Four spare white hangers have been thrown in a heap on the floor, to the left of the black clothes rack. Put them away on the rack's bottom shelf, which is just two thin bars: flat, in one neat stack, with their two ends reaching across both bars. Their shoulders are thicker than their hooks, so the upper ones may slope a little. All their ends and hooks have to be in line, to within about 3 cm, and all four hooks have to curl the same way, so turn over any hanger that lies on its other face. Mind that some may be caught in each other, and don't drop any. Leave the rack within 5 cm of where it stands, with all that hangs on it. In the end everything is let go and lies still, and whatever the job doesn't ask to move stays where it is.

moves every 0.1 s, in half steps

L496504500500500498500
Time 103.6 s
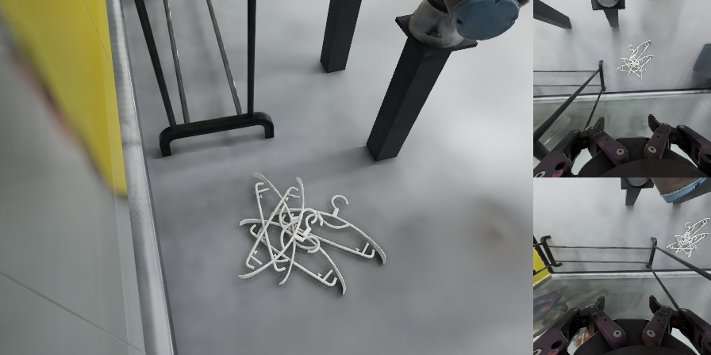C557 R483555590453587489525501403087 L528555436454588488526501404088

L484518498502496494500
L468538493506494486500
L448566486511488476500
L431594476517482466500
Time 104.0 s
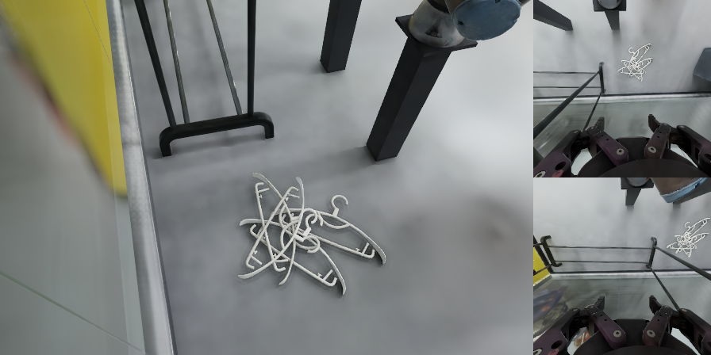C557 R483555590453587489525501403087 L525559435459590489529501404088

L415628465521476457500
L405660455528472449500
L404694443532466443500
L408724431536462441500
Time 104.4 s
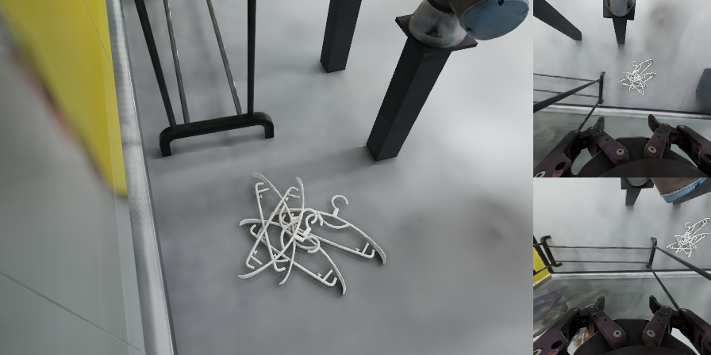C557 R483555590453587489525501403087 L514577431478598495540504408088

L434680444529470453500
L444698436531466453500
L456716431535462451500
L466744423540458447500
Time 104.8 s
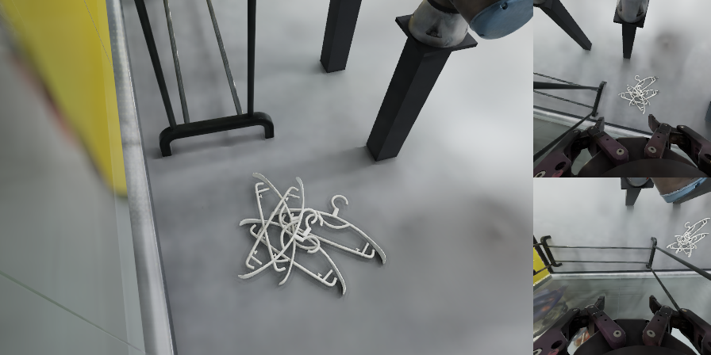C557 R483555590453587489525501403087 L506601423499600507553506416088

L478698437531466457500
L492712436533464457500
L506716438535462457500
L518728439537460457500
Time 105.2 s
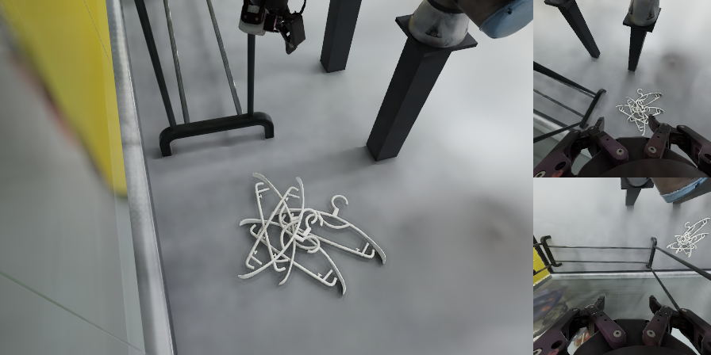C557 R483555590453587489525501403087 L504627415516596523567506426088

L528728443537458457500
L533710451533462463500
L533676461527468469500
L529632473521476477500
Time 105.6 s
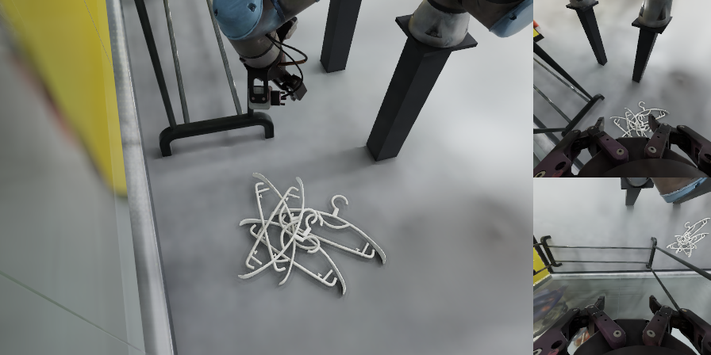C557 R483555590453587489525501403087 L508653409526588539579504438088

L519586483512484484500
L512550490508490492500
L506526496504494496500
L502512498
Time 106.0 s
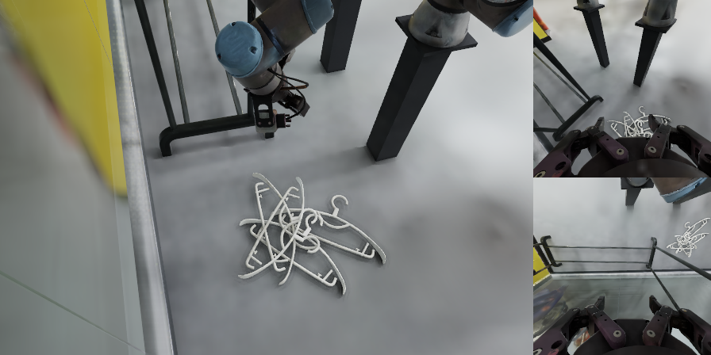C557 R483555590453587489525501403087 L510661407528585544582503443088

L500506498
hold
hold
hold
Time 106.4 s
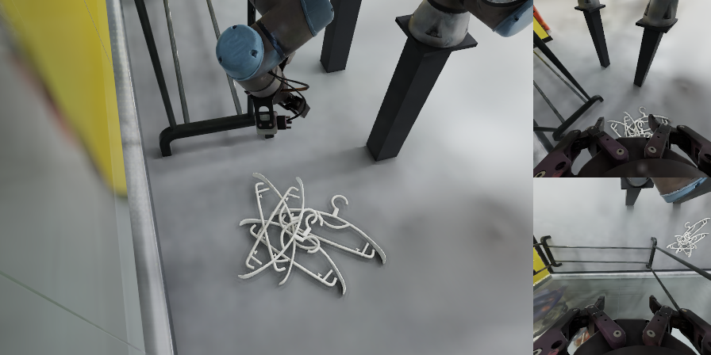C557 R483555590453587489525501403087 L510661407528585544582503443088

L494508494
L477536479496500502500
L453578457492498504500
L428630430488496506500
L407686405484494510500
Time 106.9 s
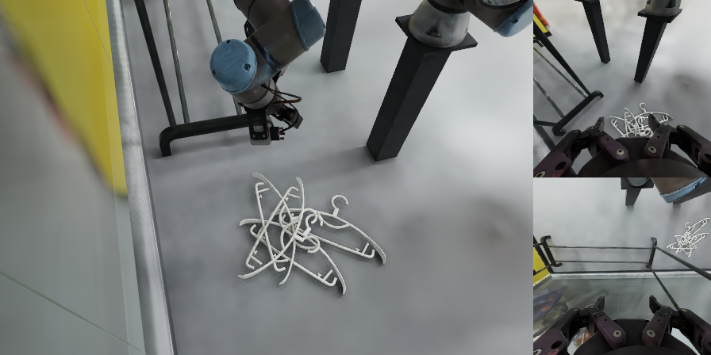C557 R483555590453587489525501403087 L505669403526587543583503444088

L395740385480492511500
L417700405484494510500
L421736400482494509500
L429766396480492511500
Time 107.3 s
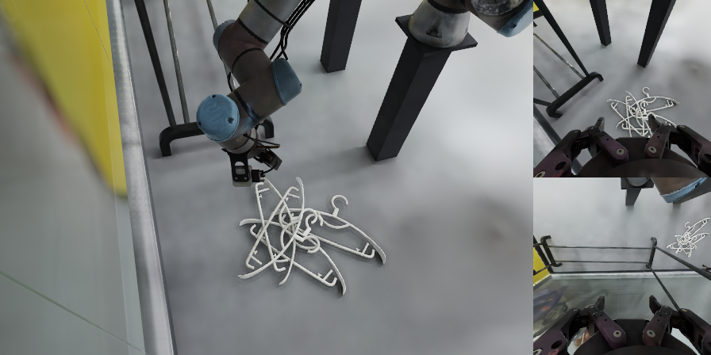C557 R483555590453587489525501403087 L493696390521591537584502446088

L448718416482494509500
L457752413480492511500
L470774415478490511500
L480720433484492510500
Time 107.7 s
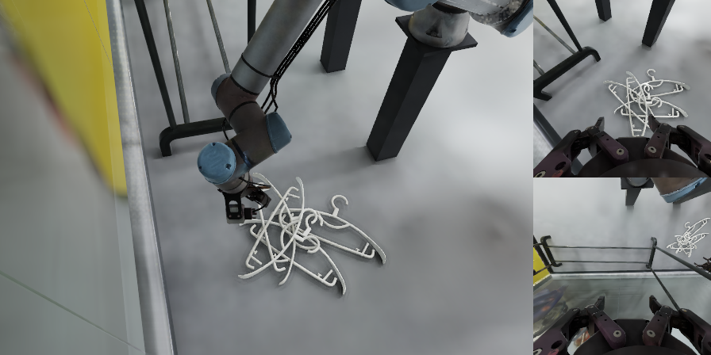C557 R483555590453587489525501403087 L487726379516594530586502449088

L492740436482492509500
L506740442482492509500
L516740448482492509500
L523718459484492508500
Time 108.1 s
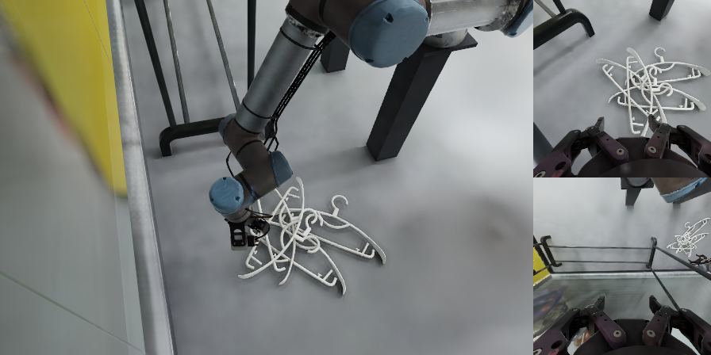C557 R483555590453587489525501403087 L487751373512596524587502451088

L523670471486494506500
L519614483492496504500
L512566490494496502500
L506534494
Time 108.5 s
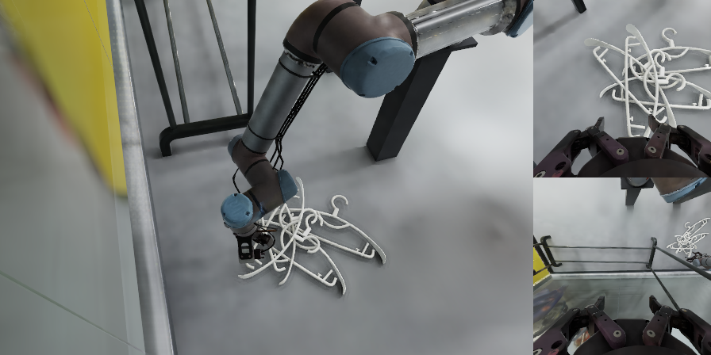C557 R483555590453587489525501403087 L489771369509598519589501454088

L504516496
L502506498
hold
hold
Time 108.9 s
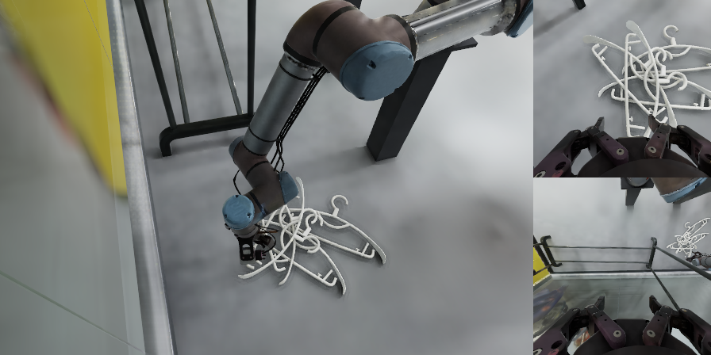C557 R483555590453587489525501403087 L490772369508598518589501455088

hold
hold
L502510504500502500460
L506522506500502500460
L510534508502502500460
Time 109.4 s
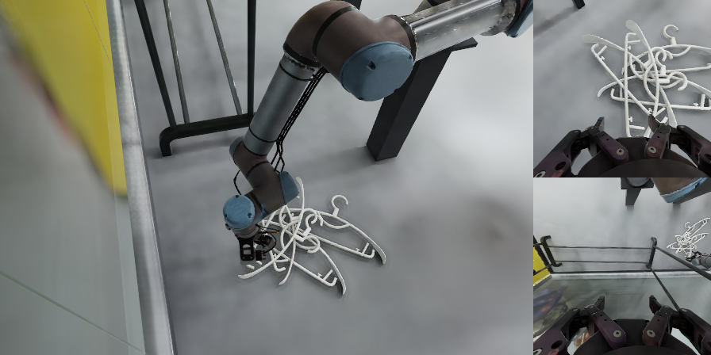C557 R483555590453587489525501403087 L490773369508598518589501454085

L510540510
L510544510502500500460
L512546510500500500469
L512546510500500500484
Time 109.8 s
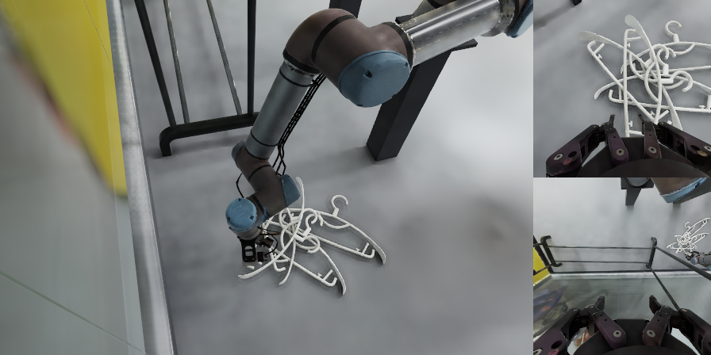C557 R483555590453587489525501403087 L492778370509598519589501454047

L508536508500500500488
L506538508500500500490
L504538510
L502532508
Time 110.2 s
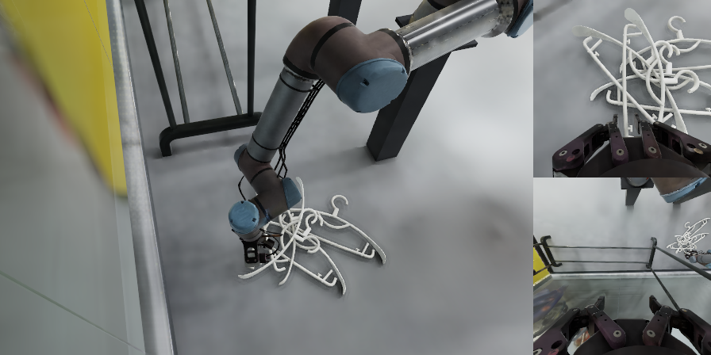C557 R483555590453587489525501403087 L493783371509598519589501454035

L502528508
L500526506
L500522506
L500520506
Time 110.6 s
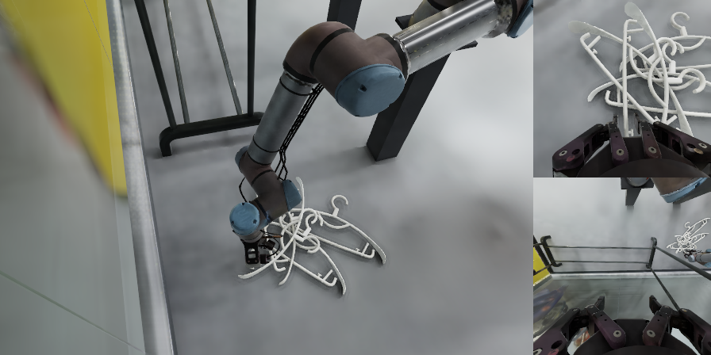C557 R483555590453587489525501403087 L493786372509598519589501454035

L498516506
L498512504
L498508504500500500465
L498504502500500500465
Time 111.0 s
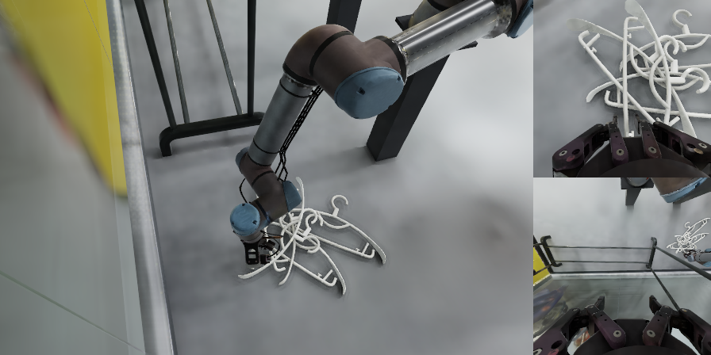C557 R483555590453587489525501403087 L493788372509598519589501454035

L498502502500500500465
hold
L498500502500500500472
L498500502500500500487
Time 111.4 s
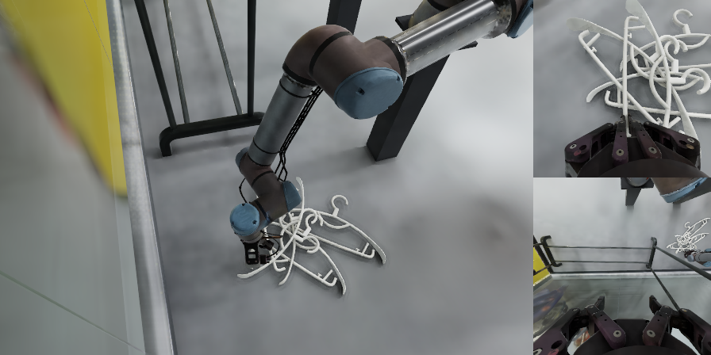C557 R483555590453587489525501403087 L493788372509598519589501454007

L500500502500500500494
L500500500500500500494
L500500500500500500494
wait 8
L500492500
L500484500
L500472500
L498460498
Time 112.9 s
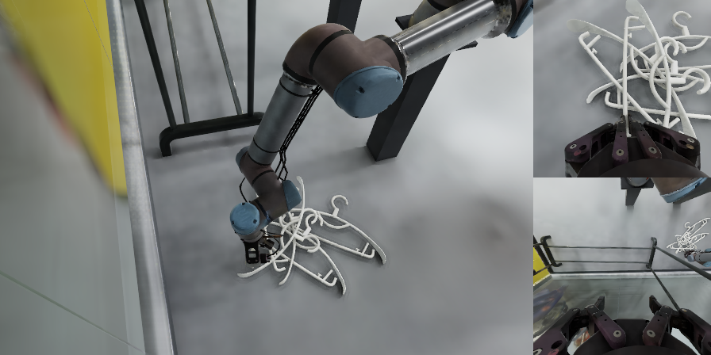C557 R483555590453587489525501403087 L493787373509598519589501454007

L496452498
L498450498
L498450498
L498450498
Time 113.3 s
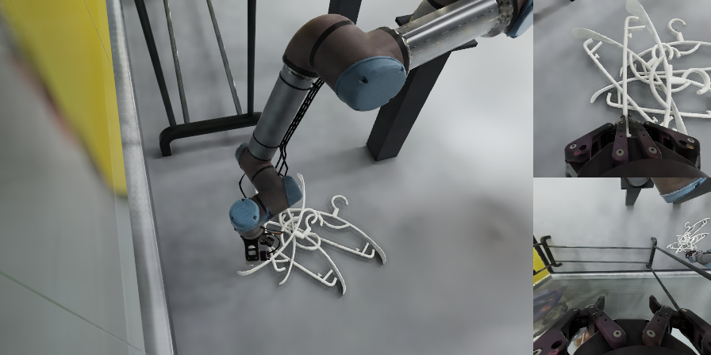C557 R483555590453587489525501403087 L493782373509598519589501454007

L496450498
L496448498
L496446498
L498448498
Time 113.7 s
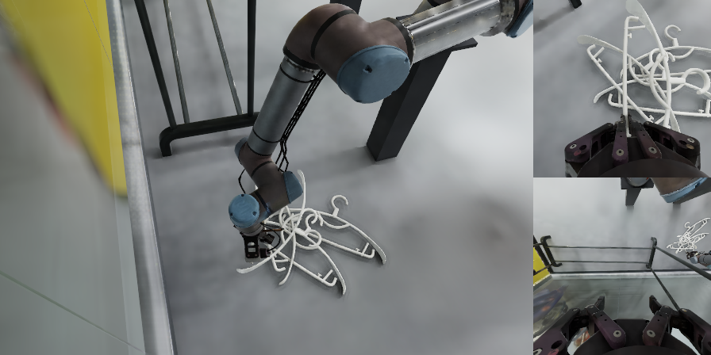C557 R483555590453587489525501403087 L493776373509598519589501454007

L498460498
L498472498
L498484498
L498490498
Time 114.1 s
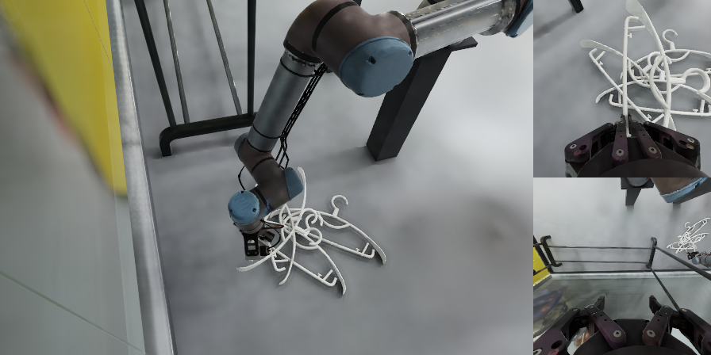C557 R483555590453587489525501403087 L493773373509598519589501454007

L498494500
L498496500
hold
hold
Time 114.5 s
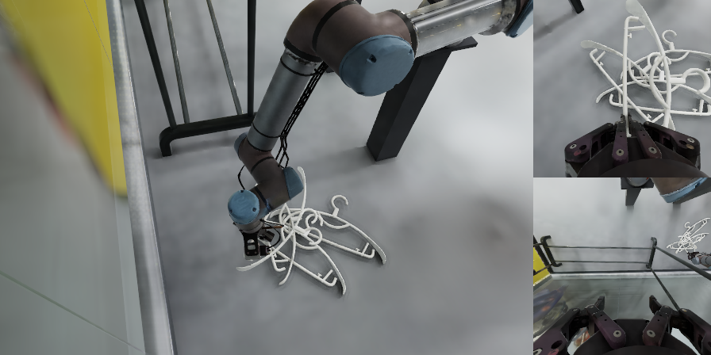C557 R483555590453587489525501403087 L493772372509598519589501454007

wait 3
L500500506
L495498522502496500494
L491496548502492500494
L486492580502486498494
L483486614504480498494
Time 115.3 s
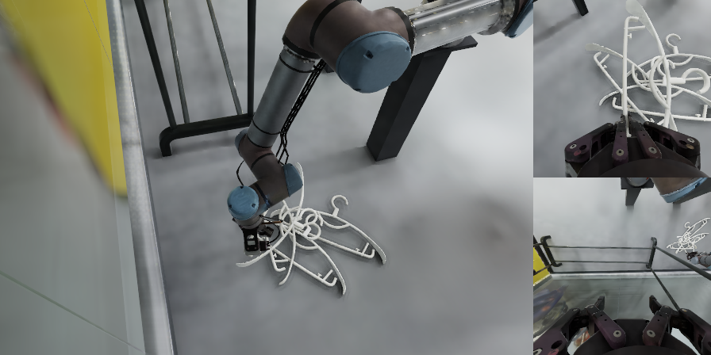C557 R483555590453587489525501403087 L492772376508598519590501456007

L484480646504476496494
L489474676506470494494
L496466702506466492494
L507458722508462490494
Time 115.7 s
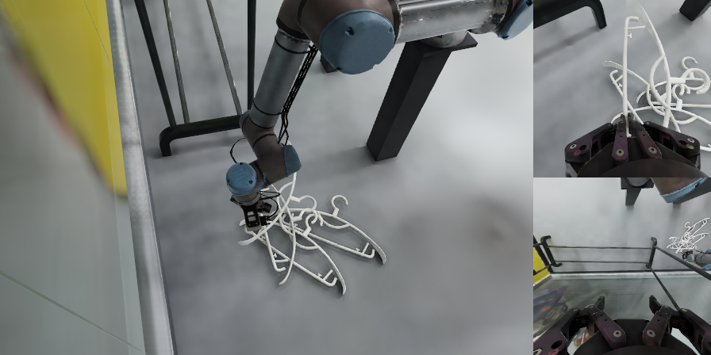C557 R483555590453587489525501403087 L490769397508597523595500468007

L521450739508460488494
L539442747510458486494
L557434752511456482494
L550446692508466486494
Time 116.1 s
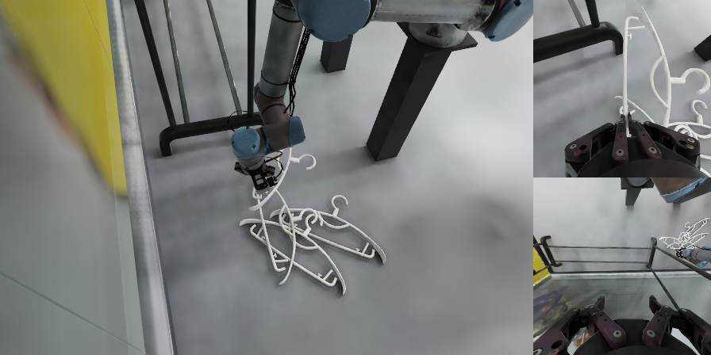C557 R483555590453587489525501403087 L494762426509596528599495485007

L562440690508466484494
L577434686507464482494
L594422697507462478494
L610412699507460476494
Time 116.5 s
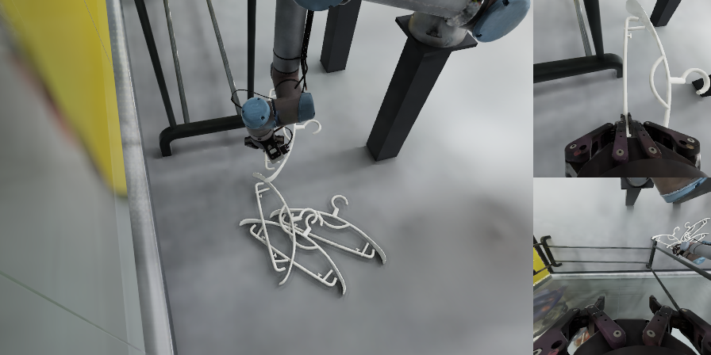C557 R483555590453587489525501403087 L502755449511594532599488499007

L622406692507460474494
L629404676507462474494
L629404658505464474494
L624408636505468474494
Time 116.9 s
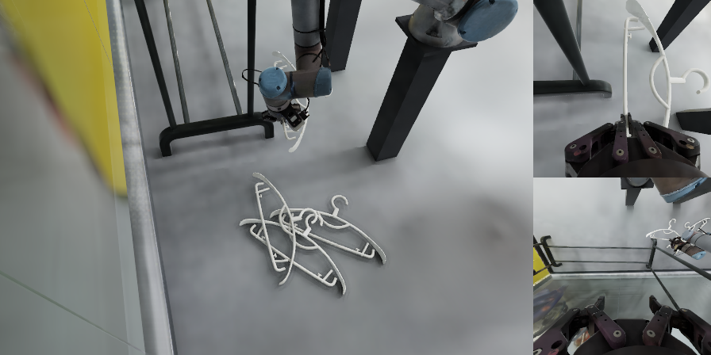C557 R483555590453587489525501403087 L517743471516592537596478515007

L615416615503472476494
L601426593503476480494
L582440570500480484494
L561456550500486488494
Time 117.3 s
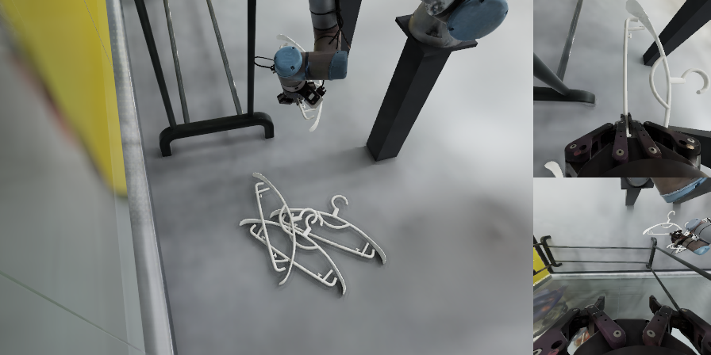C557 R483555590453587489525501403087 L529734483520590540592469525007

L539470531500492492494
L524482517500496496494
L512490508
L506496504
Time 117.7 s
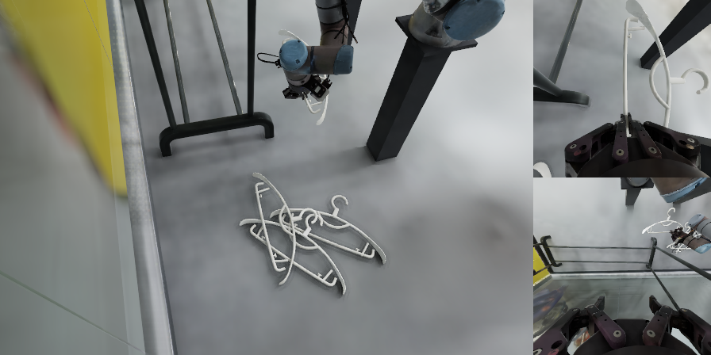C557 R483555590453587489525501403087 L533732486521589540590467527007

L502498502
hold
R498502500
R494508500498502498500
R484516498494506496500
R474530495490510492500
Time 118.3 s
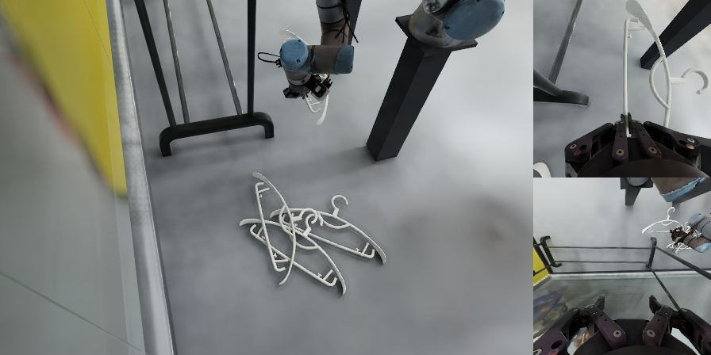C557 R482556589453588488525500403087 L533731486521589540590467527007

R464544493486514488500
R454558489482518485500
R444572484479522481500
R437588476477528477500
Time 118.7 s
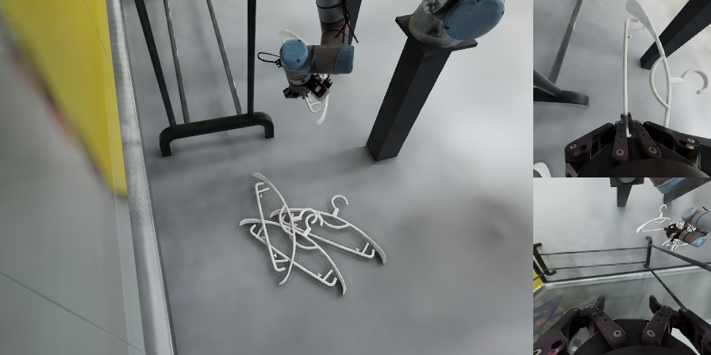C557 R477562588457589485517492402087 L533731486521589540590467527007

R431604470475532473500
R427620460473536469500
R425636450473538465500
R428652438473542461500
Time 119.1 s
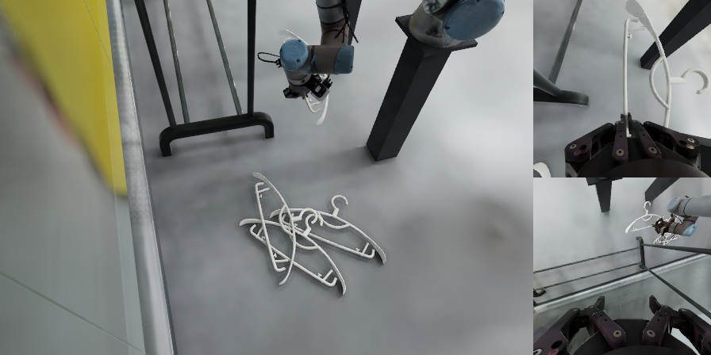C557 R468575584466592481502480402087 L533731486521589540590467527007

R432668428475544459500
R440682416477548455500
R451694405479550453500
R463706395483552451500
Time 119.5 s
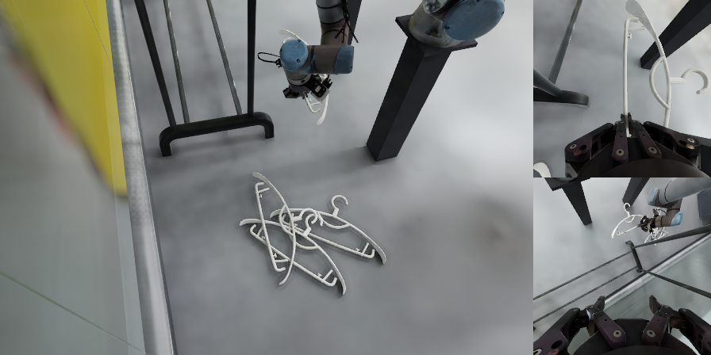C557 R460596575479595476479472406087 L533731486521589540590467527007

R477716385487554450500
R494726378492556448500
R512732372496556446500
R515680402499542458500
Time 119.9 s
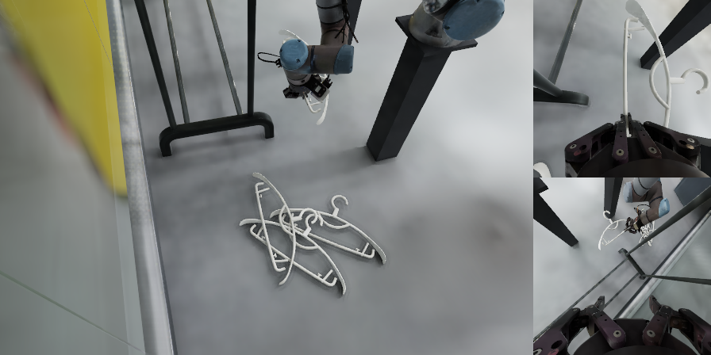C557 R458622560494597475453475416087 L533731486521589540590467527007

R531682401501542458500
R545686399505544458500
R563704392509548456500
R583716386513552454500
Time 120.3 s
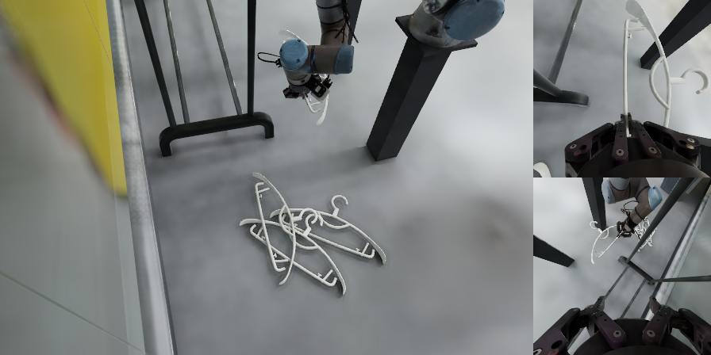C557 R463645548506597476434486426087 L533731486521589540590467527007

R571670414513540464500
R585670416517540464500
R596668421519540465500
R614678421523542465500
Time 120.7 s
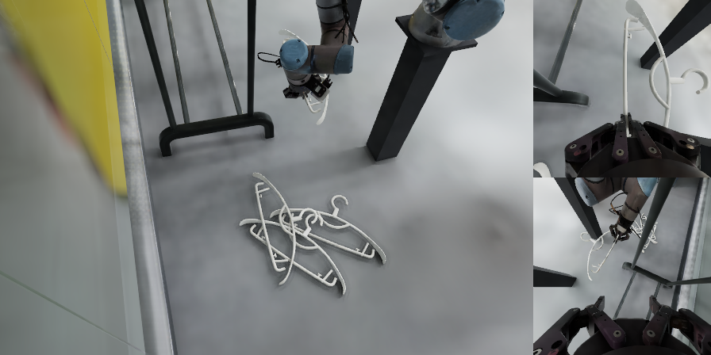C557 R473666537518596480421502438087 L533731486521589540590467527007

R628684424527544463500
R640682432529544465500
R644672440531542467500
R645660452531540471500
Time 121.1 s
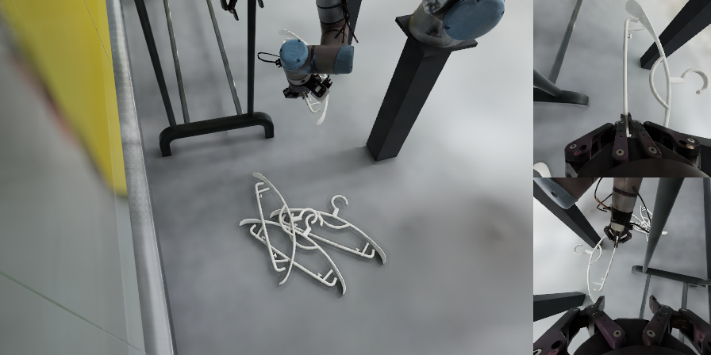C557 R488688528529595487413521455087 L533731486521589540590467527007

R641646462531536475500
R633630472529532479500
R623614480527528481500
R610596487524524485500
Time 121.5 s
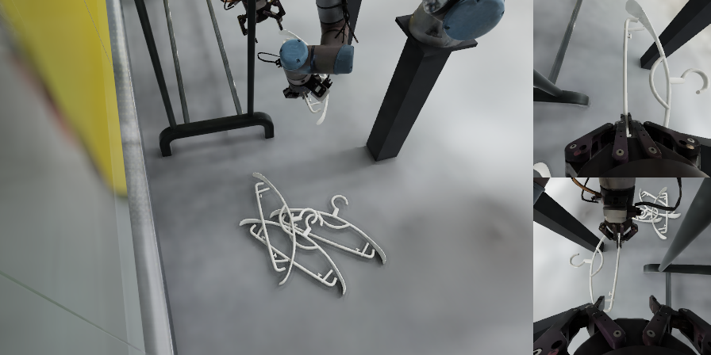C557 R503702525536593493411532469087 L533731486521589540590467527007

R594580491522520487500
R576562496518516491500
R554544498512512492500
R534528499508508496500
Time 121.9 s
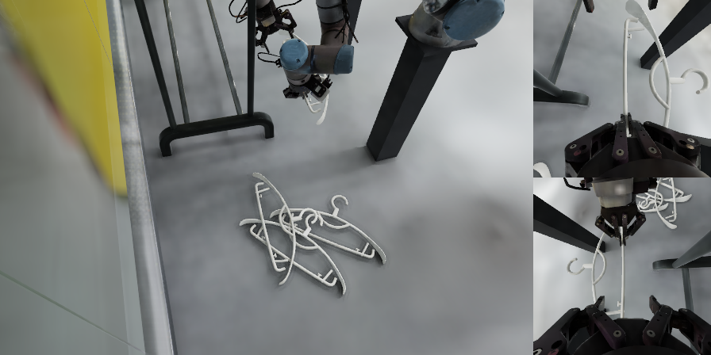C557 R514712523541591498410540480087 L533731486521589540590467527007

R520516501504504498500
R512508500
R506504500
R504504500
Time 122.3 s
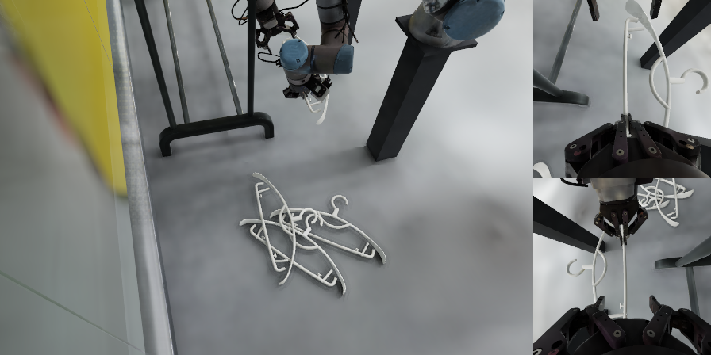C557 R516713523541591499410540482087 L533731486521589540590467527007

hold
hold
hold
hold
hold
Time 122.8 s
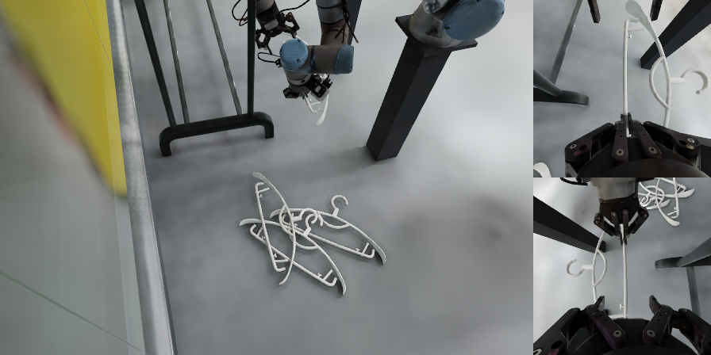C557 R516713523541591499410540482087 L533731486521589540590467527007

R504510500500500500460
R510520498500500502460
R514530496498500502460
R520536497
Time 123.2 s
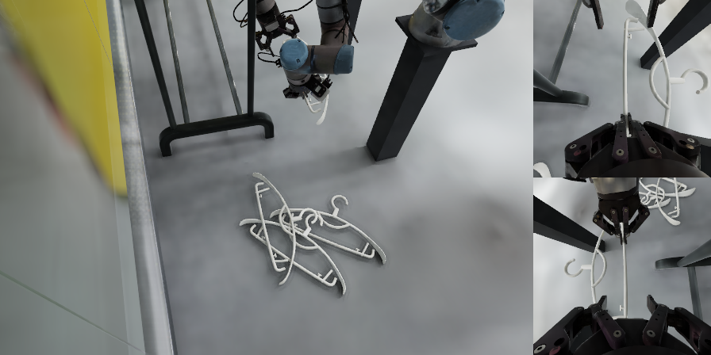C557 R517715523541591499410540481073 L533731486521589540590467527007

R520538495498500504460
R520540495498500502469
R520542497498500502483
R516534496498500500488
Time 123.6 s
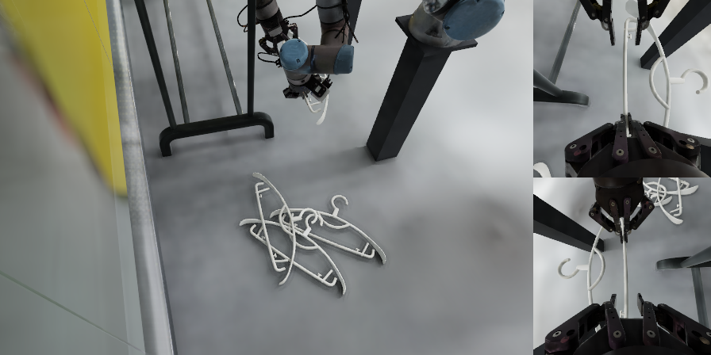C557 R519720523540592498410539481041 L533731486521589540590467527007

R514530498500500500491
R512524498
R510520498
R506518498
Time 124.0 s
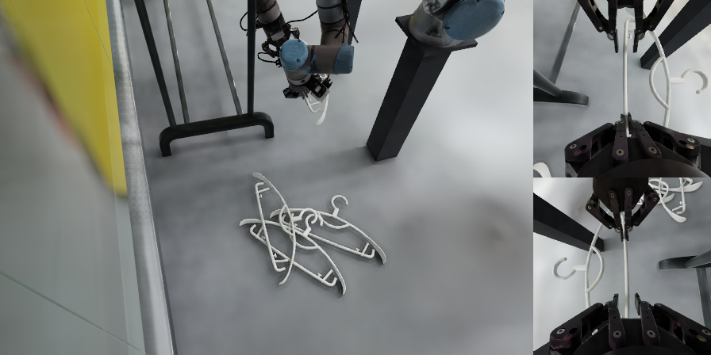C557 R521723523540592498410539481035 L533731486521589540590467527007

R504514498
R504512498
R502508498498500500465
R500506498498500500465
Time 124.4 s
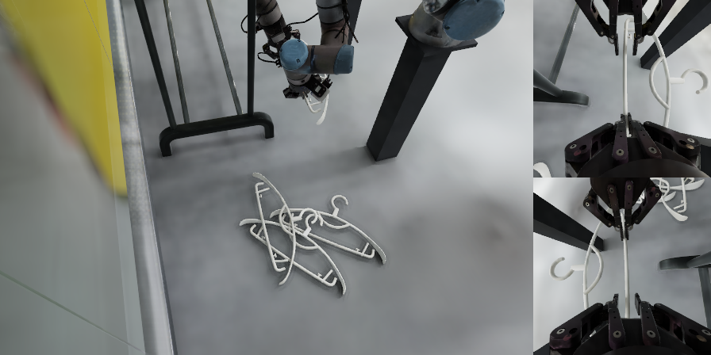C557 R522725523540592498410539481035 L533731486521589540590467527007

R500502498498500500465
hold
R498500500500500500472
R498500500500500500486
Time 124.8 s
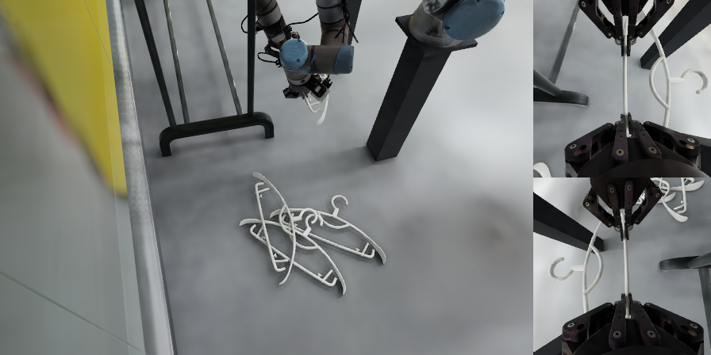C557 R522725523540592498410539481007 L533731486521589540590467527007

R500500500500500500493
R500500500500500500493
R500500500500500500493
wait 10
L500500500500500500529
L500500500500500500529
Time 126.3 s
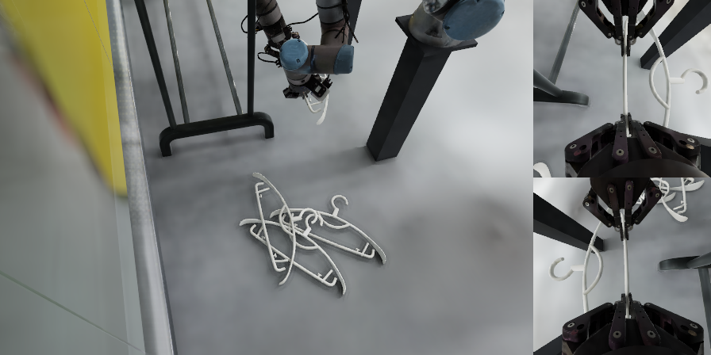C557 R522725523540592498410539481007 L533731486521589540590467527007

L500500500500500500529
L500500500500500500529
L500500500500500498526
L500500500500500498510
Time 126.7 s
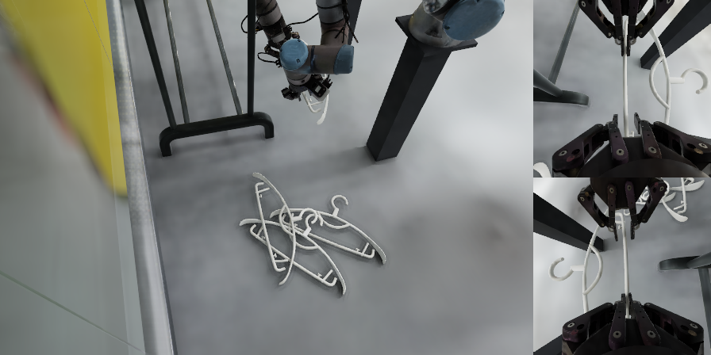C557 R522725523540592498410539481007 L533731486521589540590467527036

hold
hold
hold
hold
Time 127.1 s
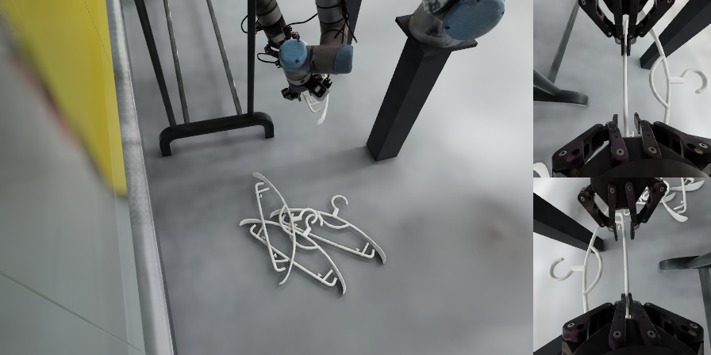C557 R522725523540592498410539481007 L533731486522589540590466527036

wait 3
L500494498
L498486494
L496478490
L496474488
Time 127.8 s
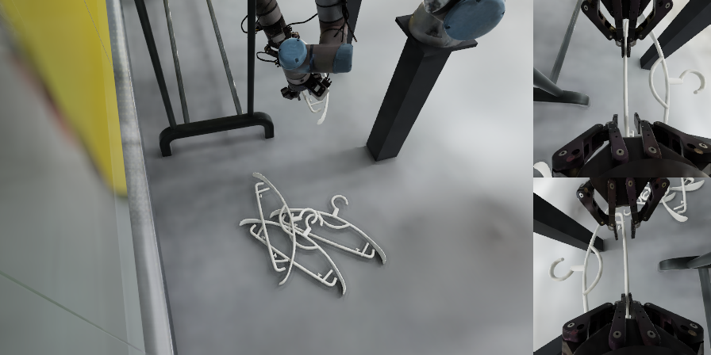C557 R522725523540592498410539481007 L533730486521589540590466527036

L496472486
L496476488
R500494500 L498470488
R500486500 L498466490
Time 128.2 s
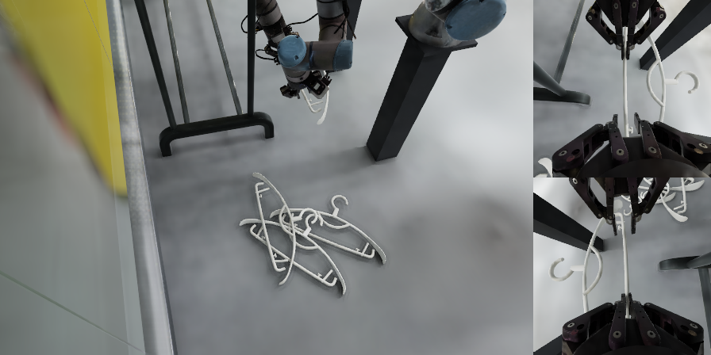C557 R522725523540592498410539481007 L532727484521589540590466527036

R500480500 L498460490
R498474500 L498456490
R498470500 L498454490
R498476500 L498464492
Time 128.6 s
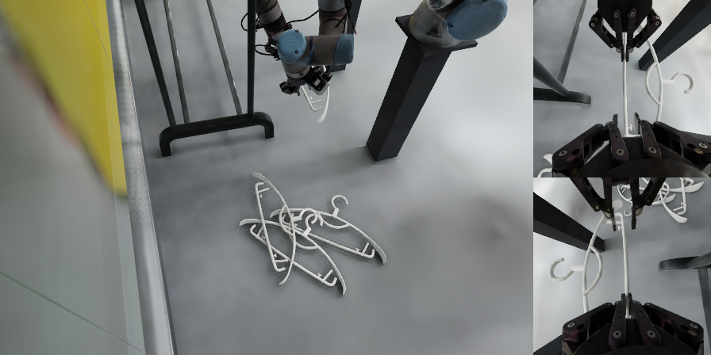C557 R522723523540592498410539481007 L531722483521589540590466527036

R498482500 L500476494
R498490500 L500486496
R498494500 L502494496
R498496500 L502496498
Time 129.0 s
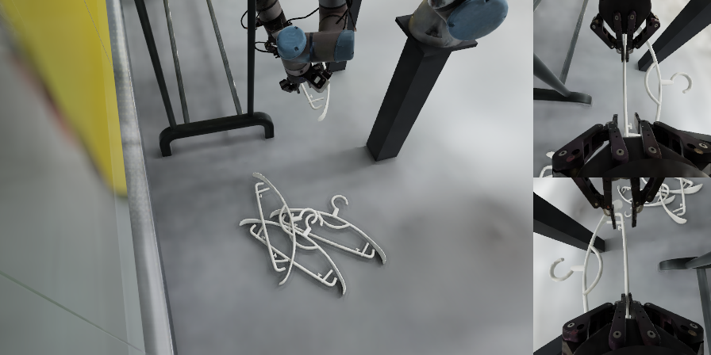C557 R522721523540592498410539481007 L531719483521589540590466527036

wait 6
R498504500
R486506500498496502493
R470512501498490502493
R450520505496484502493
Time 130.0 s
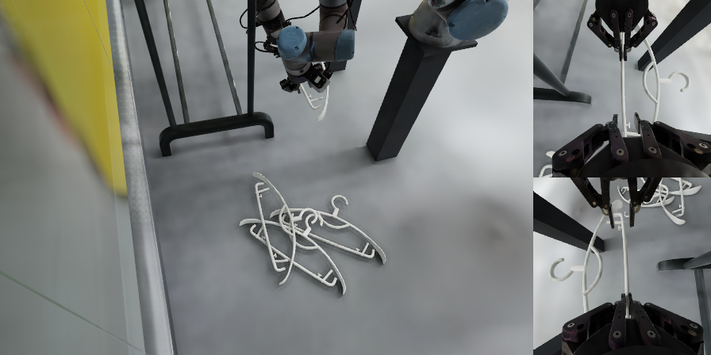C557 R520721523539592498410538479007 L531719483521589540590466527036

R428528506494476504493
R408534511490470504493
R388540515488464506493
R367546520488458506493
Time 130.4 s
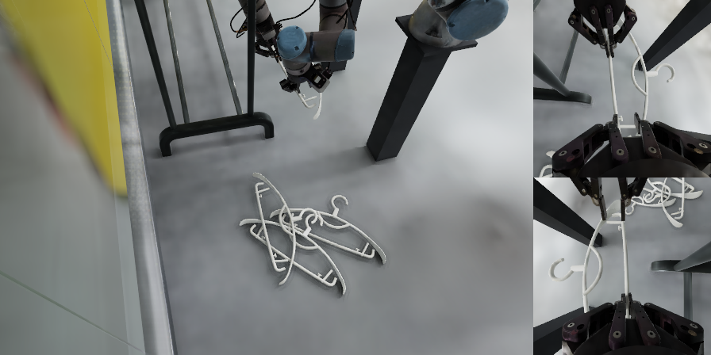C557 R509725524538593499412535467007 L531719483521589540590466527036

R351552528486452506493
R337556535486446506493
R327558543486442506493
R318560553484438506493
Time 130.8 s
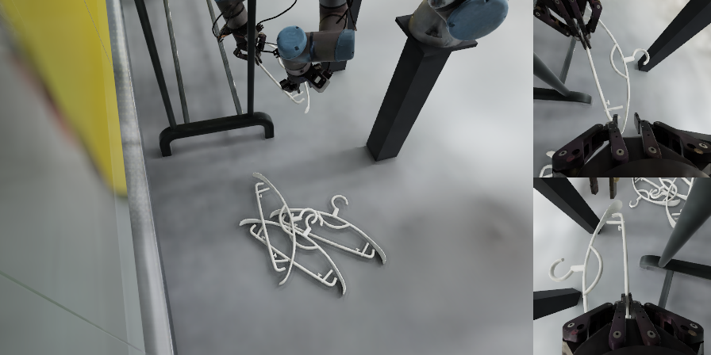C557 R490731527535594501421530447007 L531719483521589540590466527036

R312560562484434506493
R310560572484432504493
R307560582484430504493
R309558592486428502493
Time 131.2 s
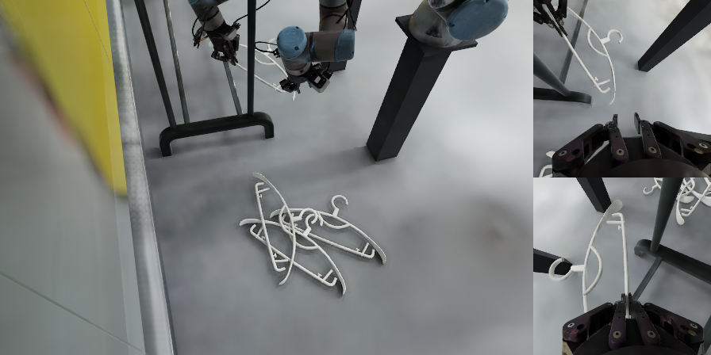C557 R467738535532595504438524425007 L531719483521589540590466527036

R313556601486428502493
R319554609486428500493
R327552615486430498493
R336548619488430498493
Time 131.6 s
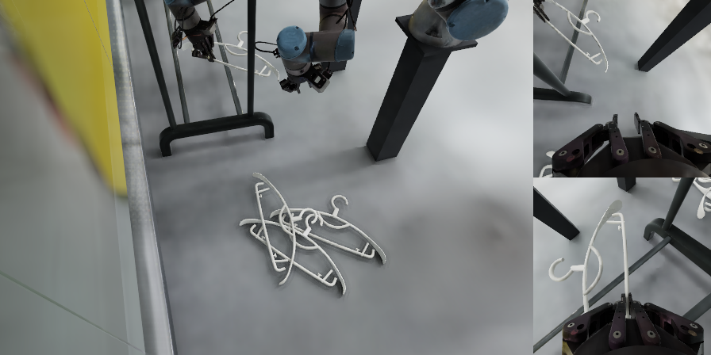C557 R445745548530595508463519409007 L531719483521589540590466527036

R346544622488432496493
R358540622490436496493
R370536620490438494493
R385532617490442494493
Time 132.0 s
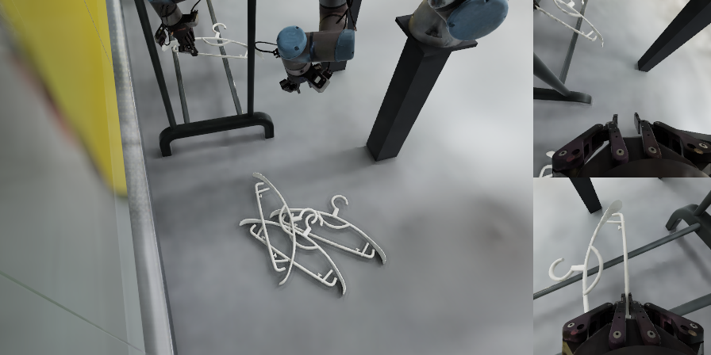C557 R427749562529595512489515402007 L531719483521589540590466527036

R399528611492448494493
R413524601492452494493
R427522592494458494493
R442518578494466494493
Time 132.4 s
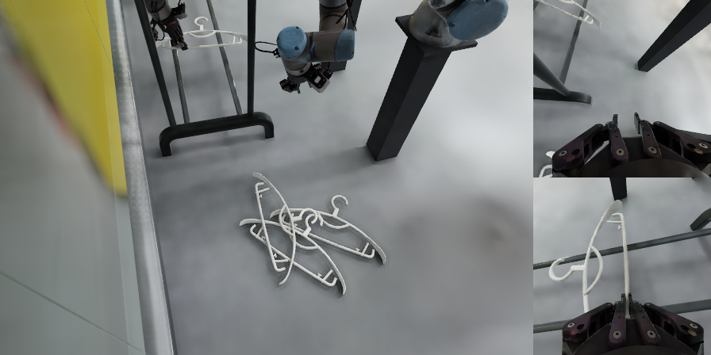C557 R415752575528595514510512401007 L531719483521589540590466527036

R454514563496472496493
R469510545498480496493
R481508529498488498493
R492506516500494498493
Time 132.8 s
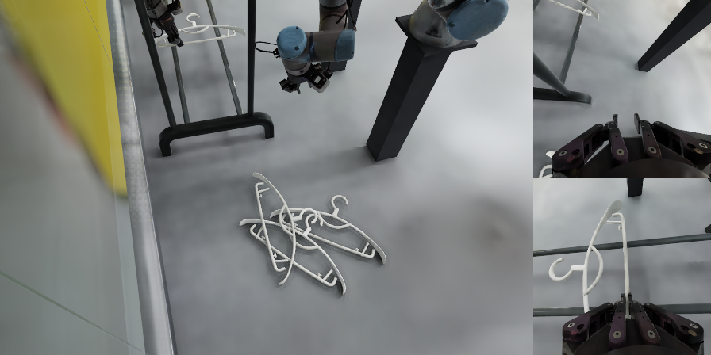C557 R411753581528595516520511402007 L531719483521589540590466527036

R498504508
R500504504
hold
hold
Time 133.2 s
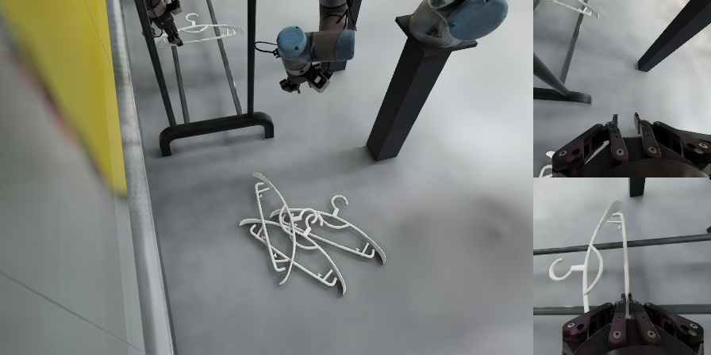C557 R410754582528595516520511403007 L531719483521589540590466527036

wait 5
L496504496
L484514484500502504500
L467528463500504508500
L446548434500508512500
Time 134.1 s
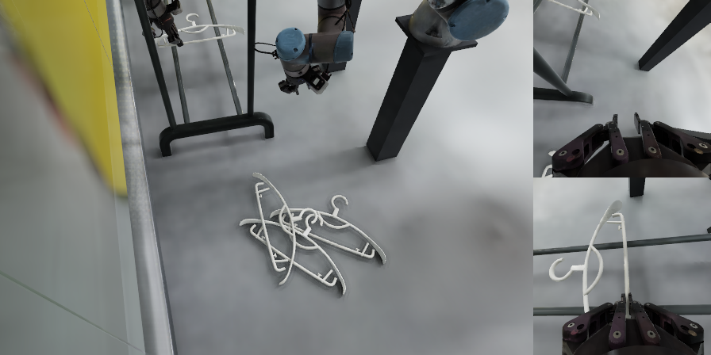C557 R410754582529594516520511403007 L530720481520589540591467526036

L427566404500510516500
L412584371497514520500
L403598339497518522500
L400612307495522524500
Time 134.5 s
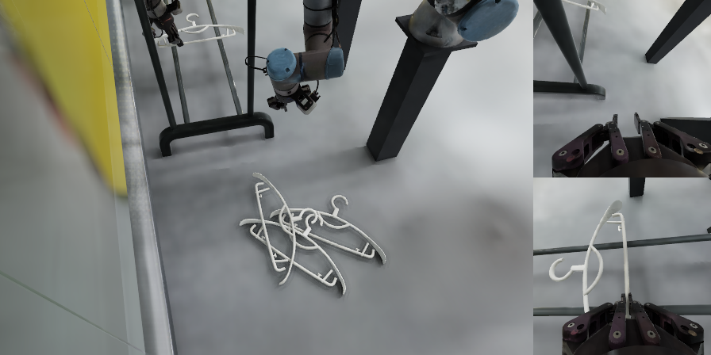C557 R411754582529594516520511403007 L519730467516591539594475521036

L407622275493524526500
L431596318495520520500
L444600298493520520500
L459604279493522518500
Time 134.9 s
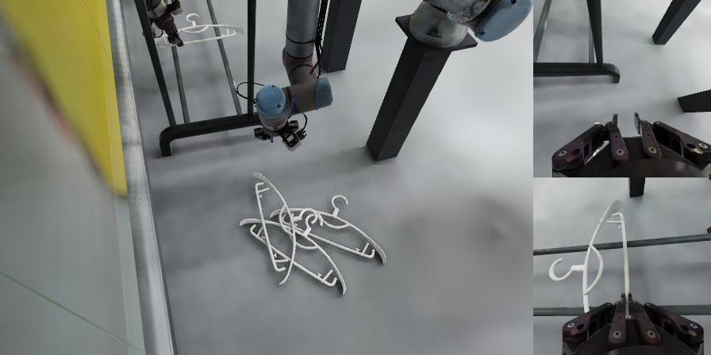C557 R411754582529594516520511403007 L509742443510593535598484513036

L473614247491526520500
L484590295494520514500
L503594280492522514500
L521594273492522514500
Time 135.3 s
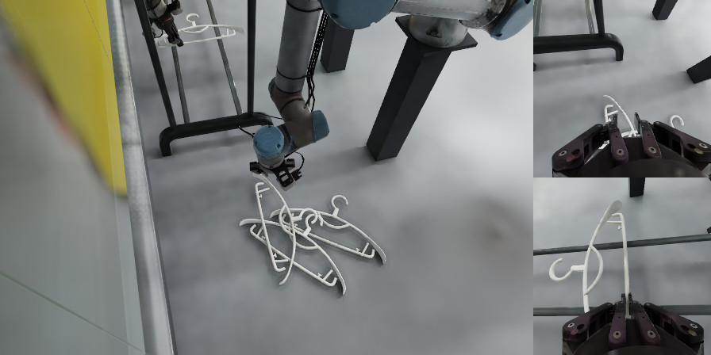C557 R411754582529594516520511403007 L506754417507595531600492504036

L539600253492526514500
L538578303494520510500
L552576303494520508500
L564572314494520508500
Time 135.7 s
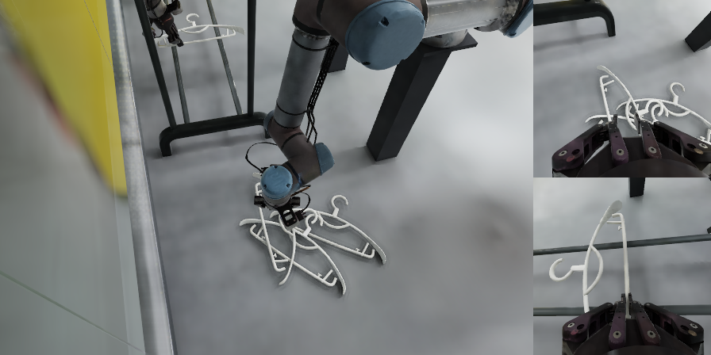C557 R411754582529594516520511403007 L510765391505596528600496494036

L573572316494520506500
L577566330494518506500
L572556356496516504500
L559542394496512504500
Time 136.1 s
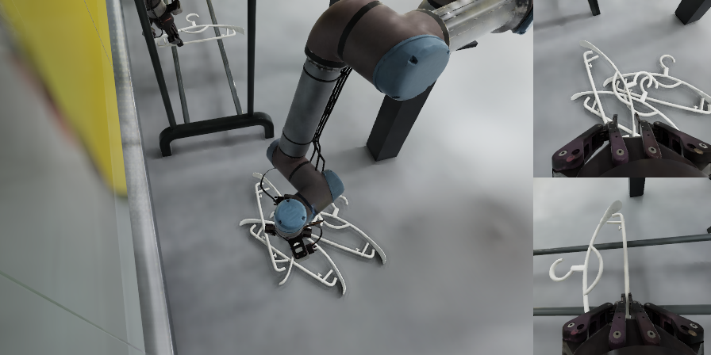C557 R410754582529594516520511403007 L518772371505597525599499487036

L540528431498508502500
L525516461
L515510478
L508506490
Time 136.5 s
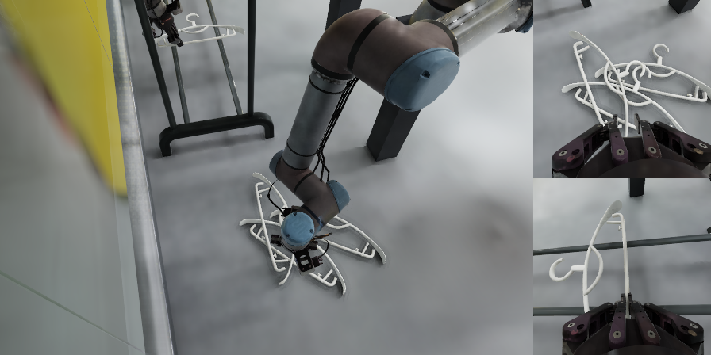C557 R410754582529594516520511403007 L522775364504597524599499484036

L506504494
L504502498
L504502498
hold
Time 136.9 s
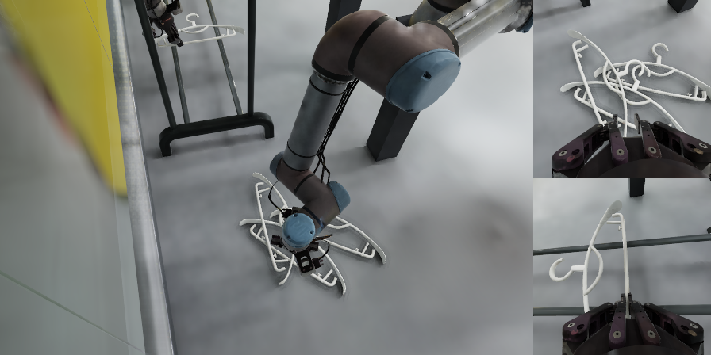C557 R410754582529594516520511403007 L522775364505597524599499484036

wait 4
R498504500 L500510504
R498510500 L502522508
R498514500 L504534510
R500520500 L504540512498498502500
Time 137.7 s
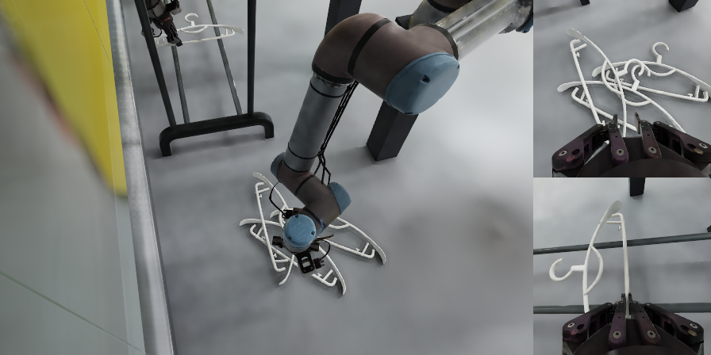C557 R409754582528595516520511403007 L523777364505597524599499484036

R502524498 L504544512
R502526498 L502546514
R502532498 L502544512
R504540500 L500542512
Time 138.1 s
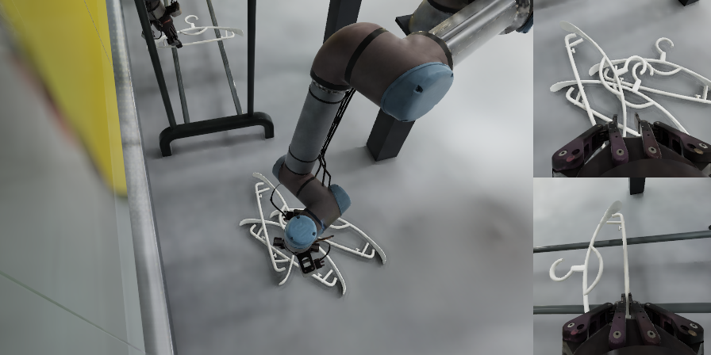C557 R409756582528595516520511403007 L524783365504597524599500485036

R504546500 L500538510
R504544500 L498534510
R504540500 L498528508
R504534500 L498524508
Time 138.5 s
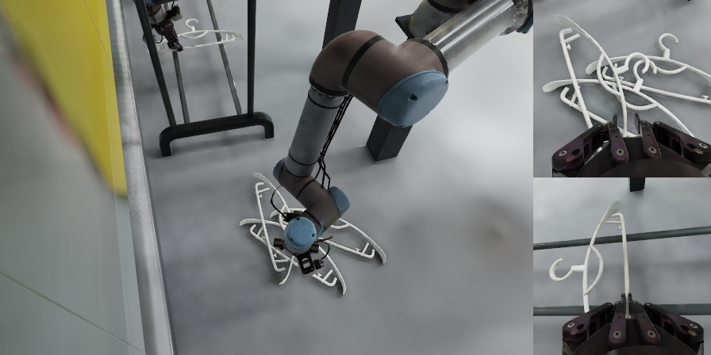C557 R409761582528595516520511403007 L524787366504597524599500485036

R506528500 L498520506
R506524500 L498516506
R506520500 L498512504
R506516500 L498508504500500500464
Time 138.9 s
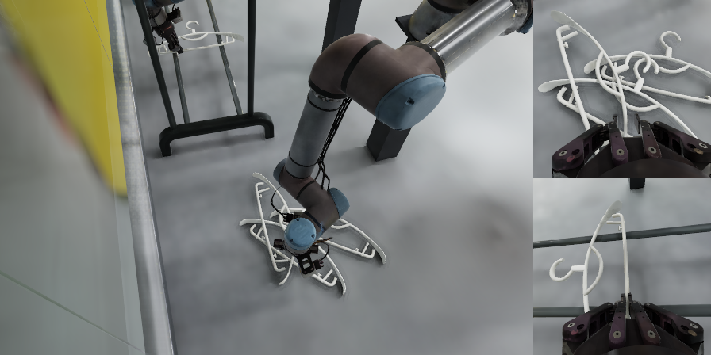C557 R409763582528595516520511403007 L524789367504597524599500485036

R506512500 L498506502500500500464
R504510500500500498528 L496502502500500500464
R504508500500500498528 L496502502
R504508500500500498528 L496500502500500500471
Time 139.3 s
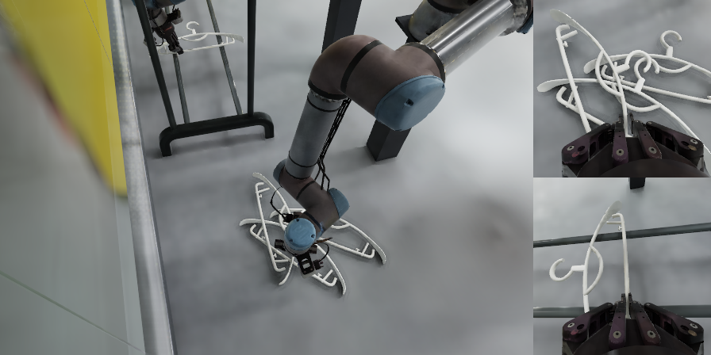C557 R409764582528594516520511403009 L524789367504597524599500485011

R504506500500500498528 L498500502500502500486
R502494500500500500524 L498492502500500500492
R500484498500500500510 L500484500500500500492
R498474498 L500472500500500500492
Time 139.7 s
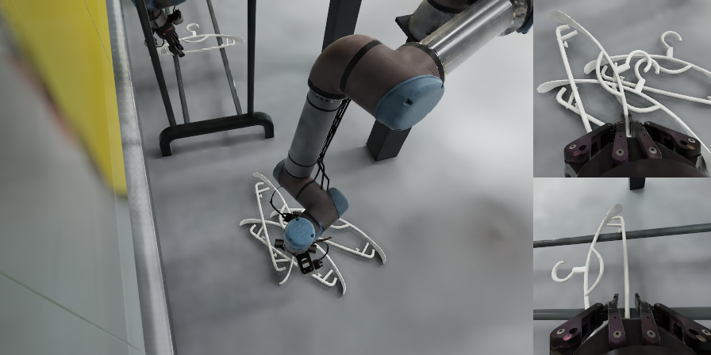C557 R410765582529594516520510403035 L524789368504597524599500485008

R494464498 L498460498
R488454496 L498452498
R488452496 L498450498
R488454496 L498450498
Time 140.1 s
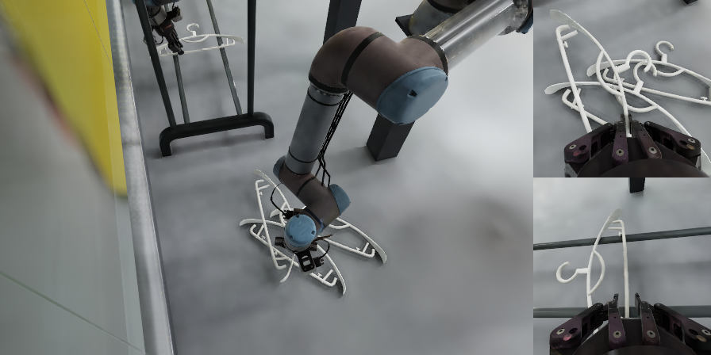C557 R410761581529594516520510403035 L524784368504597524599499485008

R488454496 L498450498
R490454496 L498448498
R490452496 L498448498
R490450496 L498446498
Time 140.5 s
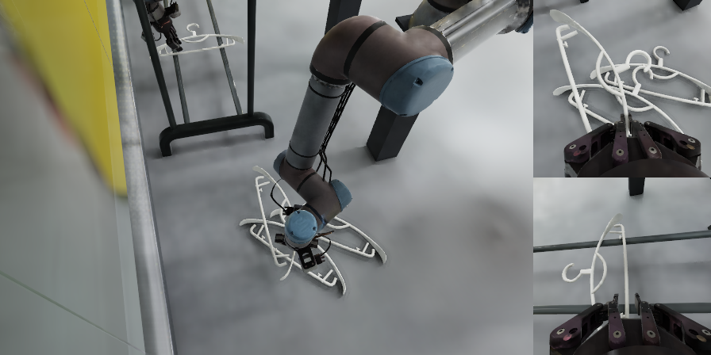C557 R409756581529594516520510403035 L524779368504597524599500485008

R490452498 L498450498
R490462498 L498462498
R492472498 L498472498
R492480498 L500482498
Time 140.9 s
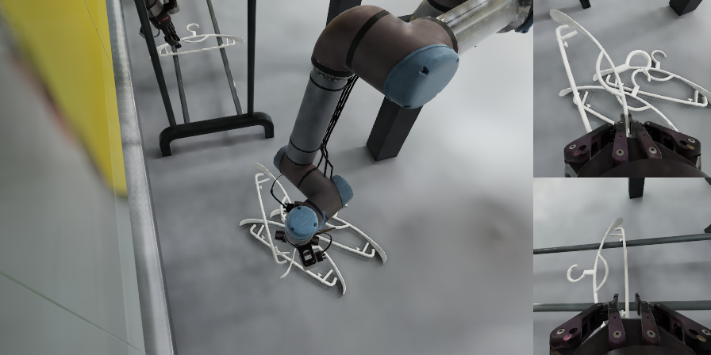C557 R408752581529594516520510403035 L524774368504597524599500485008

R494486500 L500490498
R494490500 L500494498
R496490500 L500494498
R496492500 L498496496
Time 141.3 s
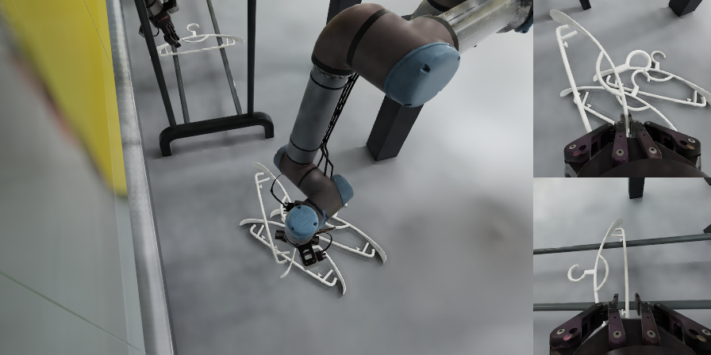C557 R408751581529594516520510403035 L524773368504597524599500485008

R496494500 L498496498
R498496500 L500498498
hold
hold
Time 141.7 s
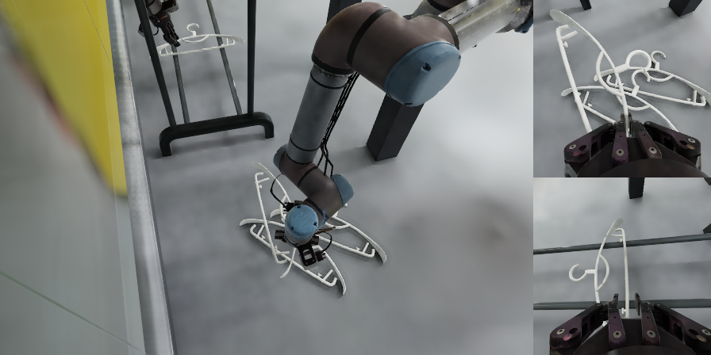C557 R408751581529594516520511403035 L524773367504597524599500485008

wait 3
L487496528504508500492
L455478603512528500492
L424452704524554499492
L428454692522550499492
L426434766530568499492
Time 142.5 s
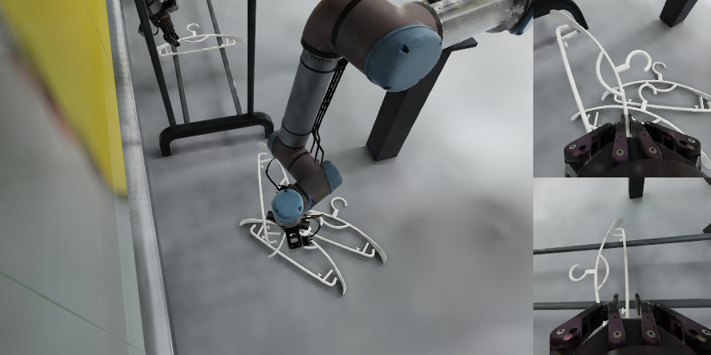C557 R408751581529594516520511403035 L517769384508595530595501470008

L450448707524552499492
L458432755530564497492
L474446693524548497492
L488438716526552497492
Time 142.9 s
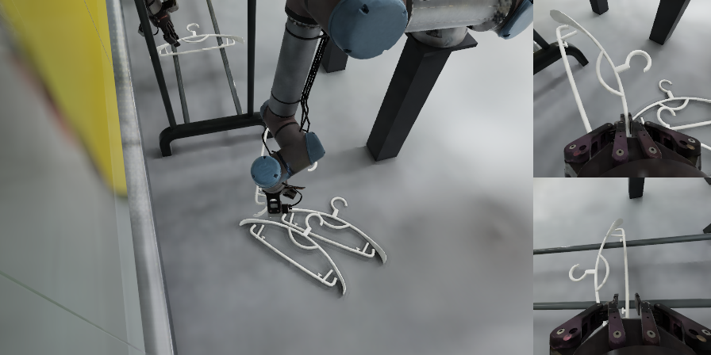C557 R408751581529594516520511403035 L512762412517591537585505448008

L497446686522546497492
L502458640516534496492
L503472592510522498492
L503484550506512498492
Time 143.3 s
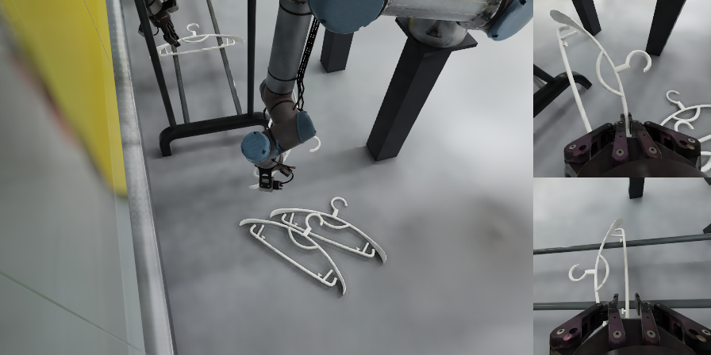C557 R408751581529594516520511403035 L511757430524588541577508436008

L501492526502506498492
L500496512
L500498506
hold
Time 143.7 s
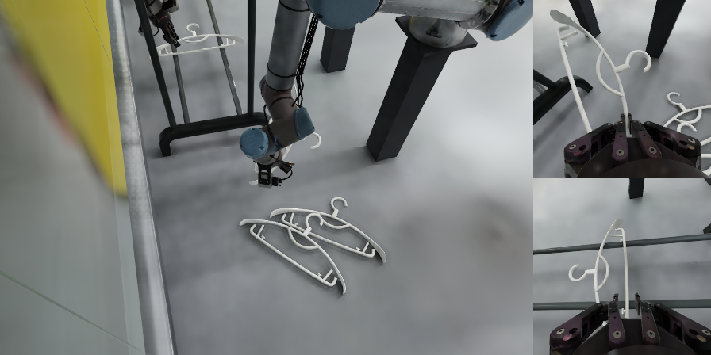C557 R408751581529594516520511403035 L512756432525588541576508435008

hold
hold
L500498508
L505490536500494492492
L512476578500488484492
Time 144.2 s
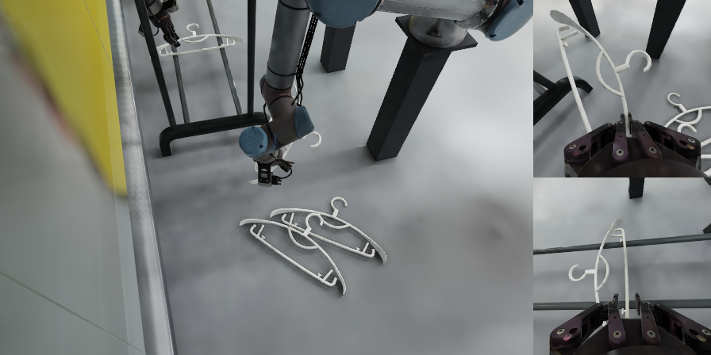C557 R408751581529594516520511403035 L512756433526587541576507435008

L522460627499482472492
L539446667497476460492
L558432698493472450492
L576424712488468444492
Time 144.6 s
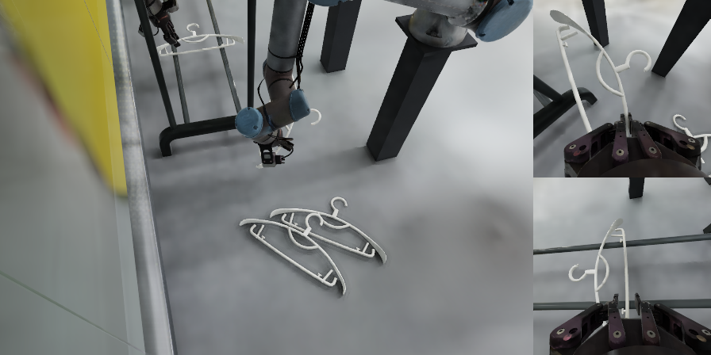C557 R408751581529594516520511403035 L516750452535583543582495442008

L592418713484468439492
L602416699478470439492
L605420677476472443492
L598430645477478451492
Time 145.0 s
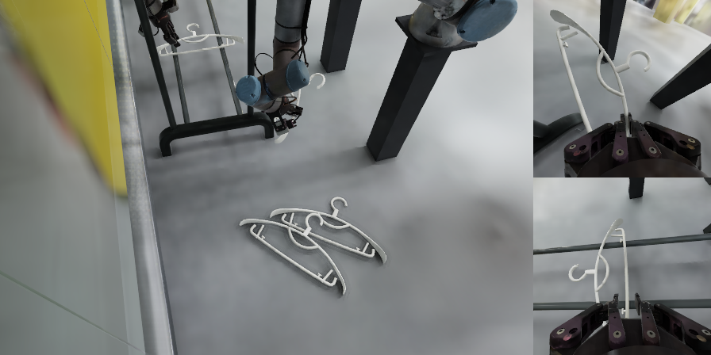C557 R408751581529594516520511403035 L527740476550576542584470454008

L577446604481484463492
L552466568487490478492
L531480537492494488492
L515490518496496494492
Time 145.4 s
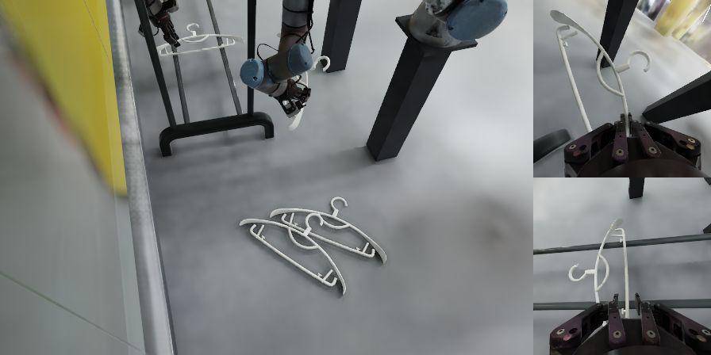C557 R408751581529594516520511403035 L534735486556572540582458461008

L508496508
L502498504
hold
hold
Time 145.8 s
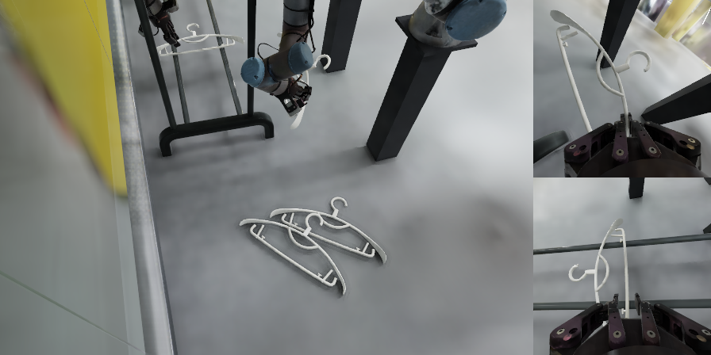C557 R408751581529594516520511403035 L535735487557572540582457462008

hold
R504500494498498498500
R521500477492492496500
R546500449486480492500
R578496418476468487500
R609490387466454485500
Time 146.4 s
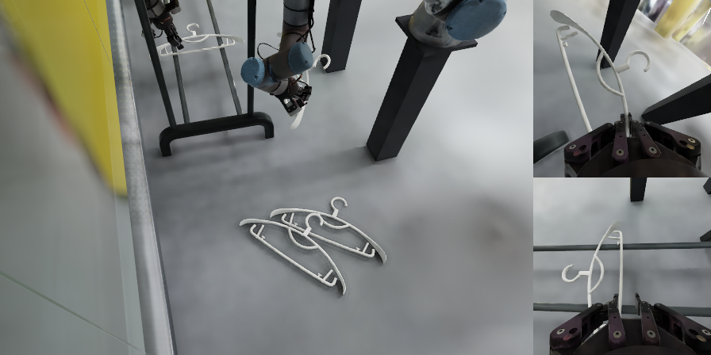C557 R413751576531594513527505404035 L535734487557572540582457462008

R644484362458442483500
R679476341449432478500
R711468330443426478500
R670472367454442483500
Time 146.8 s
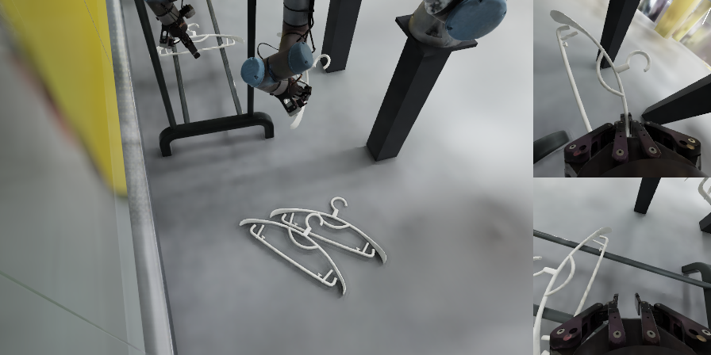C557 R432749558537593504551484415035 L535735487557572540582457462008

R690462366450438483500
R708454366446436482500
R738442361440430482500
R693450392450444487500
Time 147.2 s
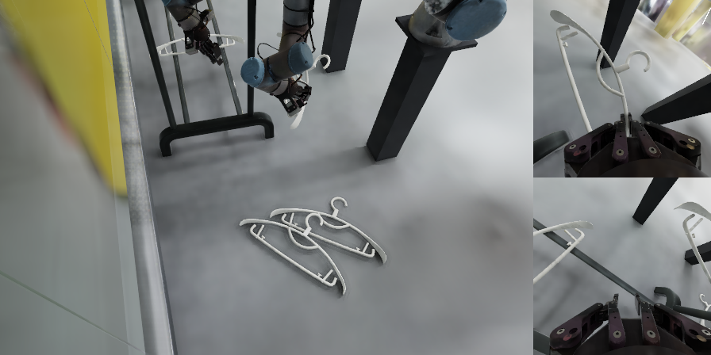C557 R457744542544590495568463437035 L535735487557572540582457462008

R705442396448444486500
R711436404448444486500
R725430407444442488500
R725426415444444488500
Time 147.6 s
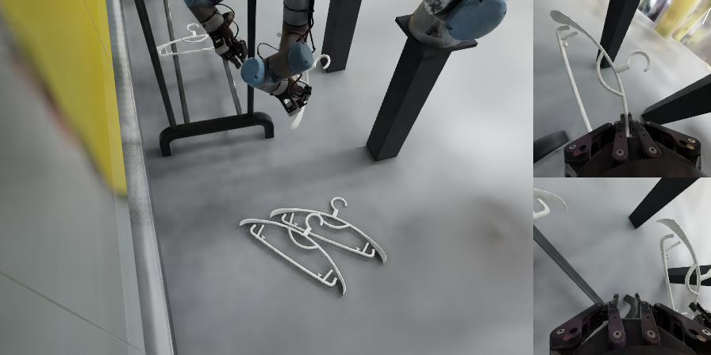C557 R482737530551585487578448464035 L535735487557572540582457462008

R708428428448450490500
R676436443456460493500
R631450460468470495500
R585466474480482497500
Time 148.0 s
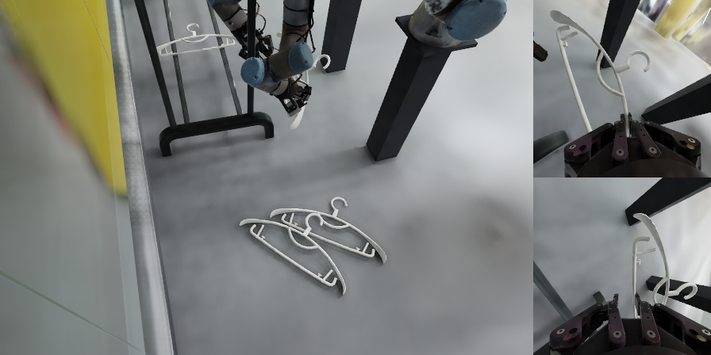C557 R504730522557580481580441489035 L535735487557572540582457462008

R548480485488490498500
R524490493494494498500
R512494496
R504496496
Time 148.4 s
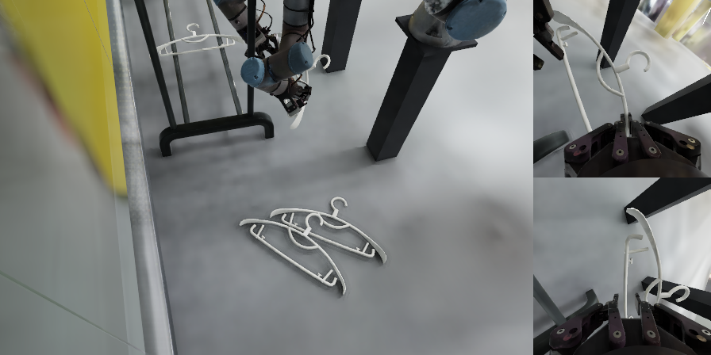C557 R508728521558579480580440494035 L535735487557572540582457462008

R502498498
hold
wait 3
R504510498
R510520496
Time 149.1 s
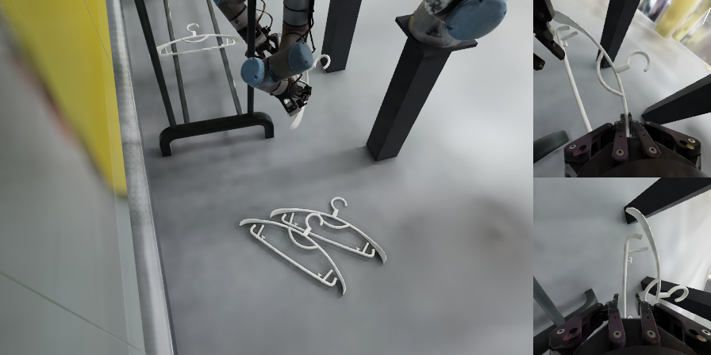C557 R508728521558579480580440495035 L535735487557572540582457462008

R516530492
R522540493498502498500
R524542493
R526542493
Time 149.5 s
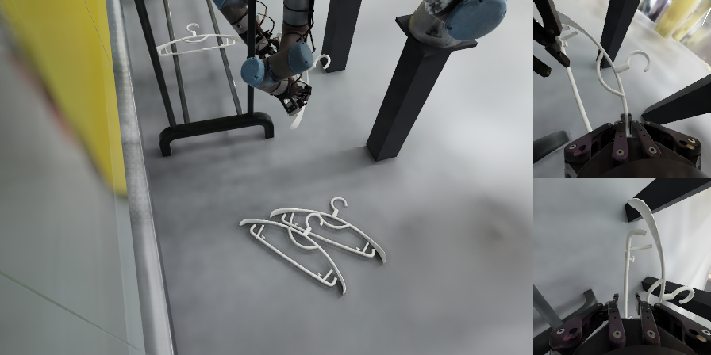C557 R510731520558579479580440495035 L535735487557572540582457462008

R528542493
R524534493
R522530495
R520526495
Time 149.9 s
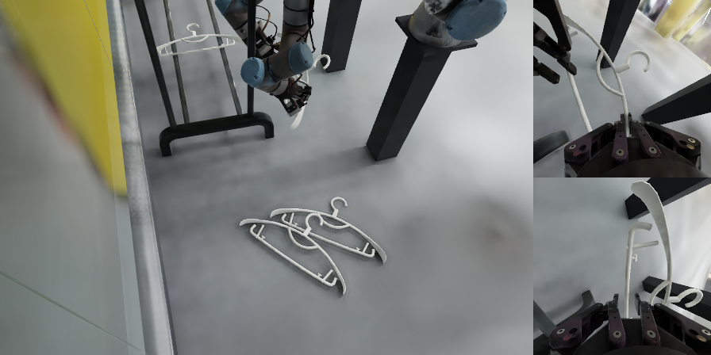C557 R513736519559578479579439495035 L535735487557572540582457462008

R518522497
R516518496
R514516498
R512512498
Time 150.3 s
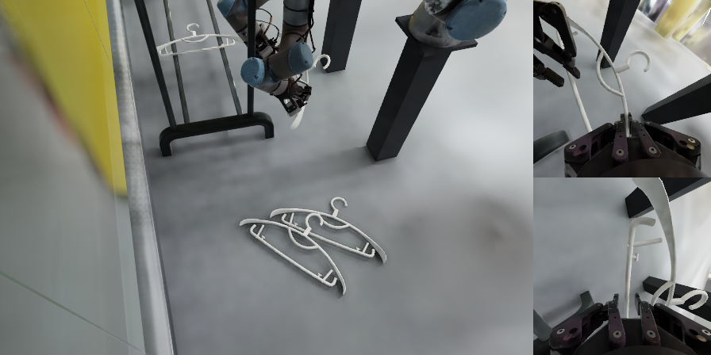C557 R514738518559578479579439495035 L535735487557572540582457462008

R510510500502500498465
R508508500502500498465
R506506502502500498465
R506504502
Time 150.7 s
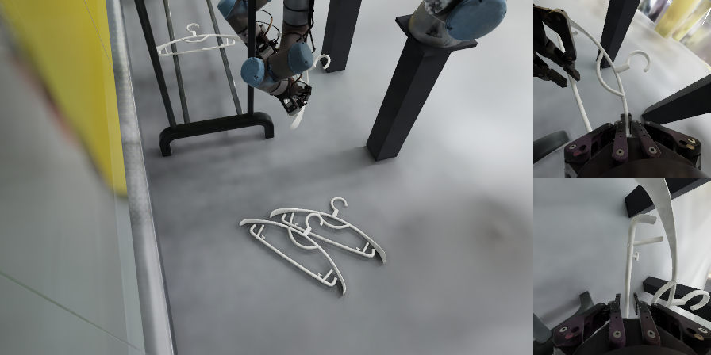C557 R515738518559578479579439495021 L535735487557572540582457462008

R504504502500500498472
R504504502500500498486
R504504502500500498493
R502502502500500500493
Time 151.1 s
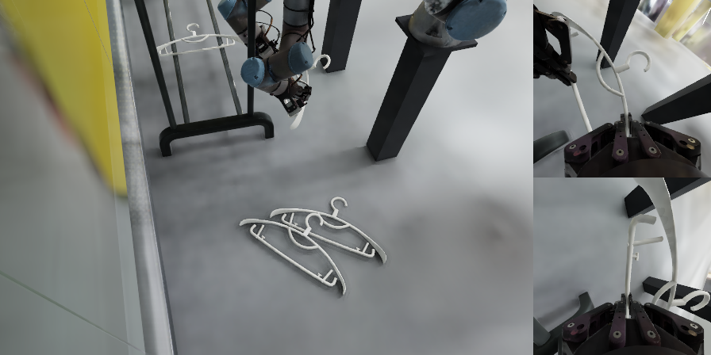C557 R515739518559578479579439494007 L535735487557572540582457462008

R502500502500500500493
hold
hold
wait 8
L500500500500500500527
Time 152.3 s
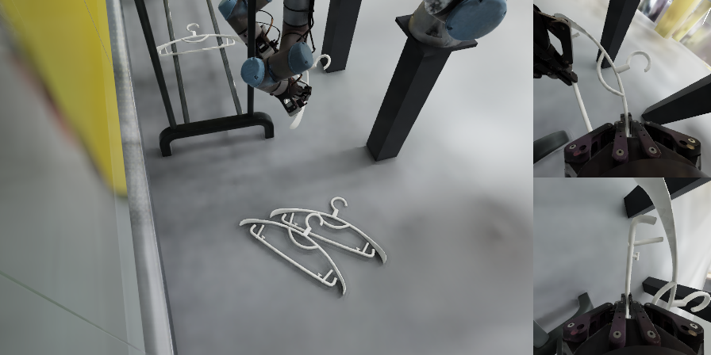C557 R516739518559578479579438494007 L535735487557572540582457462008

L500500500500500500527
L500500500500500500527
L502500500500500500527
L502500500500500500525
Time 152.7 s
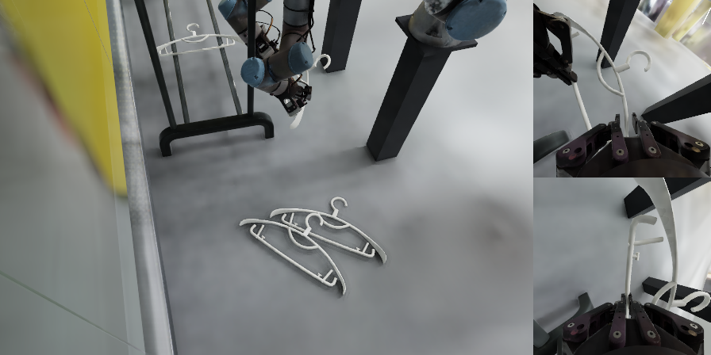C557 R516739519559578479579438494007 L535735487557572540582457462027

L502500500500500500508
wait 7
L494494498
L490488494
L484482492
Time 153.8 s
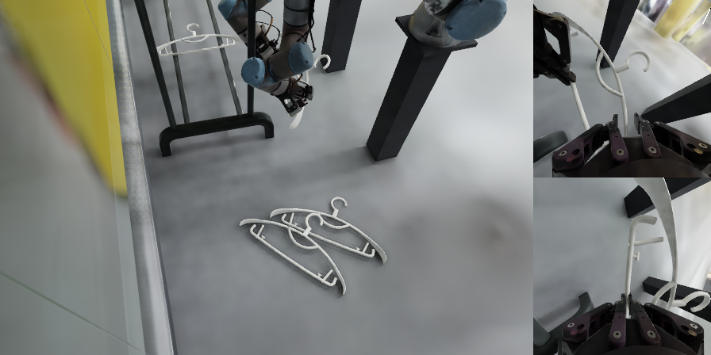C557 R515739518559578479579439494007 L535734487557572540582457462036

L480478487
L478476487
L480478487
R500494500 L480472487
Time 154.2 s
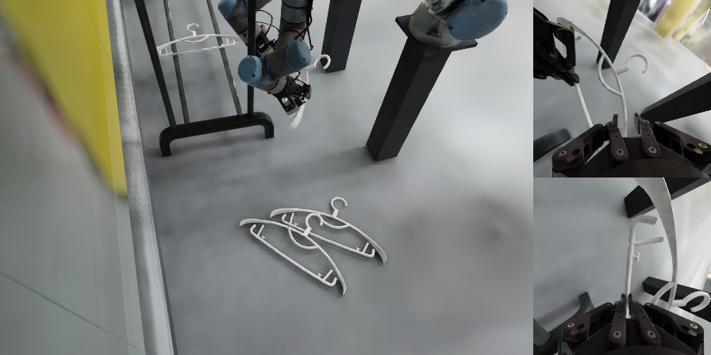C557 R515739518559578479579439494007 L533732485557572540582457462036

R500486500 L482466487
R500480500 L482460487
R500474500 L482456489
R500472500 L484456490
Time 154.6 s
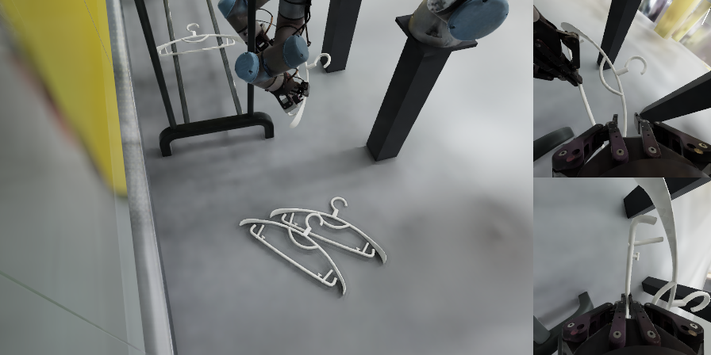C557 R515737518559578479579439494007 L531727484557572540582457462036

R500478500 L488466492
R500484500 L492478494
R500490500 L496486496
R500494500 L498492496
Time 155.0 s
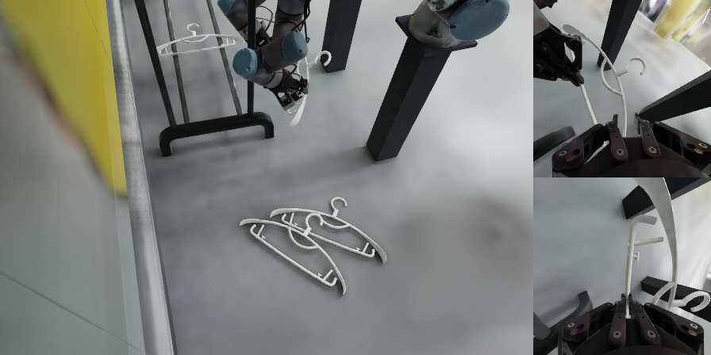C557 R515735518559578479579439494007 L530724483557572540582457462036

L498496498
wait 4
R498502500
R492504504498496502493
R482508507496492504493
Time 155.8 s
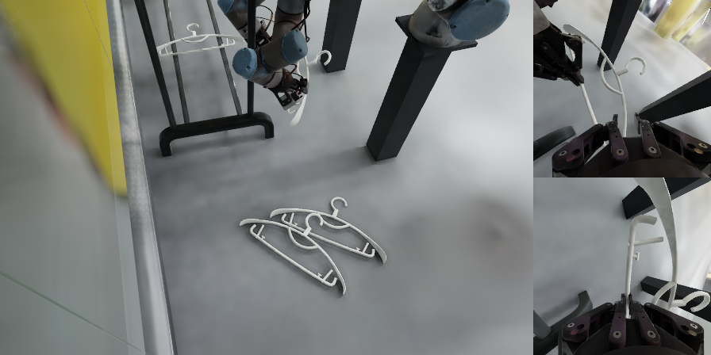C557 R515734518559578479579439495007 L530724483557572540582457462036

R468512513492484506493
R453518519490478510493
R441524524486472512493
R427526530484466514493
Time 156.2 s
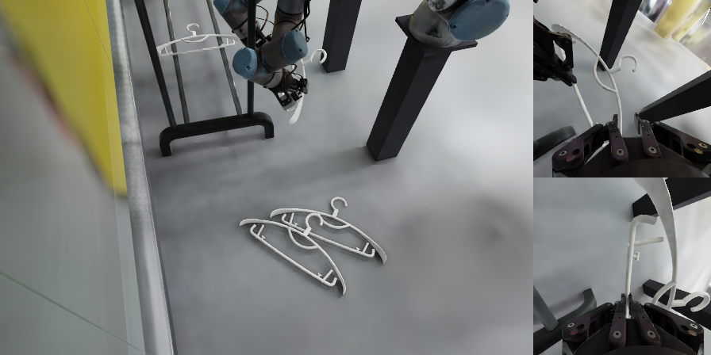C557 R510736520558579481581442504007 L530724483557572540582457462036

R415530537480458515493
R405532543477452517493
R394534551475448519493
R386536557475442519493
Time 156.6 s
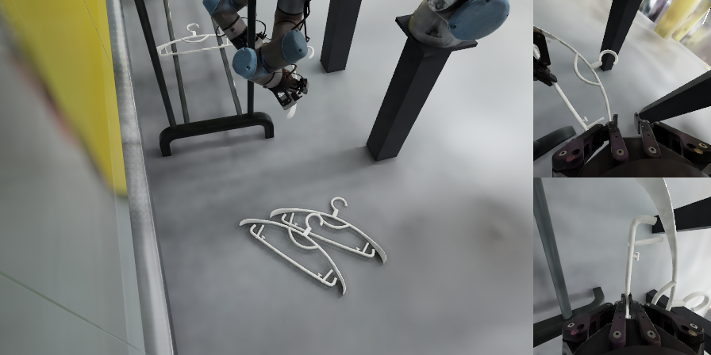C557 R499740525555582484582449525007 L530724483557572540582457462036

R378536564475438521493
R372536570475434519493
R368534578473430519493
R363532584473428519493
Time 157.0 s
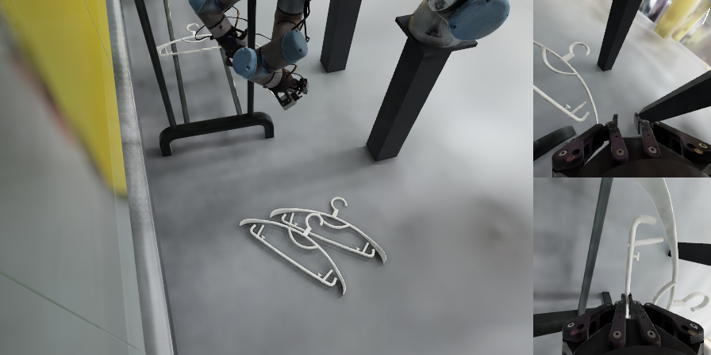C557 R483744532551585490576460551007 L530724483557572540582457462036

R361530590473426517493
R361528596476424515493
R363526602478422513493
R365524606478422511493
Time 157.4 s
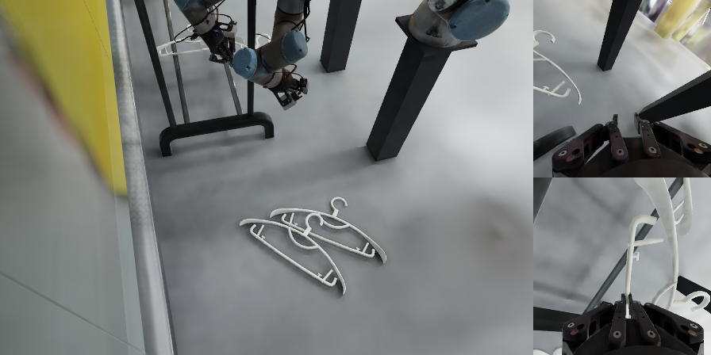C557 R466747543547588496558472576007 L530724483557572540582457462036

R369520608480422511493
R373518610480422509493
R377514612482424507493
R383512613484426504493
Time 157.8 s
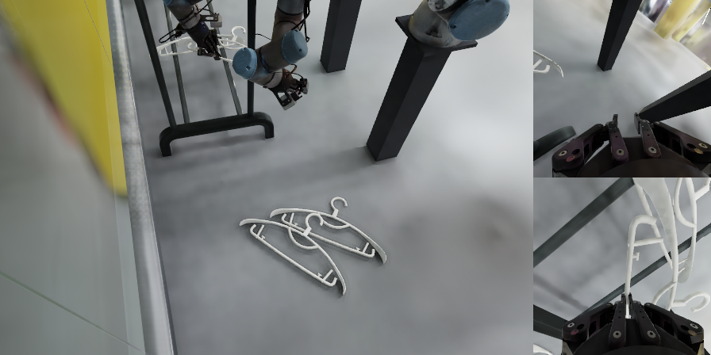C557 R451749556544590503532481593007 L530724483557572540582457462036

R389508611486428502493
R397506609486432500493
R405504603488436500493
R415502600488440498493
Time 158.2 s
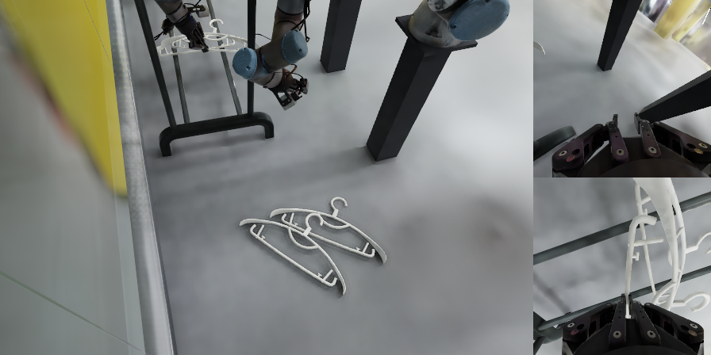C557 R438749569541591510504487599007 L530724483557572540582457462036

R423502592490446498493
R433500584492452496493
R444500574494458496493
R454500563494464496493
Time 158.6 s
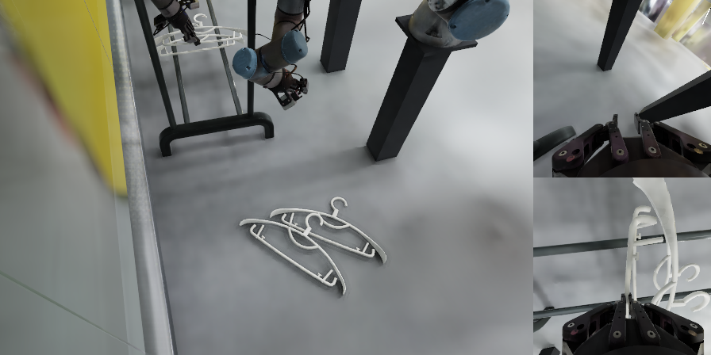C557 R429749579539591515483491598007 L530724483557572540582457462036

R464500551496472498493
R475500537496480498493
R485502526498488498493
R494502516500492498493
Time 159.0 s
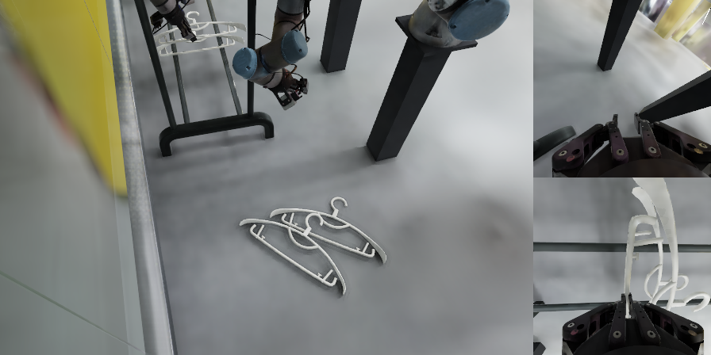C557 R425748583538591518474492596007 L530724483557572540582457462036

R498504508
R500504506
R502504504
R502504502
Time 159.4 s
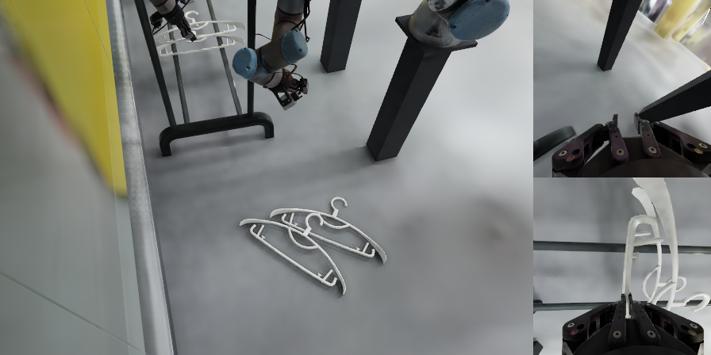C557 R425749584538590518472492596007 L530724483557572540582457462036

hold
hold
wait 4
L492506490498496500500
L471524461496488504500
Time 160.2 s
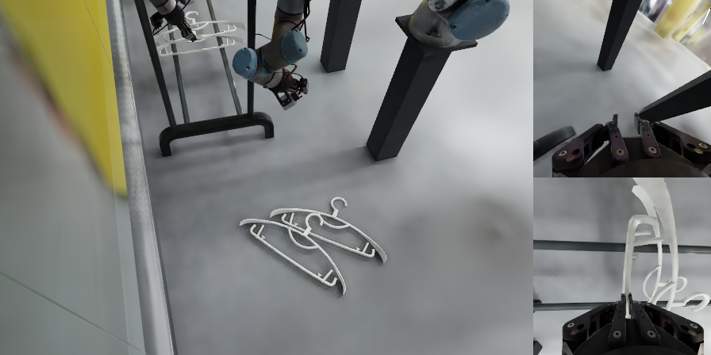C557 R425749584539590519472492596007 L530724483557572540582457462036

L439550414490474508500
L406582351482456513500
L384614282475438519500
L406596311478446515500
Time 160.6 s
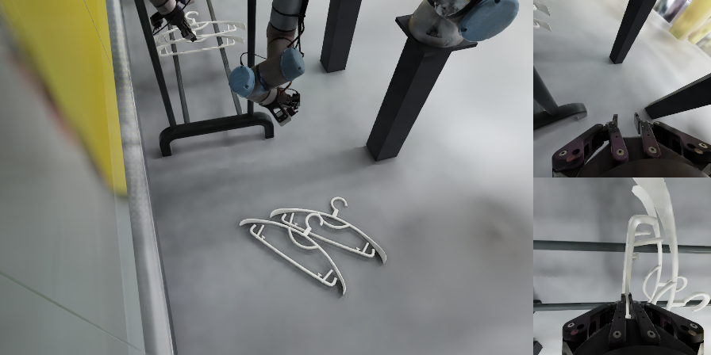C557 R425749584539590519472492596007 L520732468547577543588459478036

L409614255473434517500
L440586312480450513500
L447606248472436515500
L466582303478450511500
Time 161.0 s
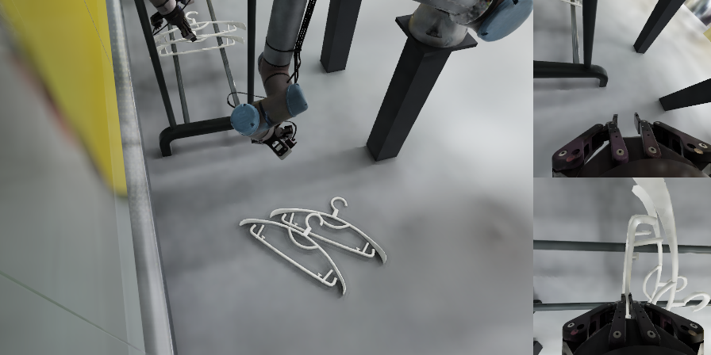C557 R425749584539590519472492596007 L511744443531584545593464504036

L480606231472434513500
L492582290478448509500
L518602222472432511500
L522578283478446507500
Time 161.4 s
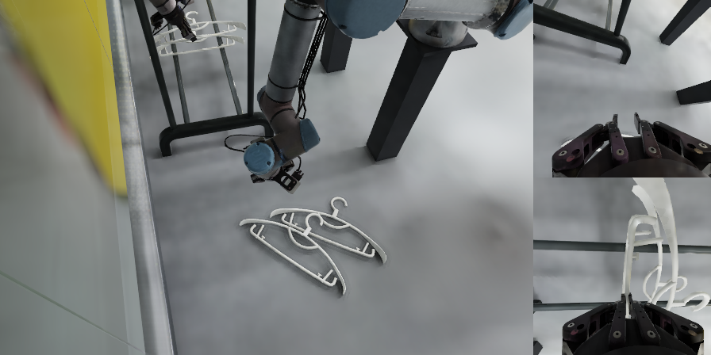C557 R425749584539590519472492596007 L509755414516590541590470530036

L554596225470432509500
L550574289478448507500
L584588244472436507500
L572566306478450505500
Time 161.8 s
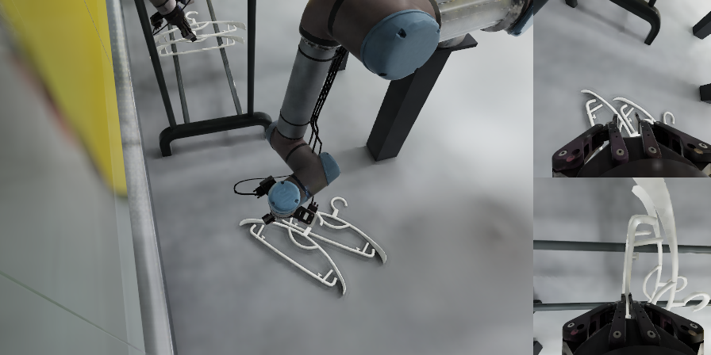C557 R425749584539590519472492596007 L515765386504594534581477554036

L603574275476442503500
L625576272474438503500
L605560317480450503500
L609556331480452501500
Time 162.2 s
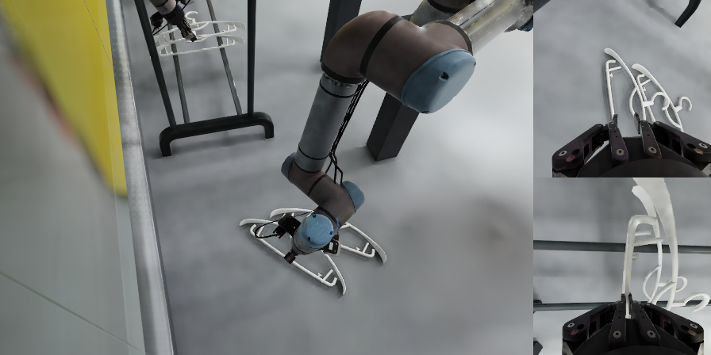C557 R425749584539590519472492596007 L526773363496597525568484572036

L590542373484464502500
L565528412490474502500
L542518445494484500500
L523510471496492500500
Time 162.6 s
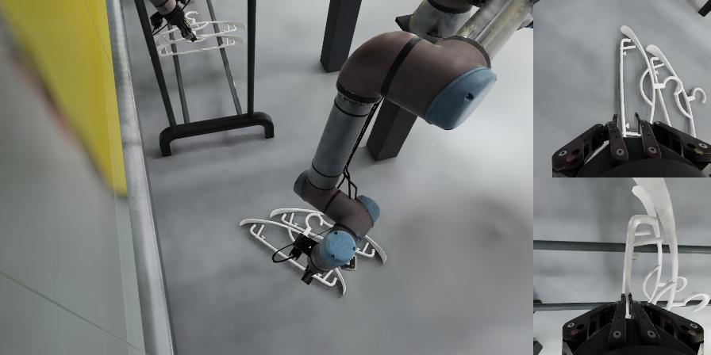C557 R425749584539590519472492596007 L536778349493598519557489582036

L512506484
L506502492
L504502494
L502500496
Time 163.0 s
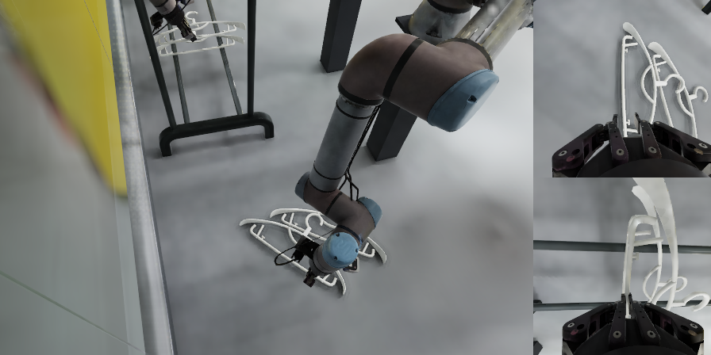C557 R425749584539590519472492596007 L537778348493598518556489582036

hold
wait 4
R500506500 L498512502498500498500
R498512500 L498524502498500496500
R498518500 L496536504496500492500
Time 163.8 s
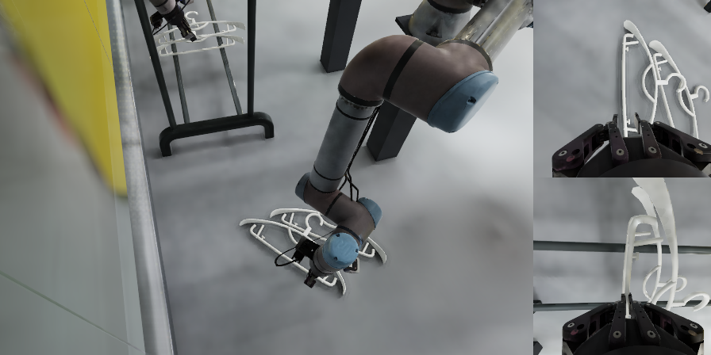C557 R425749584538591519472492596007 L537779347493598517556489582036

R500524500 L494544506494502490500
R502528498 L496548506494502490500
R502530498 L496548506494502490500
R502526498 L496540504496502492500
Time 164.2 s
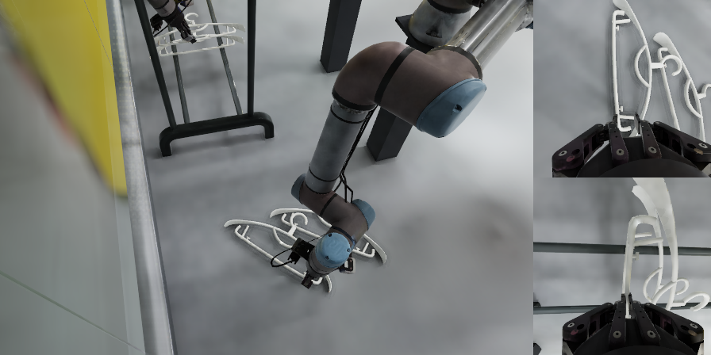C557 R424751584538591519472492596007 L537784347497599515556489582036

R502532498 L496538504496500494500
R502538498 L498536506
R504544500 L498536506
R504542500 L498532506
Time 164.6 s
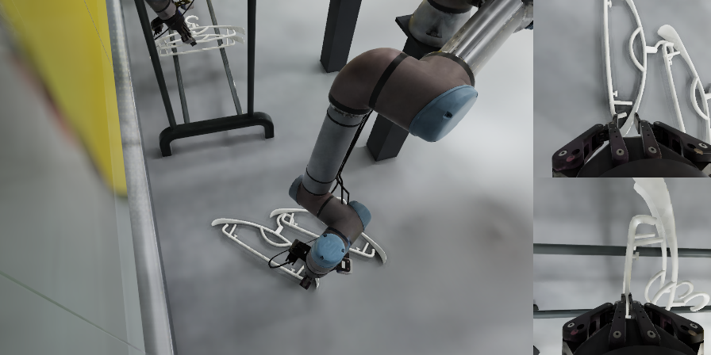C557 R424755584538590519472492596007 L537789348499599514555489583036

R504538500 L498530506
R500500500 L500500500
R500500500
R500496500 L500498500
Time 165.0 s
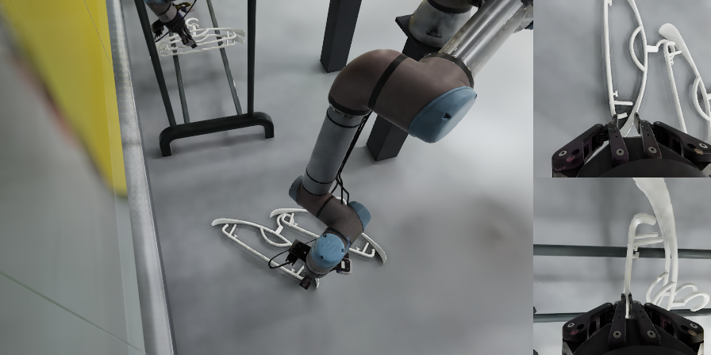C557 R424757584538590519472492596007 L537789348499599514555489583036

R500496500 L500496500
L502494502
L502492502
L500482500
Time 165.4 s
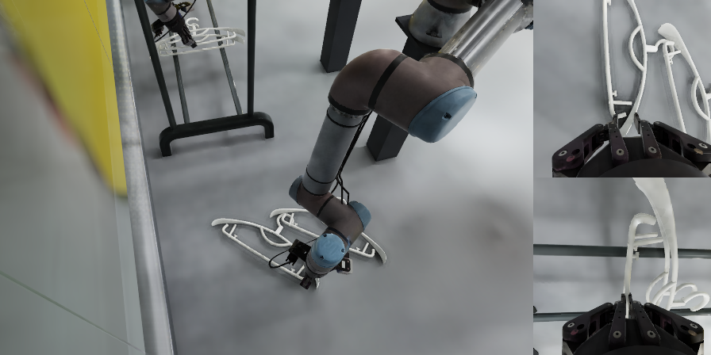C557 R424757584539590519472492596007 L537789348499599514555489583036

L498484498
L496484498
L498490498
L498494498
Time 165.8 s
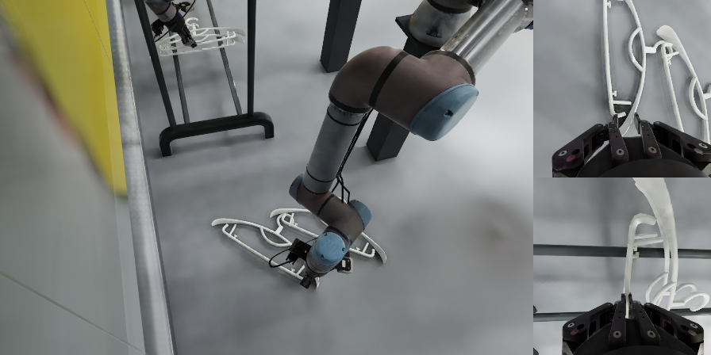C557 R424757584539590519472492596007 L537788348499599514555489583036

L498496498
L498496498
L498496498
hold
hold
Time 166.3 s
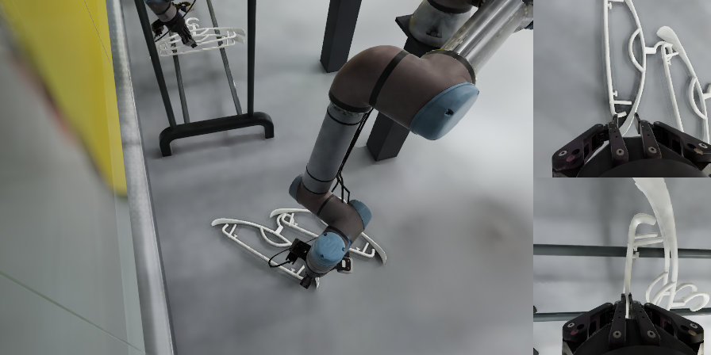C557 R424757584539590519472492596007 L537787348499599514555489583036

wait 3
R502504500 L502490502
R502510500 L504478502
R504512500 L504472502
R504514500 L508468506498498502500
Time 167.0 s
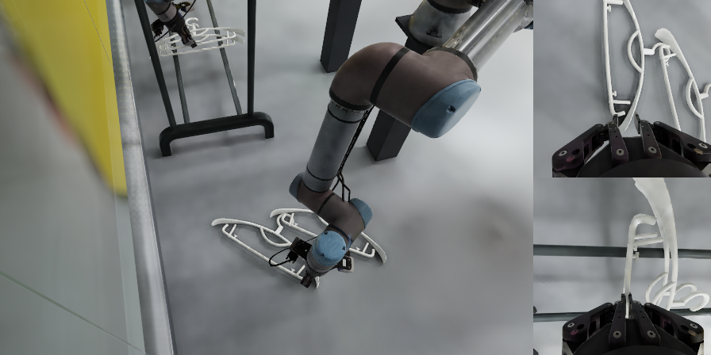C557 R424757584538590519472492596007 L537785348499599514555489583036

R504514500 L514464508498496504500
R504514500 L518464511496494504500
R504514500 L522462513496494506500
R504512500 L520466511496494506500
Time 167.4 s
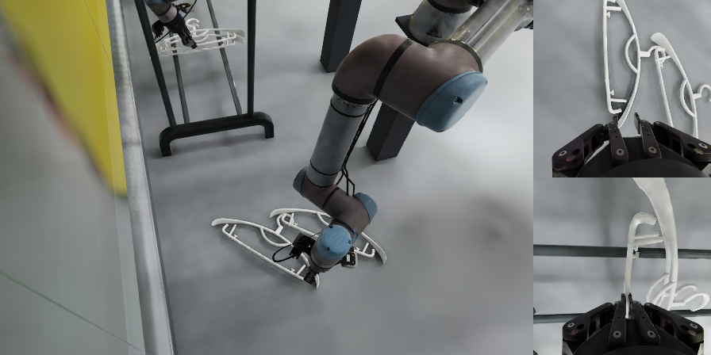C557 R424758584538590519472492596007 L539781349498599512554491584036

R504512500 L526472515496494506500
R502510500 L530478517498494506500
R502510500 L533482519498494506500
R502510500 L537484521496494506500
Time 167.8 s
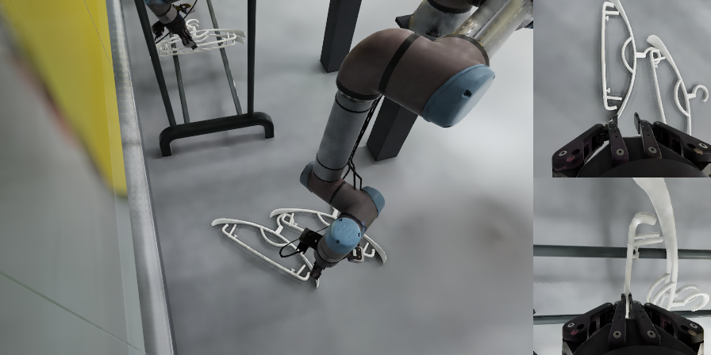C557 R424759584538591519472492596007 L542778351495599511552493585036

R502510500 L539484521496494506500
R504510500 L539484523496494506500
R504508500 L533486519496494504500
R504508500 L535490521496494504500
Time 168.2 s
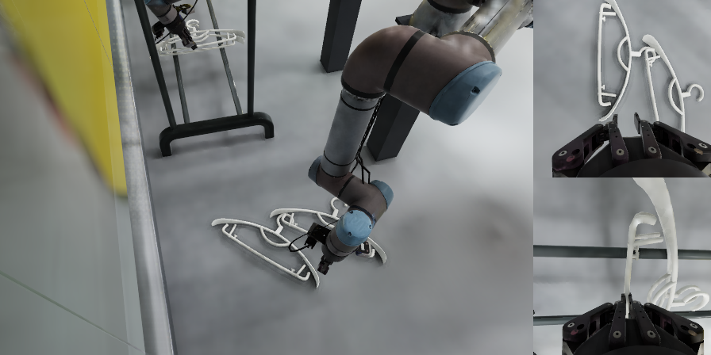C557 R424759584538591519472492596007 L547776354493599509551496586036

R504508500 L535492521496494504500
R502508500 L537496521496494506500
R502508500 L539496523496494506500
R502506500 L541498523496492506500
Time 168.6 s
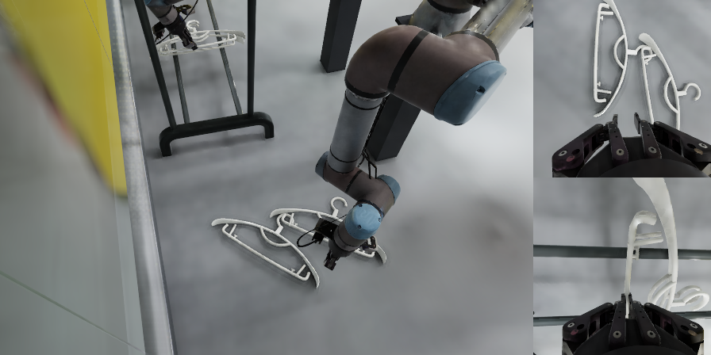C557 R425760584538590519472492596007 L551775357491599507549498587036

R502504500 L543498525496492506500
L541500523496492506500
L541502525498494506500
L543504527498494506500
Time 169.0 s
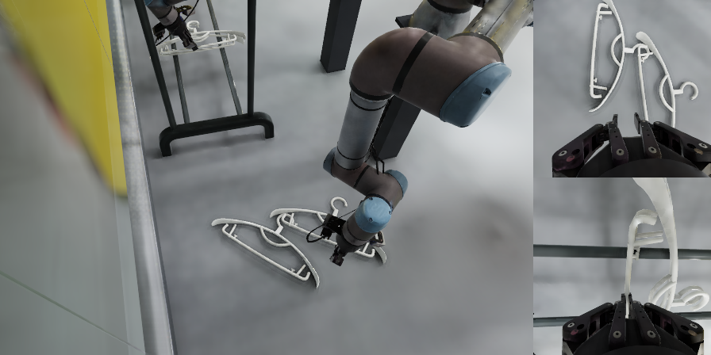C557 R425760584539590519472492596007 L556775359488599505546501589036

L543504527498494506500
R500500500 L543504527496494506500
L545504527496494506500
L545504527496494504500
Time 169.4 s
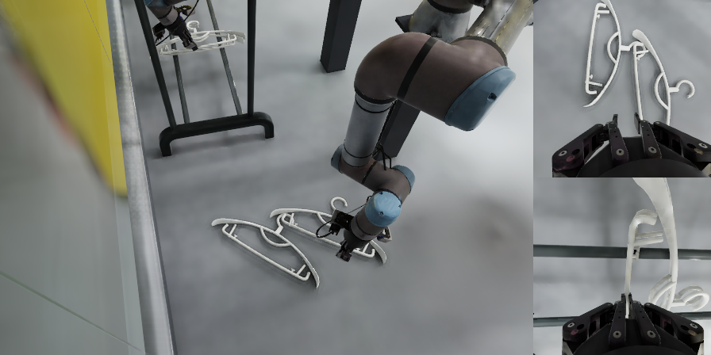C557 R425760584539590519472492596007 L561775362486599503544504590036

L535504523498494504500
R500500500500500500528 L535504523498494504500
R500500500500500500528 L535506523498494504500
R500500500500500500528 L539506525498494504500
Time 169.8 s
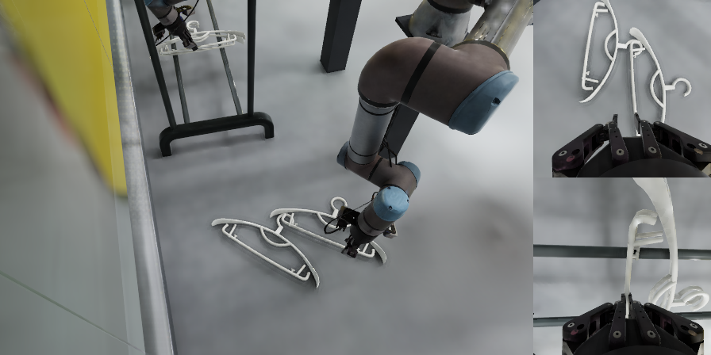C557 R425760584539590519472492596009 L565775365484599502542505591036

R500500500500500500528 L541506527496494506500
R500500500500500500524 L535506523498494504500
R500500500500500500509 L535504523498494504500
L535504523498494504500
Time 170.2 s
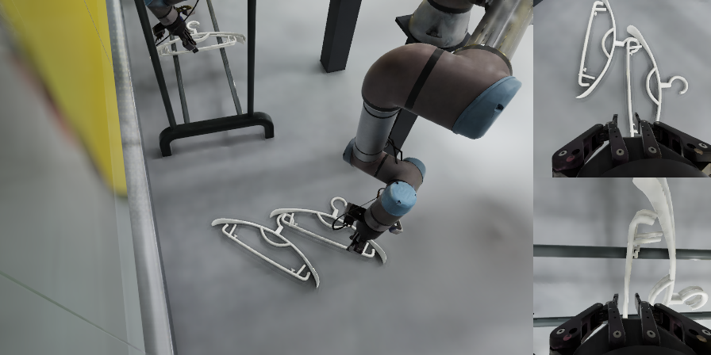C557 R425760584539590519472492596035 L569775367482598500540507592036

R498492498 L529504519
R496484498 L522504515
R494474496 L514504510
R492466496 L508504506
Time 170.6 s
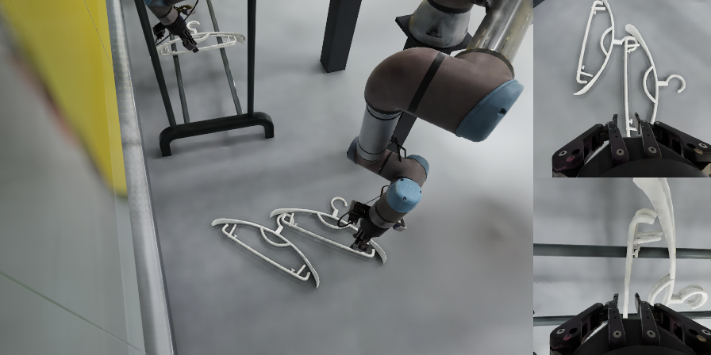C557 R425760584539590519472492596035 L572776369481598499538508592036

R490462496 L506504504
R490464496 L504502504
R490466496
R490468496
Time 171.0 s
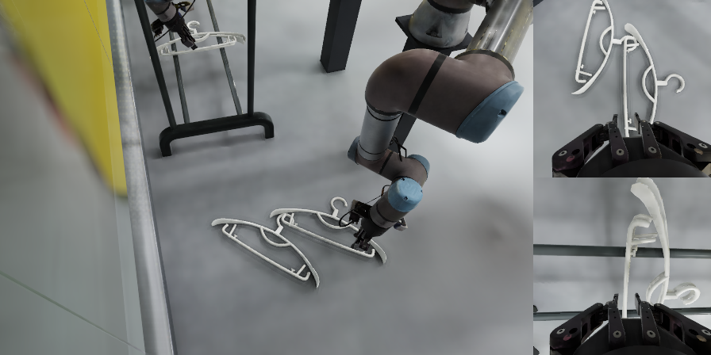C557 R424756584539590519472492596035 L572776369481598499538508592036

R492472496
R492474496
R494476496
R494478496
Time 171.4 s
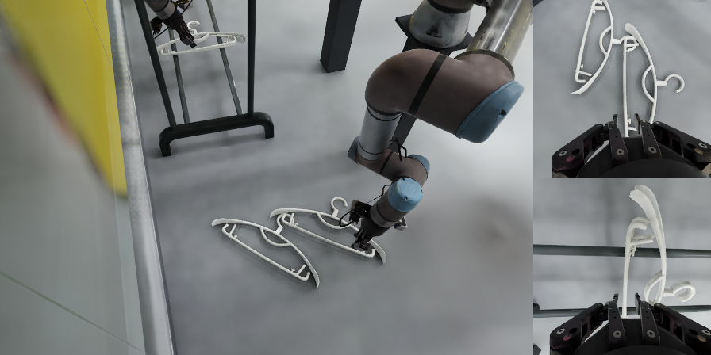C557 R424753584539590519472492596035 L572776369481598499538508592036

R494478496
R494480496
R494482496
R494482496
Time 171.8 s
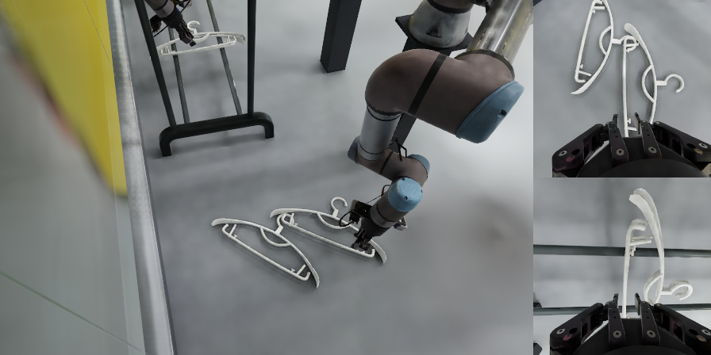C557 R423751584539590519472492596035 L572776370481598499538508592036

R494484498
R494484498
R494486498
R494486498
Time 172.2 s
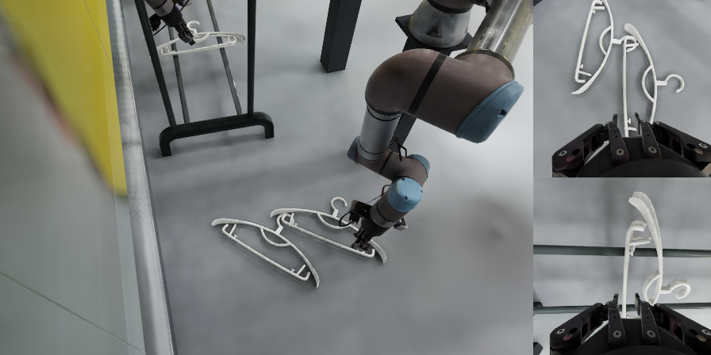C557 R423750583539590519472492596035 L572776369481598499538508592036

R494486498
R496488496
R496488496
R496488496
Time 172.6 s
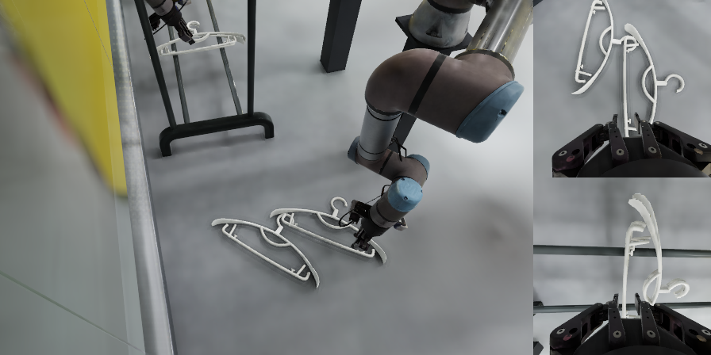C557 R423749583539590519472492596035 L572776369481598499538508592036

R496486496
R494486498
R494486498
R496488498
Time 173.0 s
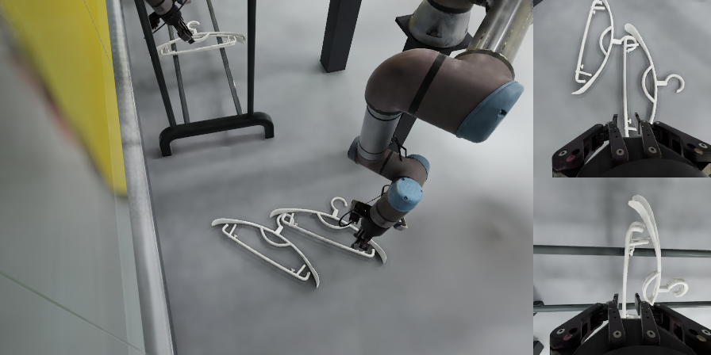C557 R423748583539590519472492596035 L572776369481598499538508592036

R496490498
R496492498
R496494498
R496494498
R496496498
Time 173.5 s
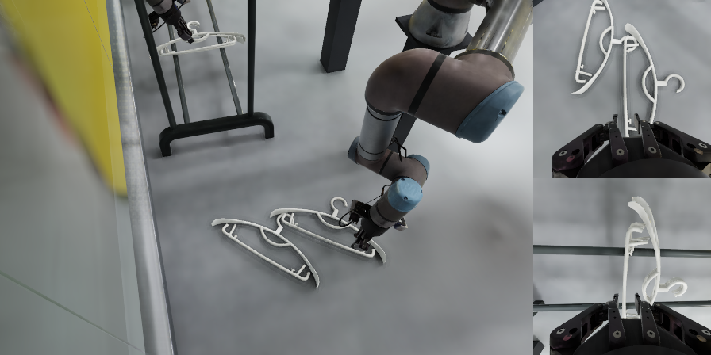C557 R422747583539590519472492596035 L572776369481598499538508592036

R498496498
hold
hold
hold
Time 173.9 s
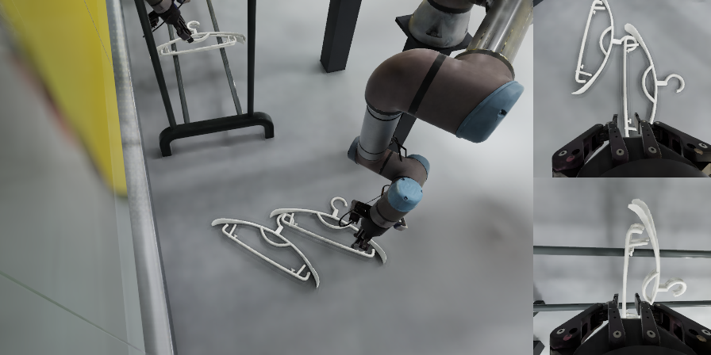C557 R422747583538590519472492596035 L572776369481598499538508592036

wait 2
L498512500
L496524500
L494536500
L494544502498500500500
L494548502
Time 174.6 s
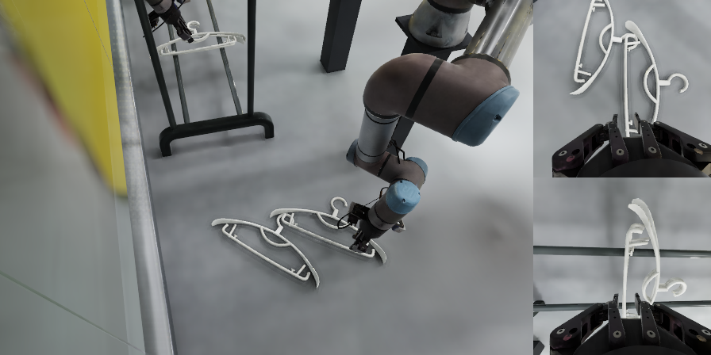C557 R422747583538590519472492596035 L572779369481598499538509592036

L494550504
L494550504
L494540504
L494540502
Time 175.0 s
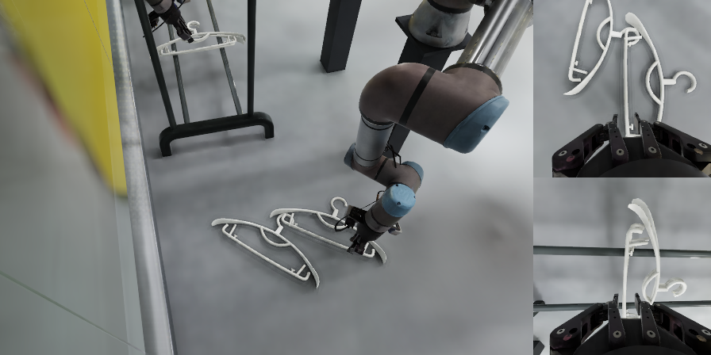C557 R422747583538590519472492596035 L571785369481598498538509592036

L494542502
L494534500
L496532502
L496528502
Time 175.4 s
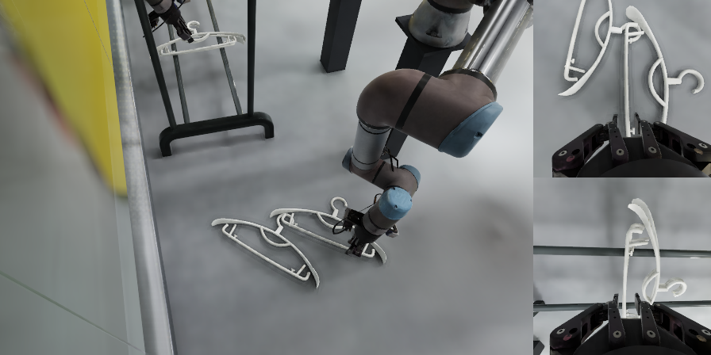C557 R422747583538590519472492596035 L570789369481598498538510592036

L496524502
L498520502
L498516502
L498514502
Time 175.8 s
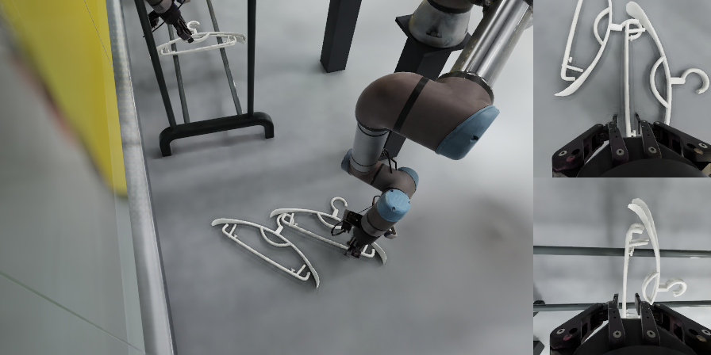C557 R422747583538590519472492596035 L569791369481598498538510592036

L500510502500500500465
L500508502500500500465
L500506502500500500465
L500504502
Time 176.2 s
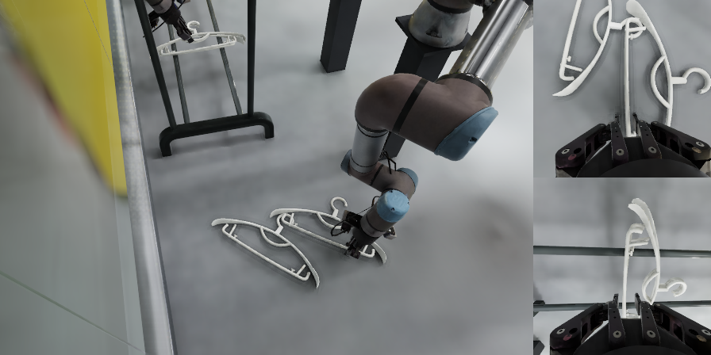C557 R422747583538590519472492596035 L569792369481598498538510592021

L500502502500500500472
L500502502500500500487
L500494502500500500494
L500486502500500500494
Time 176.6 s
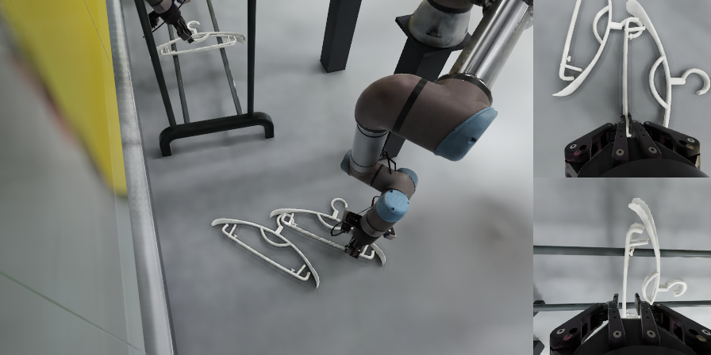C557 R422747583539590519472492596035 L569792369481598498538510592007

L500474502500500500494
L500462500
L498454498
L498450498
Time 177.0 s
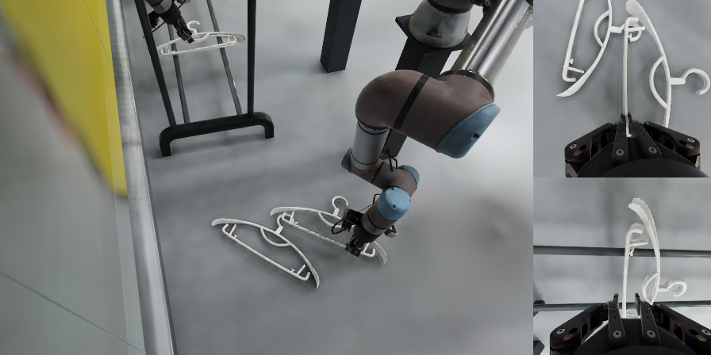C557 R422747583539590519472492596035 L570789369481598498538510592007

L498452498
L498450498
L500450498
L500448500
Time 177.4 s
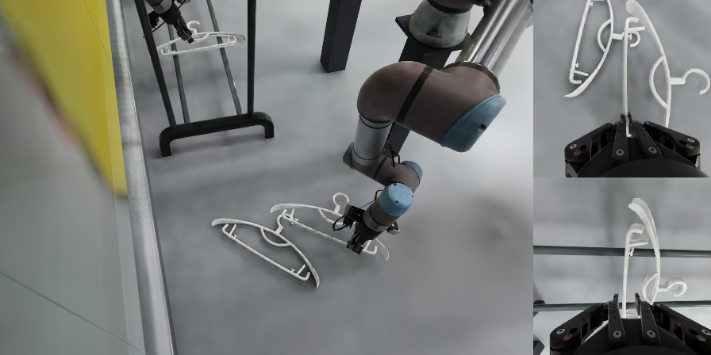C557 R422747583539590519472492596035 L569783369481598498538510592007

L500448500
L500450500
L498462498
L498474498
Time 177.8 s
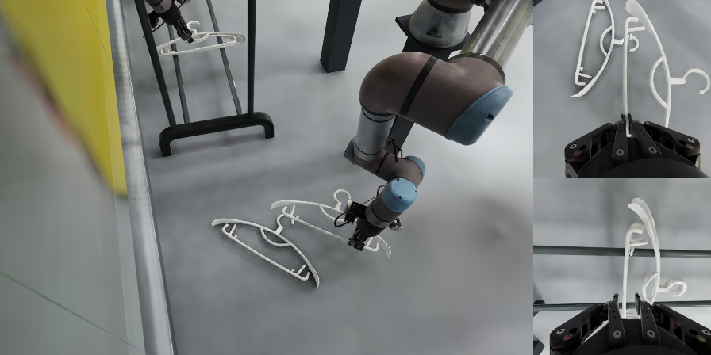C557 R422747583539590519472492596035 L570778370481598498538510592007

L498484498
L498492498
L500494498
L500496500
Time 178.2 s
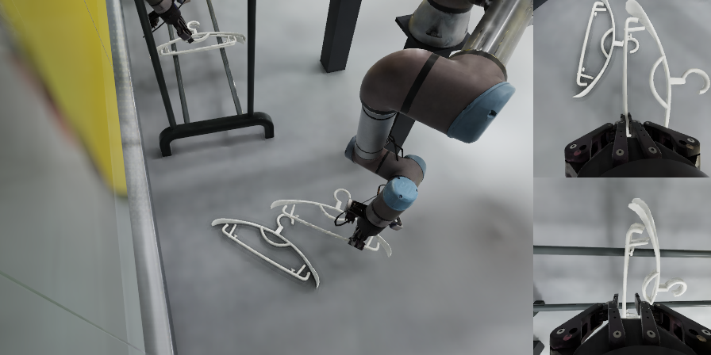C557 R422747583539590519472492596035 L569776369481598498538510592007

L500498500
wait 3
L476494511500512500494
L417470548502542500494
L341438601506584502494
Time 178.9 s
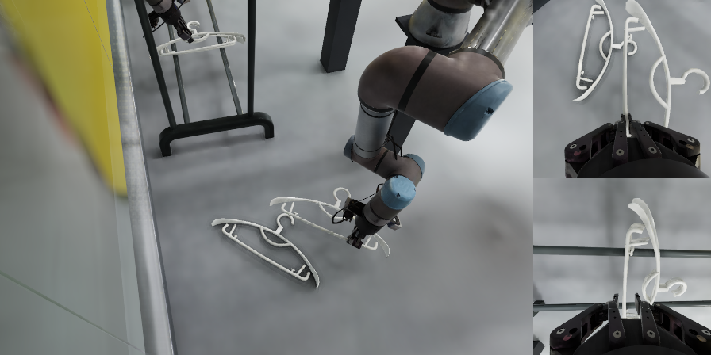C557 R422747583539590519472492596035 L568776370481598498540510591007

L277406665508624504494
L310418648508608504494
L302406688510622504494
L362432644508588504494
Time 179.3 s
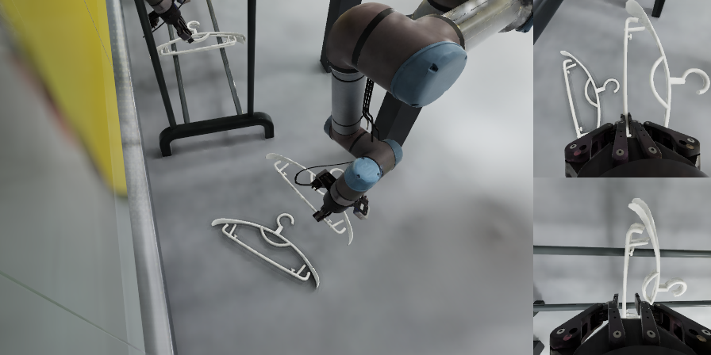C557 R422747583539590519472492596035 L542765389481598511579508561007

L369428662508592504494
L398438643506578504494
L427454608504558502494
L454468573504538502494
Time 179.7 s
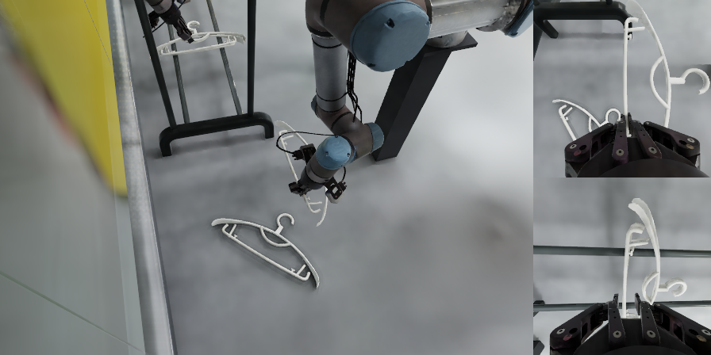C557 R422747583539590519472492596035 L529758404485597519594508534007

L475482539502522502494
L487492520502510500494
L494496510
L498498506
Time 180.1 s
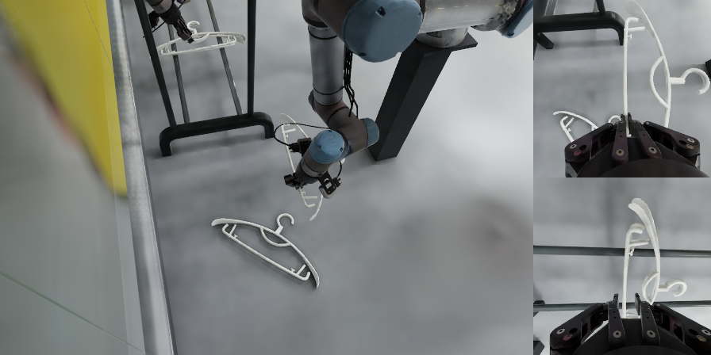C557 R422747583539590519472492596035 L526756409486597521596508526007

hold
hold
hold
L496498510
L481490545504500496494
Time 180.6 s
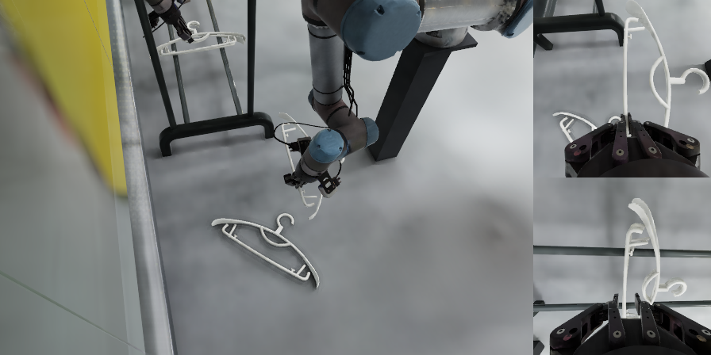C557 R422747583539590519472492596035 L526755410487597522596508526007

L461478597510498490494
L445462660516498484494
L441448720521498477494
L448436769523498469494
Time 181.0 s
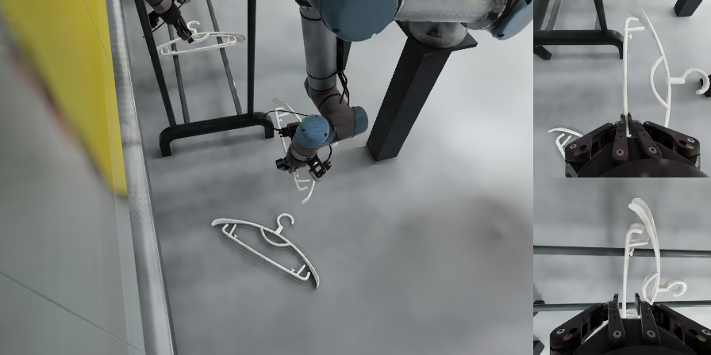C557 R422747583539590519472492596035 L520752427492596527596501526007

L466448719519498473494
L485442738517498468494
L507440744513498464494
L526434757511498460494
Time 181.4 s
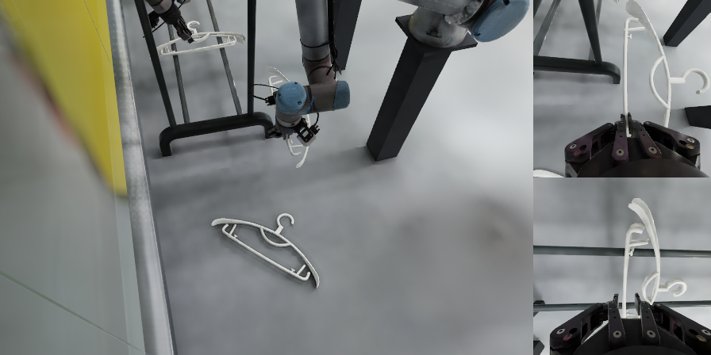C557 R422747583539590519472492596035 L517744456504594535595486527007

L528448703507498466494
L540450687503498468494
L545456657501500472494
L540464625501500476494
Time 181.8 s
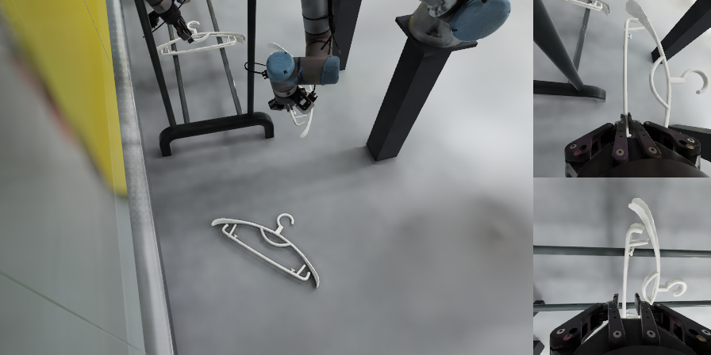C557 R422747583539590519472492596035 L521738480517591537592472527007

L531476587500500484494
L521486551500500490494
L511492526
L506496512
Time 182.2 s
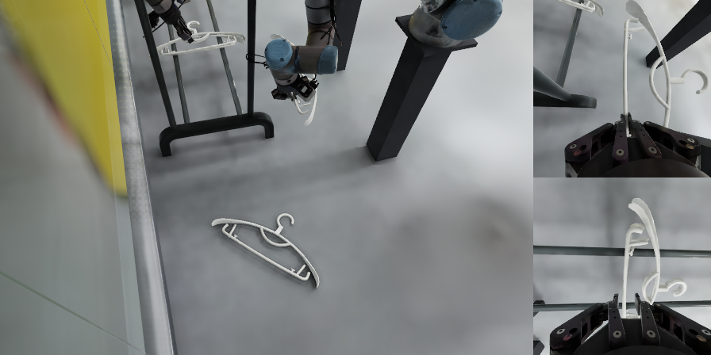C557 R422747583539590519472492596035 L524736488522590537591467526007

L502498506
hold
hold
hold
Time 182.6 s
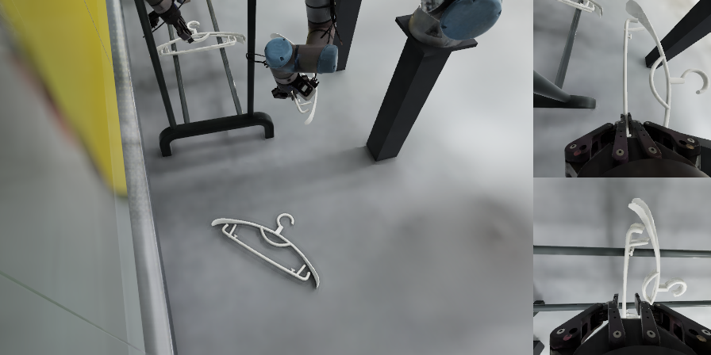C557 R422747583539590519472492596035 L524736489522590537591467527007

R500500498
R506500490500504502500
R513498480502510502500
R523498467502518504500
R534494449502526504500
R544490437504534506500
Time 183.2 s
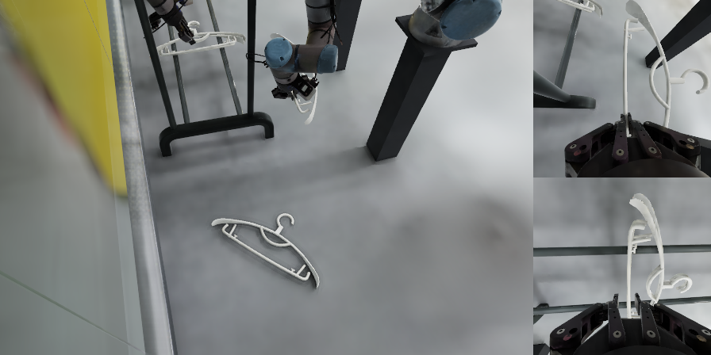C557 R425747580539591517478491597035 L524736489522590537591467527007

R556488424504540506500
R567484412506548506500
R577482402508554506500
R589478395508558506500
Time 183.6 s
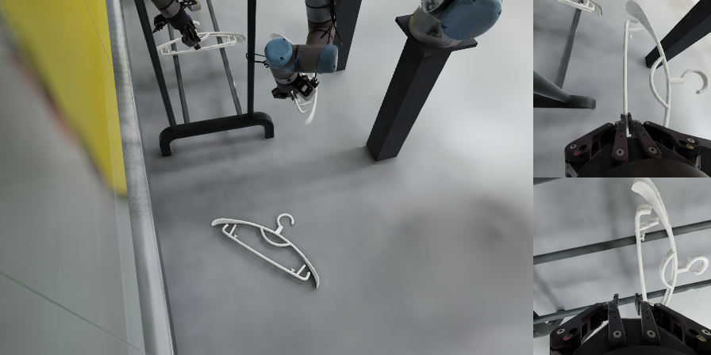C557 R433746570539591512497488599035 L524736489522590537591467527007

R599476389510564504500
R609472385510568504500
R618468381510572502500
R626464382510574500500
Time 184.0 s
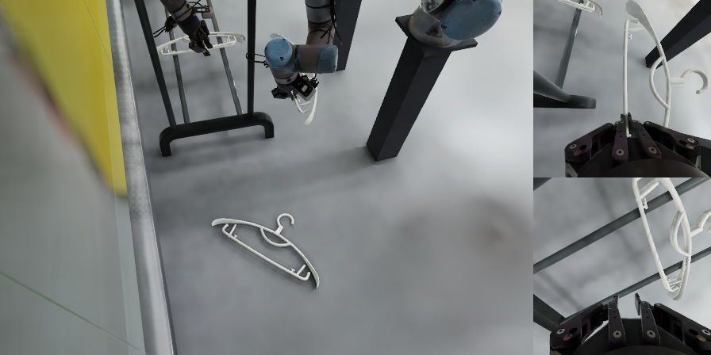C557 R445743557540592504525484596035 L524736489522590537591467527007

R634462382512576498500
R639458384512576494500
R645454388514578492500
R649452392514576490500
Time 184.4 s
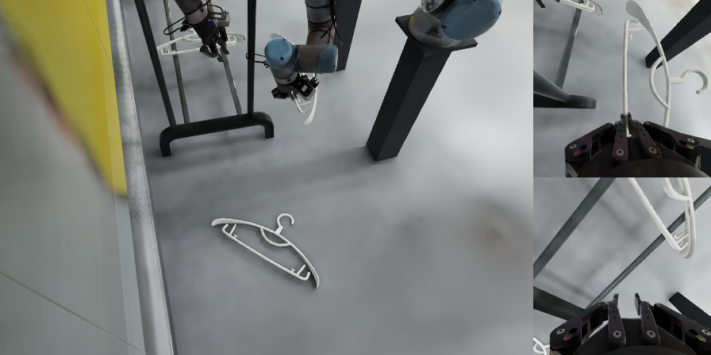C557 R462739543542591496553479582035 L524736489522590537591467527007

R651450398514576488500
R651448404514574486500
R649446412514572486500
R644446420514568484500
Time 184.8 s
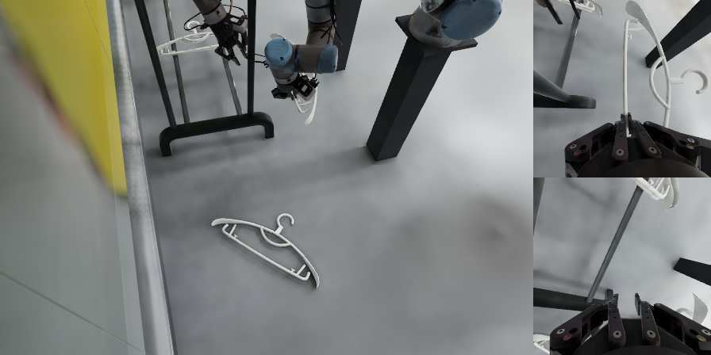C557 R480733531544589488574471560035 L524736489522590537591467527007

R640448428514564484500
R632448436514560484500
R622452444514556484500
R611454451512550484500
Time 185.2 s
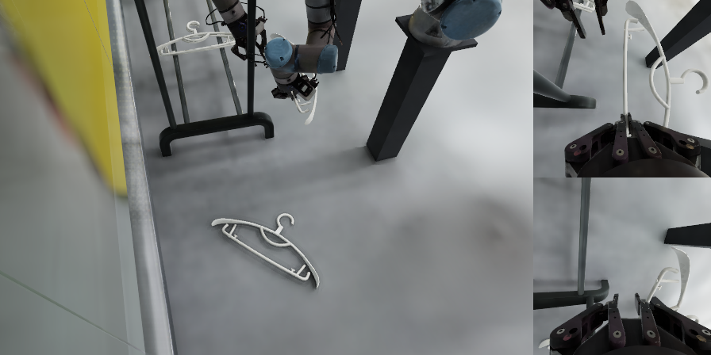C557 R496727524546587482585463538035 L524736489522590537591467527007

R597460459510542486500
R583464466508536488500
R567472474508528490500
R549478481506520492500
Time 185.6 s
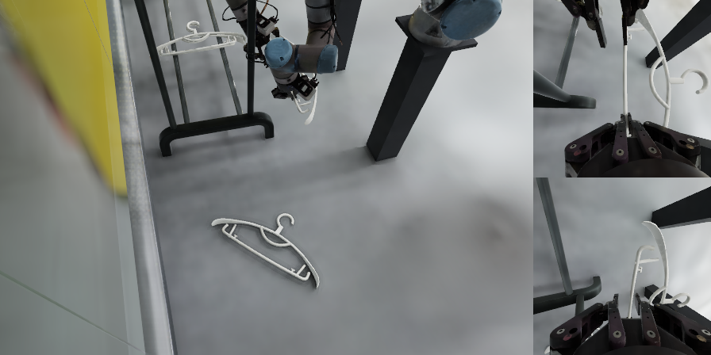C557 R507723520547585479587457522035 L524736489522590537591467527007

R530486487504512494500
R516490492502508498500
R508494494
R504496496
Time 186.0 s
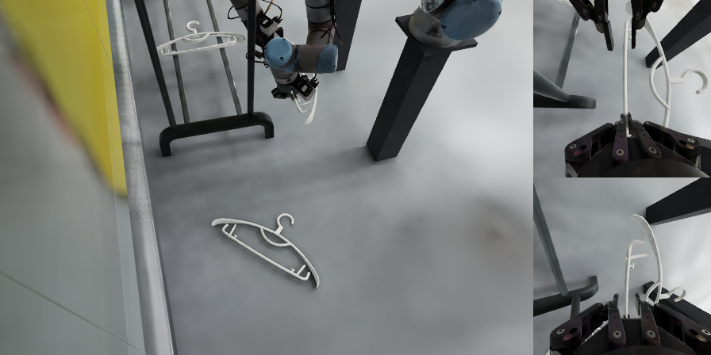C557 R509722519548585478588455518035 L524736489522590537591467527007

R502496498
hold
hold
hold
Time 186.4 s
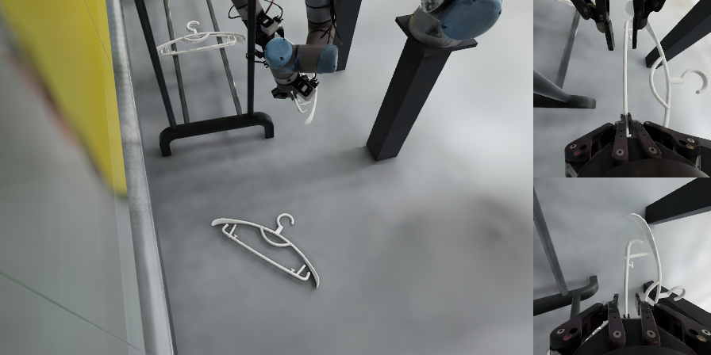C557 R510721518548585477588456517035 L524736489522590537591467527007

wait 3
R504512498
R510522496
R516532494500498502500
R522540495
R520534497
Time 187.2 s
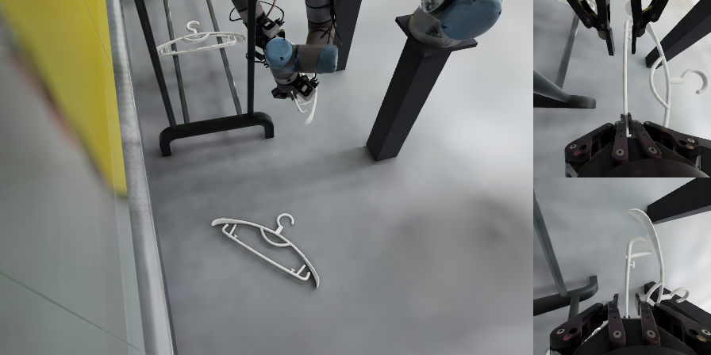C557 R511724518547585478588456518035 L524736489522590537591467527007

R522536495
R522536495
R520532495
R518528495
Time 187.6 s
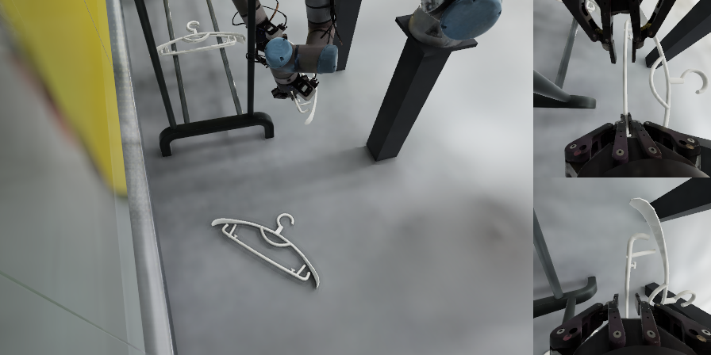C557 R513728517547586478588457518035 L524736489522590537591467527007

R514526494
R512522494
R510520496
R510516496
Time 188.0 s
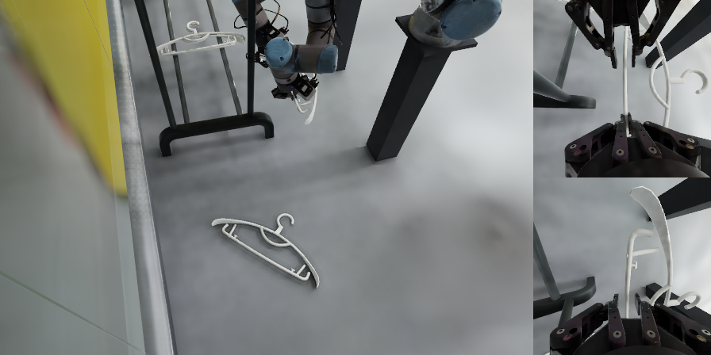C557 R514730516547586478588457518035 L524736489522590537591467527007

R508514498
R506510498500500500465
R506508500500500500465
R504506500500500500465
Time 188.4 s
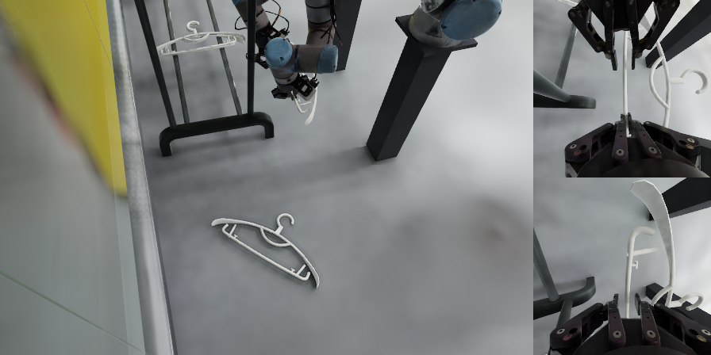C557 R515731516546586478588457519031 L524736489522590537591467527007

R504504500
R504504500500500500473
R504502500500502498487
R502502500500502498493
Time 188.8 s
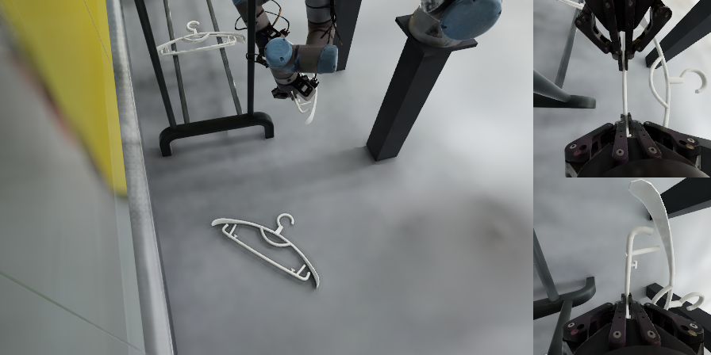C557 R515732516546586478588457518007 L524736489522590537591467527007

R502502500500500498493
R502500500500500500493 L498500500500500500529
L498500500500500500529
L496492496500500500529
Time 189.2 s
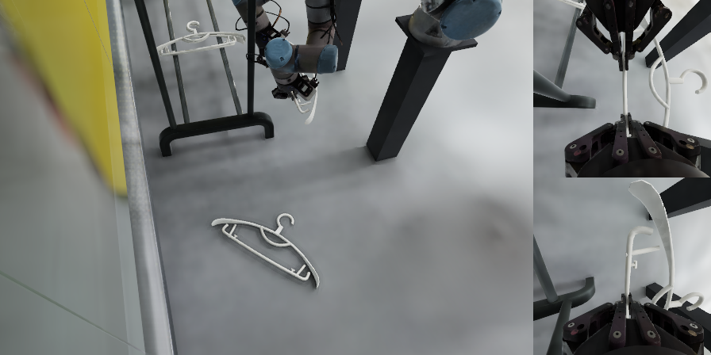C557 R515732516547585477588456518007 L525736489522590537591467527007

L494486494500500500529
L494478490500500500526
L492472488500500500510
L494470488
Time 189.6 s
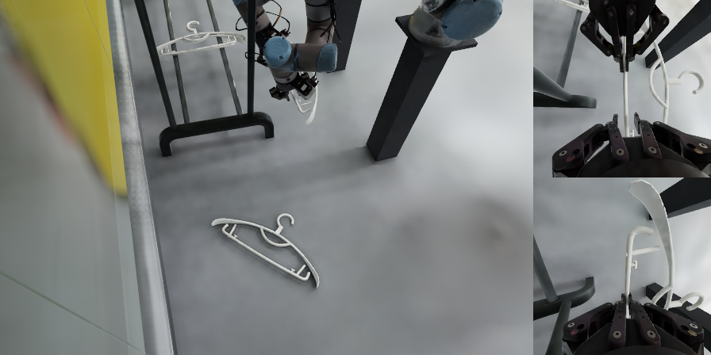C557 R516732516547586477588457518007 L524734488522590537591467526036

L494474488
R498492502 L494468490
R498486500 L494464490
R498480500 L494458490
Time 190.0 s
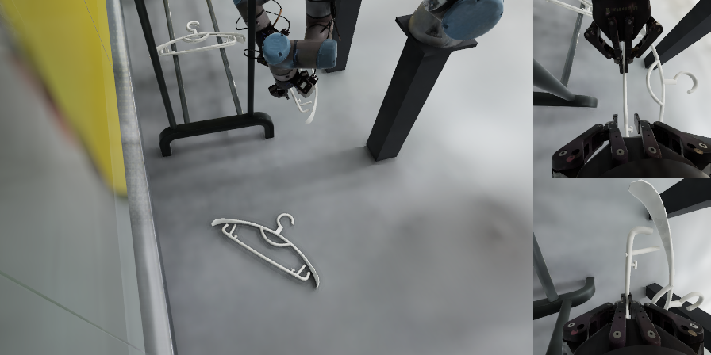C557 R515731516546586478588457518007 L523730487522590537591467526036

R498476500 L494454490
R498474500 L496452490
R500478500 L496462492
R500484500 L498472494
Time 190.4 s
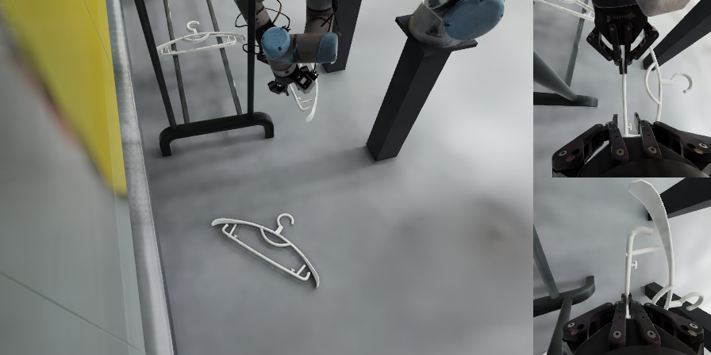C557 R515729516546586478588457518007 L522725486522590537591467526036

R500490500 L498484496
R500494500 L500492496
L500496496
L500498498
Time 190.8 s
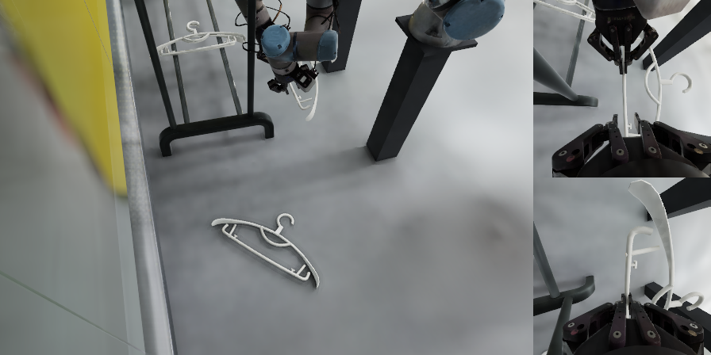C557 R515728516546586478588457518007 L522723486522590537591467526036

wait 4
R496502502
R488506504498496500493
R474510507496492502493
R456518513494484504493
R437524518492478506493
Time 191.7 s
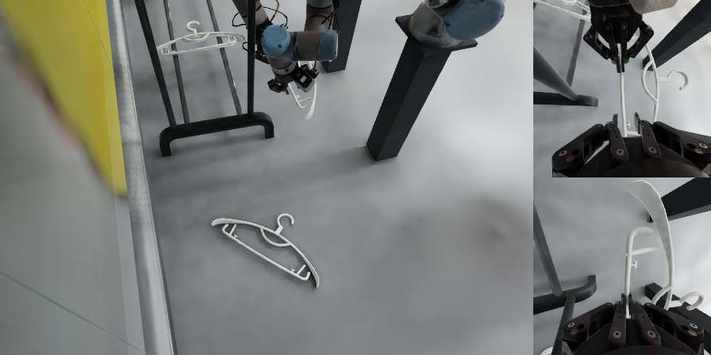C557 R512728517546586478588458522007 L522723485522590537591467527036

R419530524492470510493
R401534531490462512493
R387538539488456512493
R373540546486450514493
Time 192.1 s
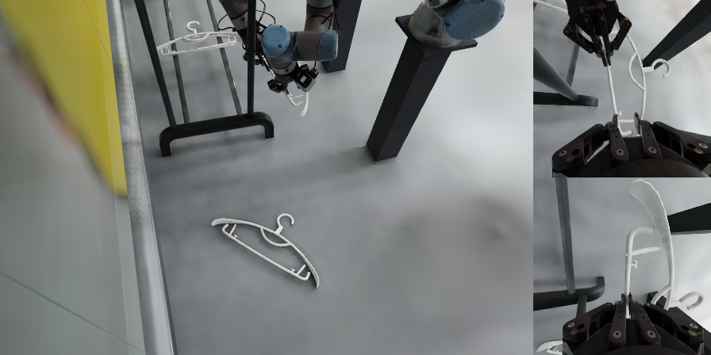C557 R501732520545587481586463536007 L522723485522590537591467527036

R360542556484446514493
R352542566484442514493
R344542573482438511493
R339540583482434511493
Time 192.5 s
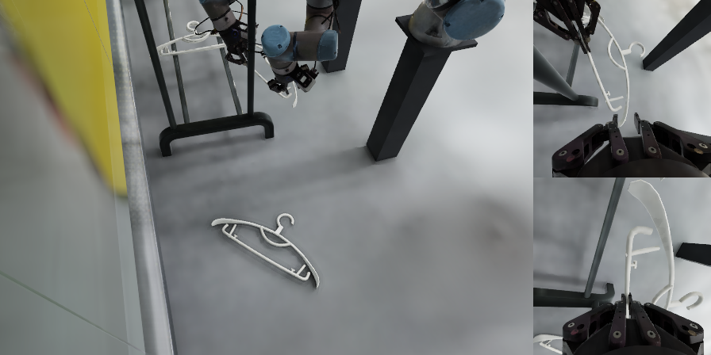C557 R484737527544588485576471558007 L522723485522590537591467527036

R335536591482430509493
R335532599480428509493
R337528607480426507493
R339524615480426505493
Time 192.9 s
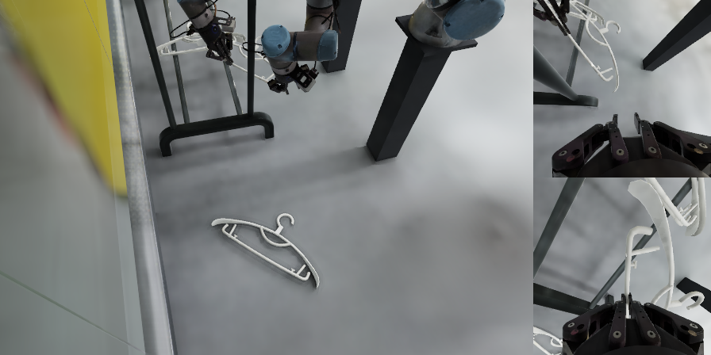C557 R464740538544589491557480580007 L522723485522590537591467527036

R344520621480426503493
R350516626480426501493
R358512628480428499493
R368508628482430499493
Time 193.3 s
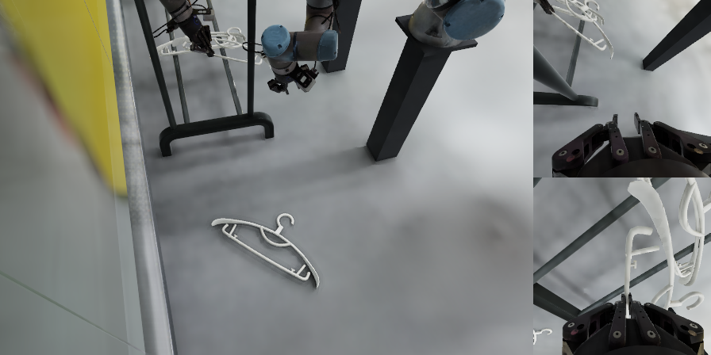C557 R445742553545589497530488595007 L522723485522590537591467527036

R378504626482434497493
R390500625482436495493
R400498619484440496493
R413496613484446494493
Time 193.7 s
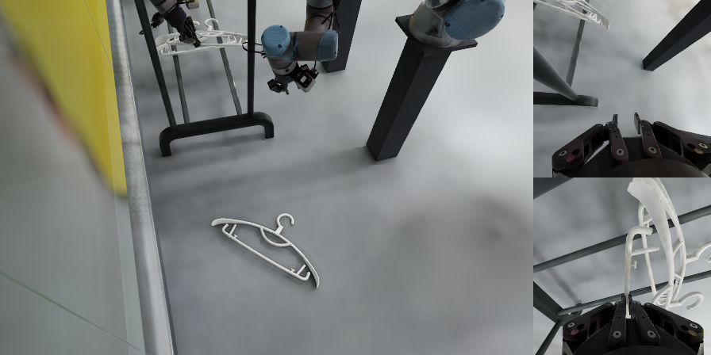C557 R432742566546589502506494600007 L522723485522590537591467527036

R425496604486452494493
R435496592488458494493
R448496578488464496493
R460498563490472496493
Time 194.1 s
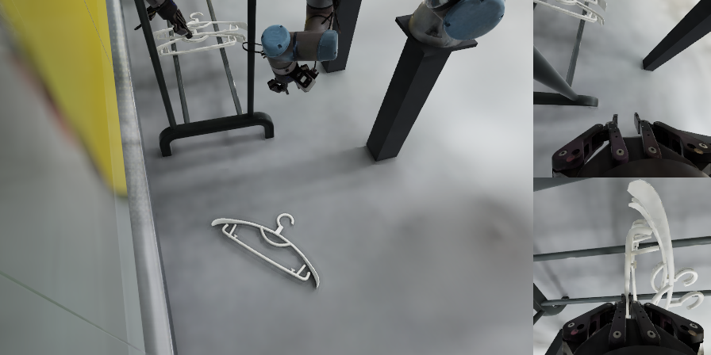C557 R422741579547588507485501599007 L522723485522590537591467527036

R473498545494478496493
R485500530496486498493
R491502518498492498493
R498504510
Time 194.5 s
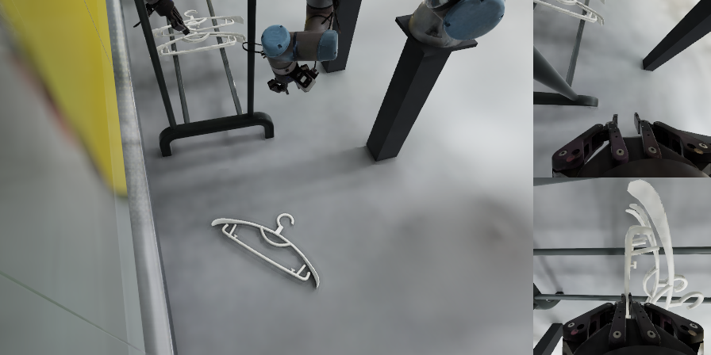C557 R420740583547588508478503597007 L522723485522590537591467527036

R500504506
R502506504
R502506502
R502504502
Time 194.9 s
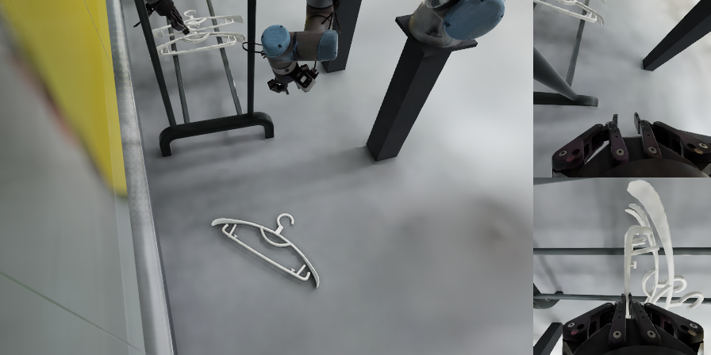C557 R420740583547588508477503597007 L522723485522590537591467527036

hold
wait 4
L492504490498498502500
L467522463498492504500
L432546418496482510500
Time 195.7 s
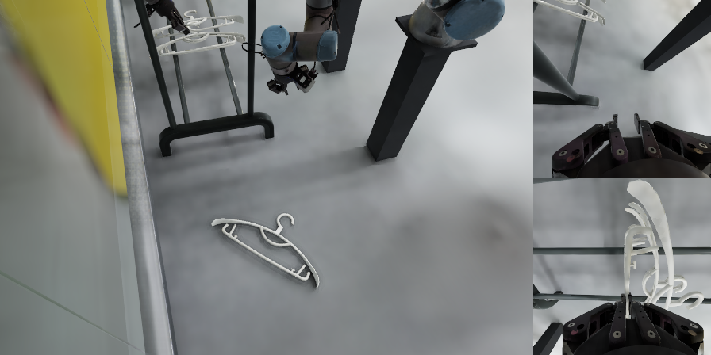C557 R420741583547588508477503597007 L522724485522590537591467527036

L396576359492472516500
L370606294487460520500
L393590321489466518500
L391610267485460520500
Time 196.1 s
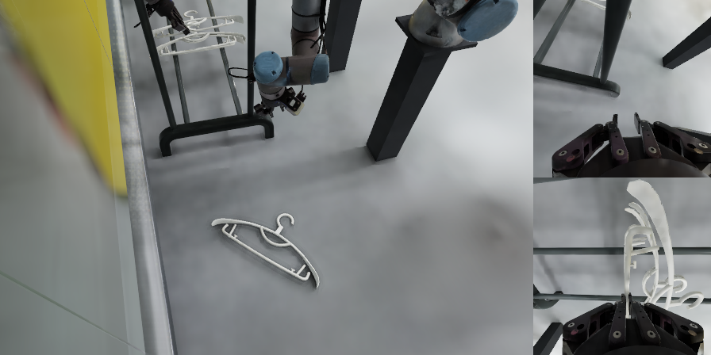C557 R420741583547588508477503597007 L507734465510593535588475540036

L425582320488470514500
L427604258483462518500
L452580310488470514500
L460604241482460515500
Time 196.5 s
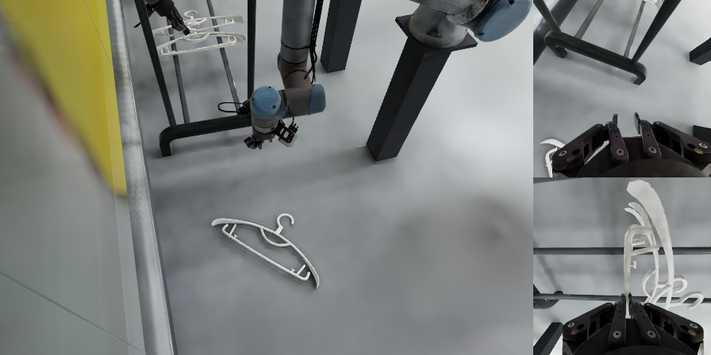C557 R420741583547588508477503597007 L499744443500595531583483552036

L476580295486470512500
L496602230480460513500
L504578290484470510500
L530598233480460511500
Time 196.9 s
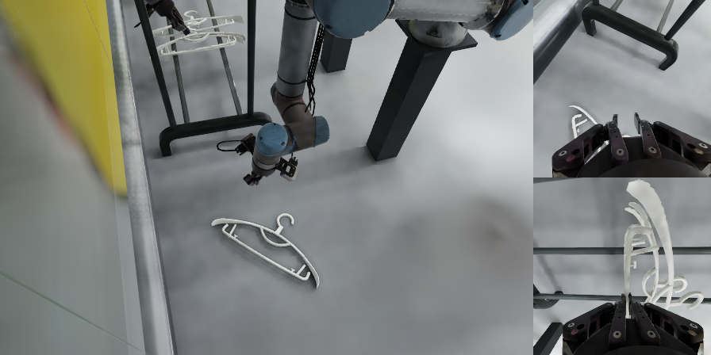C557 R420741583547588508477503597007 L496756412490597523575492566036

L530574295484470508500
L559590248482462509500
L552568307486472506500
L579580276482466505500
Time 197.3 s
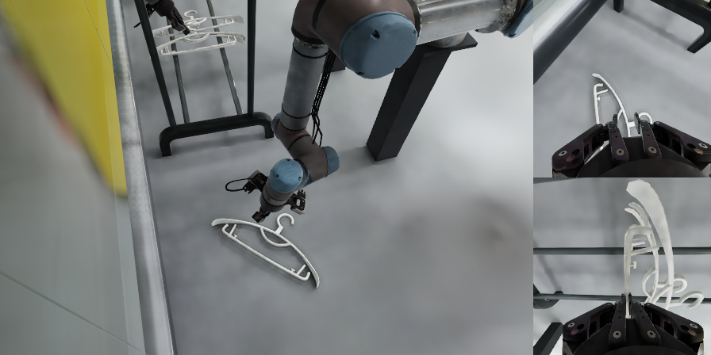C557 R420741583547588508477503597007 L501766385484598514565500576036

L599582271480466505500
L585566318484472504500
L591560331486474504500
L576546372488480502500
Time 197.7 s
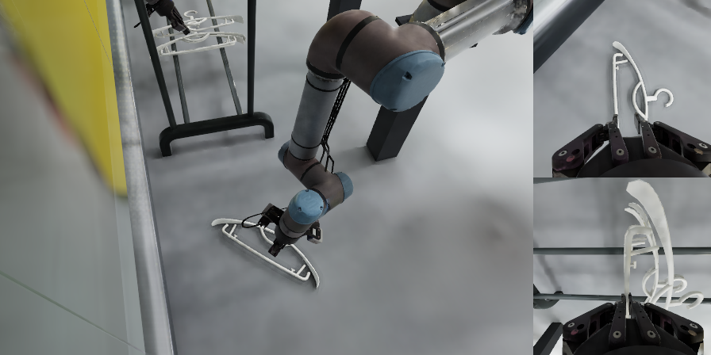C557 R420741583547588508477503597007 L511774362481598505555506583036

L555532412492486502500
L536520445496490500500
L521512471498494500500
L512506486
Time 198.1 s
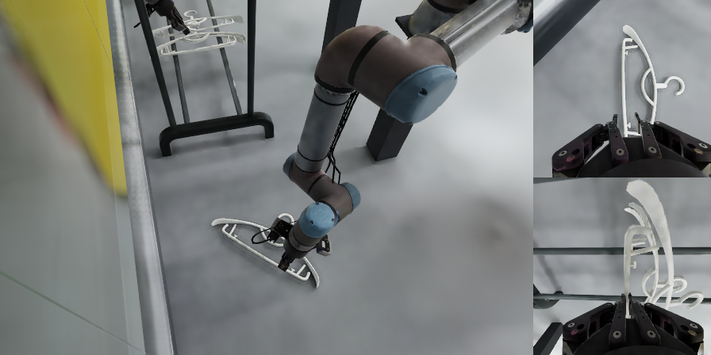C557 R420741583547588508477503597007 L516777353481598502551509586036

L508504494
L506504496
L504502498
hold
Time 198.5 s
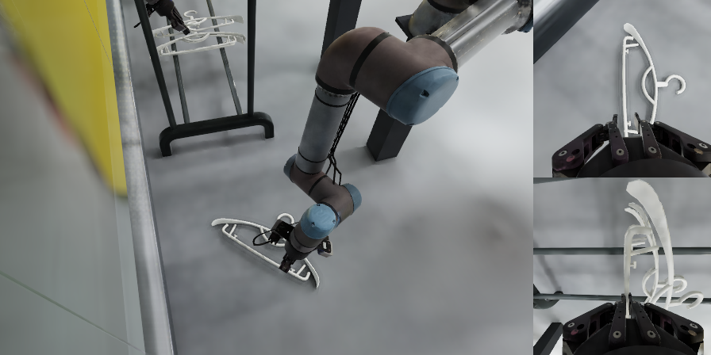C557 R420741583547588508477503597007 L516777353481598501550509586036

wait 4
R500508498 L496512500
R500514498 L496524500
R498520498 L492534500
R500526498 L492542500
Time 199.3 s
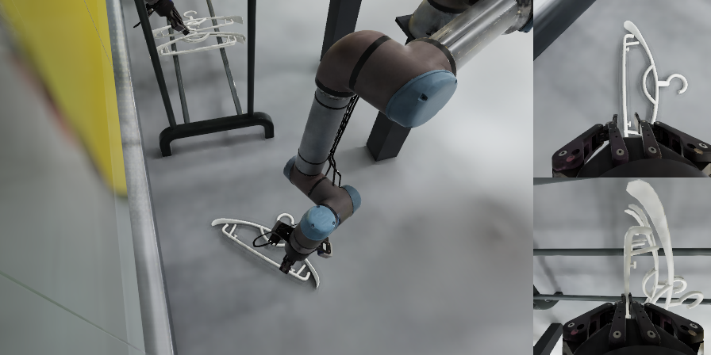C557 R419741583547588508477503597007 L516780353481598501550509586036

R502530498 L490546500
R502530500500502500493 L490548500
R502526500 L492540500
R502532500 L492536500
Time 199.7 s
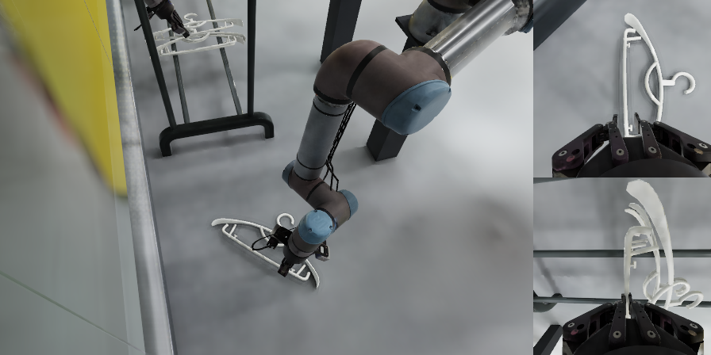C557 R419744583547588508478503597007 L516784352481598501550509586036

R502538500 L492534500
R502542500 L490534502
R502540500 L492532502
R504538500 L492528502
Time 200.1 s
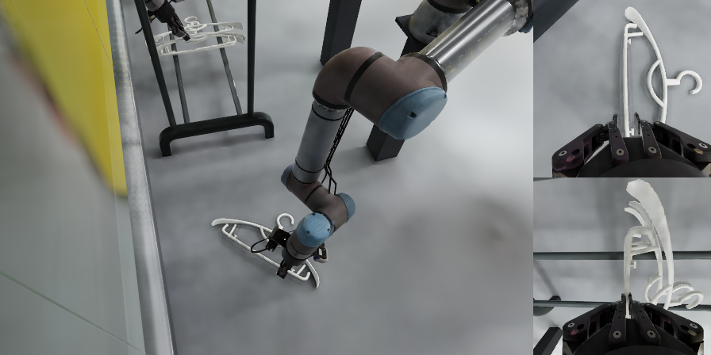C557 R419748583547588508478503597007 L515789352481598501550509586036

R504532500 L492524502
R504528500 L494520502
R504522502 L494516502
R504518502 L496512500
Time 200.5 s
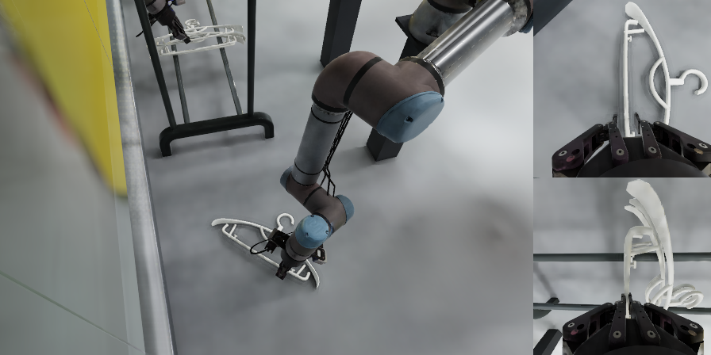C557 R419751583547588508478503598007 L514791352481598501550509586036

R504514502 L496508500498500502464
R504510502 L496506500498500502464
R504508502 L496504500498500502464
R504508502
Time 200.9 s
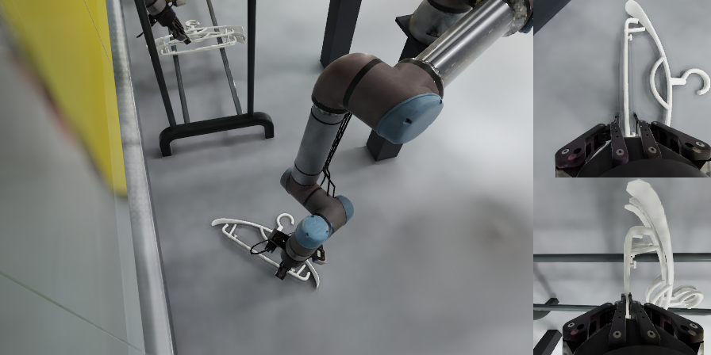C557 R419752583547588508478503598007 L514792352481598501550509586029

R502506500 L496500502500500500471
R502504500 L498500502500500500486
L498500502500500500494
L500500500500500500494
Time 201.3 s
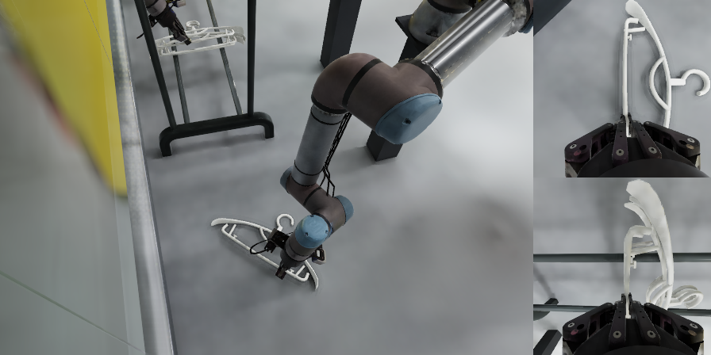C557 R419753583547588508478503598007 L514792353480598501550510586007

L500500500500500500494
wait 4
R500498500500500500528
R500498500500500500528
R500498500500500500528
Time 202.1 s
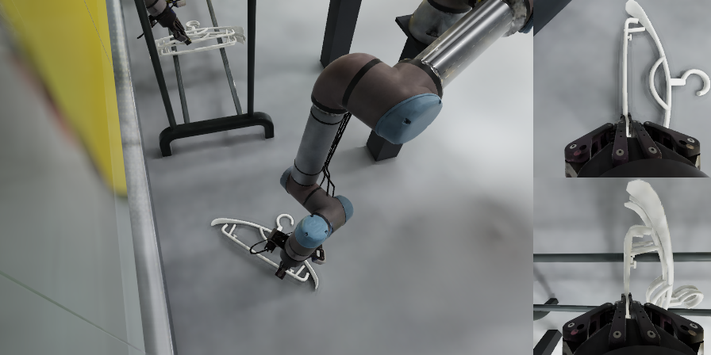C557 R420753583547588508478503598009 L514792353480598501550510586007

R498498500500500500528
R498498500500500500524
R498498500500500500510
hold
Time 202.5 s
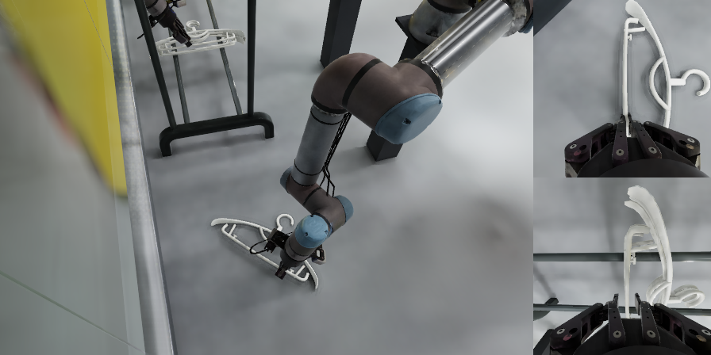C557 R420752583547588508478503598035 L514792353480598501550510586007

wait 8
R498494500 L500492500
R496486500 L500484500
R494476500 L500472500
R494468500 L498460498
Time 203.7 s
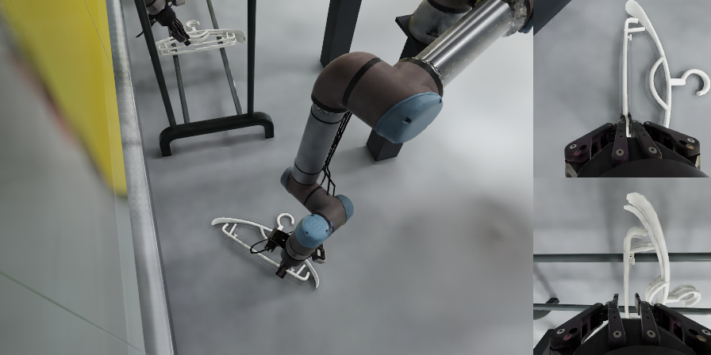C557 R419751583547588508478503598035 L514792353481598501550509586007

R492464498 L496452496
R494462498 L498448498
R494464498 L498450498
R494464498 L498450498
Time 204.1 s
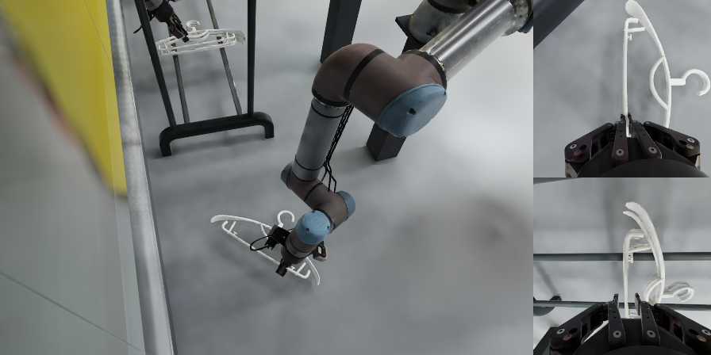C557 R418746583547588508478503598035 L514786353481598501550509586007

R492464498 L498450498
R492464496 L496448498
R492462496 L496446498
R492464496 L496448498
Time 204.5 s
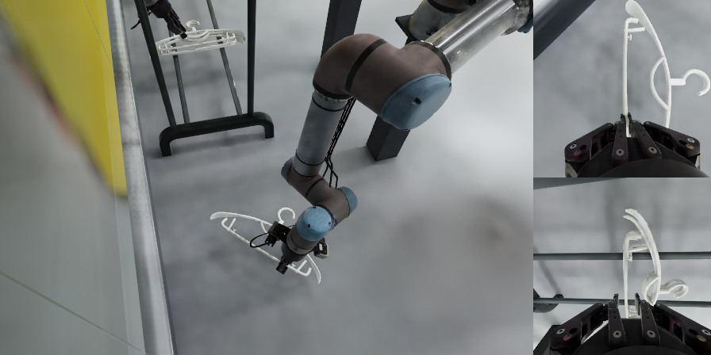C557 R417743583547588508478503598035 L514781353481598501550509586007

R496472498 L496460498
R498482498 L496472498
R500490498 L498484498
R502496498 L498490498
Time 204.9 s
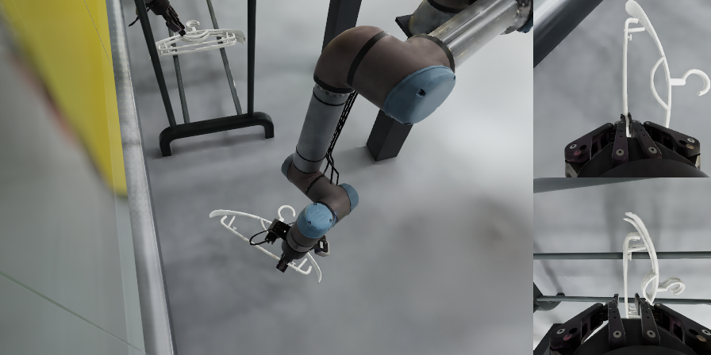C557 R416739583547588508478503598035 L514777353480598501550509586007

L498494498
hold
hold
hold
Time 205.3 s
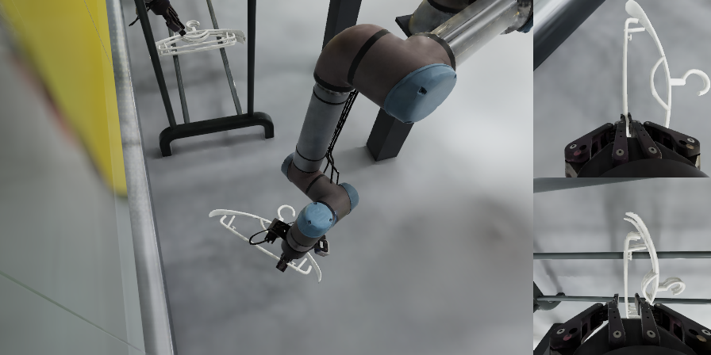C557 R416739583547588508478503598035 L514776352480598501550510586007

hold
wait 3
L502504502
L502504502
L502502502
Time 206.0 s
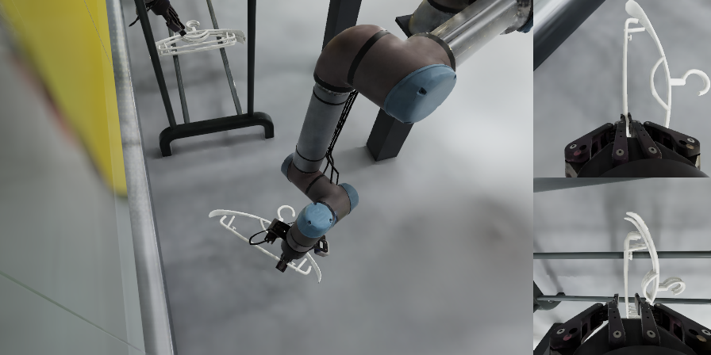C557 R416739583547588508478503598035 L514776352480598501550510586007

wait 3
L494494508500506500494
L473476531500520498494
L446448564498542496494
L415412608498566496494
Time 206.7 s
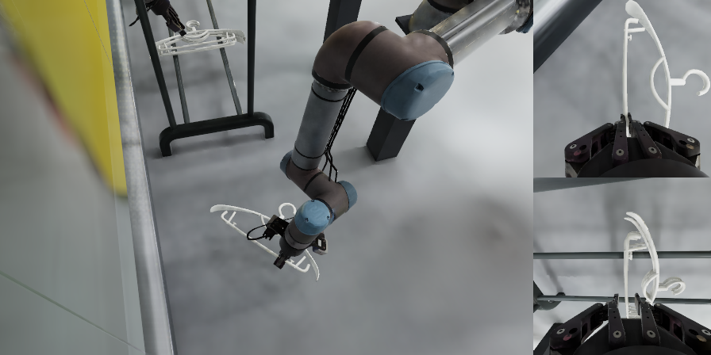C557 R416739583547588508478503598035 L513775354481598502554509584007

L393382651498592494494
L384356691498612492494
L409382659498592494494
L417370682498602494494
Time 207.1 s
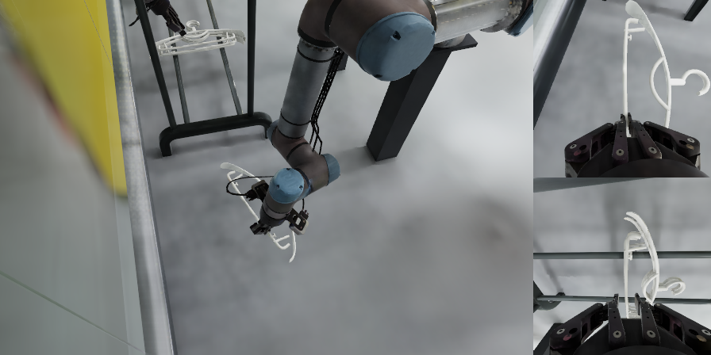C557 R416739583547588508478503598035 L499760375486599508584508554007

L430364700498608496494
L449390663498586496494
L459382679500596496494
L473382683500596496494
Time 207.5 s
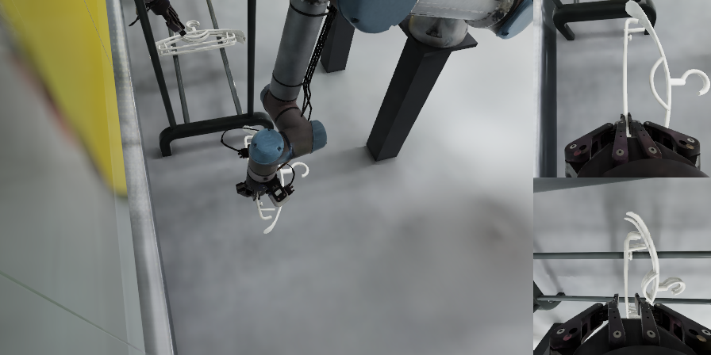C557 R416739583547588508478503598035 L492746396492599512598506517007

L485380686502598496494
L495390672502592498494
L500414636502572498494
L503442592502548498494
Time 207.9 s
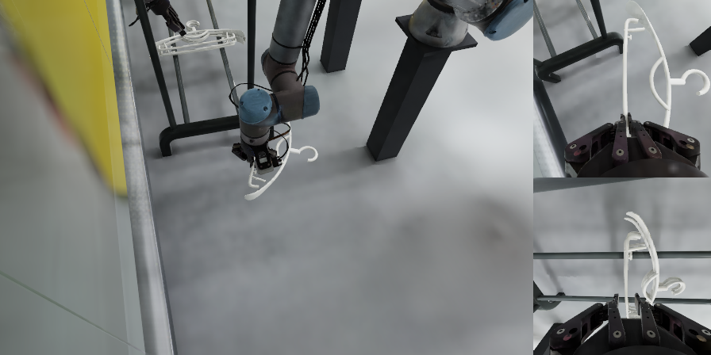C557 R416739583547588508478503598035 L491733416498599514598505480007

L502464554500528500494
L501480528500516500494
L500488514500508500494
L498494506
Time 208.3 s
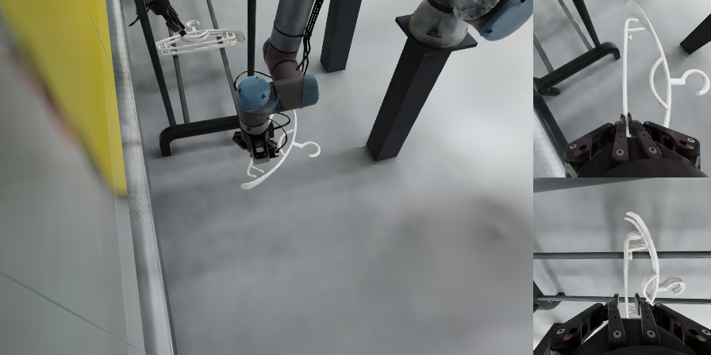C557 R416739583547588508478503598035 L492730421500599515596504471007

L498496504
L498496502
hold
hold
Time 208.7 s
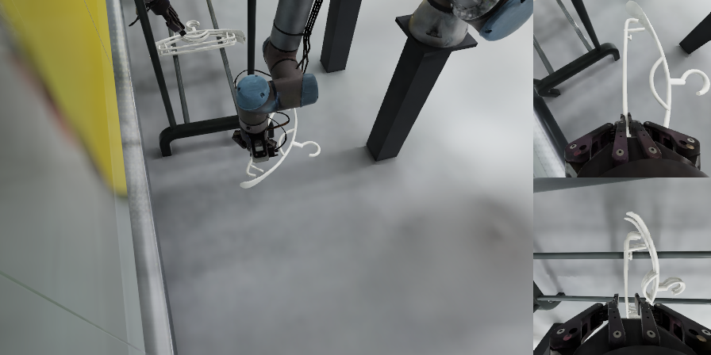C557 R416739583547588508478503598035 L491729421500599515595504471007

hold
L500498504
L503492520500494498494
L509482542500488494494
L516468571500482490494
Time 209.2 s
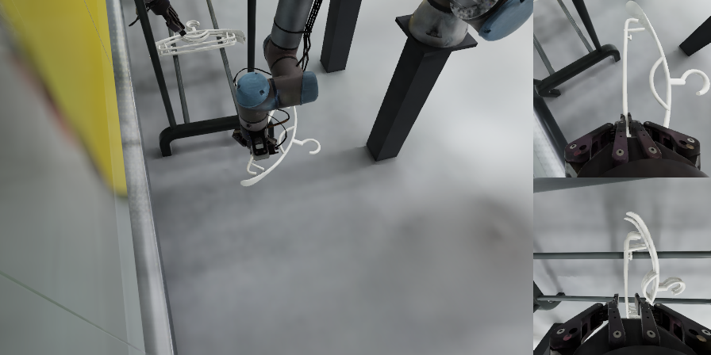C557 R416739583547588508478503598035 L492728423501599515596503472007

L525454597500474486494
L538442621499468482494
L552432642497462478494
L565424654495456474494
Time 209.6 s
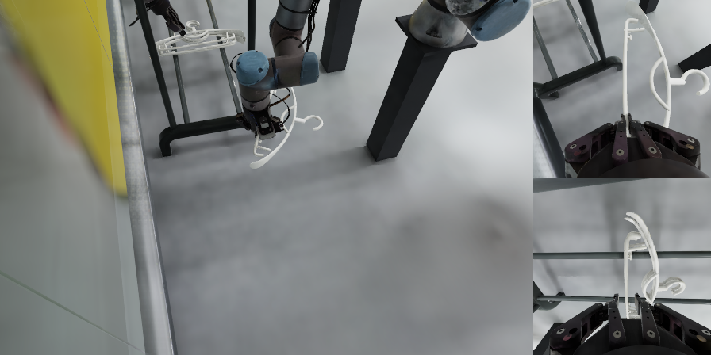C557 R416739583547588508478503598035 L495722437506599515599497484007

L581420660493452472494
L597416661491450472494
L609416657487450472494
L622418648485450472494
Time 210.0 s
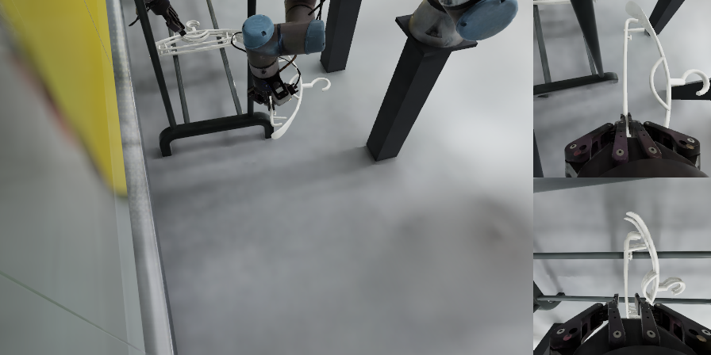C557 R416739583547588508478503598035 L506712456515598513599485505007

L628422634481450473494
L631426618481452473494
L627434600479456477494
L620442582481460479494
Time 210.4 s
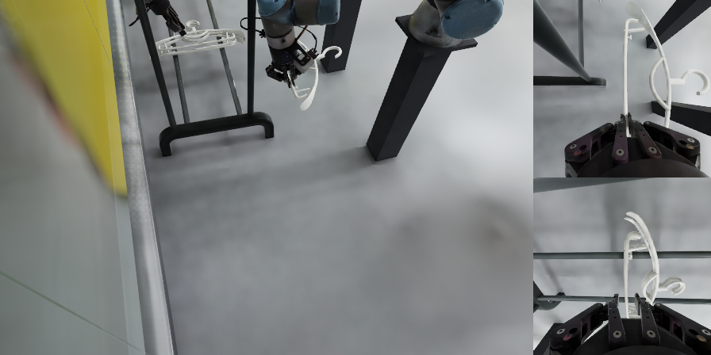C557 R416739583547588508478503598035 L521703471523597509593475526007

L606452563480466483494
L589462547484472488494
L565472532488480492494
L543482519492486494494
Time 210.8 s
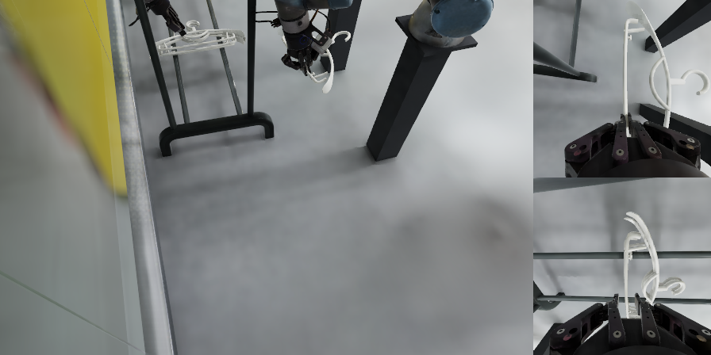C557 R416739583547588508478503598035 L532698478528596506588472539007

L526490511496492496494
L514496506
L506498502
hold
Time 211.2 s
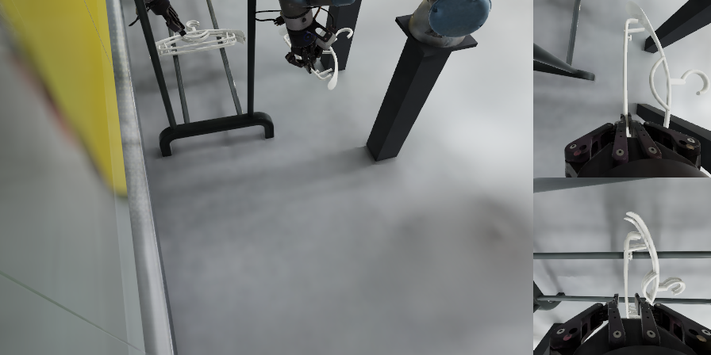C557 R416739583547588508478503598035 L534697479529596505587472541007

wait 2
R502500496
R508496486502506500500
R519490471502514502500
R532482449504522502500
R544470425504532504500
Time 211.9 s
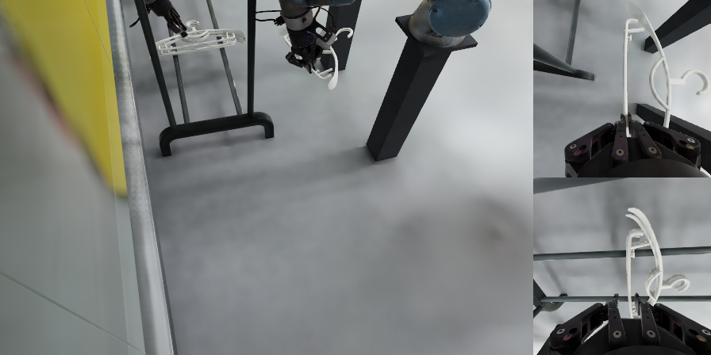C557 R419739580548588506483502599035 L535697479529596505587472541007

R561462406506542504500
R579454388506550502500
R598446373508558502500
R616440361510564500500
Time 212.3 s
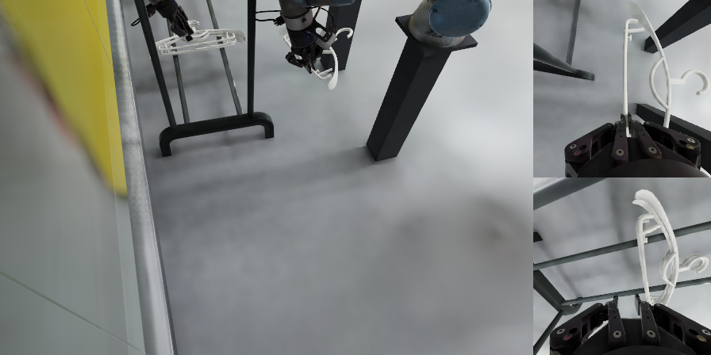C557 R428734567547588499503500600035 L534697479529596505587472541007

R634432354510568498500
R653424348510574494500
R669418347510576490500
R683412347510580488500
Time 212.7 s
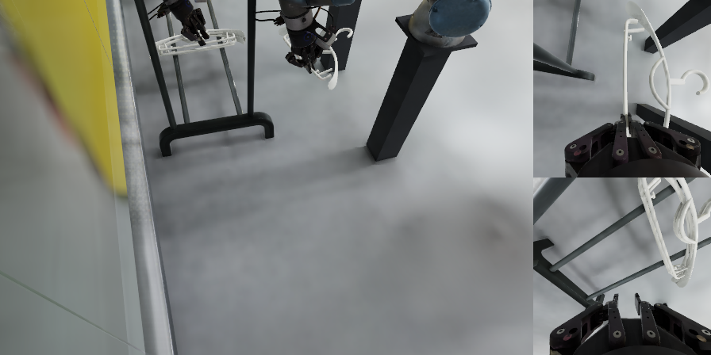C557 R445726549547588489532495595035 L534697479529596505587472541007

R694408354512580484500
R704406360513580482500
R659426397510560484500
R663426405509558482500
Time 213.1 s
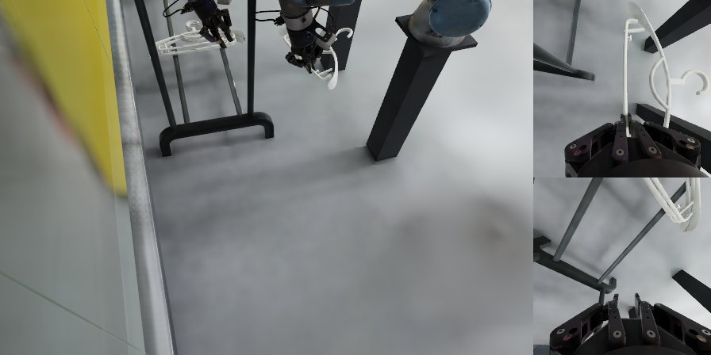C557 R468716533548585478559487580035 L534697479529596505587472541007

R667424411509558480500
R681418411511560478500
R691414414511562476500
R688416422511560474500
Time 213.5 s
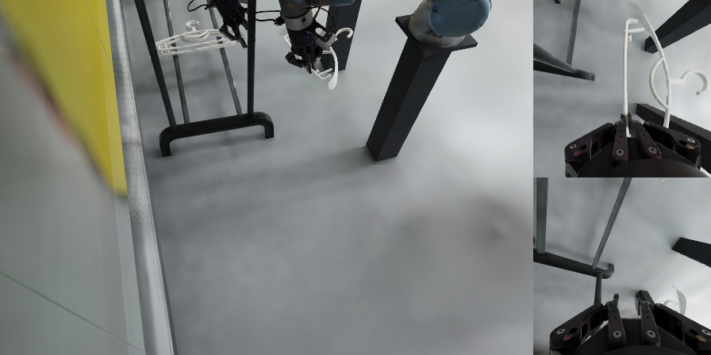C557 R488707523549582470575478562035 L534697479529596505587472541007

R680420433511556474500
R664428445509548476500
R641438456509540478500
R615450467507532482500
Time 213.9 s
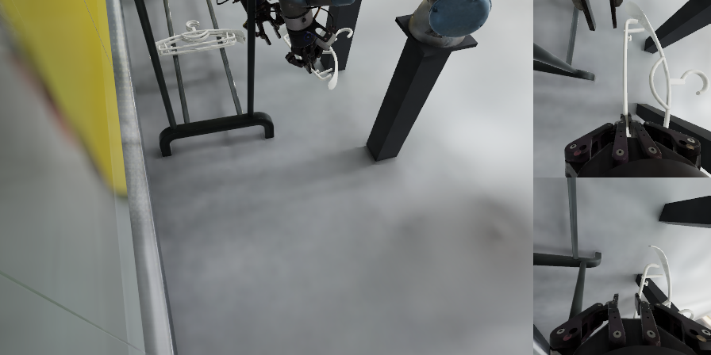C557 R508698516550578463584468544035 L534697479529596505587472541007

R583462476504524486500
R552476486502516492500
R530484491502508496500
R514492494
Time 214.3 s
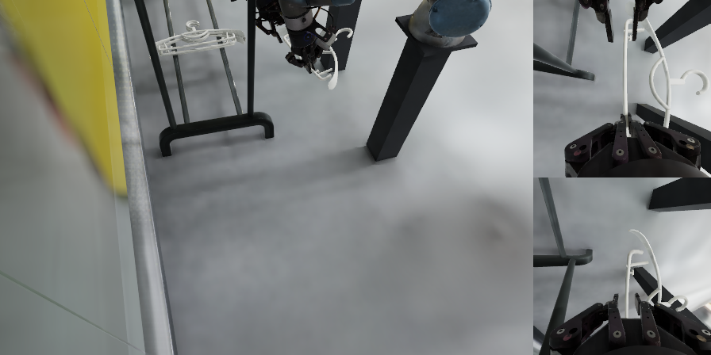C557 R516695514550577460585464537035 L534697479529596505587472541007

R506494496
R502496498
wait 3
R506508494
R512518490
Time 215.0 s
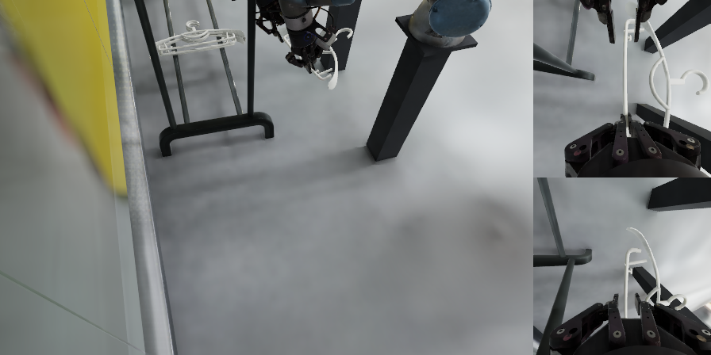C557 R517694513550577460586464537035 L534697479529596505587472541007

R518528487
R524536485
R520532489
R520532487
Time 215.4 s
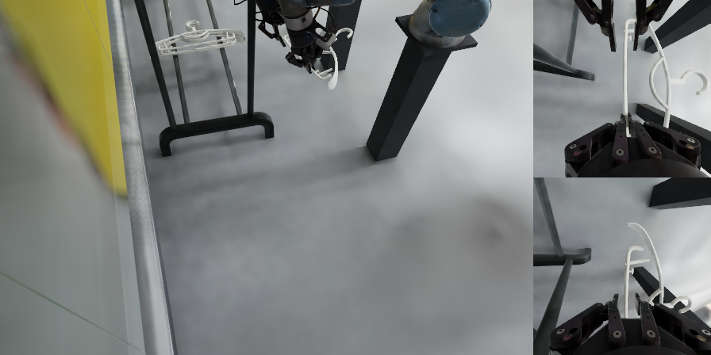C557 R519698512550577460586464537035 L534697479529596505587472541007

R522534487
R518528489
R516526488
R514524490
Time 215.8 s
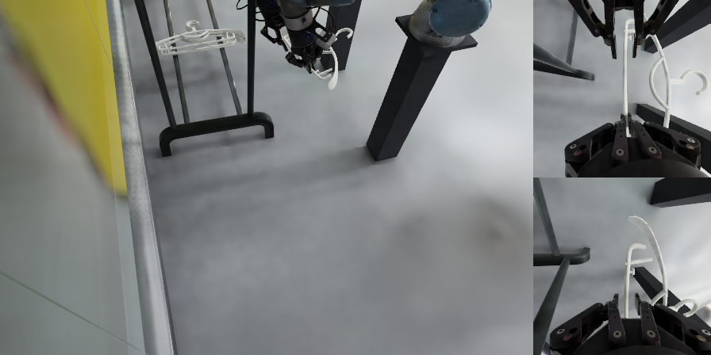C557 R521701510550577460586464537035 L534697479529596505587472541007

R514520492
R512518492
R510514494
R508512494
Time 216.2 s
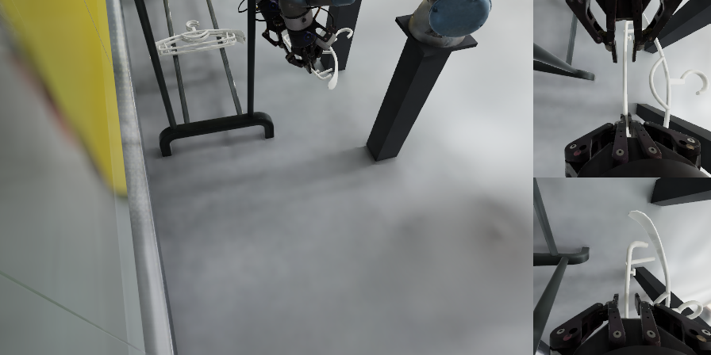C557 R522703509550577460586464537035 L534697479529596505587472541007

R506510496500500500465
R506508498500500500465
R504506500500500500465
R504504500
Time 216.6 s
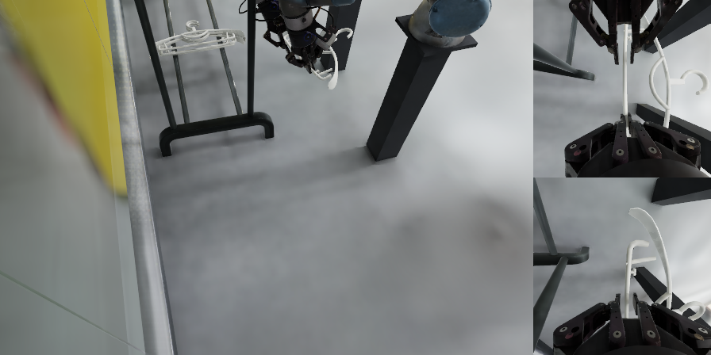C557 R523703509550577460586464537021 L534697479529596505587472541007

R502504500500500500472
R502504500500500498486
R502504500500500498493
R502504502500500498493
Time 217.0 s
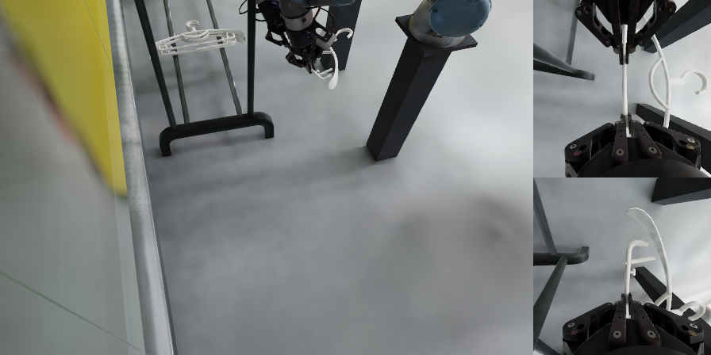C557 R523703509550577460586464537007 L535697479529596505586472541007

R502502502500500500493
hold
hold
hold
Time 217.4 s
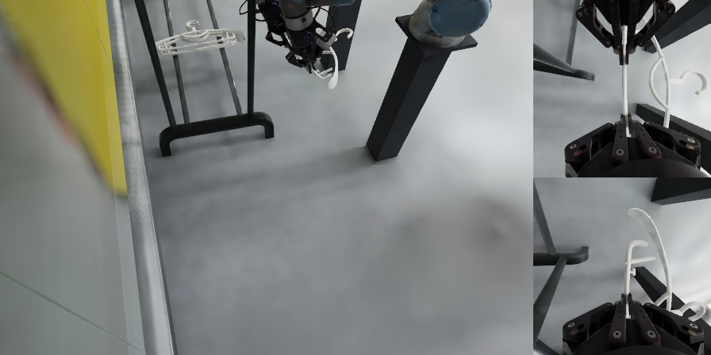C557 R523704509550577460586464537007 L535697479529596505586471541007

hold
hold
hold
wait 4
L500500500498500500529
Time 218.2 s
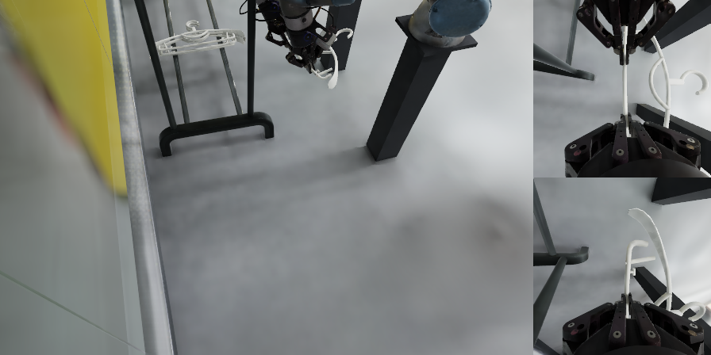C557 R523704509550577460586464537007 L535697479529596505586471541007

L500500500498500500529
L498494500498500500529
L496486500500500500529
L492476500500500500525
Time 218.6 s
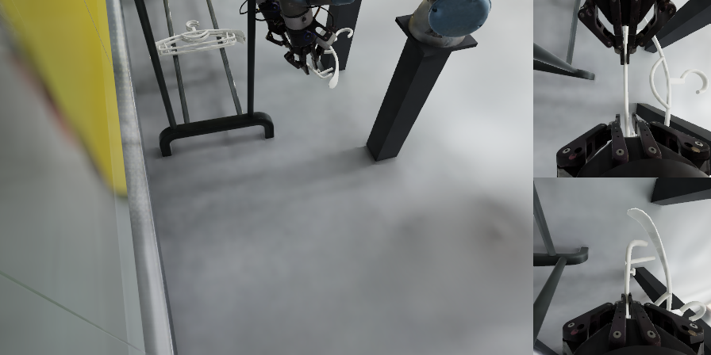C557 R523704509550577460586464537007 L534696479529596505587472542031

L490472500500500500509
L490470498
L492472498
R498492498 L492468498
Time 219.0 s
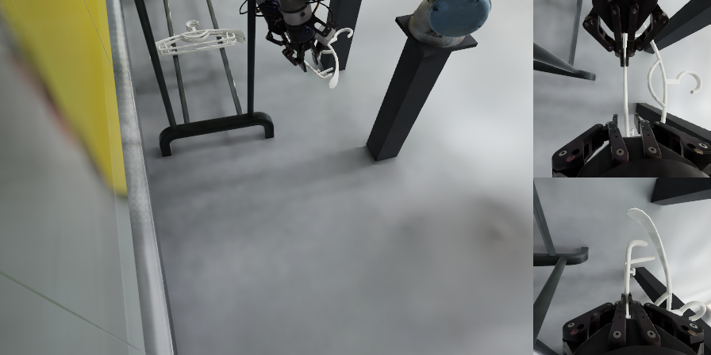C557 R523704509550577460586464537007 L533693479529596504587472541036

R498486498 L494462498
R498480498 L494458498
R500476500 L494454498
R500474500 L494452498
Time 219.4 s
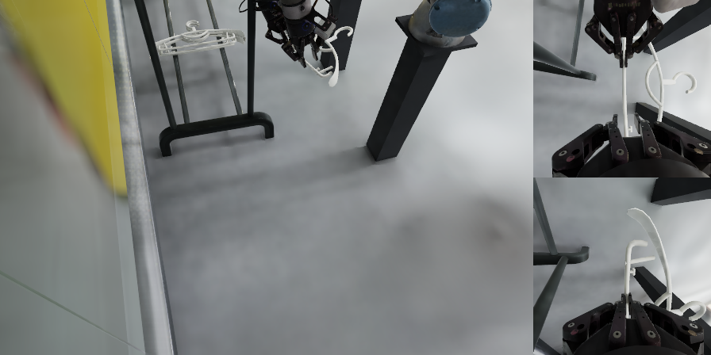C557 R523702509549577460586464537007 L532688478529596504587472542036

R502478500 L496462500
R502486500 L496472500
R502492500 L498484500
R502496500 L498492500
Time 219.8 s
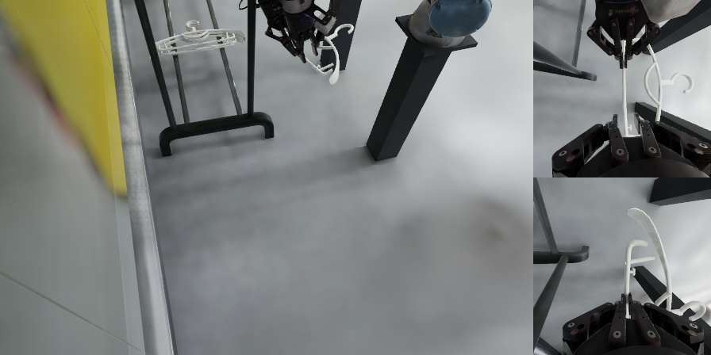C557 R523700509549577460586464537007 L532684478529596504587472542036

L500496500
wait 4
R496502500
R482508503498496502493
R464516507496490506493
R438526514496484512493
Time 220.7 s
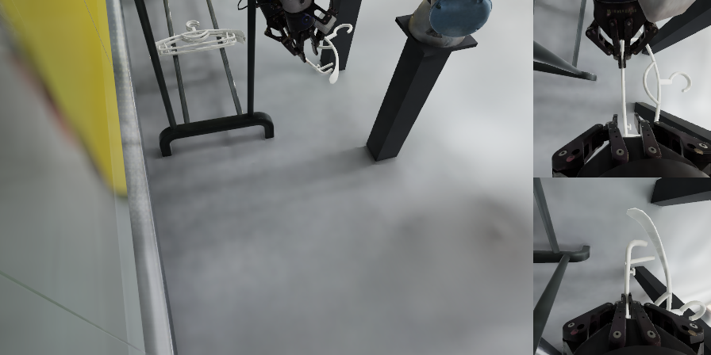C557 R521700509549577460585465539007 L532684478529596505587472542036

R413538521494476516493
R387548531493470520493
R365556538491462524493
R344564549489456528493
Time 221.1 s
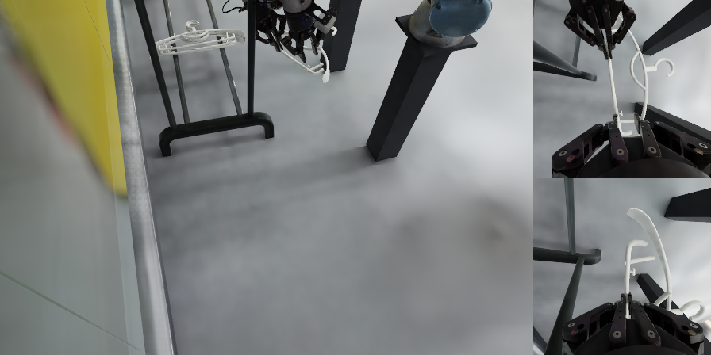C557 R509705512548580464583473549007 L532684478529596505587472542036

R328570559489450530493
R314574573489444532493
R303578584489440532493
R297580596489434530493
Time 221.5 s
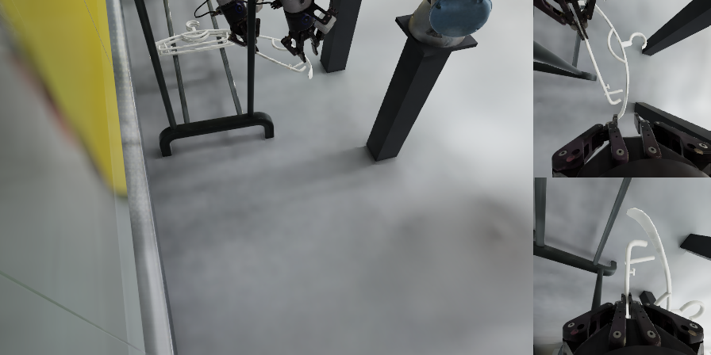C557 R487713519544584470572486568007 L532684478529596505587472542036

R293580608489432530493
R294580620489428528493
R296578630491426526493
R302576638491426524493
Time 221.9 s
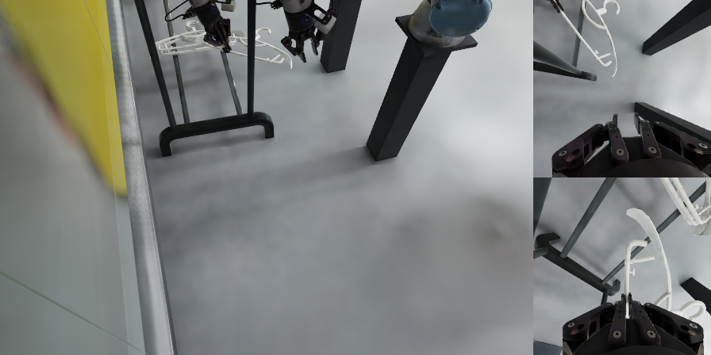C557 R463722533541588478550498586007 L532684478529596505587472542036

R310572644491426520493
R322568649493426518493
R333562651494428514493
R348558650496432512493
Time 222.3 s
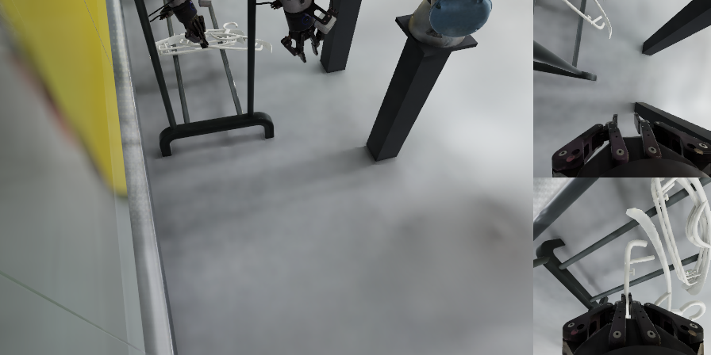C557 R440730550539591488522504598007 L532684478529596505587472542036

R364552646496436508493
R378546640496440506493
R394540631496446504493
R410534617498452502493
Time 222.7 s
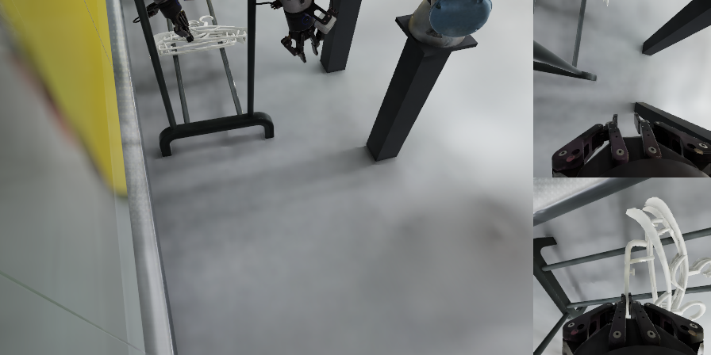C557 R426735564538592495499506600007 L532684478529596505587472542036

R427528602498458502493
R444524582498466500493
R462518561498476500493
R477514541500486500493
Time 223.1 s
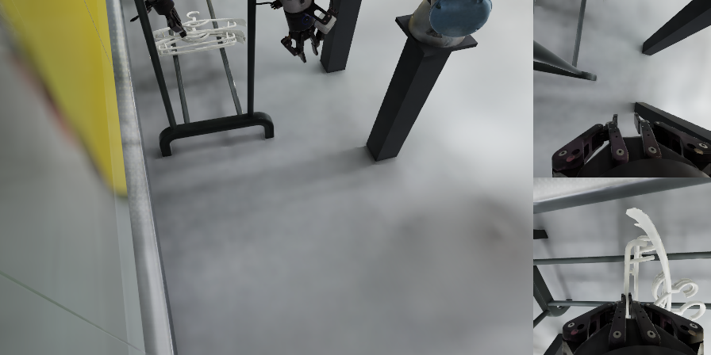C557 R417738576538593501481507598007 L532684478529596505586472542036

R487510526500492500493
R496508514
R498506508
R500504506
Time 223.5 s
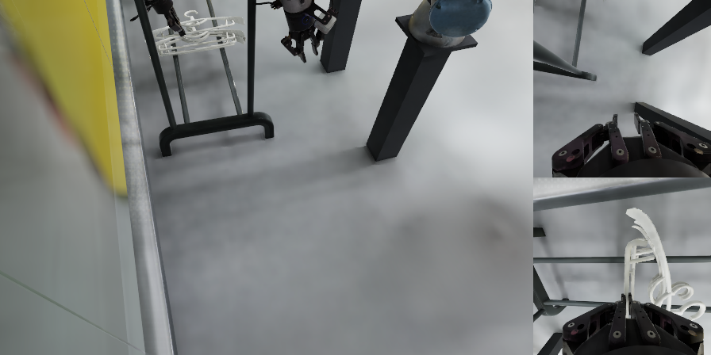C557 R416739578538593502479507598007 L532684478529596505587472542036

R500504504
R502504504
R502504502
hold
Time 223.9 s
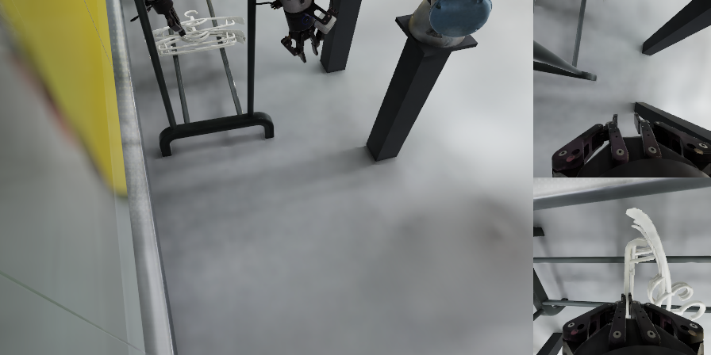C557 R416739579538593502479507597007 L532684478529596505587472542036

hold
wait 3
R502510500
R506522500
R510532502
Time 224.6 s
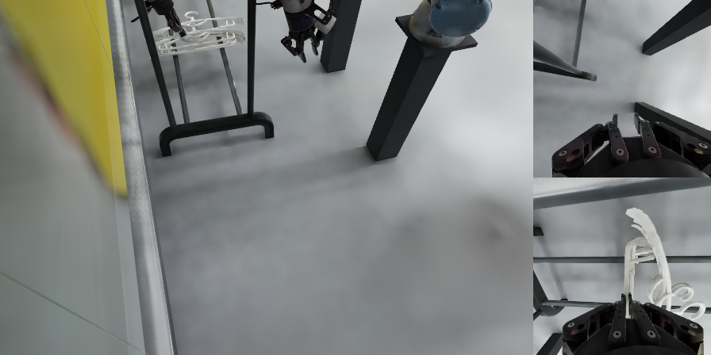C557 R417740579538593502479507597007 L532684478529596505587472542036

R508540502
R506544502
R502546502
R500540500
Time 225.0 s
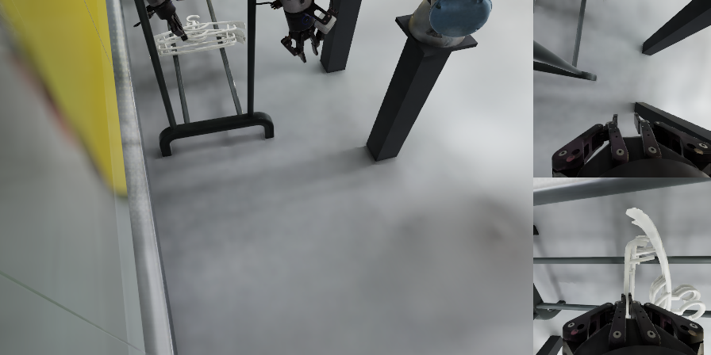C557 R417745579538593502479507598007 L532684478529596505587472542036

R500534500
R500528500
R500522500
R500518500
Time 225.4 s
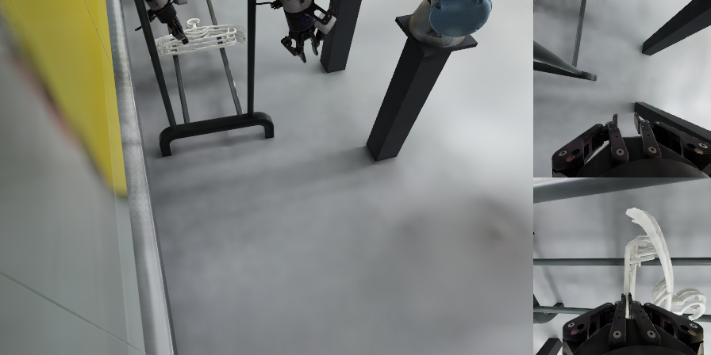C557 R418749579538593502479507598007 L532684478529596505587472542036

R500514500
R500510500
R500506500
R500502500502498500528
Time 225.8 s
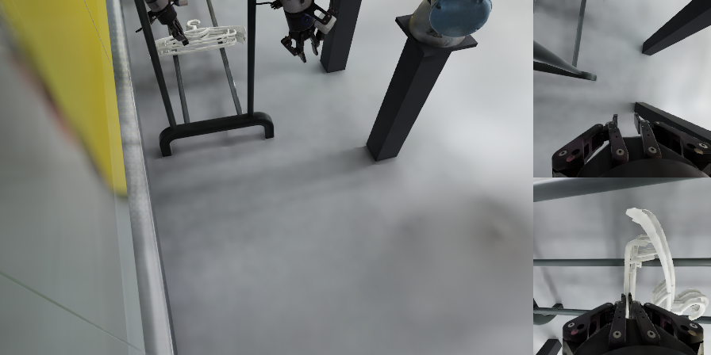C557 R418750579538593502479507598007 L532684478529596505587472542036

R500500500502500500528
R500500500502500500528
R500500498500500500528
R500500498500500500524
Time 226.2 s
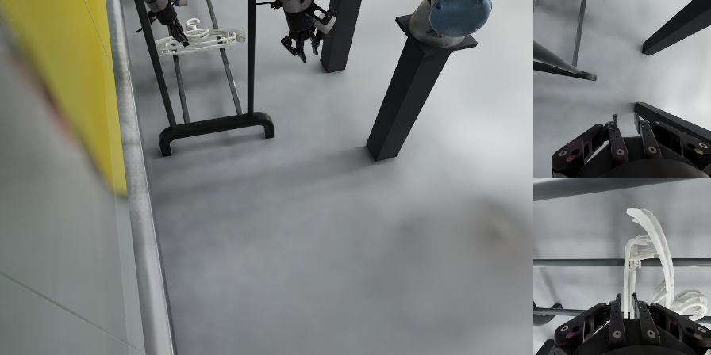C557 R418750579538593503479506598030 L532684478529596505587472542036

R500500500500500500510
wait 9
R498492500
R496484500
R494472500
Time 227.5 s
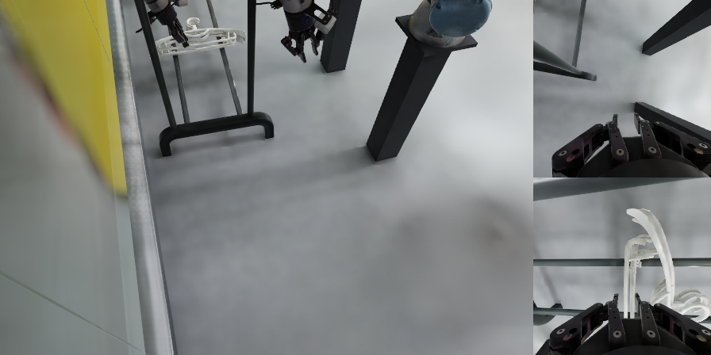C557 R418750579538592503479506598035 L532684478529596505587472542036

R492462500
R488452500
R488450500
R488448498
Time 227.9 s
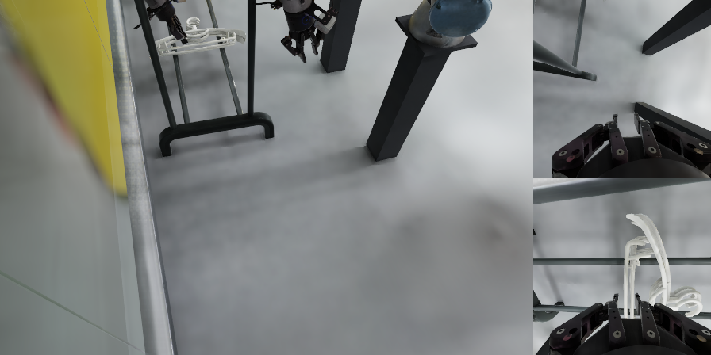C557 R417746579538592503479506598035 L532684478529596505587472542036

R488446498
R488446498
R488446498
R490446498500500500540
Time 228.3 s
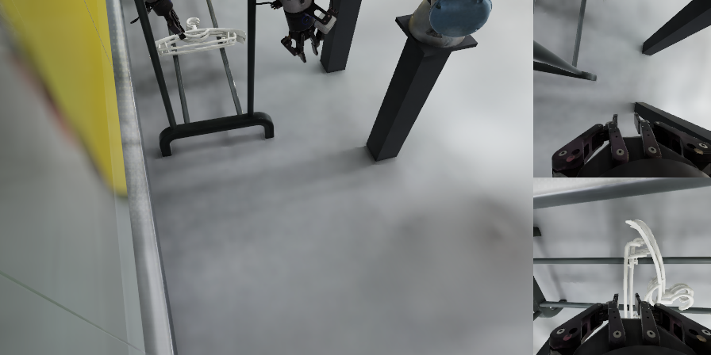C557 R416740579538592503479506598035 L532684478529596505587472542036

R492446498500500500540
R494446498500500500540
R496444498500500500540
R498454498500500500540
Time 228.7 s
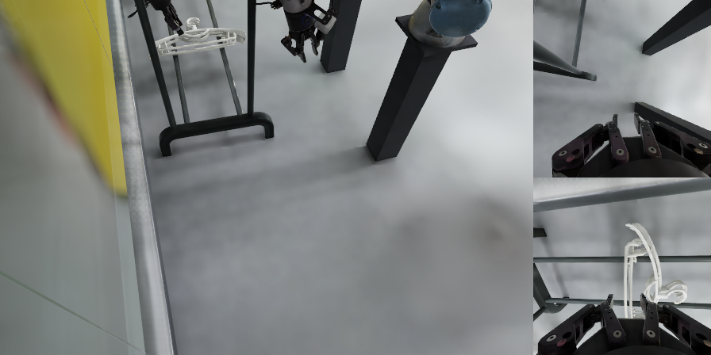C557 R415734579538592503479506598064 L532684478529596505587472542036

R498454498500500500531
R498454498500500500517
R498450498500500500512
R498448498500500502509
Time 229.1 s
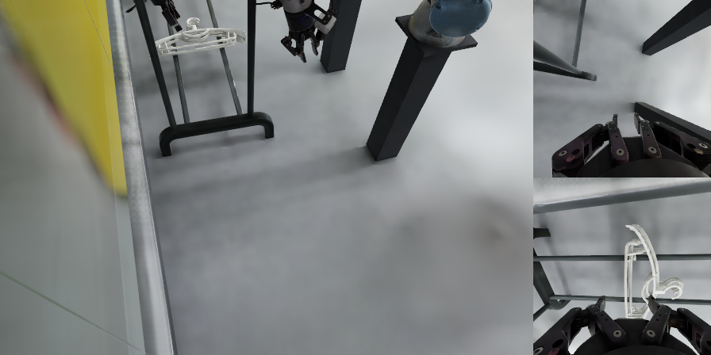C557 R415729579538592503479506598086 L532684478529596505587472542036

R498456498
R498468498
R498478498
R498486498
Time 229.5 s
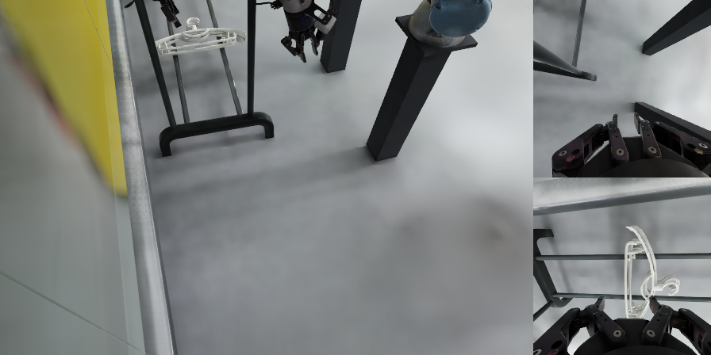C557 R415725579538592503479506598087 L532684478529596505587472542036

R498490498
R498492498
R498496498
hold
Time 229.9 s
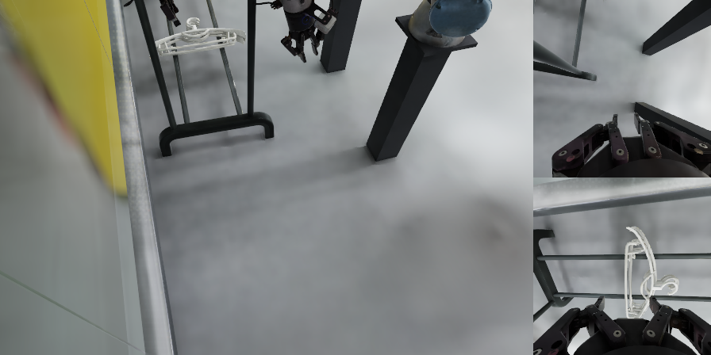C557 R415724579538593503479506598087 L532684478529596505587472542036

hold
hold
hold
hold
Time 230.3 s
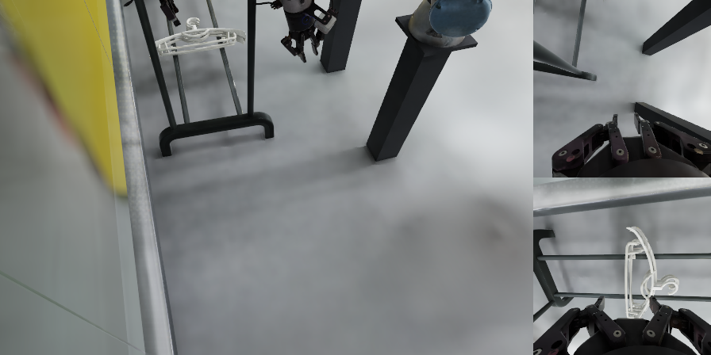C557 R415724579538593503479506598087 L532684478529596505587472542036

hold
hold
hold
hold
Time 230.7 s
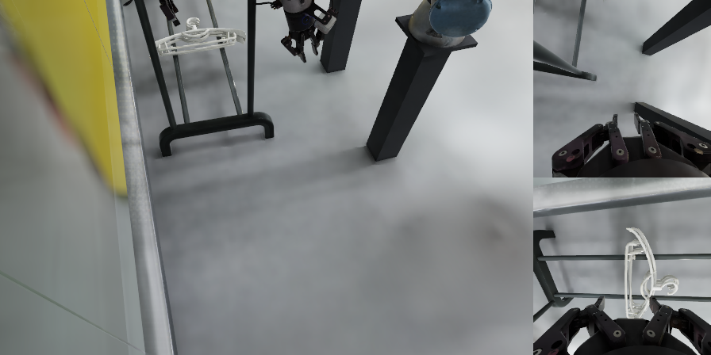C557 R414724579537593503479506598087 L532684478529596505587472542036

R502502502
R504502502
R502502502
hold
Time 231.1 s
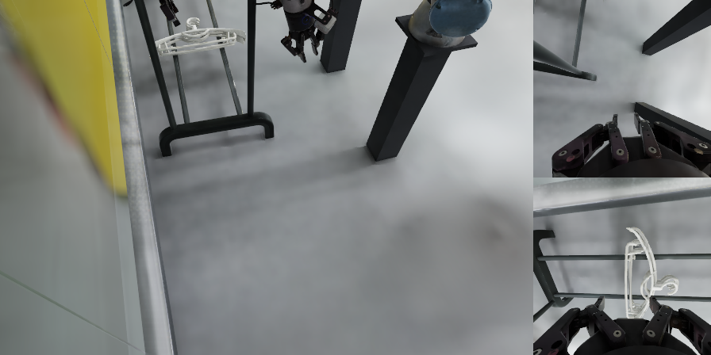C557 R415724579538593503479506598087 L532684478529596505587472542036

done
